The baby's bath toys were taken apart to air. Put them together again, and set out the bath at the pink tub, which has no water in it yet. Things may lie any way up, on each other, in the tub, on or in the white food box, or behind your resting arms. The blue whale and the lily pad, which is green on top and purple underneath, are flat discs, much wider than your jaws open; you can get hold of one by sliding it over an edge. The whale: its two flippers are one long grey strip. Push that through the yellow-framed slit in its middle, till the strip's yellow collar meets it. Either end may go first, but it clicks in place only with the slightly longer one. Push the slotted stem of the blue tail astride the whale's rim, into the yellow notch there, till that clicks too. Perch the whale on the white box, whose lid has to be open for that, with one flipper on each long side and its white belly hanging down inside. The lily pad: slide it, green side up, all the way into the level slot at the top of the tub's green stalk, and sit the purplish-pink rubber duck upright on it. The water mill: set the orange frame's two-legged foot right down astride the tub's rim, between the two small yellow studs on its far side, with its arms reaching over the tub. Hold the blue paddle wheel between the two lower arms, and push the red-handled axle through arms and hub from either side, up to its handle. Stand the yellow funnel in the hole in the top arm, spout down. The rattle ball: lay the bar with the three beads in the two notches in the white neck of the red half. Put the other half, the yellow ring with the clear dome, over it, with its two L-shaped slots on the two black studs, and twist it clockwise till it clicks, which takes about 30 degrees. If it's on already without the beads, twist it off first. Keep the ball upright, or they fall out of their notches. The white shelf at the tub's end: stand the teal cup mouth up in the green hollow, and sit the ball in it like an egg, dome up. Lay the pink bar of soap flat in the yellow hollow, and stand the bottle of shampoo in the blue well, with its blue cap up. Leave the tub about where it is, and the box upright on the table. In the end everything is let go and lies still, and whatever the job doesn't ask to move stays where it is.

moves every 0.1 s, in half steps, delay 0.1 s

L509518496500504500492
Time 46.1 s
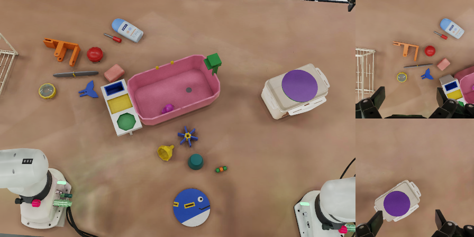C569 R644708425503600501599497485087e635656307 L379707449505600494600495498087e372658336

L520538492500508500492
L533566488503514499494
L538576484504516500500
L545592479504520500500
L551600477503522499500
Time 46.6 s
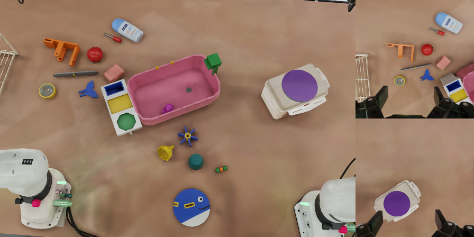C569 R644708425503600501599497485087e635656307 L386721447504600495599495487079e373657332

L552606478503522499500
L550604479504522500500
L552600478504522500500
L552602478504522502500
L549602481504522502500
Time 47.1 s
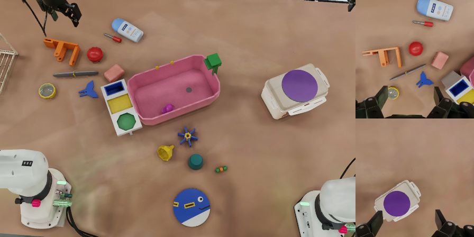C569 R644708425503600501599497485087e635656307 L400749441503600496594495466079e376656328

L550604483504522502500
L551602481503522499500
L551602481503522499500
L549602481504522502500
L551602481504522502500
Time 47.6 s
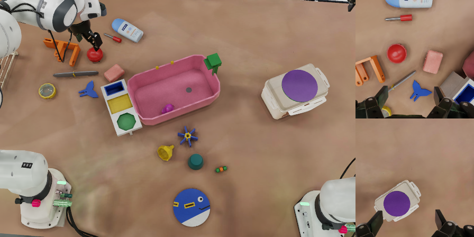C569 R644708425503600501599497485087e635656307 L414776435502600497585496447079e378658334

L552600482504522502500
L546598486502522501500
L539582487502518501500
L535568489502514501500
L524548492502510501500
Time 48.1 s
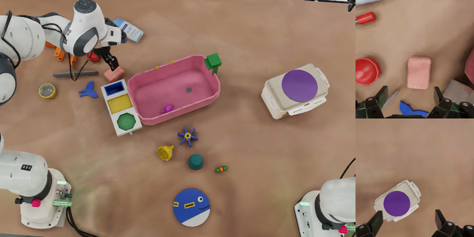C569 R644708425503600501599497485087e635656307 L426801430501600498573498431079e382664346

L521540495502508501500
L507520499
L502504501
L499494502
hold
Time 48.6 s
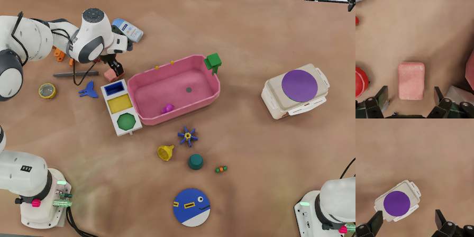C569 R644708425503600501599497485087e635656307 L430808429500600499569499428079e383667350

hold
hold
L497520501
L496540503500502500500
L500552504
L503548504
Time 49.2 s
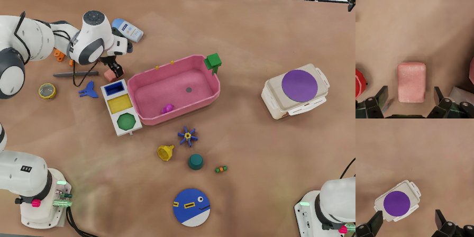C569 R644708425503600501599497485087e635656307 L429813429500600498569499427079e383668352

L503528504
L501518503
L500506504502500501460
L501502503502500501460
L502500501500500500460
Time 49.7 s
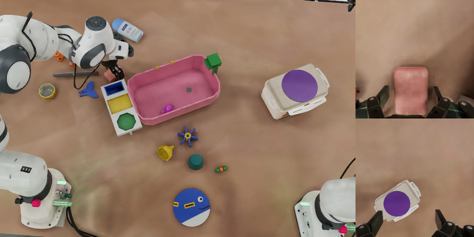C569 R644708425503600501599497485087e635656307 L429819429500600499569499427071e384671357

L499500502500500500460
L499500502500500500460
L499500502500500500460
L499500502500500500460
hold
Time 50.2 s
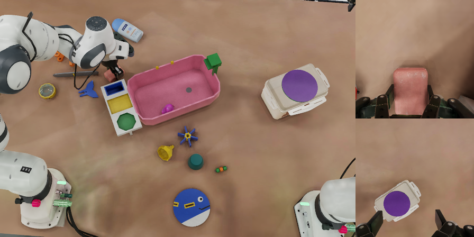C569 R644708425503600501599497485087e635656307 L429818429500600499569499427056e384671356

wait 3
L500480500
L500458500
L501418489500502500490
L504396480
L508384459498508499490
L512384447498512499490
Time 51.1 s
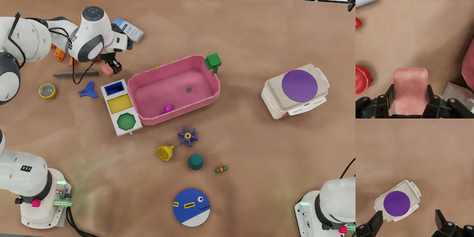C569 R644708425503600501599497485087e635656307 L430801427500600499567500426056e383664345

L521418414498518499490
L528450388499524502490
L531488372499526502490
L532498379500526500490
L526508399499522497490
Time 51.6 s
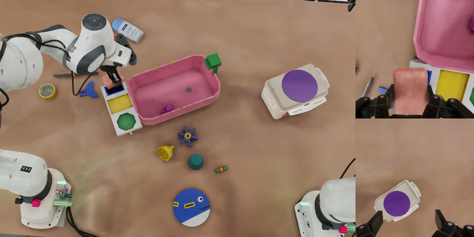C569 R644708425503600501599497485087e635656307 L437785402498600498550499413056e383654320

L522514415501518498490
L514516439500514500490
L511514454500510500490
L506506480
L500500496
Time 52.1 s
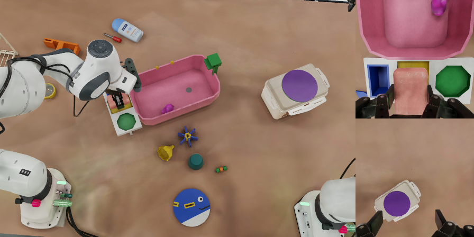C569 R644708425503600501599497485087e635656307 L442789384498600498537499407056e383653309

hold
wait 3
L498520499
L500540500
L502540501
L503526504
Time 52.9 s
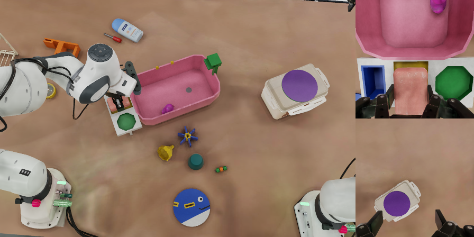C569 R644708425503600501599497485087e635656307 L442793384499600498537498407056e383653311

L501504503502500501516
L502502501502500501516
L502502501500500500516
L502502501500500500510
hold
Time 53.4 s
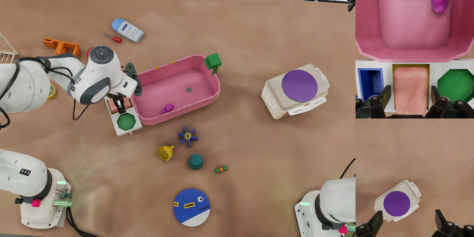C569 R644708425503600501599497485087e635656307 L442795384498600498537499407071e384654313

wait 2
L502480501
L502456501
L522436493500510500516
L541434486498520499516
L584470474497540496513
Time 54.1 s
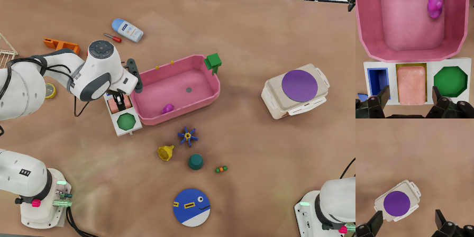C569 R644708425503600501599497485087e635656307 L445786384499600499532499405079e383653308

L607500468497556496500
L621524455497558496500
L615522457497556496500
L608520451499556497500
L607524443501556498500
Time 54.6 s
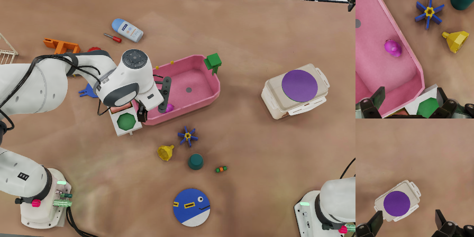C569 R644708425503600501599497485087e635656307 L473786373501600497481497402087e389655318

L603530434501556498500
L598532434501554498500
L592538429500554500500
L588540424502554501500
L578542421502552501500
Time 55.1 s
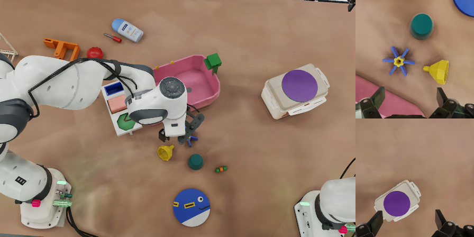C569 R644708425503600501599497485087e635656307 L500795354501600497433498426087e401662332

L573542421504550500500
L557538431504540502500
L547536441504534502500
L532526460502526501500
L526520468502518501500
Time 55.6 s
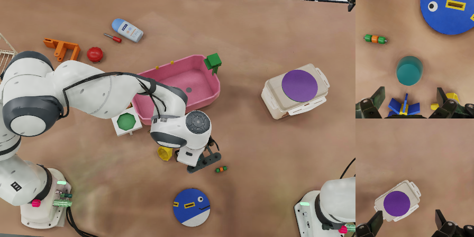C569 R644708425503600501599497485087e635656307 L515805335499600499409499458087e415672338

L512510486502510501500
L504502497
L498500504
hold
hold
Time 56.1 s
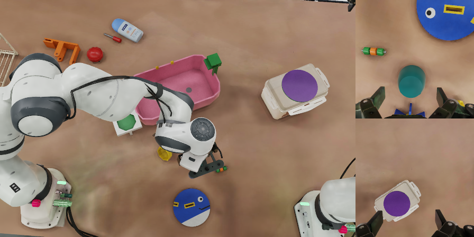C569 R644708425503600501599497485087e635656307 L518807332499600499407499464087e418675339

hold
L498524504500496500500
L501546507501494498500
L503564504
L504566500
L504542500
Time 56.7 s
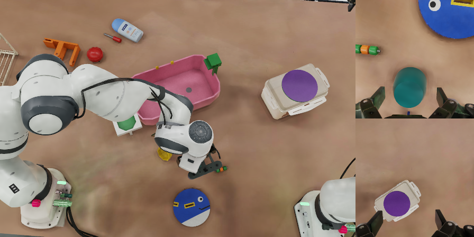C569 R644708425503600501599497485087e635656307 L517816332499600499408499462087e421678341

L506524501
L504506502502498501460
L502502501502498501460
L502500501500500500460
L502502501500500500460
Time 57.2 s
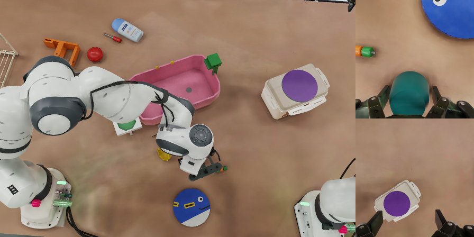C569 R644708425503600501599497485087e635656307 L518821332499600500408499461069e424681342

L499502502500500500460
L500502500500500500460
L500502500500500500460
hold
R481502490504494502500
R461506479506486501500
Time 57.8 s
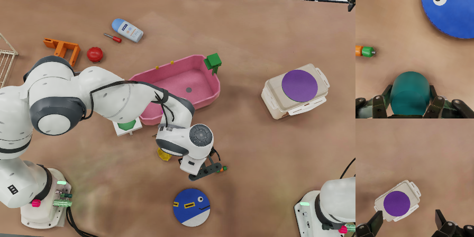C569 R644708425503600501599497486087e635656305 L518821333499600500408499461065e424681342

R432508462511478501500
R418512454512474502500
R404516447516470504500
R397518443518466505500
R391518440519466503500
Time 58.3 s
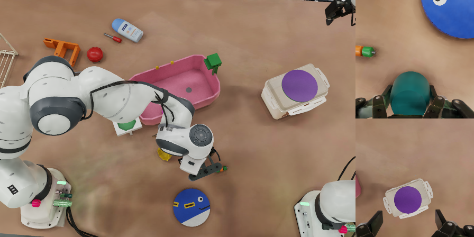C569 R623711415499599512600500510087e633653288 L518821333499600500408499461065e424681342

R393518441520466501500
R394518444521466500500
R395518442519468499500
R393516441519468499500 L500482500
R392516443520466497500 L500464500
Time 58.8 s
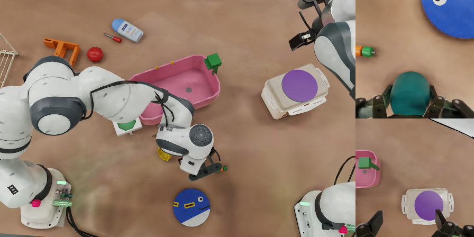C569 R594715399493596528591495541087e633656266 L518821332499600500408499461065e423681342

R394516444522466496500 L490426502489502503490
R394516444521468495500 L477402501479504505490
R394512444521470495500 L456404506460506508490
R394510444522470493500 L444418504444510511490
R394508444523468492500 L443422501437512512490
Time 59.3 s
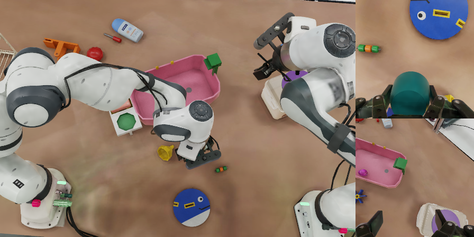C569 R565718384487590542573480565087e636659255 L512803333494598480407488465065e413675346

R395510442523470492500 L449418502439510508490
R393506446523472490500 L449416493439510508490
R395504447524472488500 L448416495440510507490
R393502446523472487500 L449416502440508507490
R392500447523472487500 L449414502441508505490
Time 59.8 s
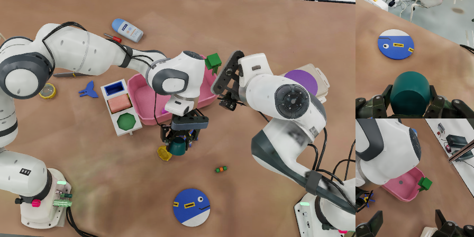C569 R536719368481580556549458577087e635661251 L497783335483571432407466487064e400682362

R389500448525474486500 L449414502439508504490
R389502448525476486500 L450414505439506504490
R391506449526476484500 L449414507439504504490
R391506449525476484500 L449414507440504502490
R391512449525478484500 L450412505440502502490
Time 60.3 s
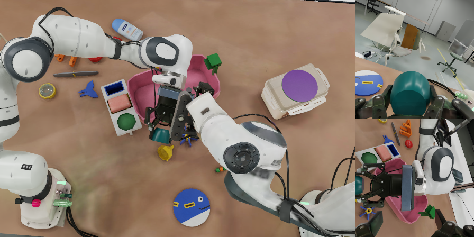C569 R507720353475569568521436574087e626661252 L483763336477524406409461512064e393697375

R389518448525480482500 L451412508440500502490
R394526453527482483500 L451414508442500503490
R396530452525482484500 L450418510444498502490
R412528460521484486500 L459428505452498502490
R425524467518488487500 L463436505458498503490
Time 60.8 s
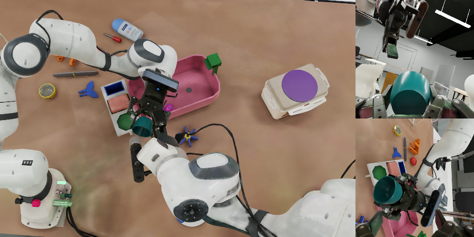C569 R479726339471557577496419558087e610664254 L470743338477472407410470531064e385709383

R446518478514492491500 L473450504470498502490
R458516480510494494500 L480460503477498501490
R480504491505498496500 L489474503489498499490
R492500498 L496484503
L502490501
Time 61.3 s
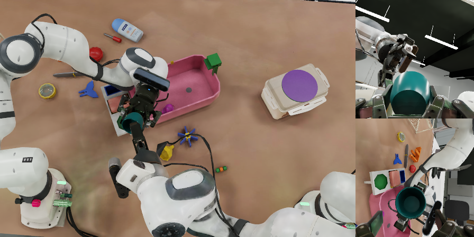C569 R468730334469551580487414550087e600669251 L464735339479453414410476535064e378712384

L500492500
L500492500
L499494502
L499494502
L499494502
L499494502
L499494502
L499494502
hold
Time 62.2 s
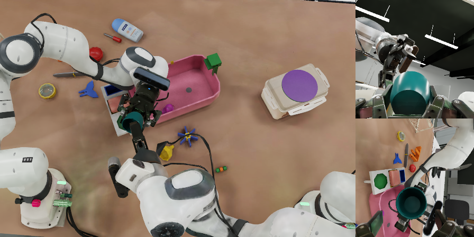C569 R468730334470552580487414550087e600669251 L465734339479453414410476535064e378711384

hold
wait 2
R492508516498498504500
R484516535495496504500
R481524544
R483524536
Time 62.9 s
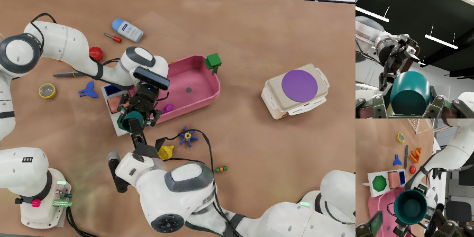C569 R467732339468552579487415551087e597670253 L465734339479453414409476535064e378711384

R484520521
R485518524
R492510516500500500460
R494502506500500500460
R498498495500500500460
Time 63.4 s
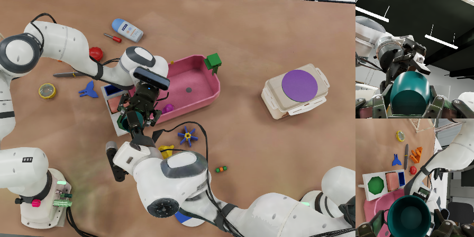C569 R464737345468553578487415552078e592672255 L465734339479453414409476535064e378711384

R502502496500500500460
R502502501502500501460
R502502501502500501460
R502500501500500500460
R503500499
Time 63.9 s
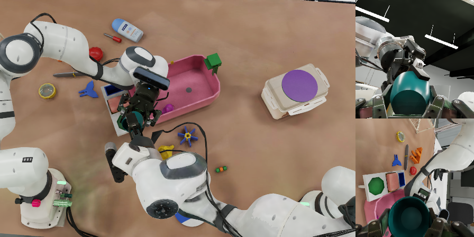C569 R463736344468553578487415552066e592672255 L464734339479453414409476535064e378711384

hold
L501500498500500500516
L501500498500500500516
L501500498500500500516
L500502500500500500510
hold
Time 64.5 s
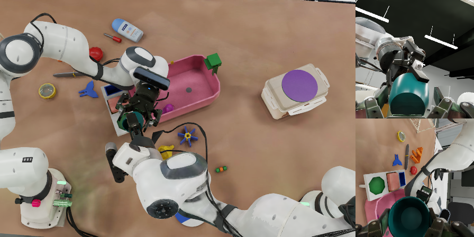C569 R464737344468553578487416552066e592672255 L465734339479452415409477535080e378711384

hold
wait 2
R496488482
R491478461
R487458439
R485446433498500504490
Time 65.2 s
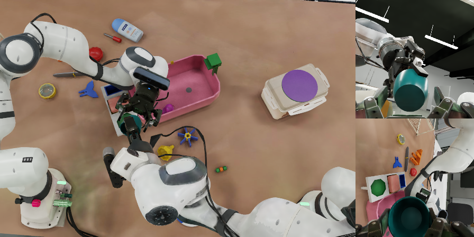C569 R462733339467553578487415552066e594671254 L464734339479452415409477535081e378711384

R487418457490496511490
R492398480483492516490
R496386498477490517490 L492508516507508504465
R497390494476490519490 L480518530516514508465
R499396502474490520490 L467526555526520511468
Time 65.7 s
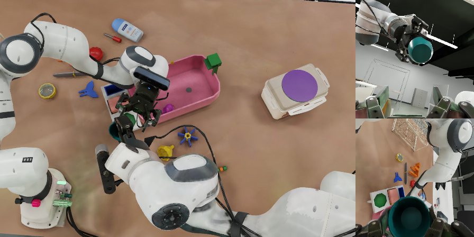C569 R459709330456558569495422562066e604663263 L463735341477455414411473537072e379711384

R501396514469488520490 L456534565531526514479
R502410548459486521490 L449540579538530518489
R500428568452484522490 L449546584543532521500
R491484581452486518490 L444546588548528521500
R483526579455488512490 L444546588548526521500
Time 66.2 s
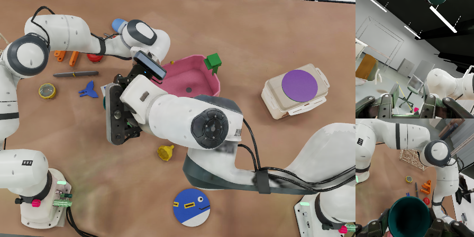C569 R459688342437567540502449586066e614656288 L451746360461481410428445543045e386711383

R473570567463490505490 L443546587548524521500
R473576565471490503490 L443546587549522519500
R473584542480494499490 L445546586551518518500
R474586536483496498490 L442546589554514517500
R477592531484498496490 L441546586555512516500
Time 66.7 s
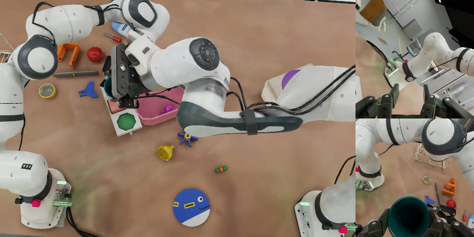C569 R453708358434573515496477597066e610663316 L435759383445513418449417521045e392710381

R477596531484496496490 L444548586553510515500
R481596524488496496490 L442546585554508513500
R481596519491498495490 L440548584555504511500
R484598514492498494490 L438548583556502509500
R486598513493498492490 L441548582557500508500
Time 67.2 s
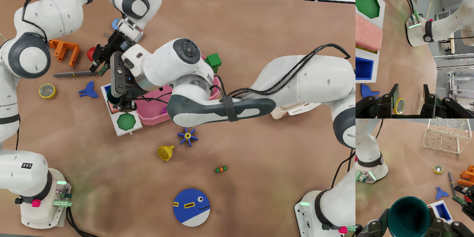C569 R449737364438578503492490599066e603674330 L421772407436544437461411477045e389700378

R491600513493498492490 L443548583558496506500
R493600510495498493490 L442548580557494503500
R494598503495498493490 L439548581556492500500
R497600505497498492490 L442550580557490499500
R498586504497498492490 L444548581556488496500
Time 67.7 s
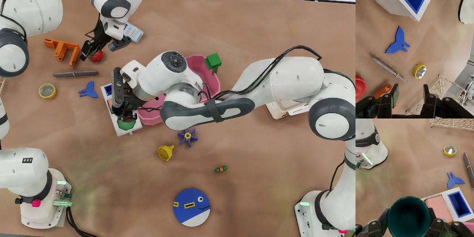C569 R448766365445584496490498599066e595686338 L406784430437569464467435431045e377689373

R495572504498498495490 L442548580556488493500
R495550504500498496490 L443548578555486490500
R497540505499500497490 L446546576551486489500
R495514504 L455538564544488489500
R496498507 L462532555537488490500
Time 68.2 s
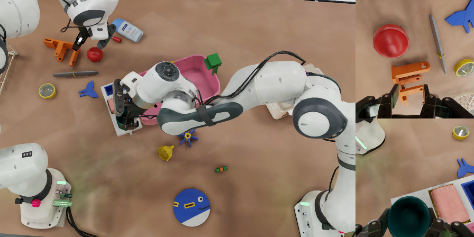C569 R449784364450587494488500599066e590693340 L391796452446584495475479405045e367682368

R497490505 L472524540527492492500
R498492504 L479516532522494493500
R499494502 L488506514511496497500
R498494504
R498494504 L500498496
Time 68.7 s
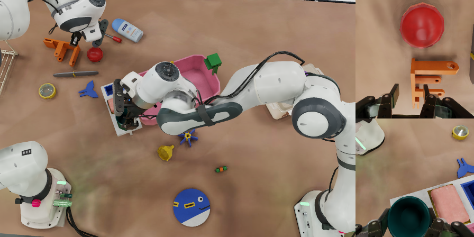C569 R448784365450586494488500599066e590694340 L386801461451587509480499402045e362681367

R498494504
R498494504
R498494504
R499494502
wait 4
R502514501 L487520502500500500486
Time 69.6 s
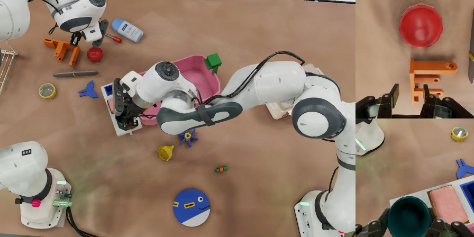C569 R448783365450586494488500599066e590694340 L386801460451587509481499402045e362681367

R500530500 L477540506500500500486
R499534502 L469558511500500500489
R495526502 L471558512
R497514501 L481536510
R497512501 L492520507
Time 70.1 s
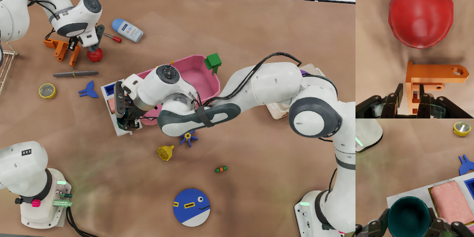C569 R448789365450586494488500599066e589696341 L379812461451587508481498402031e360685370

R496510503502500501516 L499506506502502501469
R496504503502500501516 L502502505502502501469
R497500501502500501516 L501502503502500501472
R498500499500500500509 L501502503500500500482
L499502502500500500491
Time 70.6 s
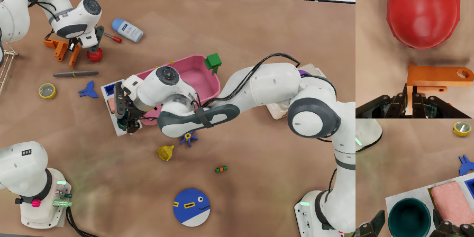C569 R448790365450586495488499599081e589696341 L379813462450586509481499402009e360686370

L499502502500500500491
L499502502500500500491
hold
R511484501 L499482502
R523464503 L501462503
R542438497499502497464 L510422498502500496491
R554430488498504495464 L521400491504498493491
R561450449499516481467 L540390480507498483491
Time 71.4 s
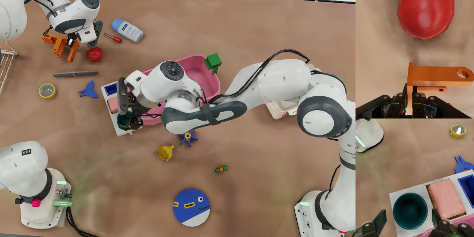C569 R453781365451587495489500599072e593689339 L380803462452587509482500402009e361681366

R563474416499528468477 L555392477509496475491
R565478403505534464487 L563396475510494472491
R567470420509536466500 L567398472510494472491
R584474445516540470500 L590408466513492462491
R585478450518542474500 L605414460514490456491
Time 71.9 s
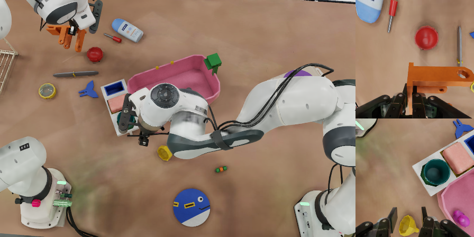C569 R471772346477597508517496598044e597671319 L397775457474595516490514402009e365665347

R587488460525544482500 L614428456513490450491
R587496472530544486500 L611442457510490451491
R549504489519524494500 L569468473507494470491
R545502497521522500500 L563480475506494472491
R527500510514516503500 L553488485502494474491
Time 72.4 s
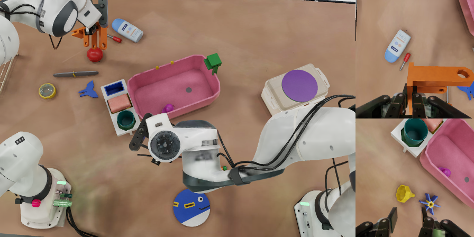C569 R490769337497595532547474584044e603661302 L422760449508596525506525403009e379655325

R551502498524522501500 L574484476506494467491
R531500494514518503500 L553486481503494477491
R545500505524520506500 L579488474504494466491
R550500508530528516500 L600492469502490454491
R561506512538530522500 L630498460503492443491
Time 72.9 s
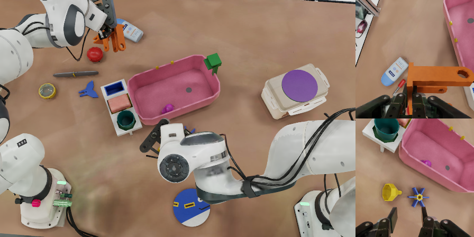C569 R500769338501587549564462567044e607659296 L441756443534589529521523405009e385655319

R553508507537528529500 L619504459503492447491
R527506512520514517500 L569500480502496467491
R519528510518510521500 L567504484499496468491
R522542514522518534500 L585506477496496460491
R523540508519510524500 L575508478501498469491
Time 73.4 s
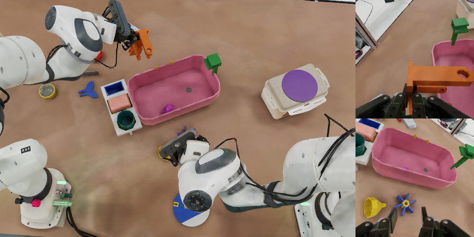C569 R510772340496572570584465541044e611657290 L467757435565570531534510407009e384655322

R512556504513506523500 L553508485501498476491
R505570512517510536500 L562502485498498470491
R515618506517506536500 L564510482498498470491
R507618504512504533500 L544510489499498481491
R494592506510504528500 L521498500500500491491
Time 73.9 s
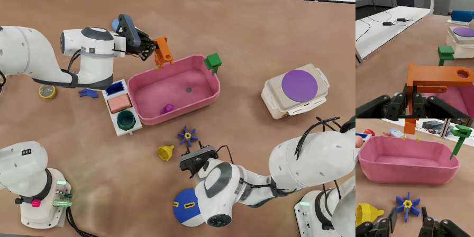C569 R515793342484558580594485530044e602661297 L483760429580552532537499407009e379658335

R498578504508502523500 L510498498
R498558499506500519500
R500546500504500514500
R499524502502500505500
R498508499
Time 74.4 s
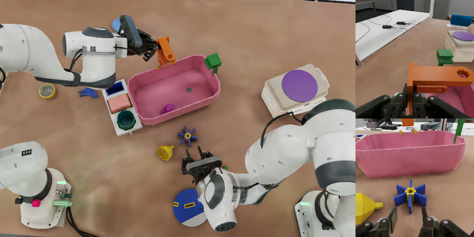C569 R515810342477550583596500527044e588671307 L484760429581550532537498407009e379659337

hold
hold
R504502500
hold
hold
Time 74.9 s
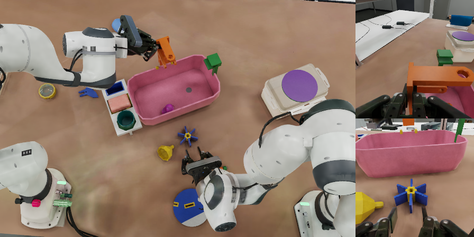C569 R515810342476550583596500527044e587672307 L485760429581550531537498407009e379659337

hold
hold
L499520502
L499540502
L499542502
L500526504
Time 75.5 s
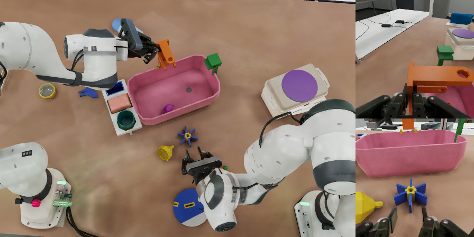C569 R515810342476550583596500527044e587672307 L484765429581550531537498407009e378660340

L501512503
L503516499
L501512503
L501504503
hold
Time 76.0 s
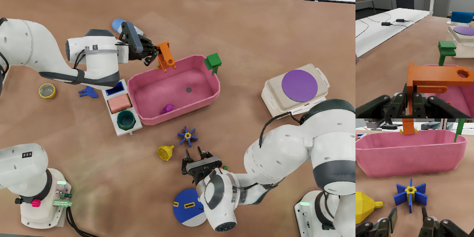C569 R515810342476550583596500527044e587672307 L484769429581550531537498407009e378663345

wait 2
L500520500
L500538500
L500538500
L500520504
L501504503e513498493
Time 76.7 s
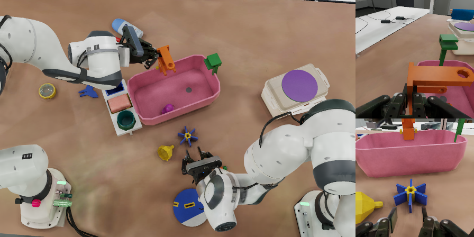C569 R515810342476550583596500527044e587672307 L484775429581550531537498407009e378665349

Le514496491
hold
hold
hold
hold
L498502499499500502520
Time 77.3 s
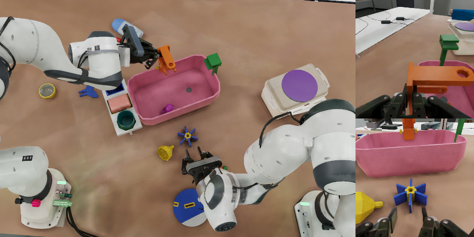C569 R515810342476550583596500527044e587672307 L485775429581550532537499407009e380664348

L498502499499500502520
L498502499499500502520
L503498499500500500510
hold
hold
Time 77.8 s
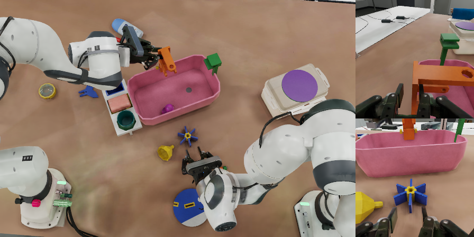C569 R515810342476550583596500527044e587672307 L484775429580550532537498407030e379664347

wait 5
L481488492
L463476485
L440460473
L430454465496502498500
L465442481479500493516
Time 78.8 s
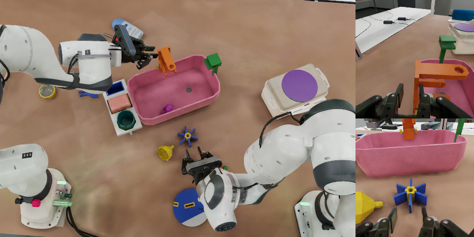C569 R515810342476550583596500527044e587672307 L476769427580550532538499408030e380659337

L498454495474498493516
L520446513468498492512
L510466507474498493500
L512454511463498496500
L522450514448492495500
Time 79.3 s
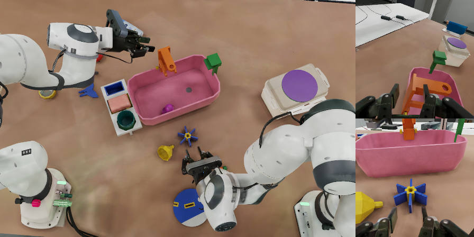C569 R515810342476550583596500527044e587672307 L476756426583551522540474412045e382655325

L525450522441490500500
L514470525439486504500
L503492520442484512500
L500492521444484516500
L492496519448480522500
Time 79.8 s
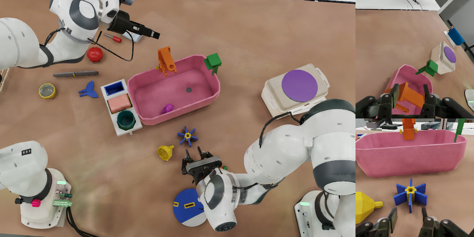C569 R515810342476550583596500527044e587672307 L480747431580560505551436443045e379657332

L487504520450478526500
L477504522456474531500
L474502523460474533500
L466504525465470536500
L464506526467468537500
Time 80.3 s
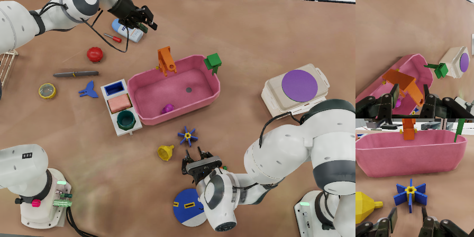C569 R515810342476550583596500527044e587672307 L475747437563578494577437487045e378661341

L457504529472464540500
L453502529478464542500
L448506534484462543500
L447512536487460543500
L445530541494458542500
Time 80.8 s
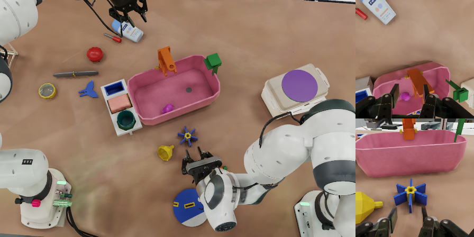C569 R515810342476550583596500527044e587672307 L463748445534594492591469528045e381665348

L441542543500458543500
L441560543505458541500
L440566545508458540500
L445588548513462536500
L453602545515466531500
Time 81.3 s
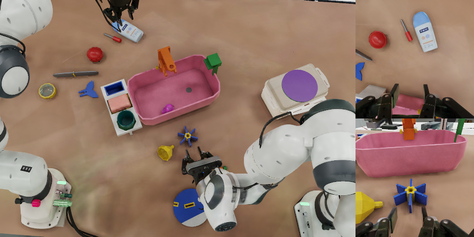C569 R515810342476550583596500527044e587672307 L448762456499600502578499562045e387671355

L461614540518470525500
L462614537520474522500
L465610536519478519500
L468608535519478519500
L470594532516480517500
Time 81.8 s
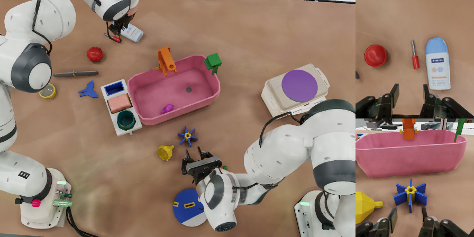C569 R515810342476550583596500527044e587672307 L439791466477596514559502581045e395681363

L476578528514484516500
L479554523510488512500
L483542518509490509500
L490520511504494505500
L495504504
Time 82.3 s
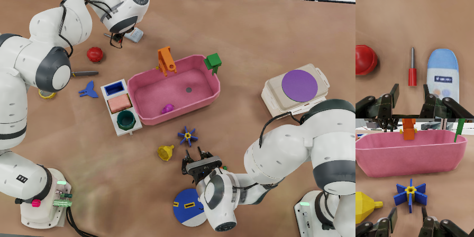C569 R515810342476550583596500527044e587672307 L434808471465592520549500587045e402691369

L495496502
L492500498
L494502499
L494502499
L496500500
L496500500
L496502500
L495502497
L495502497
L495502497
L496500500
L496500500
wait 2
R494510515500502500484 L490518502
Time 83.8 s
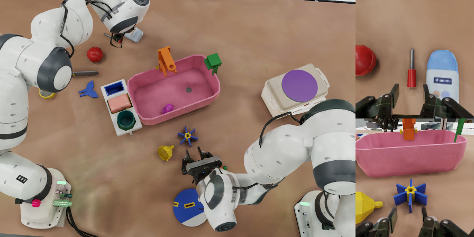C569 R515810342476550583596500527044e587672307 L434808471465591520548499587045e402692369

R488522532501502503484 L482536504
R485530542499502502488 L482550509
R486530540 L484546509
R489516526 L489528508
R490510515 L492516507
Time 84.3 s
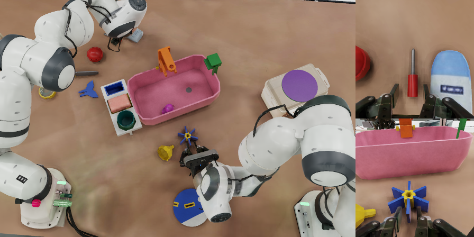C569 R513814350478550584597501526028e584676312 L430817472465591520548500588045e403695371

R495508504500498500471e500512522 L497506505502500501460
R496504503500498500471e502510522 L498502504502500501460
R501502503500500500475 L499502502502500501460
R500502500500500500485 L499502502500500500469
R497500496500500500494 L499502502500500500479
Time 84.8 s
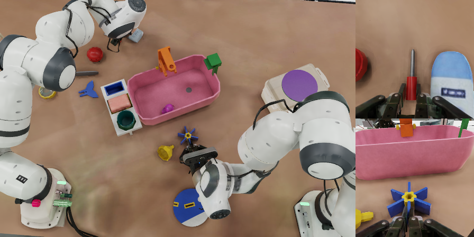C569 R512815352477550583596500526006e584678316 L430819473464591520548500587020e403696372

R498502499502500501494 L499502502500500500482
R498500499502500501494 L499502502500500500482
L499502502500500500482
hold
hold
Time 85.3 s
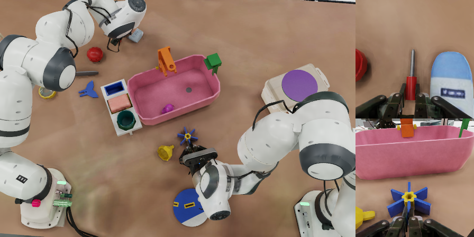C569 R512815351477550584596501526006e585677315 L430819473464591520548500588018e402696371

hold
R500484500 L500482500
R500464500 L500462500
R501428503500500496494 L504422488496508498490
R502404505502498492494 L508400477495514497490
R499386515506496485494 L517390455488530493490
R500384521509494478494 L525394441482544491490
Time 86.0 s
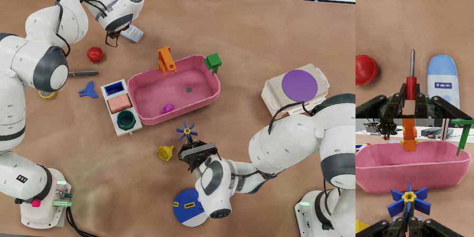C569 R511799353477548585596496528006e593668308 L431802471468592521557501582018e400687366

R496382525510496472494 L527418431481550485490
R494384528512494468494 L526436430483552484490
R490410540516492457494 L528468429486554484490
R489438551518492449494 L531480428488556485490
R485476558518494444494 L531490428491556484490
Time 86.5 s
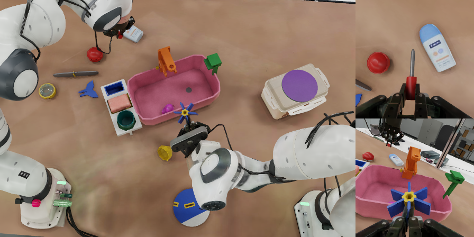C569 R509770362486542590587462531006e605660298 L439785455488598517589503545018e390670353

R480492555518492444494 L530494430493556483490
R481502553517494446494 L528498429496556482490
R480498555516496445494 L530500430496556482490e472474463
R480500555514498444494 L530498430500556482490e475476462
R478504554514498444494 L529498432503556481490
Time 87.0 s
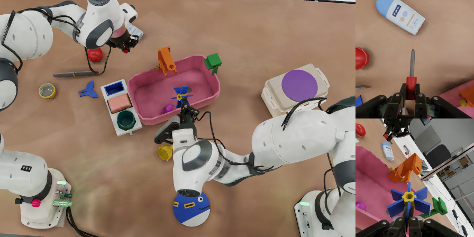C569 R506768377500530595552419526006e595667307 L448784437511599512599489493018e384662342

R479520552511498445494 L528498429506554480490
R479530552508500446494 L529498427508554481490
R482544547507502452494 L529500432510554481490
R484552539507502461494 L528504429511554479490
R486546527504502471494 L528504434514552478490
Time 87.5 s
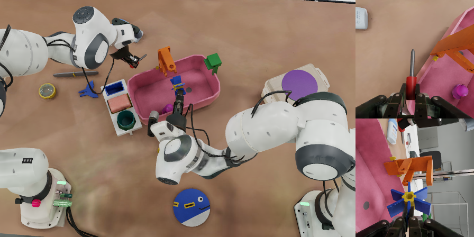C569 R502776390512519597507402518006e582680316 L457784420533594507579476443018e382658333

R491532522502502479494 L528502434517552480490
R493510512501500489494 L525500441517544482490
R496502503 L518500449516536483490
L512500465511526488490
L510500473507518490490
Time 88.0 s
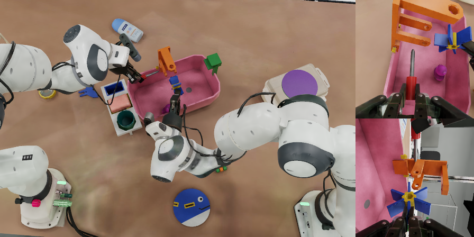C569 R500782393515516598494402517006e576688318 L464785405550587502545476414018e384656325

L503500486505510496490
L497500492
L496500498
hold
hold
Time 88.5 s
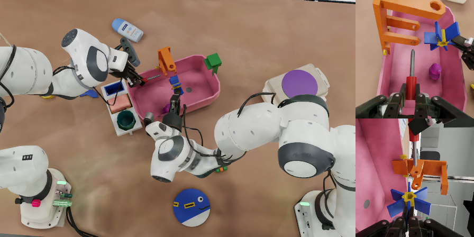C569 R500782393515515598494402516006e576688318 L465785403553585501539477411018e384655323

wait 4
R499500506
R496502512
R493502517
R490502519
R490502519
R491500518
R492500516
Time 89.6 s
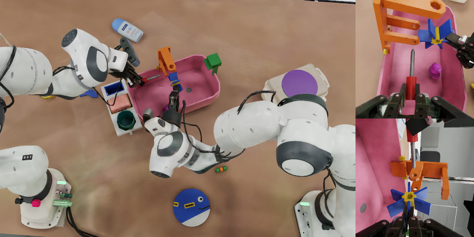C569 R499782397515516598494402517006e576689319 L465785403553585501539477411018e384655323

R492500516
R494502511
R495502504
hold
hold
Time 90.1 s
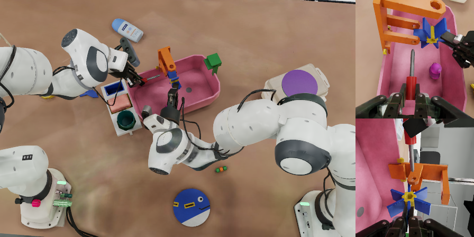C569 R498782399515516598494402517006e576690320 L465785403553585501539477411018e384655323

R493500514 L504500500
R488500527 L510500503
R485502537 L513500505
R483502536 L514500507
R484500530 L507502504
R486500527 L504500502
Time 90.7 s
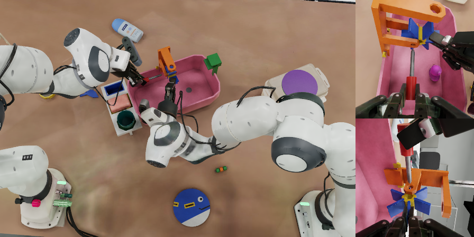C569 R495781406515516598494402517006e575692322 L466785403553585501539477411018e384656325

R493502517
R497502505
hold
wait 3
R501500503 L505502503498500499490
R502498501 L510502503
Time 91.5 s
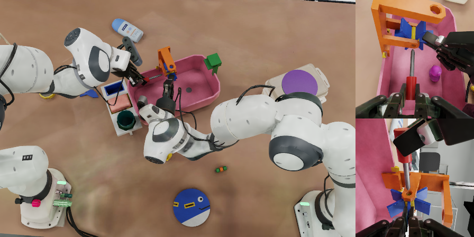C569 R494781409514516598494402517006e575694323 L467785403553585501539477411018e384656325

L513502505499500497490
L512500507
L515500506
L516500508
L514500507
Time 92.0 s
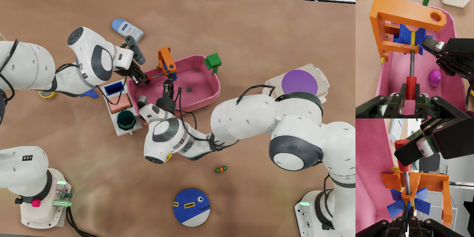C569 R494781409515515598494402516006e575694323 L470785405554584501539476411018e383657329

L512500507
L505500503
hold
hold
hold
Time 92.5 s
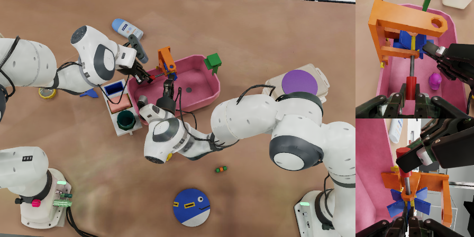C569 R494781409515516598494402517006e575694323 L472785406554584501539476411018e383657331

hold
L508502502
L515502506
L522500509
L522500509
L524500510
L526500511
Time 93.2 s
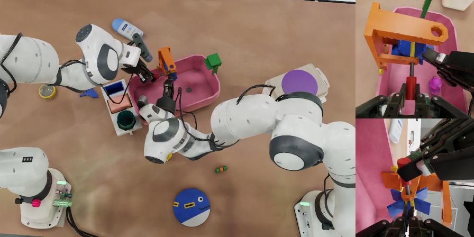C569 R494781409515516598494402517006e575694323 L476785407554584501538476411018e383659335

L524500510
L520500509
L516500508
L512500507
L507500504
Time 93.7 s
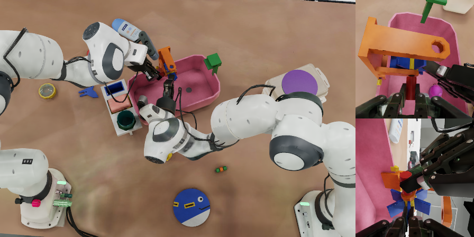C569 R494781409515516598494402517006e575694323 L481785409554584501538476411018e384660339

hold
hold
hold
R499500502500500500514 L502500501500500500520
R499500502500500500514 L502500501500500500520
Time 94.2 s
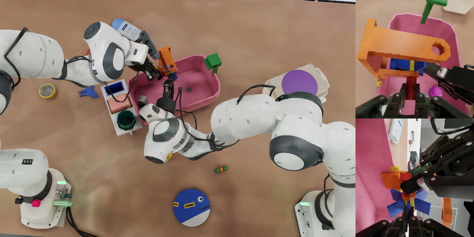C569 R494781409515516598494402517006e575694323 L482785410554584501538476411018e384661340

R499500502500500500513 L502500501500500500520
L500500500500500500511
hold
hold
hold
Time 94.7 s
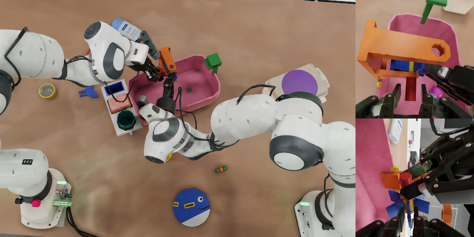C569 R494781409515516598494402517020e575693323 L482785410554584501538476411038e384660338

R496498478 L487480500
R493494453 L475460500
R494482422497500496500 L455440503501504503500
R498474410494502494500 L447436506503506504500
R516450427475506478500 L443484552508518511540
R535430446461510462500 L443532590515530519540
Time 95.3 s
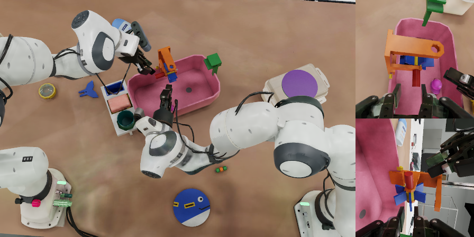C569 R492777393515520597489403522020e576689318 L473773413551586501535480409039e383657330

R537432452451506460540 L447564617514534521540
R529458441449502464540 L450556616514536521537
R520490427448498466540 L452540604515536524527
R512496425445498467540 L452542604513536523518
R503500418443492475539 L447550610509538521509
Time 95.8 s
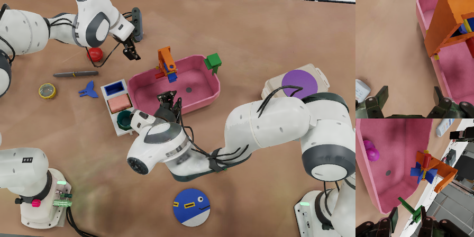C569 R499766377529552580459431560046e585677315 L459786440534594500506498400083e378668352

R496500414441490478530 L447552612508538523500
R486508407443484484521 L450546612508538523500
R476514404441482487512 L453544606507538522500
R465552407446480496500 L450544607503536520500
R461580416450480501500 L450544607502536522500
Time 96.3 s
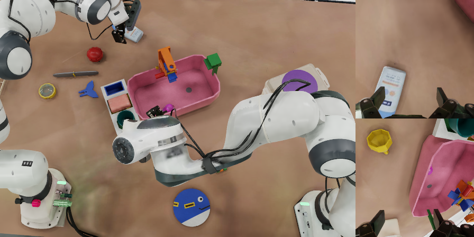C569 R495769353531582548441477577082e586677317 L444800469515599500470504405087e380686371

R466610437462482503500 L460536592501532519500
R472614454474486502500e474538523 L469528576501526516500
R478598468482490504500e477532513 L475518557499518511500
R482580470486492504500 L478514545498514508500
R486556475489494503500 L489506521500508504500
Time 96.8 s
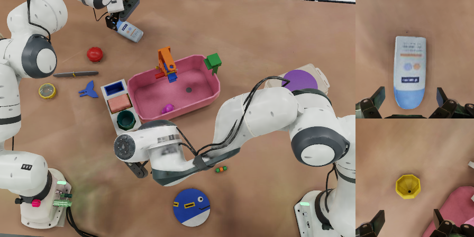C569 R486795340523593527430497572082e581686324 L435809489500600499447499415087e386708382

R491546484492496503500 L496500507
R495522493 L499496497
R499504497 L497496501
R501496498
hold
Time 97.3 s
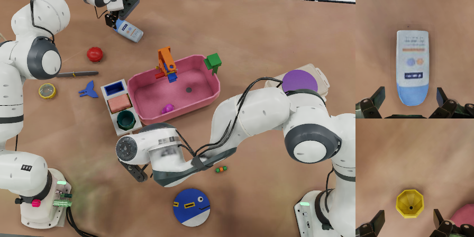C569 R484803337521595523429499570082e579690326 L434810491499600499445499416087e387712383

hold
hold
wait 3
R506520506500498500500 L498520499
R511542510 L497540501501502498500
R510558515 L498554504
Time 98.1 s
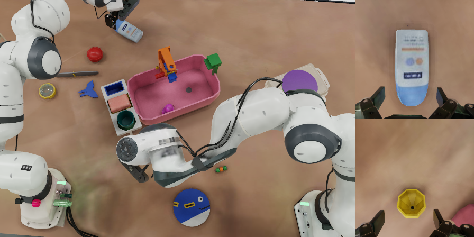C569 R486805337522595523428499570082e579690326 L434812490499600499445498416087e387712383

R509558516 L498552504
R505536512 L499532502
R503522506 L503518504
R499508502500498500460 L501506503500500500460
R499504502500498500460 L502502501500500500460
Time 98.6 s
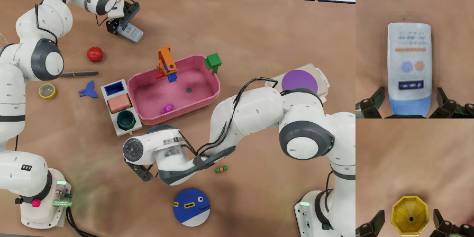C569 R488815340521595523428500569080e578693328 L434821491500600499445499417086e387717384

R496502503500500500460 L500500500500500500460
R496502503500500500460 L500500500500500500460
R499502502500500500460 L502500501500500500460
R500502500500500500460 L502502501500500500460
R500502500500500500460 L502502501500500500460
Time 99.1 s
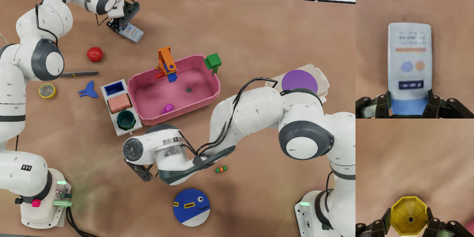C569 R488815340522595523428500569059e578694328 L433821491500600499445499417055e387717384

L502502501500500500460
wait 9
R500484500 L501482498
R500464500 L501462498
R500424504 L498422490497494501490
R501396507498500504490 L494392481493490501490
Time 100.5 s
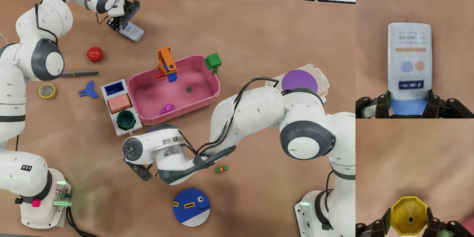C569 R488811340521595523428499569059e580691328 L434817491500600499446499416055e387715384

R503378515494500506490 L491378461486478501490
R508378523491500509490 L491380448481468501490
R509376525491502509490 L492380442478464502490
R508376523493500510490 L491378443478464502490
R507376522493500510490 L489386435475460505490
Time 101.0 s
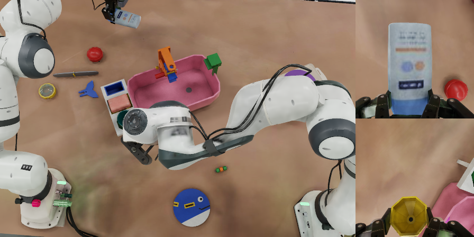C569 R488780346515597518429497570059e591678326 L432787480500599484469485406055e386702379

R506376528490502511490 L492398426471454507490
R508388549483502518490 L496420417469450508490
R508400565480502525490 L496434417468450510490
R511438594472504535490 L495456416466452514490
R510470605467504541490 L496468417467452516490
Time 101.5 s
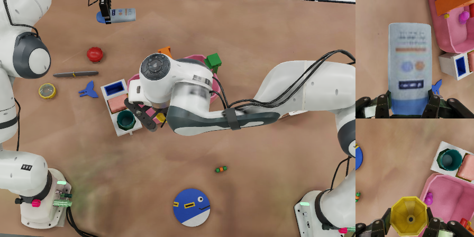C569 R489752360497600505432494573059e605670325 L431766459505591458514458410055e385696377

R509496616463504544490e556518557 L502482415466454518490
R508498613463504544490e549534569 L501488412466454518490
R504496604465502540490 L499490416465456520490
R503498606465502540490 L501490417464458522490
R503498592469502533490 L505488417460460524490
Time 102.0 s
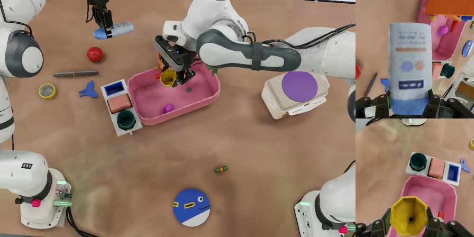C569 R492751391459588475438494578058e618678342 L431763437514574434556440443055e382692375

R502490578473502529490 L508490421459460526490
R499476549483500520490 L508490425459464526490
R499476540487500516490 L507490427461466527490
R500486518494498508490 L509492428457468529490
R496490503 L510494430455470530490
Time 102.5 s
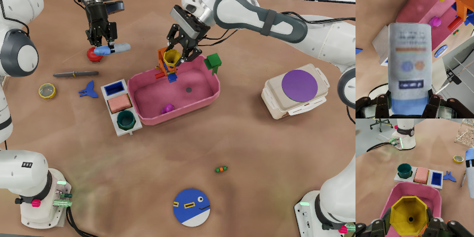C569 R493750408442571460441497581058e622694355 L434763418524550417583445491055e379690374

R494492494 L509502439455474530490
R496490498 L509506444455476530490
R500494500 L509502448453480529490
R500494500 L506496454453482529490
R500494500 L504492466459488526490
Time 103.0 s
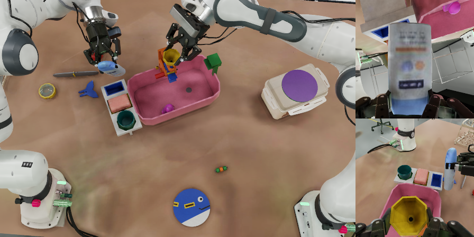C569 R493750408442571459441497580059e621695355 L437765403534520408593476529055e377692376

R500494500 L503486472466492521490
R500494500 L501486480474494516490
R500494500 L499488484480496512490
R499494497 L498490490490498506490e506496497
R499496497 L500488496
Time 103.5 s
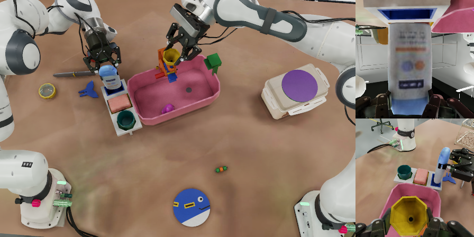C569 R493749408442571460440497580059e621695355 L438765397538502408592500538055e377696378

L499490497
L496490498
L495492497
L498494499
L499494497
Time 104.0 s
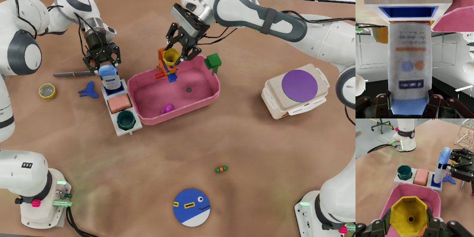C569 R492749408442571460440497580058e621695355 L437764397539502408592500539055e378695377

L499494497
L499494497
L499494497
L499494497
L501496498
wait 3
R503512499 L500514500
R503526499 L500528500
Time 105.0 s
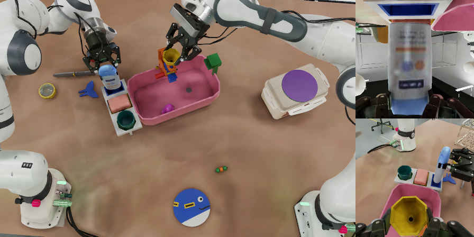C569 R493749407442571460440497580058e621695355 L438764397538502408592500538055e378695377

R503530499 L499536502
R497524501 L499532502
R497516501 L499524502
R499518502 L499522502
R500514500 L499514502
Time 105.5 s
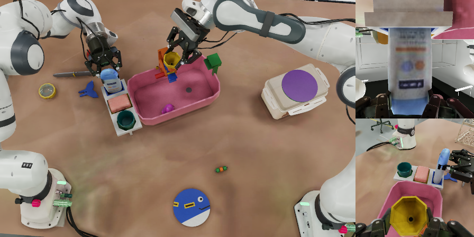C569 R493754407441570460441496580058e622695356 L438771397539502408592500539055e378699379

R498508499 L499506502
hold
hold
R499506497 L500518500
R499512497 L498538499
R498514499 L500538500
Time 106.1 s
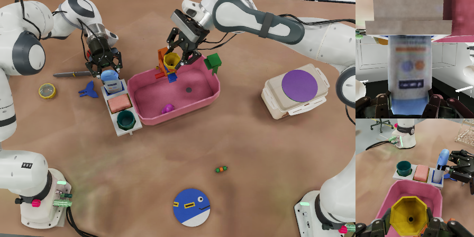C569 R493756408441570460441496580058e622696356 L438774397538502408592500538055e378700380

R498514499 L499524502
R499508497500498500516 L500504504502500501528
R499504497500500500516 L499502502502500501528
R499502497500500500516 L500502500500500500528
R500502500500500500510 L500502500500500500520
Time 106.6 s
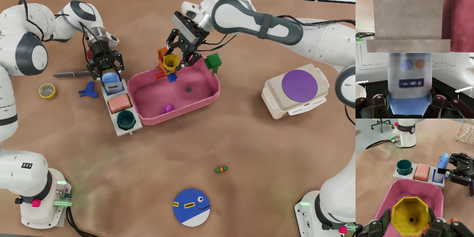C569 R493758407442570460440496580069e622697357 L438778397538502408592500538067e378703381

L500502500500500500511
hold
hold
L500504500
hold
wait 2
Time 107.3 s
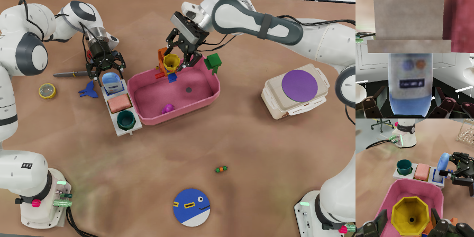C569 R493758407442570460440496580075e622697357 L437778397538502408592500538083e378704381

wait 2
R513482509 L492500523
R526466518 L483498545
R559458525498506495512 L476488567500502504504
R579464521495512488512 L475478573501504507500
R606492504489524478509 L513440527507510522500
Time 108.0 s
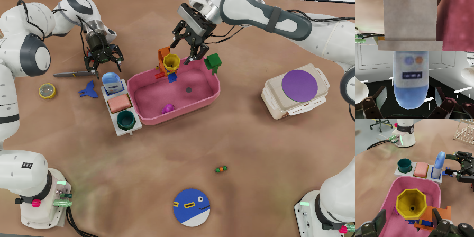C569 R501752412442572461443499582082e626693355 L434777406538503408592502539085e379708383

R623518490485532472500 L548408478511514535500
R632534486487536468500 L572390445515516540500
R628530489487538468500 L566396449514514537500
R624526488488538471500 L555412452513510539500
R625528487488540471500 L558416447516512542500
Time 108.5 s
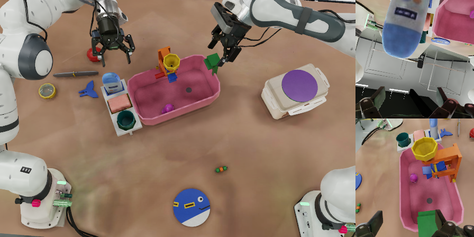C569 R534756411452582467473522594087e640677343 L447753401523523405592527529087e388692373

R628530489490542472500 L567418433528516546500
R627528490492540473500 L569426430533518549500
R625528491493542474500 L563454427537516545500
R627530490493544474500e476456426 L561470428541514542500
R625530489495544475500 L559490427547514536500
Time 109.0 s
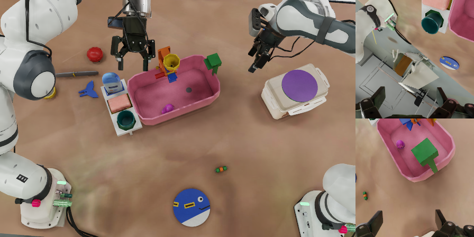C569 R568763409464590476517532593087e642664325 L465735383493553416578556529087e400676356

R625528489497544476500 L557498426551514532500
R626530492499544477500 L559508423555514524500
R628530493499544477500 L562506417559514517500
R624528493500544479500 L564504409560512507500
R621526494501544480500 L567504404557512499500
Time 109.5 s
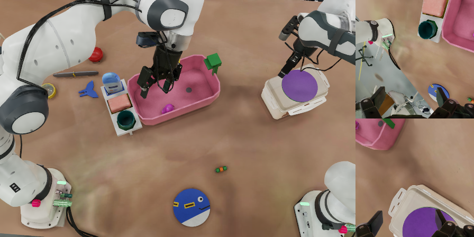C569 R602771407477596485560526576087e636657310 L483734361469583453570553548087e405666335

R606524493502538483500 L559514400550512490500
R588522492501532485500 L559520398544512485500
R564514495501524489500 L549542399534510479500
R553512498502518492500 L540558403527510478500
R526506498502510496500 L530578409520508479500
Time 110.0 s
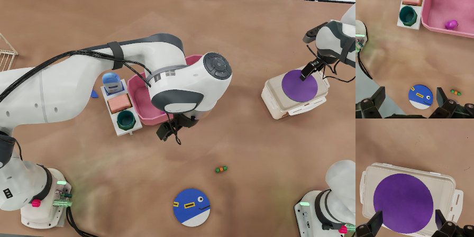C569 R626776406486599491582517555087e634656305 L499739333478597493580522555087e399658315

R510502498 L529584407517508480500
L520590415513508480500
L513598423510508481500
L505608435504506484500
L503612438503506486500
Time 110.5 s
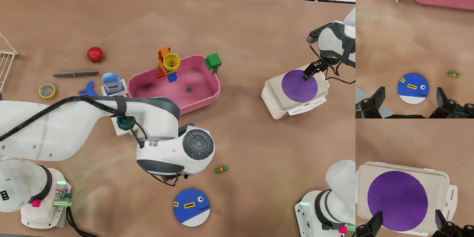C569 R628776406487599492584516553087e634655305 L504762309496600506587501550087e396656308

L504614441502504488500
L503614438502504488500
L502610440500506487500
L503606443501506485500
L503592452502504488500
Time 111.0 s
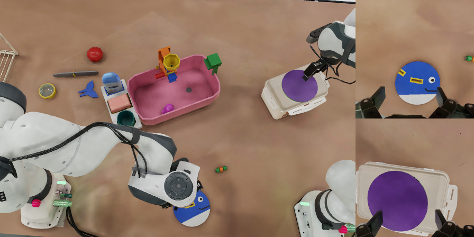C569 R628776406487599492584516552087e633655305 L505792293507600506589491545087e405659309

L505578457501504489500
L506554472501502494500
L502542479501502494500
L503518490
L504504497
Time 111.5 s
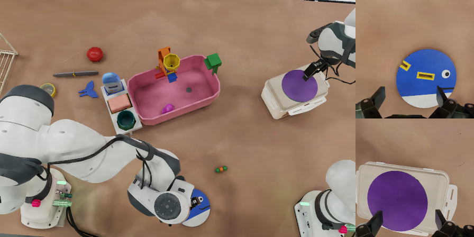C569 R628776406487599492584516552087e633655305 L505808284514599506589484542087e416665311

L501498503
hold
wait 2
R496522498 L502522501
R495544497 L504544502
R494556499 L506556501
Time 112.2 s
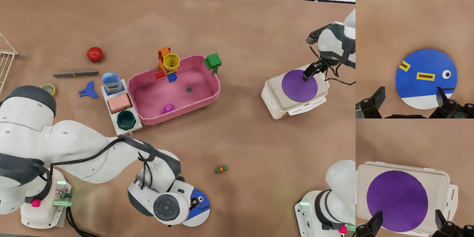C569 R628778405486599492584516552087e634656305 L505811284515599507589484542087e417666310

R496550503 L509550500
R491526500 L513526505e520514479
R487514495 L516514504e512508477
R482502491 L522504509500512500500
R481500488 L525502520500526500500
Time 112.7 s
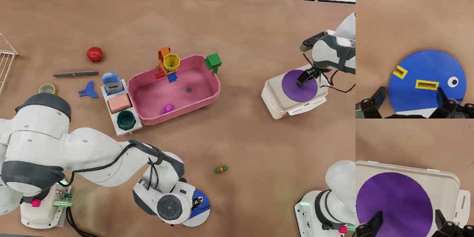C569 R625787404486599492584516552087e638657309 L507820285515599507590484540087e424671309

R481500490 L533502531499538502500
R479500489 L534502529499546502500
R477502488 L538500522498548499500
R478500486 L539500521498550499500
R478500486 L539500516497550501500
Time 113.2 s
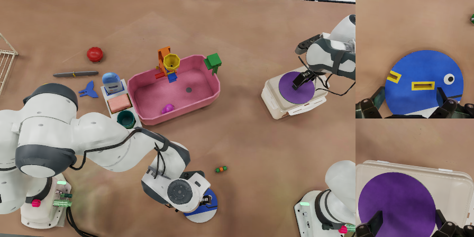C569 R621787401487599492584516552087e635656307 L516820292517599501599483502087e428675318

R479500489 L543502513499548502500
R479502489 L545500508499548502500
R478502486 L544500503500548500500
R480500487 L545500501498548499500
R479498489 L546500499498548499500
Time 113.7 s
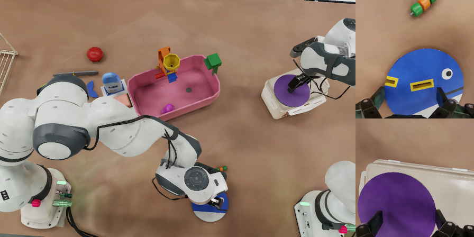C569 R616787398487599492584516552087e631655305 L526820294515599493589484457087e432682328

R479500489 L546500495499548502500
R480500487 L546500490499548502500
R478500486 L543500482499550502500
R477500488 L542500484500550500500
R479502489 L540500480500548500500
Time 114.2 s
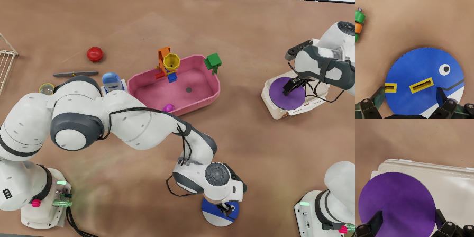C569 R611787395487599492584515552087e627655302 L537820292510599487559484421087e437693334

R482502491 L540498476499548502500
R488500493 L536500471499548502500
R493500496 L536500470500548500500
L530500468500544500500
L525500470499540502500
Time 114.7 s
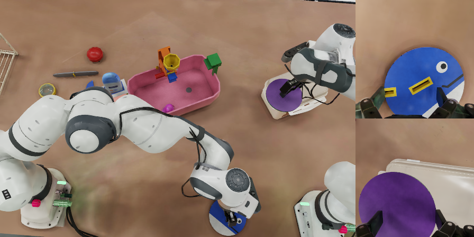C569 R608787394487599492584515552087e626655300 L546820285503599484518484403087e443703334

L521500473499536502500
L519500476498532499500
L511500488500518500500
L504500497
hold
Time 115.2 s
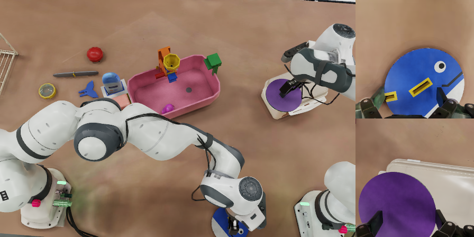C569 R608787394487599492584515552087e626655300 L550820280498599483492483402087e447710330

hold
hold
L506498485498518499500
L511498467498538499500
L512500456500548500500
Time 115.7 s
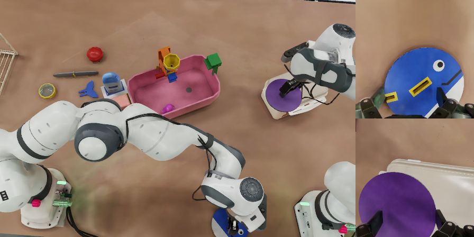C569 R608787394486599492584516552087e626655300 L550820278497599483482483403087e448711329

L511502454502550501500
L505500455502550501500
L502500458500550500500
L496500457500550500500
L491500457499550502500
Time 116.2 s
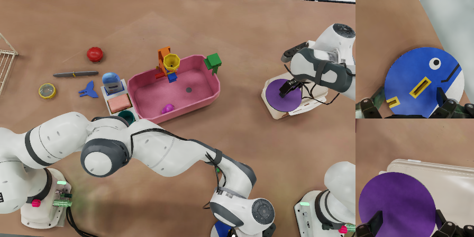C569 R608787394487599492584516552087e626655300 L551820266490599487439484423087e451717320

L489498460499546502500
L487498464500542500500
L485500472500538500500
L484500475500534500500
L491500486500518500500
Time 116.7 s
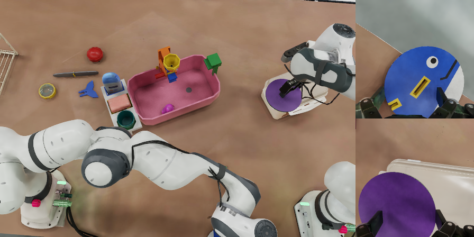C569 R608787394487599492584516552087e626655300 L548820257485599492413483454087e453720313

hold
hold
hold
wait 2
R507480504 L507478504
R514460507 L514456507
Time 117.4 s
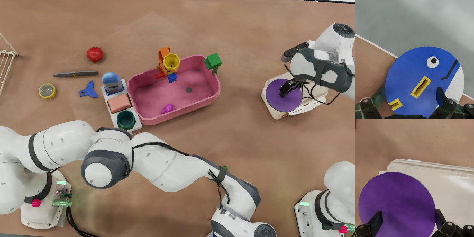C569 R608787394487599492584516552087e625655300 L547820256485599493411483458087e452718313

R493432487489504490460 L490428515500500500493
R468422463481508481460 L457420518500500500493
R441428440470512466460 L413430528501500498495
R435442430465516459460 L393442541
R443464432463514455467 L382450544
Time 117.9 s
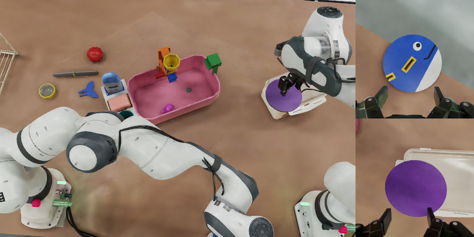C569 R601771385504597476590507544058e619656296 L538802261485599494411484458080e446703322

R454472442465512454477 L388446545499500497500
R469484447469506452487 L394442550
R469490452473500449500 L396444556500500496500
R475498457479492446500 L400444565
R479500462486484445500 L403444569499500497500
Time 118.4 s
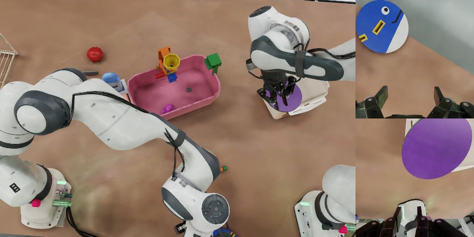C569 R592766369542576449589478540030e635663324 L510787274488599494410487458080e422679339

R490506477497476446500 L409442574501500498500e371428513
R494514486504472450500 L411440578502502496500e367440511
R496522500514466456500 L416442582
R497522505522464462500 L420442587499500497500
R498524512529462466500 L429442596497500496500
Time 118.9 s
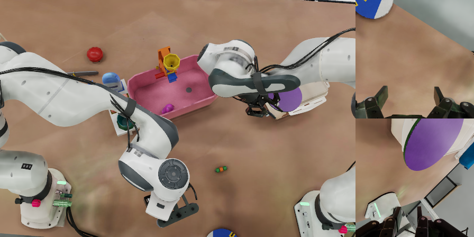C569 R589769364582548468557440556030e620676340 L488772294490599496410489459080e391666345

R500526513532462469500 L435444597500500496500
R494528520536462474500 L442448601502502496500
R493528521539462478500 L450450603
R491528525541464483500 L461452608502500496500
R491532525542464484500 L468454612
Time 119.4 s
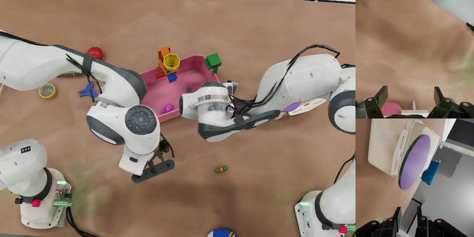C569 R588775369595529513521412543030e606680339 L474757322493600497409493459080e364673359

R490536527543466487500 L479456613502502496500
R489536526543468487500 L488458616
R491532522537472490500 L502464616502502496500
R491526520531476492500 L510468618
R494516515523484494500 L523476614
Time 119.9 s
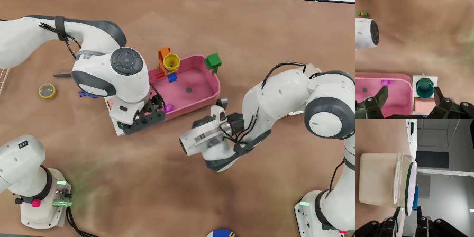C569 R585784376588507548503401510030e595687339 L470746353497600499409497459080e352678362

R494512511516488495500 L534480611501502498500
R497506505508494497500 L541486594
L536488578
L526492559
L520494544
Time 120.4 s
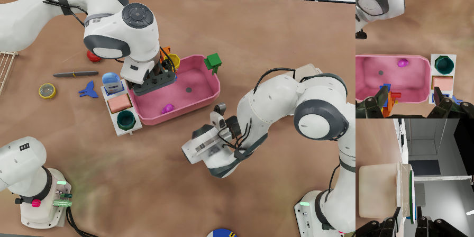C569 R584786378584500555500400499030e591691339 L478741379499600499408499460080e358679364

L510500519
L503502506
hold
hold
hold
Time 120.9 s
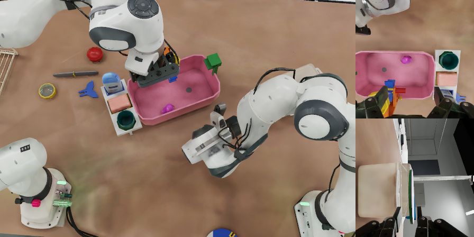C569 R584786378584499554500400499030e592690339 L480740383499600499408498460080e361678364

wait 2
R517500511500500500493
R534500520500500500493
R546500529499500502495
R543500530
R534500525
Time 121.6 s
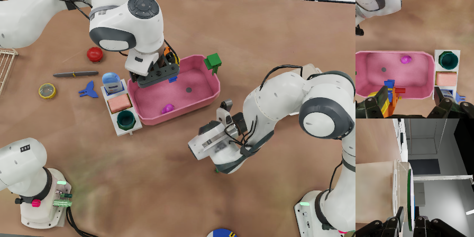C569 R591786382584500554500400500022e595688339 L480741383498600499408498460080e361678364

R531502523
R518502514500498500477
R503500506500500500477
R496500500500500500481
R496500498500500500491
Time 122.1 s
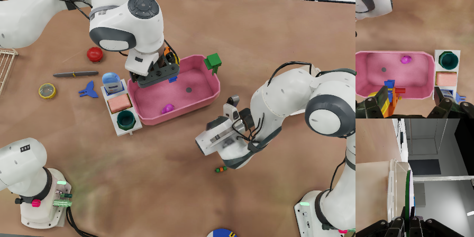C569 R596786386584500554500400500008e598685340 L480741383498600499408498460080e361678364

R500500500500500500493
R500500500500500500493
R500500500500500500493
hold
R500480500
R500462500
R494430494497494494493
R488414489492490489493
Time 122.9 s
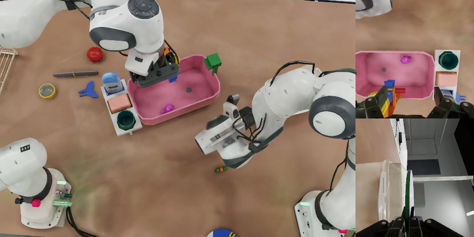C569 R596780386584500555499400500007e599682337 L480741383498600499408498460080e361678364

R471434473484476475493
R457464466474466464493
R448488466474462455493
R447488472478466452493
R444488482481472449493
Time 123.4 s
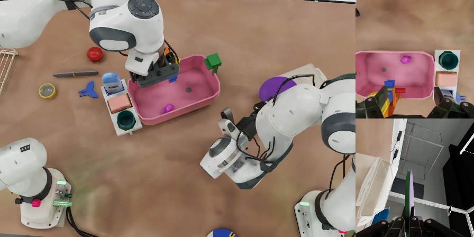C569 R586769378565490575467407516007e598675328 L480741383498600499408498460080e361678364

R443492484482474448493
R443494488484480444493
R444494491483482441493
R443494492486486441493e471512487
R440494493486490441493
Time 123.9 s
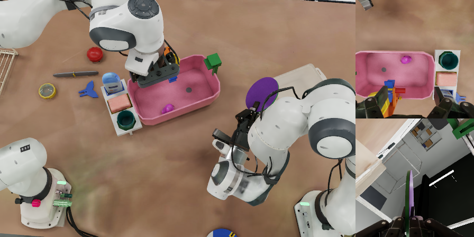C569 R571767374539477589422440519007e591679326 L480741383498600499408498460080e361678364

R438494497488496442493
R440498498488498442493
R443498501486500441493
R441498500486502441493
R439496504485506442493
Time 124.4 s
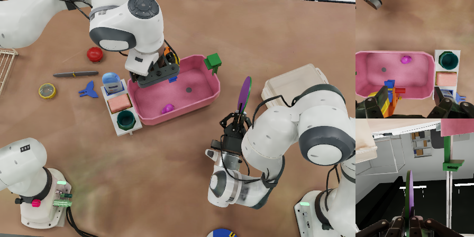C569 R556766373522473594403495522007e586681323 L480741383498600499408498460080e361678364

R440498507483508441493
R442500508483510441493
R442498508483510441493
R442500508481512442493
R441500509480512444493
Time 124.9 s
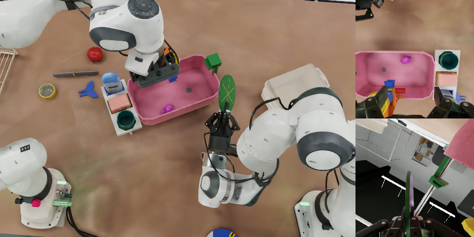C569 R541767374517478596419552526007e584681321 L480741383498600499408498460080e361678364

R444498511479512446493e496494482
R443502513477512445493e493496483
R442502515477512445493
R443502518476512447493
R444508525474512446493
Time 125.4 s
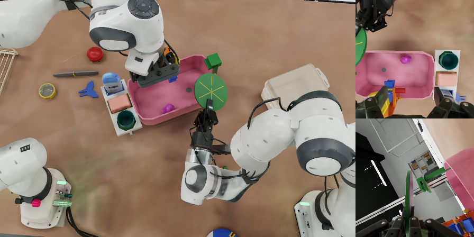C569 R527767377519490598460590517007e583681318 L480741383498600499408498460080e361678364

R443510526473510445493
R445510539479508457493
R451514549484508471493
R462516550492504485493
R470512543
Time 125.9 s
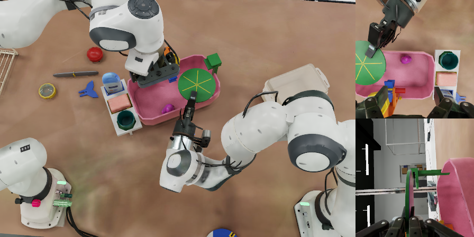C569 R514770387525501597499600499007e580685321 L480741383498600499408498460080e361678364

R489504521
R494502506
hold
hold
hold
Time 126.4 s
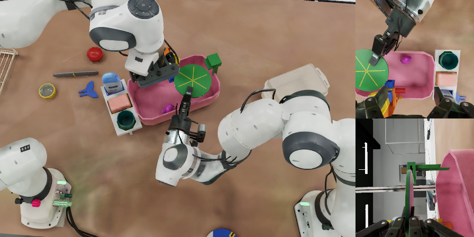C569 R511772391524501597500600499007e579688323 L480741383498600499408498460080e361678364

hold
R500498513
R497500528
R496502538
R495504536
R499500527
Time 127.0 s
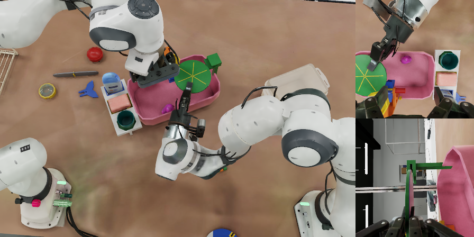C569 R511772396525501597500600500007e579689324 L480741383498600499408498460080e361678364

R503500524
R508500524
R508500524
R511500522
R517500520
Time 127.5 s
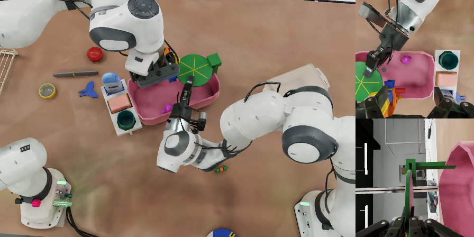C569 R513772403525501597500600500007e581689326 L480741383498600499408498460080e361678364

R520500517
R521500516
R516500508
R513500505
R506500501
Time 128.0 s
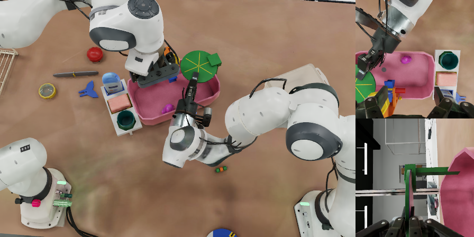C569 R517772406525501597500600500007e583687327 L480741383498600499408498460080e361678364

hold
hold
hold
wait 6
R501500503502500501522
R501500503502500501522
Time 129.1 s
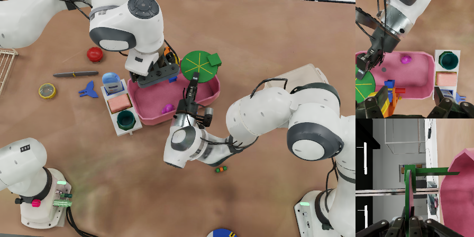C569 R518772406524501597499600500007e583686327 L480741383498600499408498460080e361678364

R502500501500500500521
R492500494500498500511
R491500491
R492500494
R490500493
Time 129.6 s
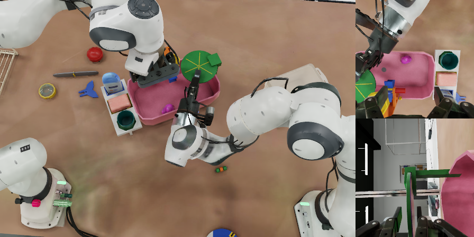C569 R519772407525500597499600500029e584686328 L480741383498600499408498460080e361678364

R490500493
R494500494
hold
hold
hold
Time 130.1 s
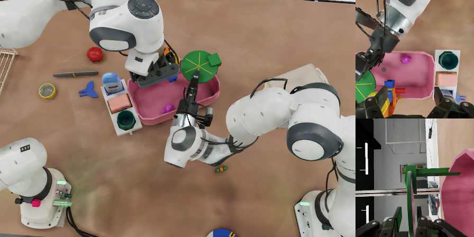C569 R518772406524500597499600501029e583686327 L480741383498600499408498460080e361678364

R492502477
R488502455
R484498424502502505500
R486494411502504513500
R501486433506510532500
R517480459510514553500
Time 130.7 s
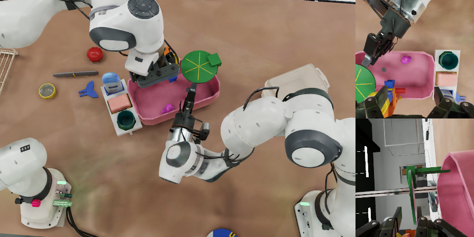C569 R515771391526500597491600502029e580686323 L480741383498600499408498460080e361678364

R527480478511516560500
R526480476510514557500
R527482471513516557500
R529486475513516557500
R531492480513516557500e512480486
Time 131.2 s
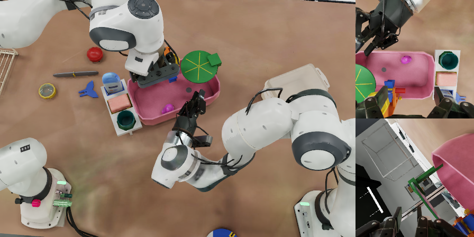C569 R521766384538507592442579518029e582683321 L480741383498600499408498460080e361678364

R532492483515518558500e515476485
R533494481518518557500
R533500481518518555500
R536504483518520555500
R539502487518522555500
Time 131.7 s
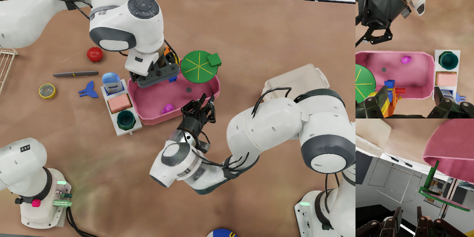C569 R529764379547515587415534541029e585679319 L480741383498600499408498460080e361678364

R541502487522522552500
R541506487523522551500
R544512489525522552500
R546512490526524550500
R551516493529524547500 L513518500503498499500
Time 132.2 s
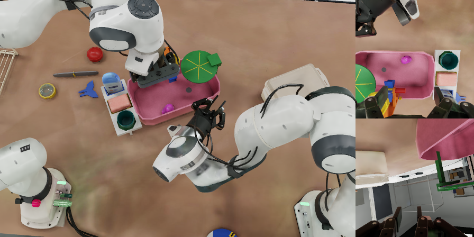C569 R540766377556522580423480560029e590675318 L480741383498600499408498460080e362678364

R551520493532526546500 L529538502504496500500
R556524498534526543500 L545570501506494501500
R557526499535526541500 L551584502505494503500
R561532500541526538500 L540598505504494502500
R563536504542526536500 L528602508504496500500
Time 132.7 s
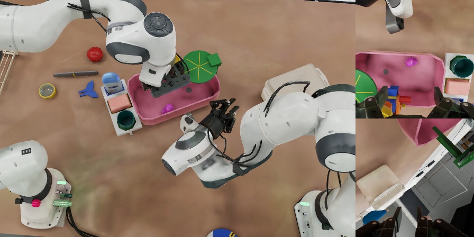C569 R554771376566523572457433561029e592674319 L488756383497600503410499456080e369679366

R566544508547524531500 L512604507
R565546510549522528500 L505604503
R567554515551520523500 L502602505
R566558521552518521500 L503602506
R560556523546512515500 L505592503
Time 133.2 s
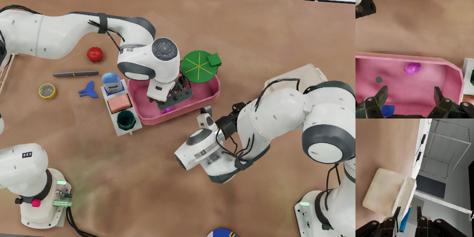C569 R572783379576511564490405528029e589680325 L489783385497600504410499455080e374685371

R550550522539508512500e470544518 L505580503
R533534515529506509500 L504560502
R524526510521506507500 L502550501
R512512504512504504500 L503526499
R504502502 L504508500e510498498
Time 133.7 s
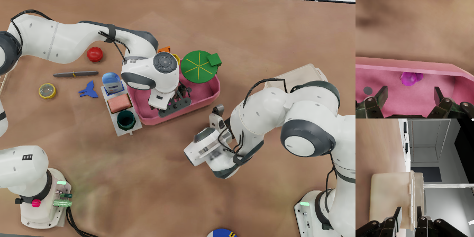C569 R583794383580500560499400501029e583689330 L489800385497600504410499456080e377691375

R496498500 L504498500
hold
L502504496
hold
hold
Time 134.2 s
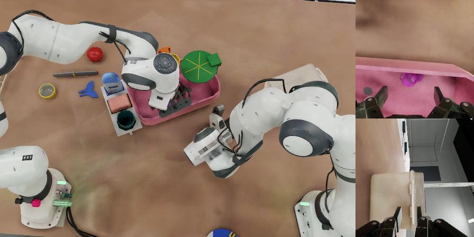C569 R583794383580499560499400500029e583690330 L489800385498600505410500455080e378690375

hold
hold
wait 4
R511498510500500500494 L501520503
R523494521499502502494 L500542504
R530496529 L503560504
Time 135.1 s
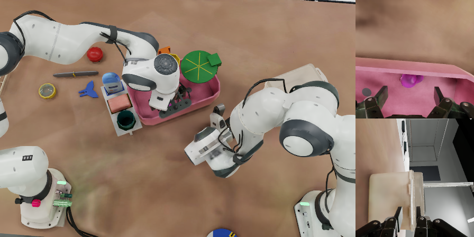C569 R584793384580499559499400499025e583690330 L489803385497600504410499455080e378691375

R531500528 L503564504
R525504520 L502552505
R523502517 L502542505
R511488513487498491500 L502526505
R503476506474496482500 L503518504
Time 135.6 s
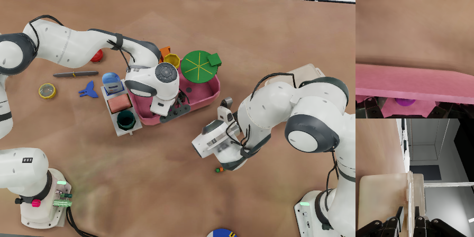C569 R591793389581500559498400502023e587687332 L489816386497600504410499455080e381698378

R495472504471496478500 L502506501500500500460
R497472505471496478500 L502502501500500500460
R501474512471496478500 L500498500500500500460
R501472512471496478500 L500498500500500500460
R501474512475496480500 L500500500500500500460
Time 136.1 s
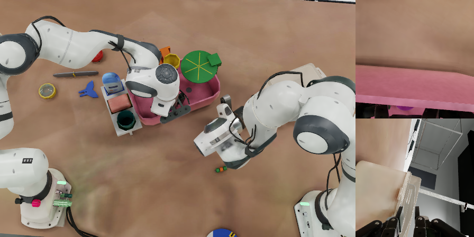C569 R591786391579500561477407529023e590682330 L490818386497600504410499455051e382699379

R499478511478496482500 L500500500500500500460
R500490509487498491500 L500500500500500500460
R500496504 L500500500500500500460
L500500500500500500460
hold
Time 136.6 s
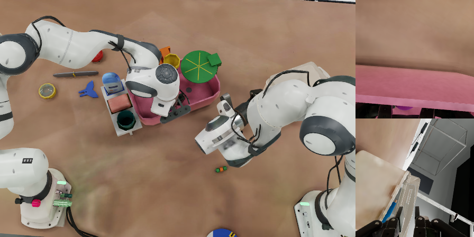C569 R591782393578500563468414540023e592680329 L490818386497600504410499455044e382699379

hold
R498506499 L501480498
R494510499 L501460498
R497510489507500504525 L498422499
R502504483515500510525 L496404495
R510498473518500514521 L495396493
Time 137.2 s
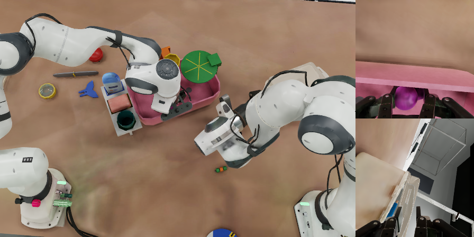C569 R591784391578500563470412537031e592680329 L491808386498600504411500455044e380695377

R514494469521500516512 L495402493
R514494469520500517500 L496402495
R514496469520498517500 L496402495e484454467
R512496473518498517500 L501402494499494502490e492454464
R514496473518500514500 L506402494500490500490
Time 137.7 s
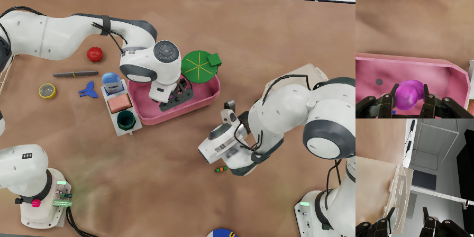C569 R594783384577500563484403519048e592678326 L491781385498600504411500454044e376684370

R507498486510500507500 L526410502500476500490
R503500495 L536422512500464500490
L563456526499452502490
L578484537500444500490
L579504548498442499490
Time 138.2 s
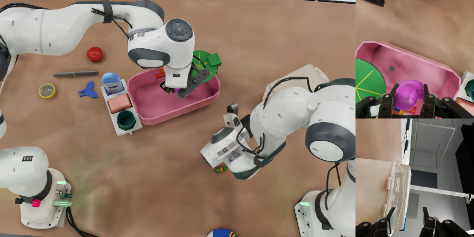C569 R595782382577500564488402514048e593676324 L501762388497600504431501428044e384678364

L570504553498442499490
L552502564498442499490
L544504566500442500490
L526508566500448500490
L517508566498454499490
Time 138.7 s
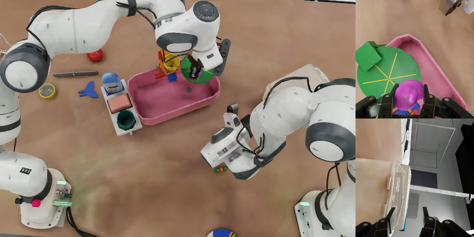C569 R595782381577500564488402514048e593676324 L516764404497600502479501402044e403687365

L510506553498462499490
L508504545498470499490e527516496
L506500519500484500490
L503496504
L498496499
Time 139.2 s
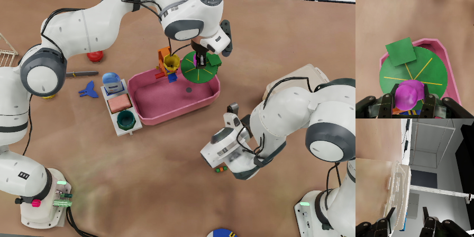C569 R595782381577500564488402514048e593676324 L518766414498600500506500400044e410692365

hold
hold
hold
hold
R496508500499502506500 L498508499
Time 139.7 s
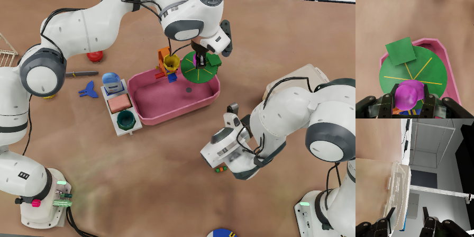C569 R595782382577500564488402514048e593676324 L518766414498600500506500400044e410692365

R491516500498504512500 L496518498
R494522503492510528500 L497524501
R499524506489514542500 L499520502
R503520511488516548500 L501514503
R503520506489514546500 L500510500
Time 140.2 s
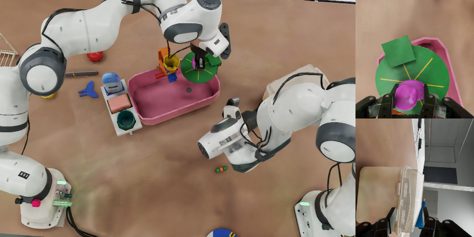C569 R594787383579522557513403518048e599671322 L518770414498600500506500400044e409693366

R504524505491510534500 L499508502
R509518505495506522500 L499506502
R506510501497504510460 L501502503502500501529
R501504498498502504460 L502500501502500501529
R499500497498500499460 L502500501500500500529
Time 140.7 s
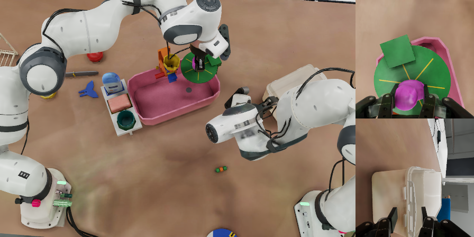C569 R595791385575542551537409521039e607665318 L518771414498600500506500400047e409693366

R499502497500500500466 L499500502500500500521
R499500497500500500476 L499500502500500500512
R498500499500500500486
R500500500500502500495
R500500500500502500495
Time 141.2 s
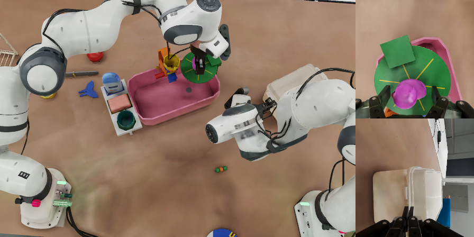C569 R595791385575542551536409521005e607665318 L518771414498600500506500400073e409693366

R500500500500502500495
hold
hold
hold
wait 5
R499486502484498487495 L500478500
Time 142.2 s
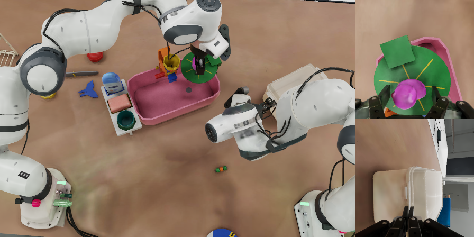C569 R595791385576542550537409521005e607665318 L518771414498600500505500400073e409693366

R498472504469498477495 L500454500
R494464508464500474495 L499418502
R490468511465500477495 L498400499
R490470511466498475495 L473396495499500506472
R488470514466496475495 L448402491499500515472
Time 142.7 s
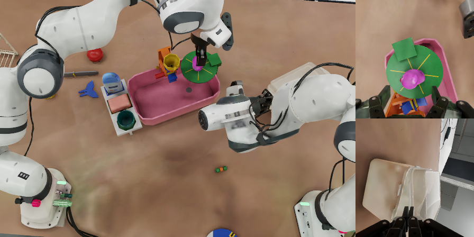C569 R595784386583539540518414547005e606667321 L517754414497600501506501400071e410689363

R488472514470492471495 L408446485498498526476
R488476514475488466495 L383486481498498533486
R487480516478484466495 L371516484497496532500
R487482520479484466495 L371514488496494529500
R489478521478482468495 L370514493495492527500e450454478
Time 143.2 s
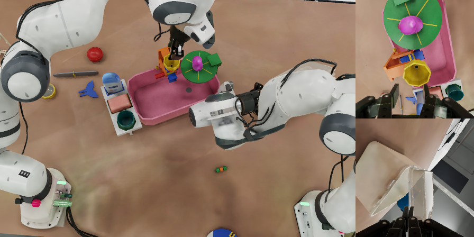C569 R592778389589524539489428569005e601673327 L489745411471596498508501400045e404680359

R489480521476480469495 L375524493496492525500e454458476
R489482521476478472495 L376532500495490518500
R487482525476478472495 L377534505495488513500
R488486523475476471495 L376538512495488504500
R486488522474476473495 L381540512497492501500
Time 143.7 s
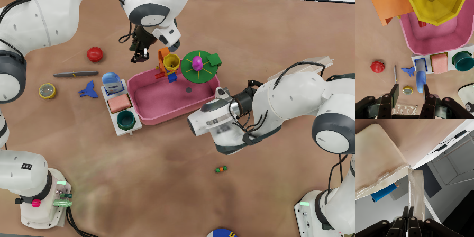C569 R590774394585510551458454578005e598675328 L456752412454588490518498402045e390671353

R487488525475476475495 L380542513501494494500
R489488526473476479495 L383544515503494490500
R489490526470474480495 L383548520505496482500
R489490526469472481495 L385550521505500478500e494454395
R487494525469474481495 L386552523507502470500e518462389
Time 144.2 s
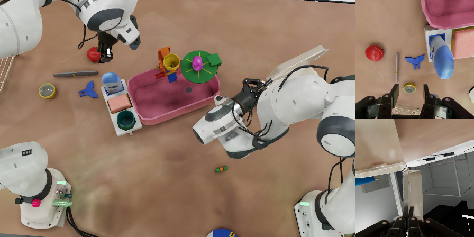C569 R587772400575507566435487575005e600672325 L424763417463592489523497403045e378660338

R486496527468474483495 L389554523509504466500
R487498525469478486495 L392558524511508463500
R490498524473480488495 L393564523510508460500
R493498512485490494495 L395566524511508454500
R497498505 L396566522511510449500
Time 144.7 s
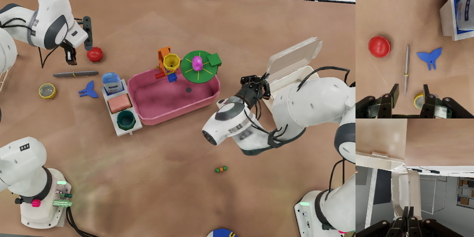C569 R584771405563517576422515561005e606666320 L395779424494600497516498401045e378655322

L408576515510508447500
L418582513508506446500
L441578509506504454500
L455566508507502461500
L473546508504502471500
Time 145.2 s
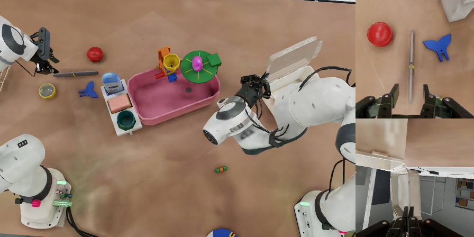C569 R584771406563518576422515561005e607666319 L374800426538592502509498400045e362659335

L475536505502502479500
L486516506501500489500
L495502504
L499494502
L497496501
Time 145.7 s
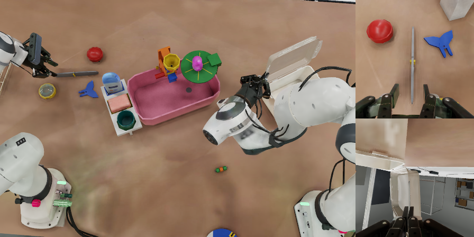C569 R584771406562518576422515560005e607666319 L370806426550586503508499400045e352664341

hold
hold
hold
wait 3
R494504511481490492495 L511516501500500500484
R488506523462480487495 L520534501500500500484
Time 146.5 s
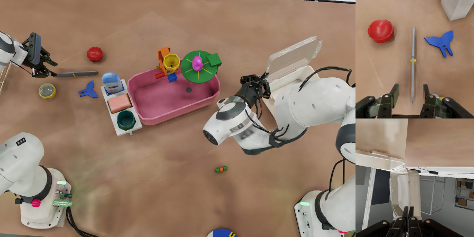C569 R583771406561519577421518559005e607665319 L370806426550586503508499400044e352664342

R490506531456476488495 L526548502500500500487
R491508529456478488495 L524546506
R490516527456480488495 L518532505
R490516527454484489495 L515524506
R492518528453486491495 L511516506
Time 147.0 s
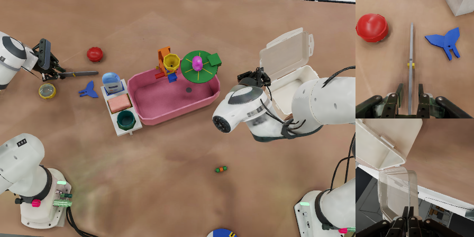C569 R580774413549543576416546528005e614661313 L376816426550587503508499400029e349668347

R491520525452488493495 L509512505
R491524522452488493495 L504506505500500500471
R491528522449490493495 L503502504500500500471
R491532520449492493495 L501500503500500500475
R492534519448496491495 L501500503500498500485
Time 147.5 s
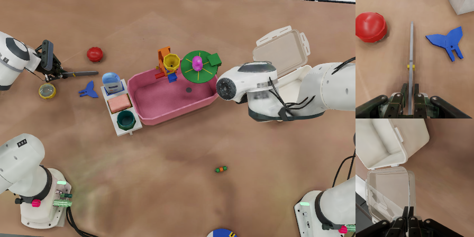C569 R577780419545569556419558494005e617662318 L377818427550587503508499400011e348670349

R493534512453498491495 L499502502500498500494
R493532510455498492495 L500502500500500500494
R494522506466500496495 L502500501500500500494
R498516504477502497495
R496512498481500497495
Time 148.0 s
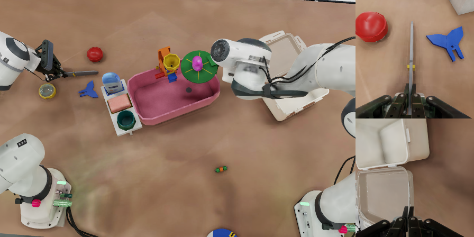C569 R576787422549582529423556470005e617669330 L377818427550587503509499400006e348670349

R496512498483500498495
R499508502489502499517
R498504499496502500517
R499502497499502502516
R499502497499502502506
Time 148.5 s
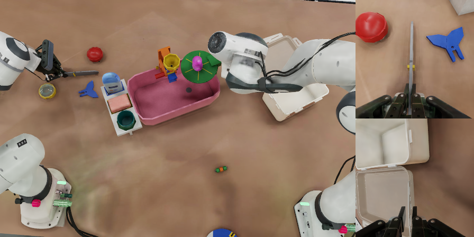C569 R576788422550584522424555464019e616672334 L377818427550587503509499400006e348670349

R499504497
R499504497
R499504497
R499504497
R499504497
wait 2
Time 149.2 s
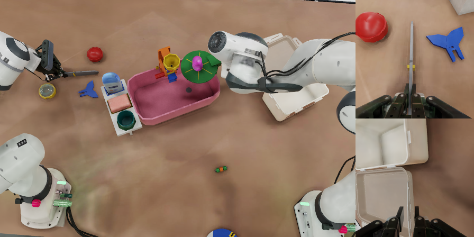C569 R576789422550584521424554465022e616672334 L377818427550587503509499400006e348670349

hold
R491480495
R480458491
R482448452504500493518
R491456414507498486518
R501474378512498481514
R508476373515498481505
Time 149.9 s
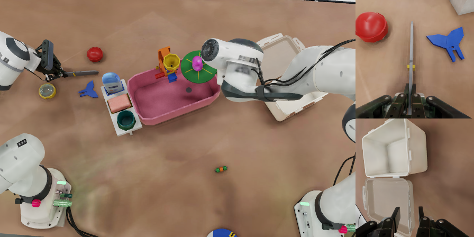C569 R572780409555580525428560466037e615667326 L377818427550587503509499400006e348670349

R513480373516498479500
R509482371516498479500
R507482370514498478500
R506482372512498477500
R505486374511496474500
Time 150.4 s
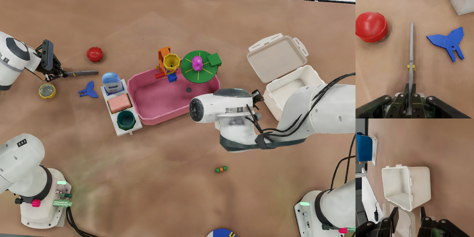C569 R574775375569563536442577474040e612660308 L377818427550587503509499400006e348670349

R504490373511494474500
R502494372510494473500
R500496371508492472500
R497498372508490472500
R496500371507490474500
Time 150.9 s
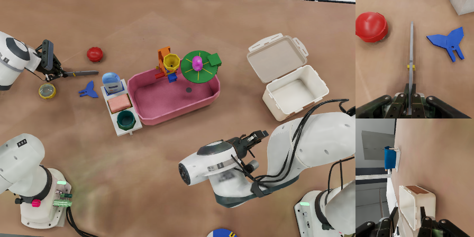C569 R575773341579541546466591477040e603662304 L377818427550587503509499400006e348670349

R495502373504488475500
R492506374502486474500
R492510374501482473500
R490510373500480475500
R488514374497474480500e420558458
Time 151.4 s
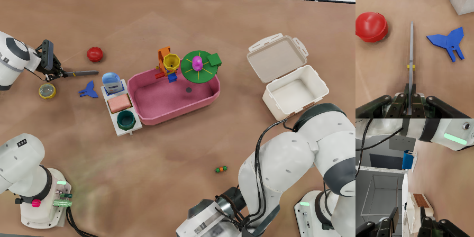C569 R574775307578521559492597476040e584673304 L377818427550587503509499400006e348670349

R485518374494470481500e425560440
R485524374495464484500
R483528378494462486500
R477538381493454492500
R473540384493448496500
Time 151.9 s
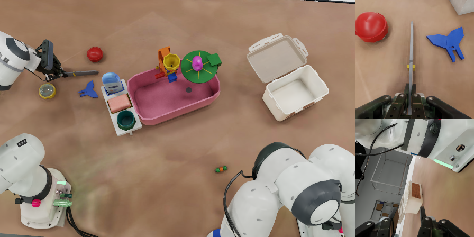C569 R571781273557515581516594471040e567690288 L377818427550587503509499400006e348670349

R472546390495442502500
R470550398494440506500
R468554415497438510500
R468554424501440514500
R466560439505442521500
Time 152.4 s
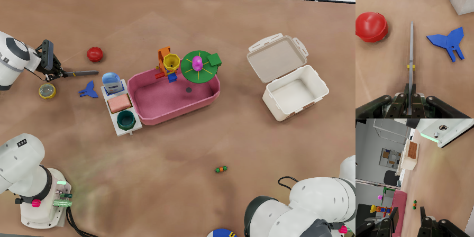C569 R564794246505521598526594478040e564702261 L377818427550587503509499400006e348670349

R464566447506442523500
R466568462508444524500
R466568471511448526500
R469560481509458525500
R473552483508464523500
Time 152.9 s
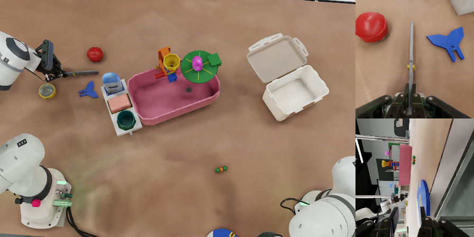C569 R556811234453510587511599495040e569714241 L377818427550587503509499400006e348670349

R480536487505474516500
R483526489505478512500
R491512495503490506500
R496502498
hold
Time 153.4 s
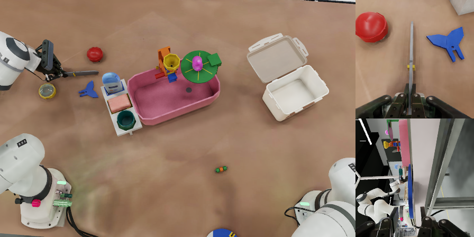C569 R552819232436501577501600500040e572722234 L377818427550587503509499400006e348670349

hold
hold
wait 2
R487500516500500500494
R475500530500500500494
R466502539
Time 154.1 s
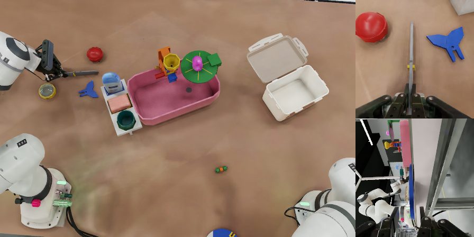C569 R551818234437500577500600500036e572721235 L377818427550587503509499400006e348670349

R467504537
R472502531
R476502528
R485502515500498500466
R493502505500498500466
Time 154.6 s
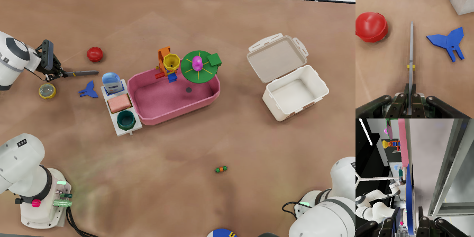C569 R544818242437500577500600500032e568718240 L377818427550587503509499400006e348670349

R499502497500498500470
R499502497500500500480
R498502499500500500490
R498502499500500500491
R500502500500500500491
R500502500500500500491
R500484500
R500468500
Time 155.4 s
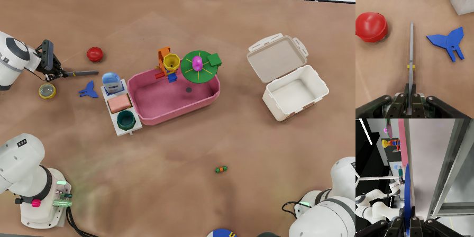C569 R543818242436500577500600500009e568717241 L377818427550587503509499400006e348670349

R498430504497500501491
R496410507
R474416541481512510491 L500480500
R454438571464522522491 L500460500
R437464598455530526491 L508420489497498496494
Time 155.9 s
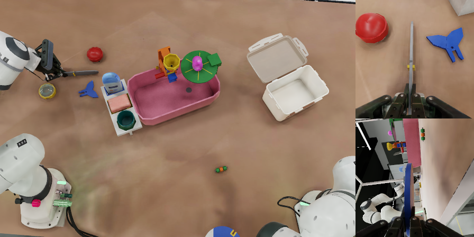C569 R540800246440503580493599491009e570701249 L377816427550587503509499400006e350668347

R439470599454528528491 L519400476494498494494
R444472588455526530491 L537390456492494489494
R444468586455528533491 L550392447488492485494
R444466588458530532491 L558396438486492484494
R445468586460530533491 L557396440485492485494
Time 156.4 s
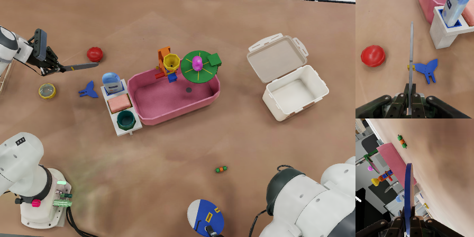C569 R524792271460525588458580458009e575680275 L385790418558582499512490401006e365657329

R447464583461532536491 L562400438487494486494
R448464581461532536491e567444540 L566406435489496487494
R445458582463532535491e568450529 L569408434489498492494
R445456582465534536491 L569410430489498494494
R447454583466536539491 L571414426489502499494
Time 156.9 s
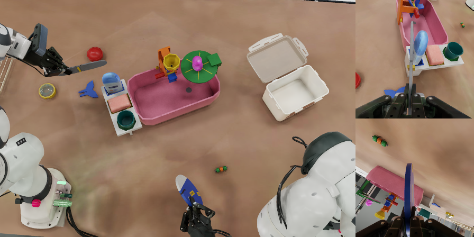C569 R509782294476546586422543455009e590666288 L402765401566575491514476404006e387655306

R444452584466534539491 L571420425492506503494e552526394
R445444586469534538491 L574424424494512511494e541534393
R445442586471536539491 L574430419496516516494
R446438589472538540491 L574438412498522526494
R448434590472538540491 L573446409500526534494
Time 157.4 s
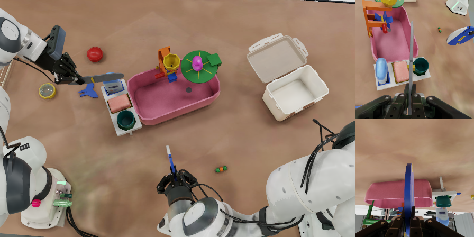C569 R494767317484562576402498480009e602660292 L421745380556580479506470405006e401663279

R452428590475536539491 L570462415503530542494
R456428588478534538491 L565478419503534545494
R466440573483530532491 L550498440504530540494e494518468
R472446562487524525491 L538506454503524533494e492510480
R479460543491518518491 L525510470504516522494
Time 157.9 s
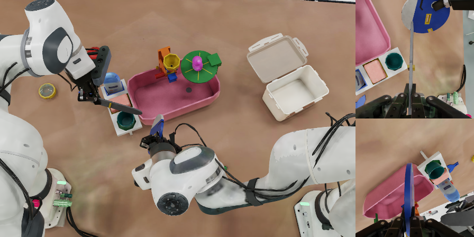C569 R483750340484572568408464516009e605659295 L437739360515594471490472405006e404673262

R481470535493514514491 L521508477502512517494
R491488518495506509491 L510502489502506510494
R495496504 L505500496
hold
hold
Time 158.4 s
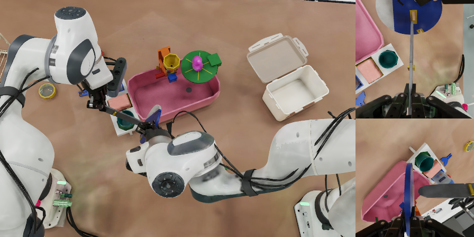C569 R481745345482573566413457524009e605659297 L440740356502596471486472405006e404674261

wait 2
L502498496
L503496495500500500494
L504494493501498503494
L504494493
L510502494
L516508495
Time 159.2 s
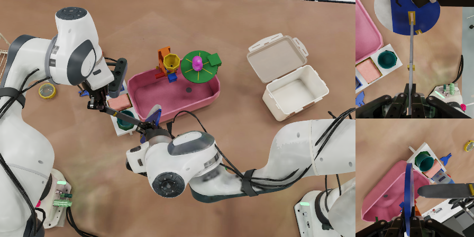C569 R481745345482573566413457524009e606659297 L441739354502596471487472405006e404675260

L523512494
L525512495
L525512495
L525512495
L528512494
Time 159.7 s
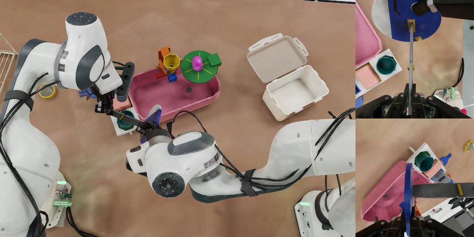C569 R481745345482573566413457524009e606659297 L446742353502596471487472405006e405675260

L531514494
L529514493
L526512493
L521510495
L520510497
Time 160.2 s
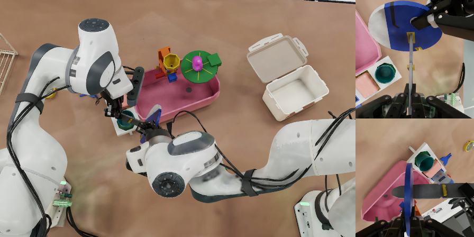C569 R481745345482573566413457524009e606659297 L453745351502596472487472405006e406675260

L520510497e494492506
L520510497e494492506
L523510494
L526512493
L533516493
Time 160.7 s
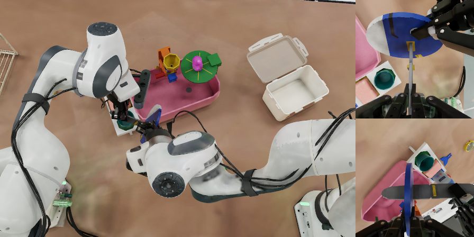C569 R481745345482573566413457524009e606659297 L458747350502596471487472405006e406675261

L536518492
L531514494
L525512495
L520508497
L517508498
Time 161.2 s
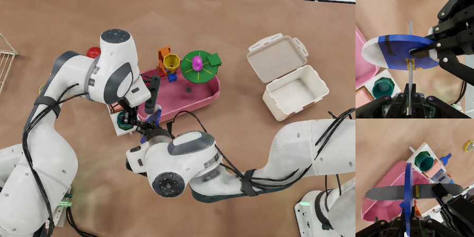C569 R481745345482573566413457524009e606659297 L464751348501596472487472405006e407675261

L509504500
L506502501
L506500501
L504500500
L504502500
L504502500
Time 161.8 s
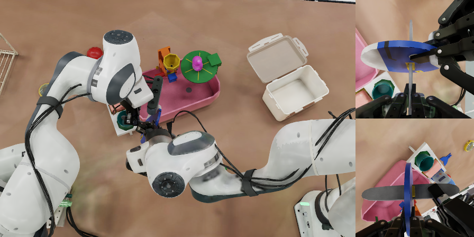C569 R481745345482573566413457524009e606659297 L466751348501596472487472405006e407675262

L504502500
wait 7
L502498501500500500518
L502498501500500500518
L492480507500500500517
R505504503 L473462513501500503507
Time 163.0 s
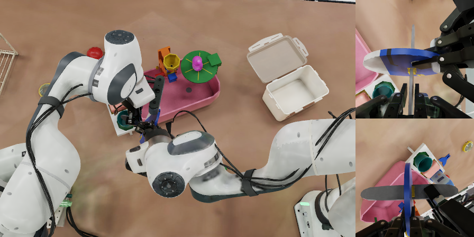C569 R480744345482573566413457524009e606659297 L467751348502596472487472405020e407675262

R504504502 L457436521
L453424525499498502500
L442448537499466502527
L434476544498436504527
L432506543496424503524e515516490
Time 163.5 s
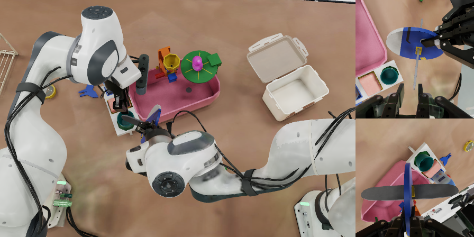C569 R480745345482573566413457524009e606659297 L457737356507596473506472404032e407673264

L438512540496422503514e515518488
L440518545494422503505
L438526549493422505500
R507498495506510501491 L442534551490422506500
R515498488514518503491 L443538549489422508500
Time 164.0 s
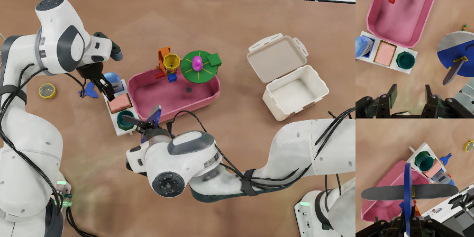C569 R481745346483573566413457525009e605659297 L441741369523595478571469437051e414677266

R523498478524528506491 L443544549486424509500e528500533
R526498476529534509491 L443548549484424509500e525496538
R531496476538538513491 L444556545484424509500
R532496474543538516491 L443560547485424512500
R535496476548534521491 L445568544485426515500
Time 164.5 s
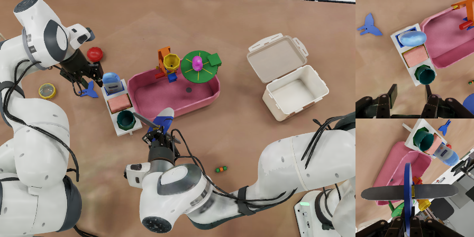C569 R489744340500552586427442535009e598663296 L427754383529595485596472507051e423677276

R534496479549530523491 L448572543484426514500e532506551
R530496482549520528491 L450576539484424517500e529508552
R530498482549514531491 L451578537486424518500
R531498485549504535491 L453582534488426519500
R530498486548498537491 L452586531490426519500
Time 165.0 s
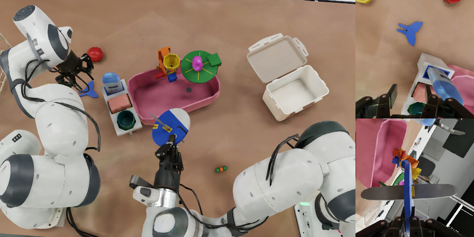C569 R497743334511511599453413515009e584671293 L414773394524597491567490574051e432681289

R525498491543492539491 L453588529491424520500
R522498493540490539491 L458588528493424521500e536540544
R517500498534488534491 L462586525496426520500e532542537
R514502499528488528491 L464582526499428520500
R509498500520492522491 L466570522500440518500
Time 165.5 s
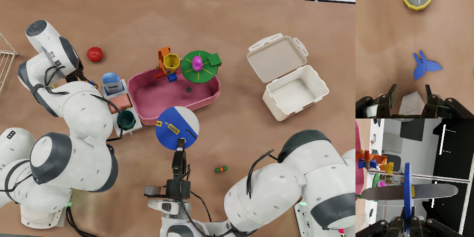C569 R503743332505477597486404478009e578676290 L404796403511599498501502600051e441691301

R506496501514494516491 L474562520501450516500
R503500499507498508491 L483540516501462512500
L484530509500472509500
L489514503500486504500
L491504500
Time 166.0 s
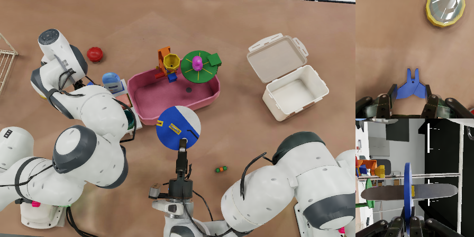C569 R504743332505469595496405469009e575678290 L399809407501600501462500593051e447701306

L493496496
L493496496
L494498494
L494498494
L494498494
L493498496
L493498496
L493498496
L495498497
L495498497
L495498497
L495498497
L495498497
L496498498
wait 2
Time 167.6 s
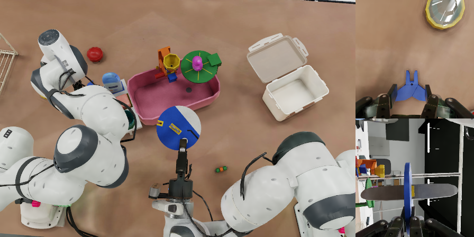C569 R504742332505469595496405469009e575678290 L398809407500600501462500593051e448702307

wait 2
L499518497
L500538496
L500550500
L499548506
L501534507
L499522506
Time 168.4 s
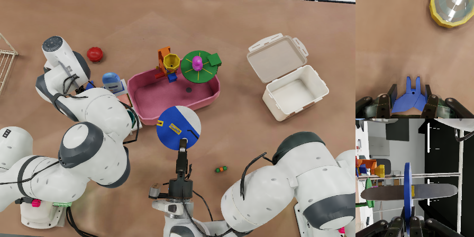C569 R504742332505469595496405469009e575678290 L398818406500600500462500593051e449705309

L500510504500500500460
L501504503500500500460
L501502503500500500460
L501502503500500500463
L501502503500500500473
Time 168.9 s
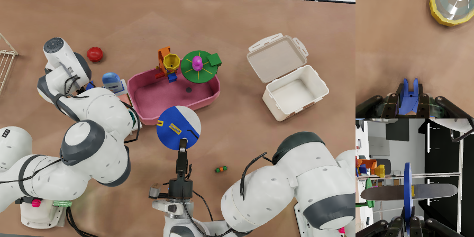C569 R504742332505469595496405469009e575678290 L398819406500600500462500593027e449706310

L501502503500500500473
L501502503500500500473
hold
L499482502
L499462502
L500422491498512499490
L501400476494524499490
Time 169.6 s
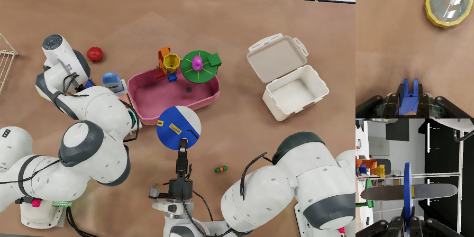C569 R504742332505469595496405469009e575678290 L398814407499600500464500593027e448704308

L499386459488546498490
L498388449483564498490
L501392446480568496490
L508396446480568496490
L516400443479566493490e452438459
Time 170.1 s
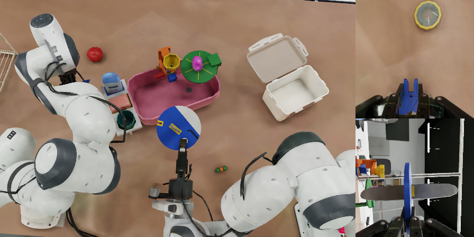C569 R504742332505469595496405469009e575678290 L398786396498599487516513598027e441691298

L520404441476566490490e446438460
L523410440474564484490
L523412444475564482490
L525418443475564480490
L528422442473562479490
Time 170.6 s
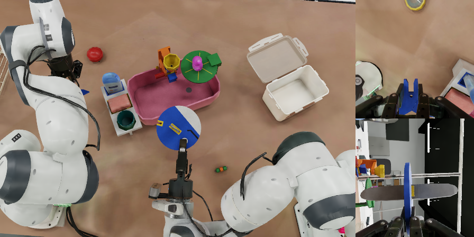C569 R504742332505469595496405469009e575678290 L404762382496595468572525565027e429677290

L530428448472560476490
L530432452471558473490e429446510
L533440454471556469490e426446520
L537444456470556466490
L539450460469554465490
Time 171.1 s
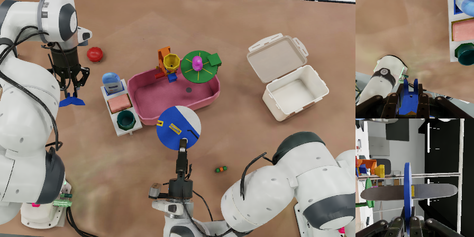C569 R504742332505469595496405469009e575678290 L413744368495585447599511509027e413665291

L546454461469554465490
L550464465469552461490
L554468467470550459490
L559474470468546458490
L562476472468546458490
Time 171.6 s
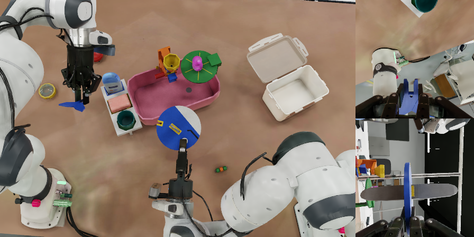C569 R504742332505469595496405469009e575678290 L426734358492569428588471463027e397657304

L570484474467544455490
L575488474468544454490
L584496474466542453490
L589500477466540453490
L602508477464536452490
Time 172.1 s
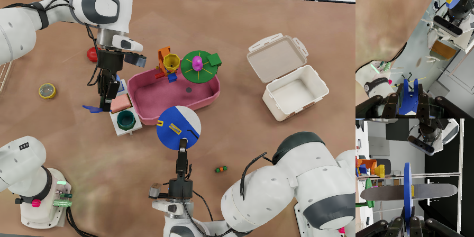C569 R504742332505469595496405469009e575678290 L446730351485549414545426450027e379659335

L611514479466534453490e531596643
L599514484473530461490e558586601
L585512488478526468490
L560506493484518475490
L543508496485514481490
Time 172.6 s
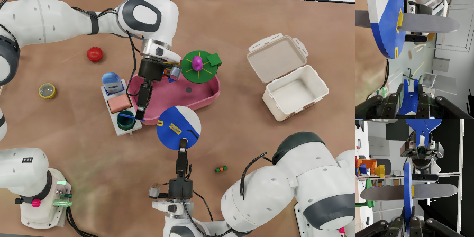C569 R504742332505469595496405469009e575678290 L472733345476532408500406467027e383680366

L519504499494508490490
L507502499
hold
hold
hold
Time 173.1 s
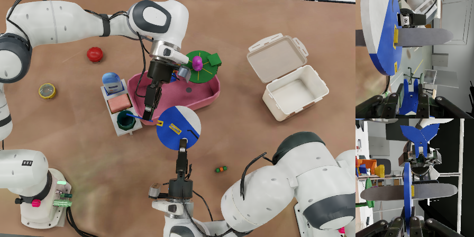C569 R504742332505469595496405469009e575678290 L476734345474530408492405471027e388686370

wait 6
L501516503497500501490
L503530508496500500490
L504538509
L506532510498500499490
L514514503
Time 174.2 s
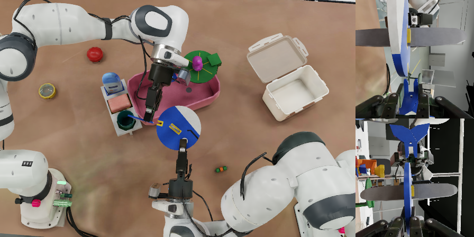C569 R504742332505469595496405469009e575678290 L476740346474527407493404474027e389690372

L524504497
L528502494
L528502494
L524502497
L524500497
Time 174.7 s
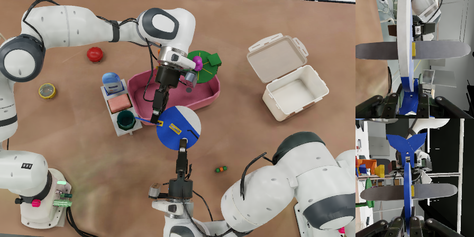C569 R504742332505469595496405469009e575678290 L482741345474527407492404474027e393693373

L520500497
L517500498
L514500499
L520500497
L522500496
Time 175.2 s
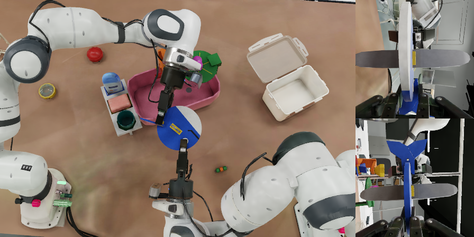C569 R505742332505469595496405469009e575678290 L485741344473527408492404474027e397695373

R495500502 L525500495
R494498503 L521500495
R491498504 L519502494
R491498504 L517502493
R491500504 L517502493
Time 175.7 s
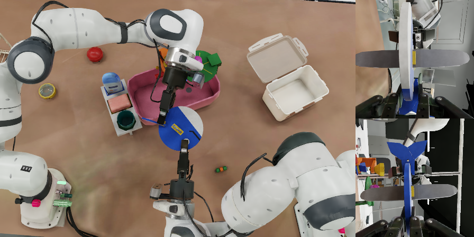C569 R505742332506469595496405469009e575678290 L486741344472527408492404474027e398696373

R491500504 L517502493
R491500504 L517502493
R491500504 L517502493
R491498504 L517502493
R491498504 L517502493
R491500504 L517502493
R491500504 L517502493
R490498506 L517502493
R490498506 L517502493
R490500506 L511502497
R490500506 L503502499
R491498504 L497502501
R494498503 L494500503
R496498503 L496498503
L501498503
L503500499
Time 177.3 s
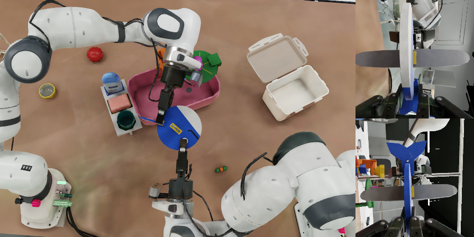C569 R504742332505469595496405469009e575678290 L485741345474527407492404474027e397695373

L505500498
L509500496
L514500496
L514502494
L514502494
L512502495
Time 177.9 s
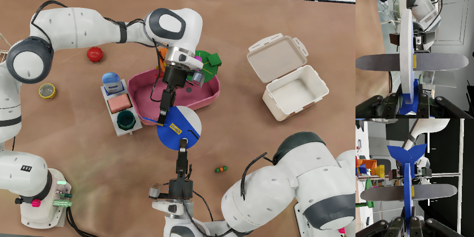C569 R504742332505469595496405469009e575678290 L487741344474527407492404474027e398696373

L511500497
L505500498
L505500498
L505500498
L504500500
L504500500
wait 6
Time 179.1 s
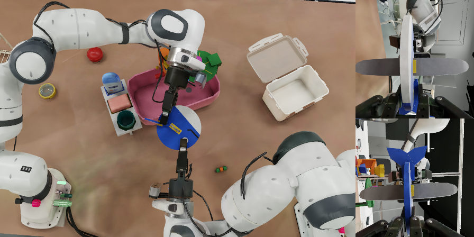C569 R505742332505469595496405469009e575678290 L489741344474527407492404474027e399696373

L503500499500500500518
L503500499500500500518
L498494521500500500518
L488488544499502502511
L478480576
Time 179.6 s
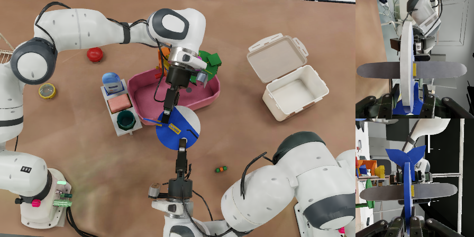C569 R504742332505469595496405469009e575678290 L489741346474527407492404474044e400697373

L478478585
R523504508494506506491 L464484590519500503540
R542508520487510511491 L450492591538498509540
R569514536479518518491 L433500584555498511539
R583516544473522522491 L427512579559498513529
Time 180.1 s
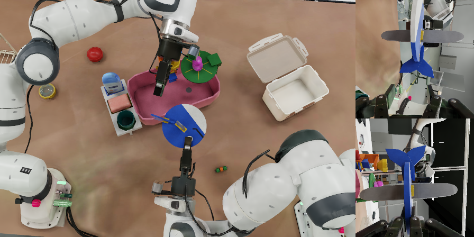C569 R510744335512475596500403475009e578676291 L481737369475543413498410456062e401697373

R602522551473530529491 L423536577559496513520
R609522555475536534491 L421548581557496512511
R613526560481542535491 L417556585555496511500
R609526560485542537491 L418558586554496513500
R606524556493542539491 L418562586548498512500
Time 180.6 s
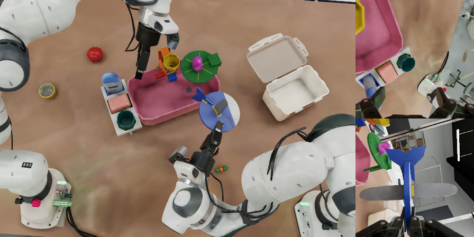C569 R537750350546503589524403491009e591667296 L463747391471579446510447416087e389678362

R604522555496544541491 L417564585544500512500
R601520553504544540491 L417568585536500512500e480468465
R595522552507542542491 L418568583532500512500
R591522550512540542491 L422566583527500512500
R587520548513538543491 L422568583524502510500
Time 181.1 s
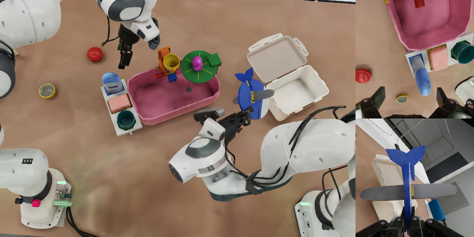C569 R564755365572525564552419473009e603661299 L444763415463590477515481403087e383669354

R585518549516538542491 L420572582518504509500
R581520547518536543491 L422574579515504510500
R579520548518536543491 L426578576511506510500
R577518547517534545491 L429580575508506511500
R576518549517534545491 L434584569504506509500
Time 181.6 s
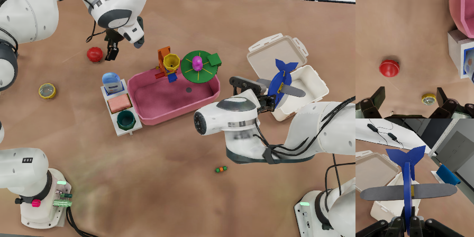C569 R586760378577548542563451440009e616656296 L426783436456589492512498401087e380674361

R574516548519534546491 L440586566501508507500
R569518545516532547491 L452576552499508506500
R564516545514532546491 L459566544499506506500
R556512539509528539491 L469546529500504504500
R546512533506522531491 L473534522500504504500
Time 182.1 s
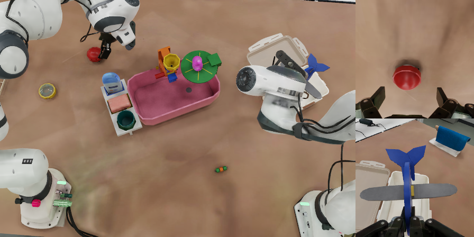C569 R605764391563572528553487416009e627654290 L415803450451587496506499400087e378686371

R528510524506516523491 L481514510
R522506518506514519491 L489504503
R510502507503508511491 L491496500
L489496499
R496498498 L488498498
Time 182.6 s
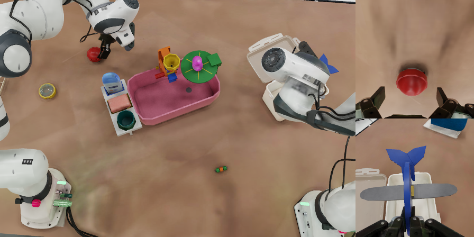C569 R612766396554581524543498410009e630653289 L413807452451587497505499400087e379689373

L488498498
L488498498
L488498498
L490498497
L490498497
L492498498
L492498498
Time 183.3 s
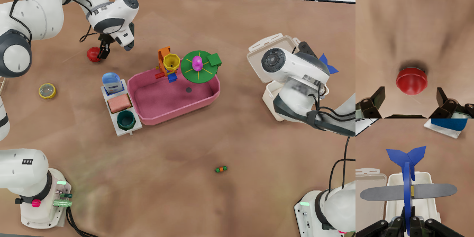C569 R612766396554581524543498410009e631653288 L413807452450587497505499400087e378689373

L492498498
L492498498
L492500498
L496500500
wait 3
R501520498502498496491 L493510501
R501540498503498495491 L487520500
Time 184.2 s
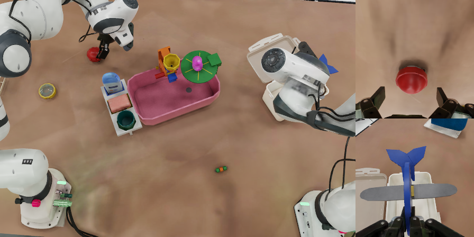C569 R612766396554581524543498410009e630653289 L412807452450586497505499400087e378689373

R502564501 L482532500
R502570505 L479534500
R502566505 L479532500
R501562503 L482528500
R501548503 L487524500
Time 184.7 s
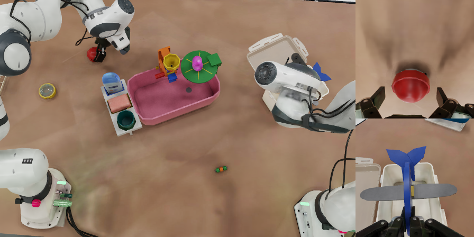C569 R612782395555580525544498410009e626654298 L407814452450586496505499400087e377691375

R503536504 L488520501
R501522503 L491516500
R501514503 L494512499
R502510501 L496508500
R502508501 L497506501
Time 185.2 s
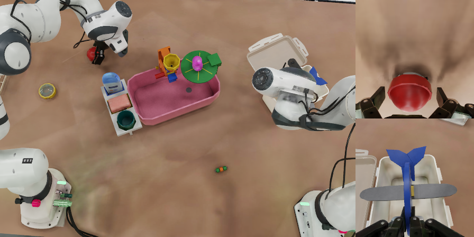C569 R612789395555580525544499410009e624656303 L405818452450586497505499400087e376692376

R501506503500500500521 L497506501500498500460
R503504504500500500521 L500504500500498500460
R503502504500500500520 L499502502500500500460
R502504501498500499511 L500500500500500500460
L500500500500500500460
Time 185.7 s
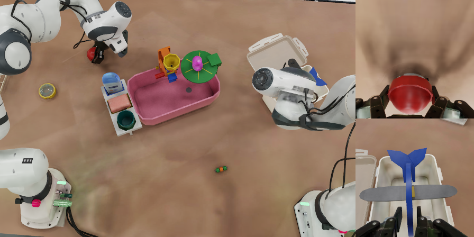C569 R612789395555580525543499410029e624656304 L404819452450586496505499400069e375692376

L500500500500500500460
L500500500500500500460
hold
hold
hold
hold
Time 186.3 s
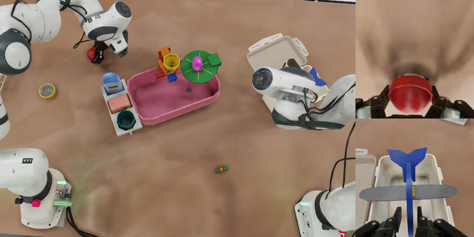C569 R612790396555580525543498410030e624656303 L404819452450586496505499400069e375692375

hold
R486480493 L500478500
R473462488 L500458500
R454436480502500501540 L507422486492498489490
R447430476502498501540 L518406471483498477490
R417436490505494512540 L530406452473496461490
R392446504509492521540 L542416441465496450490
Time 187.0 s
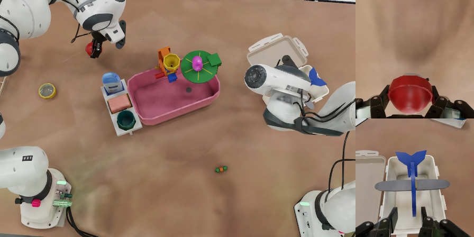C569 R601777392553580527545501411047e625654296 L408802449460591489505490401069e371684370

R381452512510490523535 L552426437464496445490
R382452510510488523525 L552424444465496446490
R379450511509488525516 L558424447467496446490
R383452513509490525506 L558424449468496445490
R382454514510490523500 L561424453470496441490
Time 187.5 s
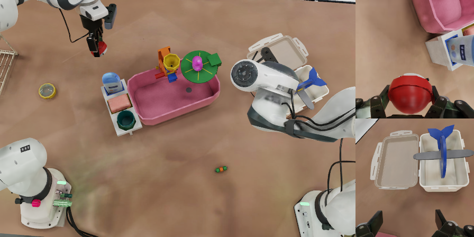C569 R568764395530587539551520417087e625654292 L422782434508591459496459409069e357679364

R380454513510490523500 L561424453472494442490
R378454512509490525500 L565424455474492441490e453510491
R380452513509488525500 L567426454476492442490e453512491
R380454513509488525500 L568428457479490441490
R380454513509490525500 L571428460480490440490
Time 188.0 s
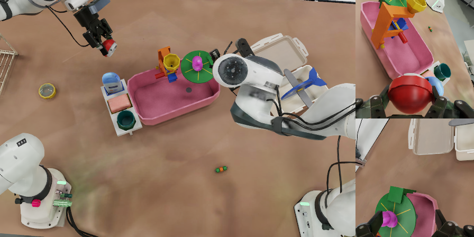C569 R536751398505587549553539425087e621655295 L439762422554561442474447419069e344683362

R379452515509490525500 L573430464483486439490
R379452515510490523500 L575430465484486440490
R379452515510490523500 L575432469486484441490
R377452514509488525500 L575436474487482443490
R381452516509488525500 L568448482489482451490
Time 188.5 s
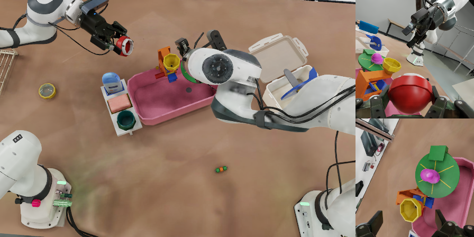C569 R503737401480581555549557434087e614658302 L458743414582514444455455423069e330694362

R385454516509490525500 L559458483490486459490
R400460513508492520500 L542468493493490471490
R416464510507492517500 L533476497494492477490e495532513
R439472508504494514500 L516486499497494489490
R453478507503496511500 L507496499
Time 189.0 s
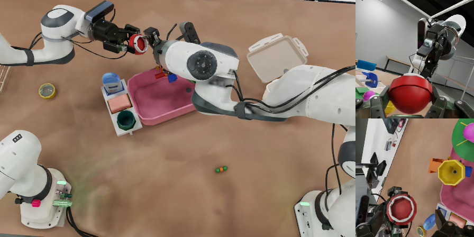C569 R477727404460571557542570442087e605663311 L470734411587484453451464421069e324707365

R478490504
R490496502
hold
hold
hold
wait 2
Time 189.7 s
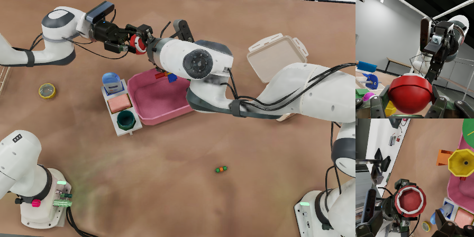C569 R472725405457570558541572443087e603665313 L470734411587484454451464420069e324707365

hold
R493514514
R482530529496498498500
R474540536
R472534532
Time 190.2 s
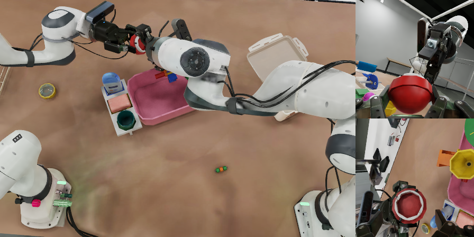C569 R470730409458571557541571443087e600667316 L470734411587484454451464420069e324707365

R479526523
R482526522
R488516514501500503460
R494504506501500503460
R501496498500500500460
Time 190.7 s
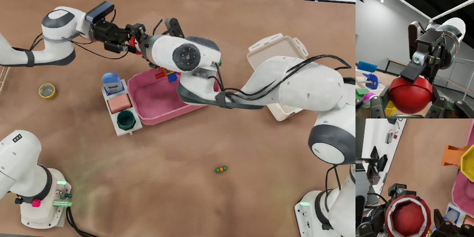C569 R466736414457570556541571443078e595673322 L470734411587484454451464420069e324707365

R502498496501500498460
R501498498500500500460
R501498498500500500460
R501498498500500500460
hold
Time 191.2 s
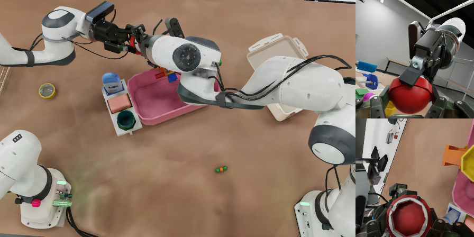C569 R466736414457570556541571443069e595673322 L470734411587484454451464420069e324706365

L499500502502500501518
L499500502502500501518
L478504511500500500518
L457508521500500500511
L428518530501502503500
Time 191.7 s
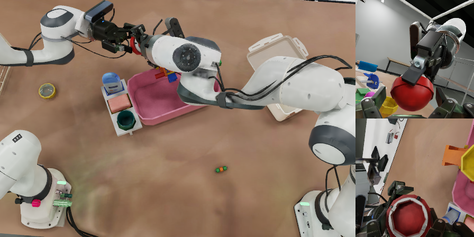C569 R466736414457570556541571443069e595673322 L468734412588484454452464420086e324706364

L417522533
R494516481502490492490 L408548515503504520500
R489532465505482487490 L403574496504504536500
R483552441507474479490 L395580485506506544500
R480560435511466474490 L395576485505508541500
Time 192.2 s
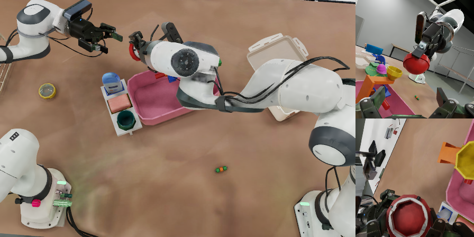C569 R464741409457572554552569449069e595673321 L444747417588502453458457420087e319701357

R477568424513458471490 L398580487508512540500
R475570423515452467490 L400582488511514540500
R475566428513450466490 L396580488517516541500
R475562432513452466490 L394580487520516540500
R476556438515452467490 L394578487524518540500
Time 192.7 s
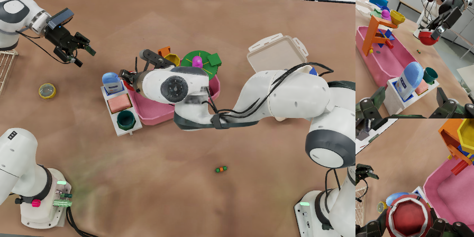C569 R458759389459579546584552487069e591675321 L415768414575539446467451419087e322687349

R477554440517450468490 L394578487529522540500
R477550445516450470490 L397580486538522540500
R479546450516452470490 L397580486542520540500
R479536457516452470490 L398578483545518539500
R479530462516452470490 L405574484546518538500
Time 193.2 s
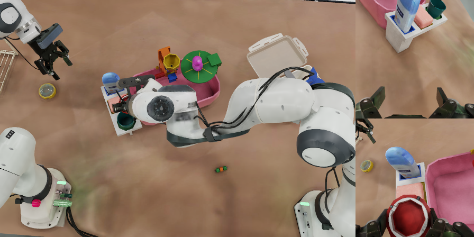C569 R453773373463584540590523536069e587680323 L386789411542579455468466411087e332673340

R484518475513460475490 L414566486546516538500e577432439
R487512486510466481490 L419562487547516536500e592438447
R489506494507474486490 L431550489542512531500
R493504496504480488490 L445542489536508526500
R496502498501490494490 L462528496526508518500
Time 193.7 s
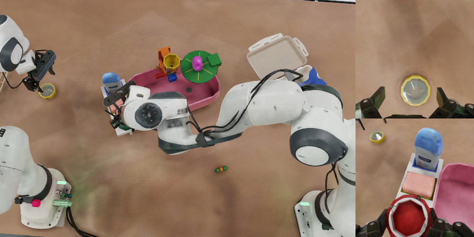C569 R450777367467587538576501565069e583684324 L364804408509599488463492407087e351659328

L472520497519506515500
L488510501510502507500
L497504501
L504500502
L504500502
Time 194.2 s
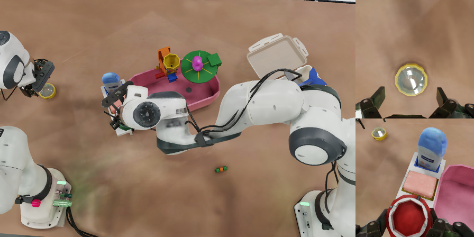C569 R450777367468587537574499567069e583684324 L359808407499600499462499408087e358657327

L504500500
L504500502
L504500502
L504500502
L505500503
L505500503
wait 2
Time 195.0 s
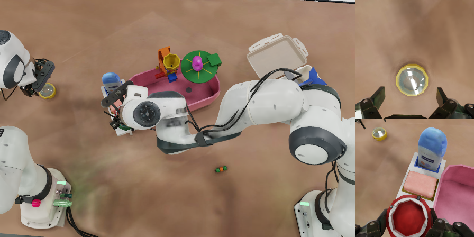C569 R450777367468587537574499567069e583685325 L359808408500600499461499408087e357657327

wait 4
R499508502 L501518498
R497516501502500501490 L503536499
R497526501 L504548502
R497528501 L496546503
R500524500 L495532504
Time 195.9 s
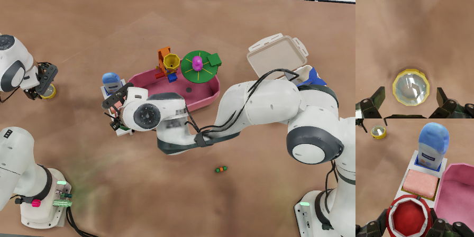C569 R450781367468587537574499567069e582686325 L360815407500600498461499408087e348661332

R500516500 L503524504
R500510500 L500512504
R498508499 L499508502
R500506500 L499504502
R500504500
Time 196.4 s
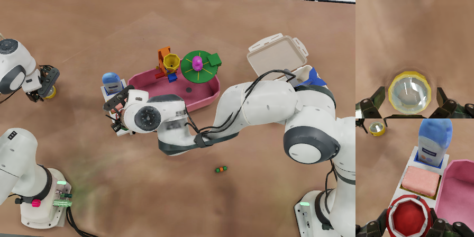C569 R450785367468587537574499567069e581688326 L359820407500600499461499408087e344664336

R499502502502500501518 L503500504500502500460
R498500499502500501518 L501500503500502500460
R498500499502502501518 L501500503500500500460
R500500500500502500511 L501500503501500498460
L502498501501500498460
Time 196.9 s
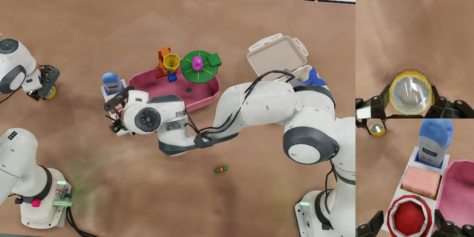C569 R450785367467587538574499567086e581688326 L359821407499600498461498408069e343664336

L500498500501500498460
L500498500500500500460
L502498501
hold
hold
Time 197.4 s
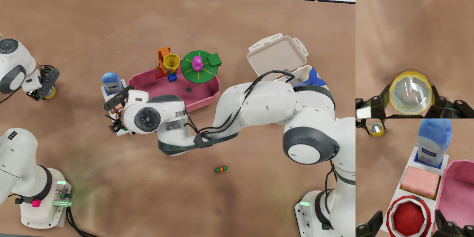C569 R450785368468587538575499567087e581687325 L359821407500600498461498408069e343664336

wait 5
R507480490
R516462483
R535456460499492497500
R548466444498484495500
R561508424494468490500
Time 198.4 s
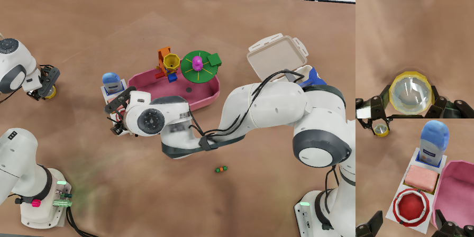C569 R454778362467587537572498570087e585681323 L359820408499600498461498408069e344664336

R569538412494458486500
R579556411493454487460
R582546417494454490460
R594540425494454490462
R597540431494454490472
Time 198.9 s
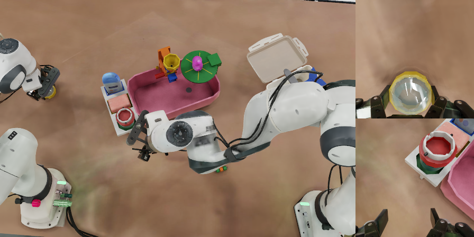C569 R473788340466592520539495592068e597672321 L359820407499600498461498408069e344664336

R603538441495456493482
R609536449494458494492
R616532460494462494500
R617530467495466493500
R619526479497470492500
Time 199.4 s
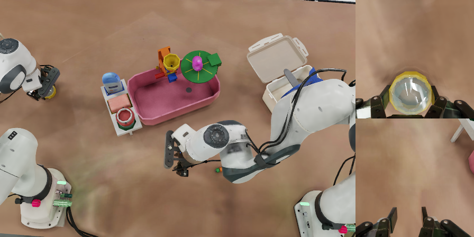C569 R502799326469595502500497600045e612666322 L359820407499600498461498408069e344664336

R619524484498472495500
R618520495498476495500
R615520500499480493500
R596514503501484494500
R580510502501486494500
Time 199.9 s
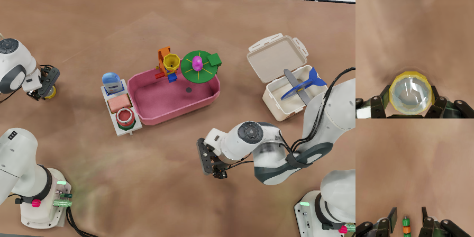C569 R533806324477597495478499598045e628662322 L359820407499600498461498408069e344664336

R557506503502490496500
R546504504501492498500
R520500501
R503496499
R493494501
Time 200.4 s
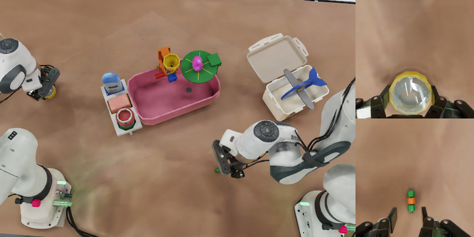C569 R546808325480598494471500596045e638662322 L359820408499600498461498408069e344664336

R496496500
hold
R497498501
R497498501
hold
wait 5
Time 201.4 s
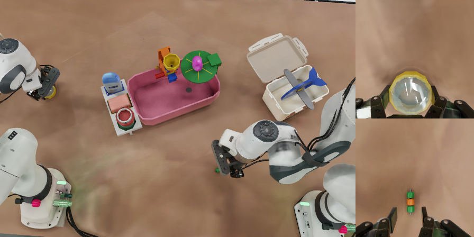C569 R546808325479598494471499596045e636662322 L359820408500600498461498408069e344664336

R495518497500500500491
R488538496500500500491
R484548496503500499494
R486544501
R492530503
R497520505
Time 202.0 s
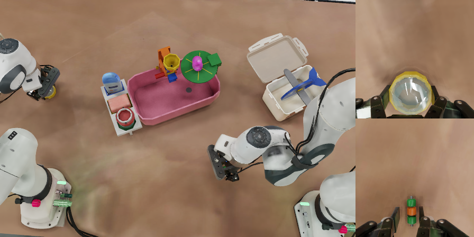C569 R543817324481598495471499596036e624663323 L359820408500600498461498408069e344664336

R498508504499500502464
R497502501499500502464
R497498501499500502468
R499498502500500500478
R499500502500500500484
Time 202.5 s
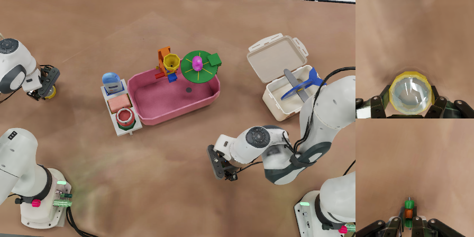C569 R543818324480598495471499596016e621664325 L359820408500600498461498408069e344664336

R499500502500500500484
R499500502499500502484
hold
R499478502
R500458500
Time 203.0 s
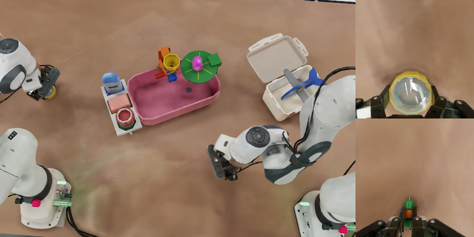C569 R543818324480598494471500596015e623665325 L359820408500600498461498408069e344664336

R492428511498500499490
R476410519494500499490
R444398538483500498490e599530552
R425398553477500497490
R415416554476498494490
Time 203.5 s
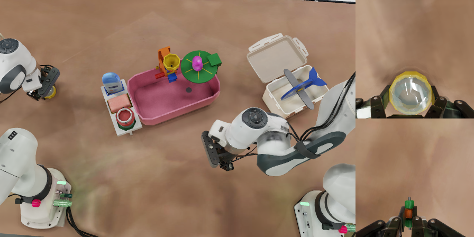C569 R534798330480597487472507596015e640665328 L359820408500600498461498408069e344664336

R412424551478498495490
R408432553478498495490
R408436562476498494490
R403446564479500493490
R393448561481500492490
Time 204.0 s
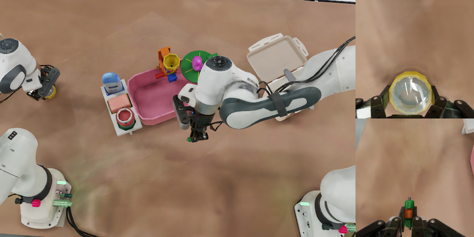C569 R511779345484593468473527592015e633678343 L359820408500600498461498408069e344664336

R390458562489500494490
R388466563494502494490
R383480558505502498490
R379486554514502499490
R375498540526504502490
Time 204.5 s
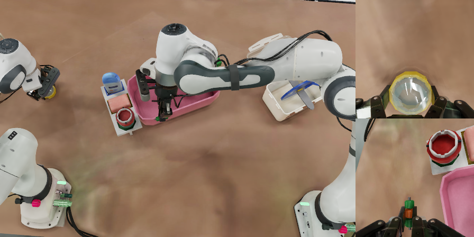C569 R482770361486592464476532592015e605692348 L359820408500600498461498408069e344664336

R375504531531504505490
R392514515533502506490
R410520507530502507490
R435518504524502506490
R451512503518500505490
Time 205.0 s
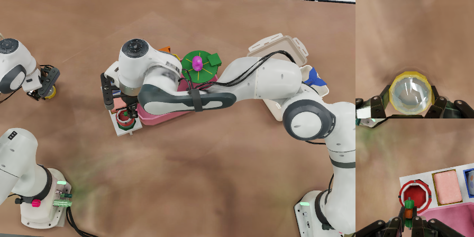C569 R455773365482598490477505597015e583701339 L359820408500600498461498408069e344664336

R476502503508500502490
R490498502
R501496503
R499496502
R498496499
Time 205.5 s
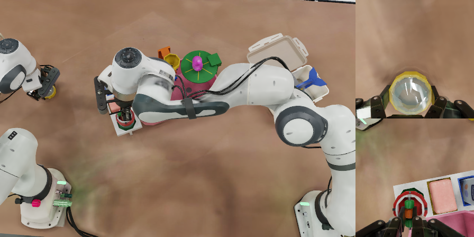C569 R451775366481598496478500598015e579703336 L359820408500600498461498408069e344664336

R498496499e501490494
R498496499e501490494
R496494498
R496496498
hold
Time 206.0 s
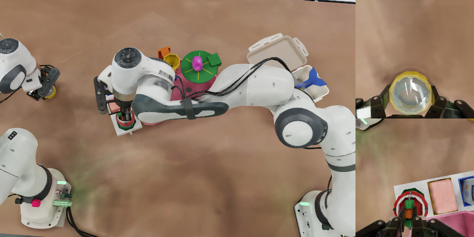C569 R451774366481598496478500598015e579703336 L359820408500600498461498408069e344664336

hold
hold
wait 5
R501506498503500499490
R501512498504500497490
R500518500
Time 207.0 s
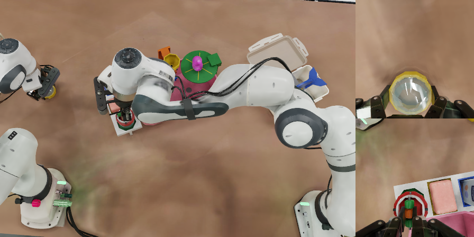C569 R451775365481598497477499597015e578702336 L359820408500600498461498408069e344664336

R499518502502500496490
R498516504
R497514501
R499508502
R499506502
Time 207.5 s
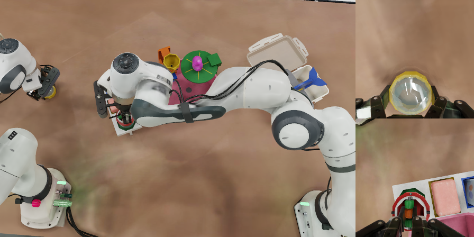C569 R451779365483599498477498597015e577704335 L359820408500600498461498408069e344664336

R500504500501500503514
R500502500501500503506
R502500501500500500506
hold
hold
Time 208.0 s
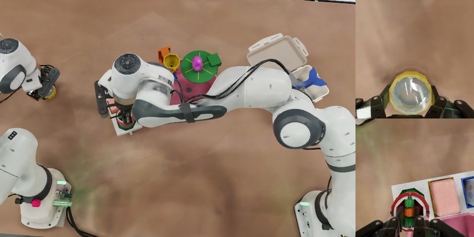C569 R451779366482598498477498597021e578703336 L359820408500600498461498408069e344664336

hold
hold
hold
hold
hold
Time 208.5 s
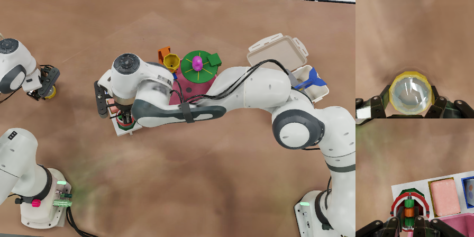C569 R451779365482598498477498597021e578703335 L359820408500600498461498408069e344664336

hold
R504480500
R506458501
R507448490511516501500 L500482500
R503458477524532501500 L500464500
R499490463534542504540 L525434484489494512490
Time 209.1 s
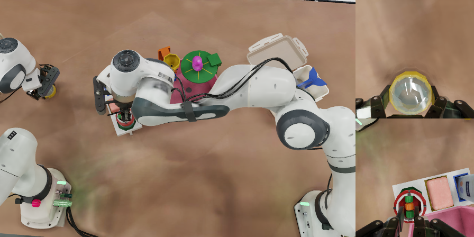C569 R451771365482598504485493599021e579699333 L359818408500600499461499408069e347663335

R494508465537548506540 L555420468474486523490
R498520478539548512540 L585412459464482533490
R499518484538548513540 L589414459464480533490
R504514488538546518540 L590426457474482523490
R506512494540544519534 L589432459481486515490
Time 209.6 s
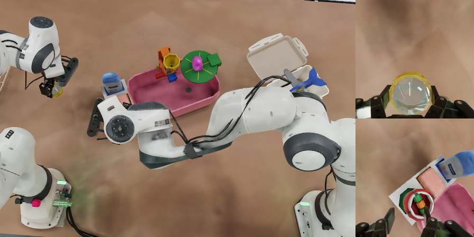C569 R450773357484589544530462588057e577688320 L376798398479594474477470407069e379655323

R506514492541542521525 L596440456495494504490e616508412
R506512497542540524515 L607440455505498496490
R505508503541536529506 L605444456515502485490
R507510504541534533500 L606448450517506484490
R507512504542530536500 L607452452518504483490
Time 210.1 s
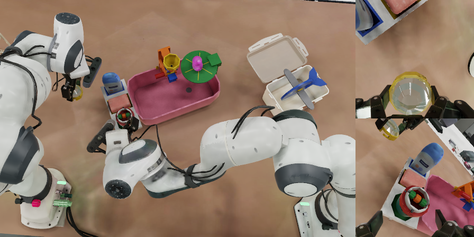C569 R451775355490562577568448551087e570689307 L403783387481595475480471406069e402659300

R504510505541526538500 L602452452517504482490e487522387
R502510505541518542500 L604456453516504483490e472522399
R501510507541514542500 L606460450517504484490
R503516506537504545500 L601478449516504486490
R504518502537498546500 L597490449515504485490
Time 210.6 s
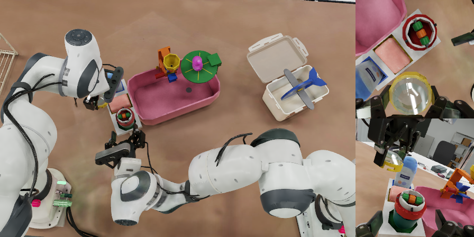C569 R452778356489525596592466519087e562698297 L431772376495600492472491404069e400665272

R506520506528492542500 L581508459511502488490
R509522505521492534500 L567512467509502491490e475502482
R506518506514492525500 L550514474507500495490e481498492
R507512504512494520500 L543512478506500494490
R505508503506496510500e496506486 L522508489
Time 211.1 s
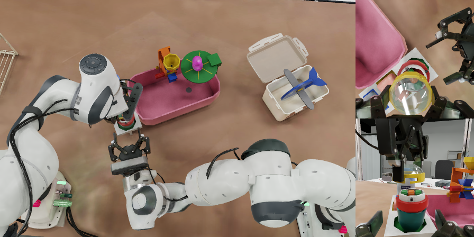C569 R453784356479499598598494521087e559705293 L449773366503600502470503405069e395669262

R504502505 L506504497
R503496504
R504498505
R506502506
R504502505
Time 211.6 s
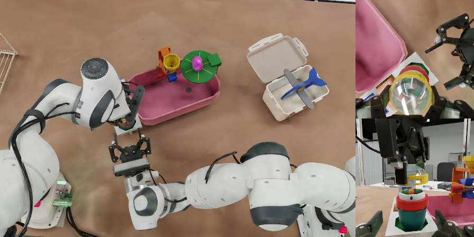C569 R453784355478497597597496522087e558706291 L451774366504600503470504405069e394669261

R503500506
R503500506
R503502506
R504502505
R503500504
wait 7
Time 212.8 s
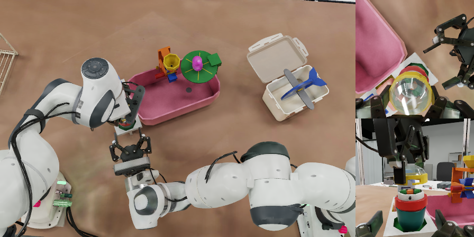C569 R453784356478497598598496522087e558706292 L451774365504600502470504405069e394669262

hold
R497500519
R494500537500502500500
R488500553
R485500551
R486500540
R488500535
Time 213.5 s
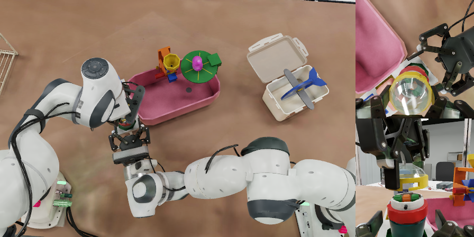C569 R452784367479497598598496521087e558707295 L451774365504600502470504405069e394669262

R491500518502500501460
R494500506503500499460
R497500496501500498460
R499500497500500500460
R500500500500500500460
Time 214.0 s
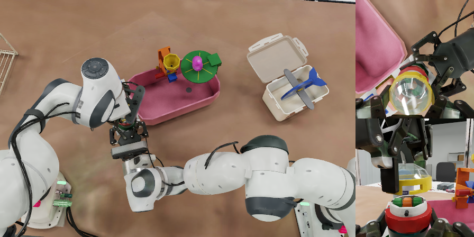C569 R451784370479497598598495521069e558709297 L451774365504600502470504405069e394669262

R498498499502500501460
R498500499498500504460
R498500499494500506490
R498500499494500506490
R498500499495500504490
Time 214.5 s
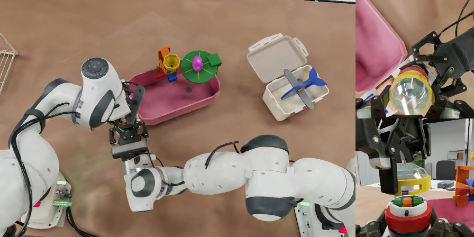C569 R450784370479499598598498521069e558708297 L451774365504600502470504405069e394669262

hold
hold
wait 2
L502510501494500503490
L502520501490500506490
L503524506491500504490
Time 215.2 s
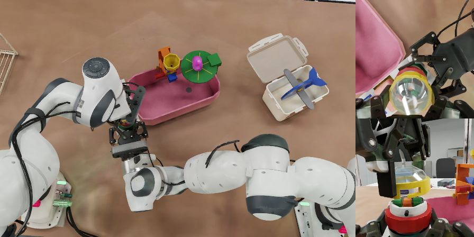C569 R450784370479500598598500521069e558708297 L451775365503600500470501405069e394668263

L503520506495500502490
L502520501
L502518501
L501518503
L500516500
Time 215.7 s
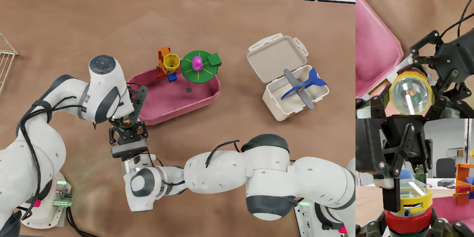C569 R450784370479500598598500521069e558708297 L451780365501600496470497405069e397665270

L502510501
L502504501
hold
hold
hold
hold
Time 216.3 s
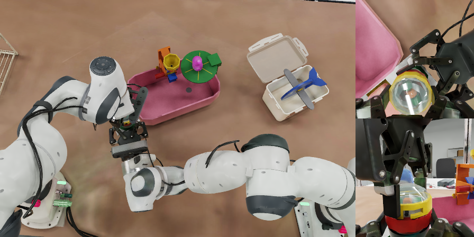C569 R450784370479500598598500521069e558708297 L451781366501600496470497405069e397665270

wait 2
L500504500
L500504500
L501504498500506500490
L501504498500512500490
L501504498500520500490
L499504497500528500490
L499504497501532498490
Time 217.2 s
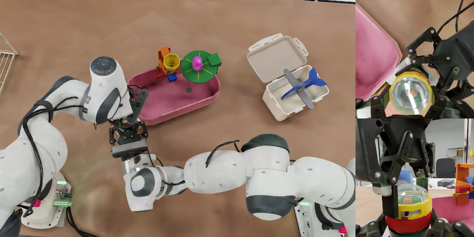C569 R450784370479500598598500521069e558708297 L451781366501600496459497409069e397665271

L499504497501534498490
L499504497500534500490
L499504497500534500490
L499504497498530499490
L499504497500524500490
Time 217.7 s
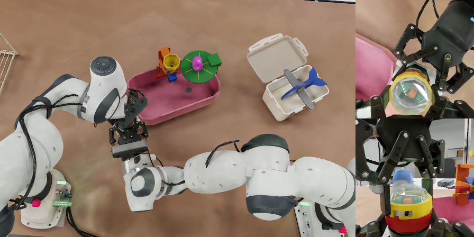C569 R450784370479500598598500521069e558708297 L451781366500600496433498426069e395662274

L499504497500518500490
L500504496500514500490e486490513
L501504498500508500490e488492514
L501504498
L501504498
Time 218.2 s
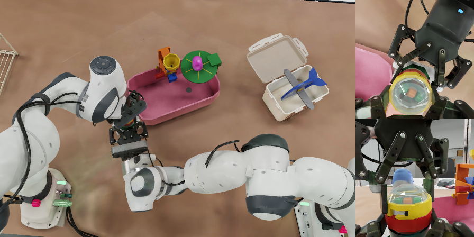C569 R450784370480500598598500520069e558708297 L451781366500600496425497434069e393661277

L501504498
L501504498
L501504498
L501504498
L501504498
L501504498
L501504498
L501504498
L501504498
L501504498
L501502498501502498518
L501500498501502498518
R498500499500498500518 L501498498500502500518
R506502501499502502518 L500496500500500500512
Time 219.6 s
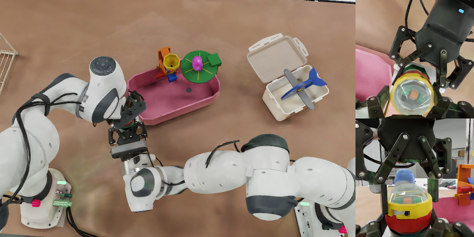C569 R449784369478499598598500522069e558708297 L451782365501600496424498435080e392661276

R509502505497502501518 L498476499
R509504505498502499511 L496458500
R516504483 L496432500
R521506464 L496424498
R526502437 L494426499
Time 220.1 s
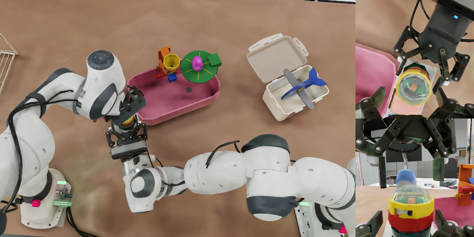C569 R449784367477500597597500523087e558707296 L452772366501600496424498435087e391662272

R528502429 L494434499
R529496436 L494448499
R527488444 L495456497
R524486458 L495476497
R522490466 L495490497e487496502
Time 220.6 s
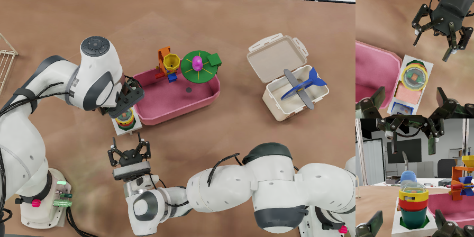C569 R453781350477500597597500523087e559702289 L452758366501600496424498435087e389664267

R518498487 L494500499e488494505
R513502500 L496498500
R510506507 L495498502
R509506505 L496498500
R510506503 L496498500
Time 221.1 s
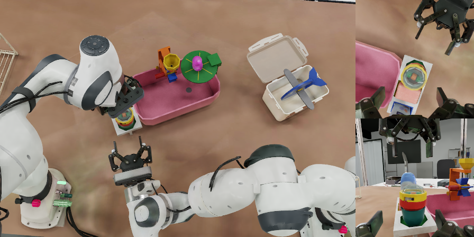C569 R454779346478500597597500522087e560700288 L452758366501600496424498435087e388664267

R510506503 L496498500
R510506503 L496498500
R510506503 L496498500
R510506503
R507504504
R504502502
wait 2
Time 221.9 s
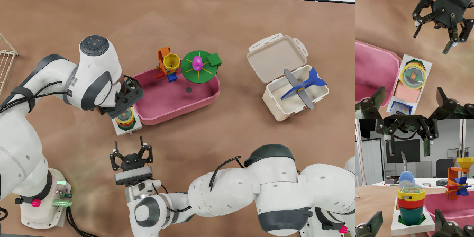C569 R455780347479500598598500521087e560700288 L451758366501600496424498435087e387664267

hold
hold
hold
hold
hold
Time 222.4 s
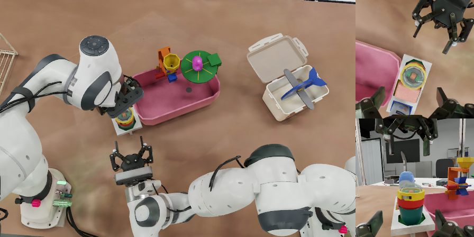C569 R455780347479500598598500521087e560700288 L451758365500600496424498435087e387664267

hold
hold
hold
hold
hold
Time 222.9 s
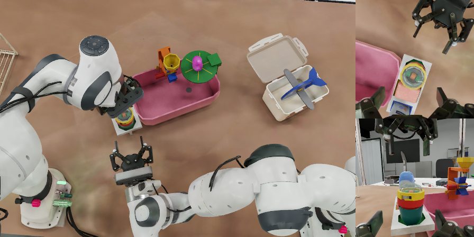C569 R455780347479500598598500521087e560700288 L451758365500600496424498435087e387664267

done
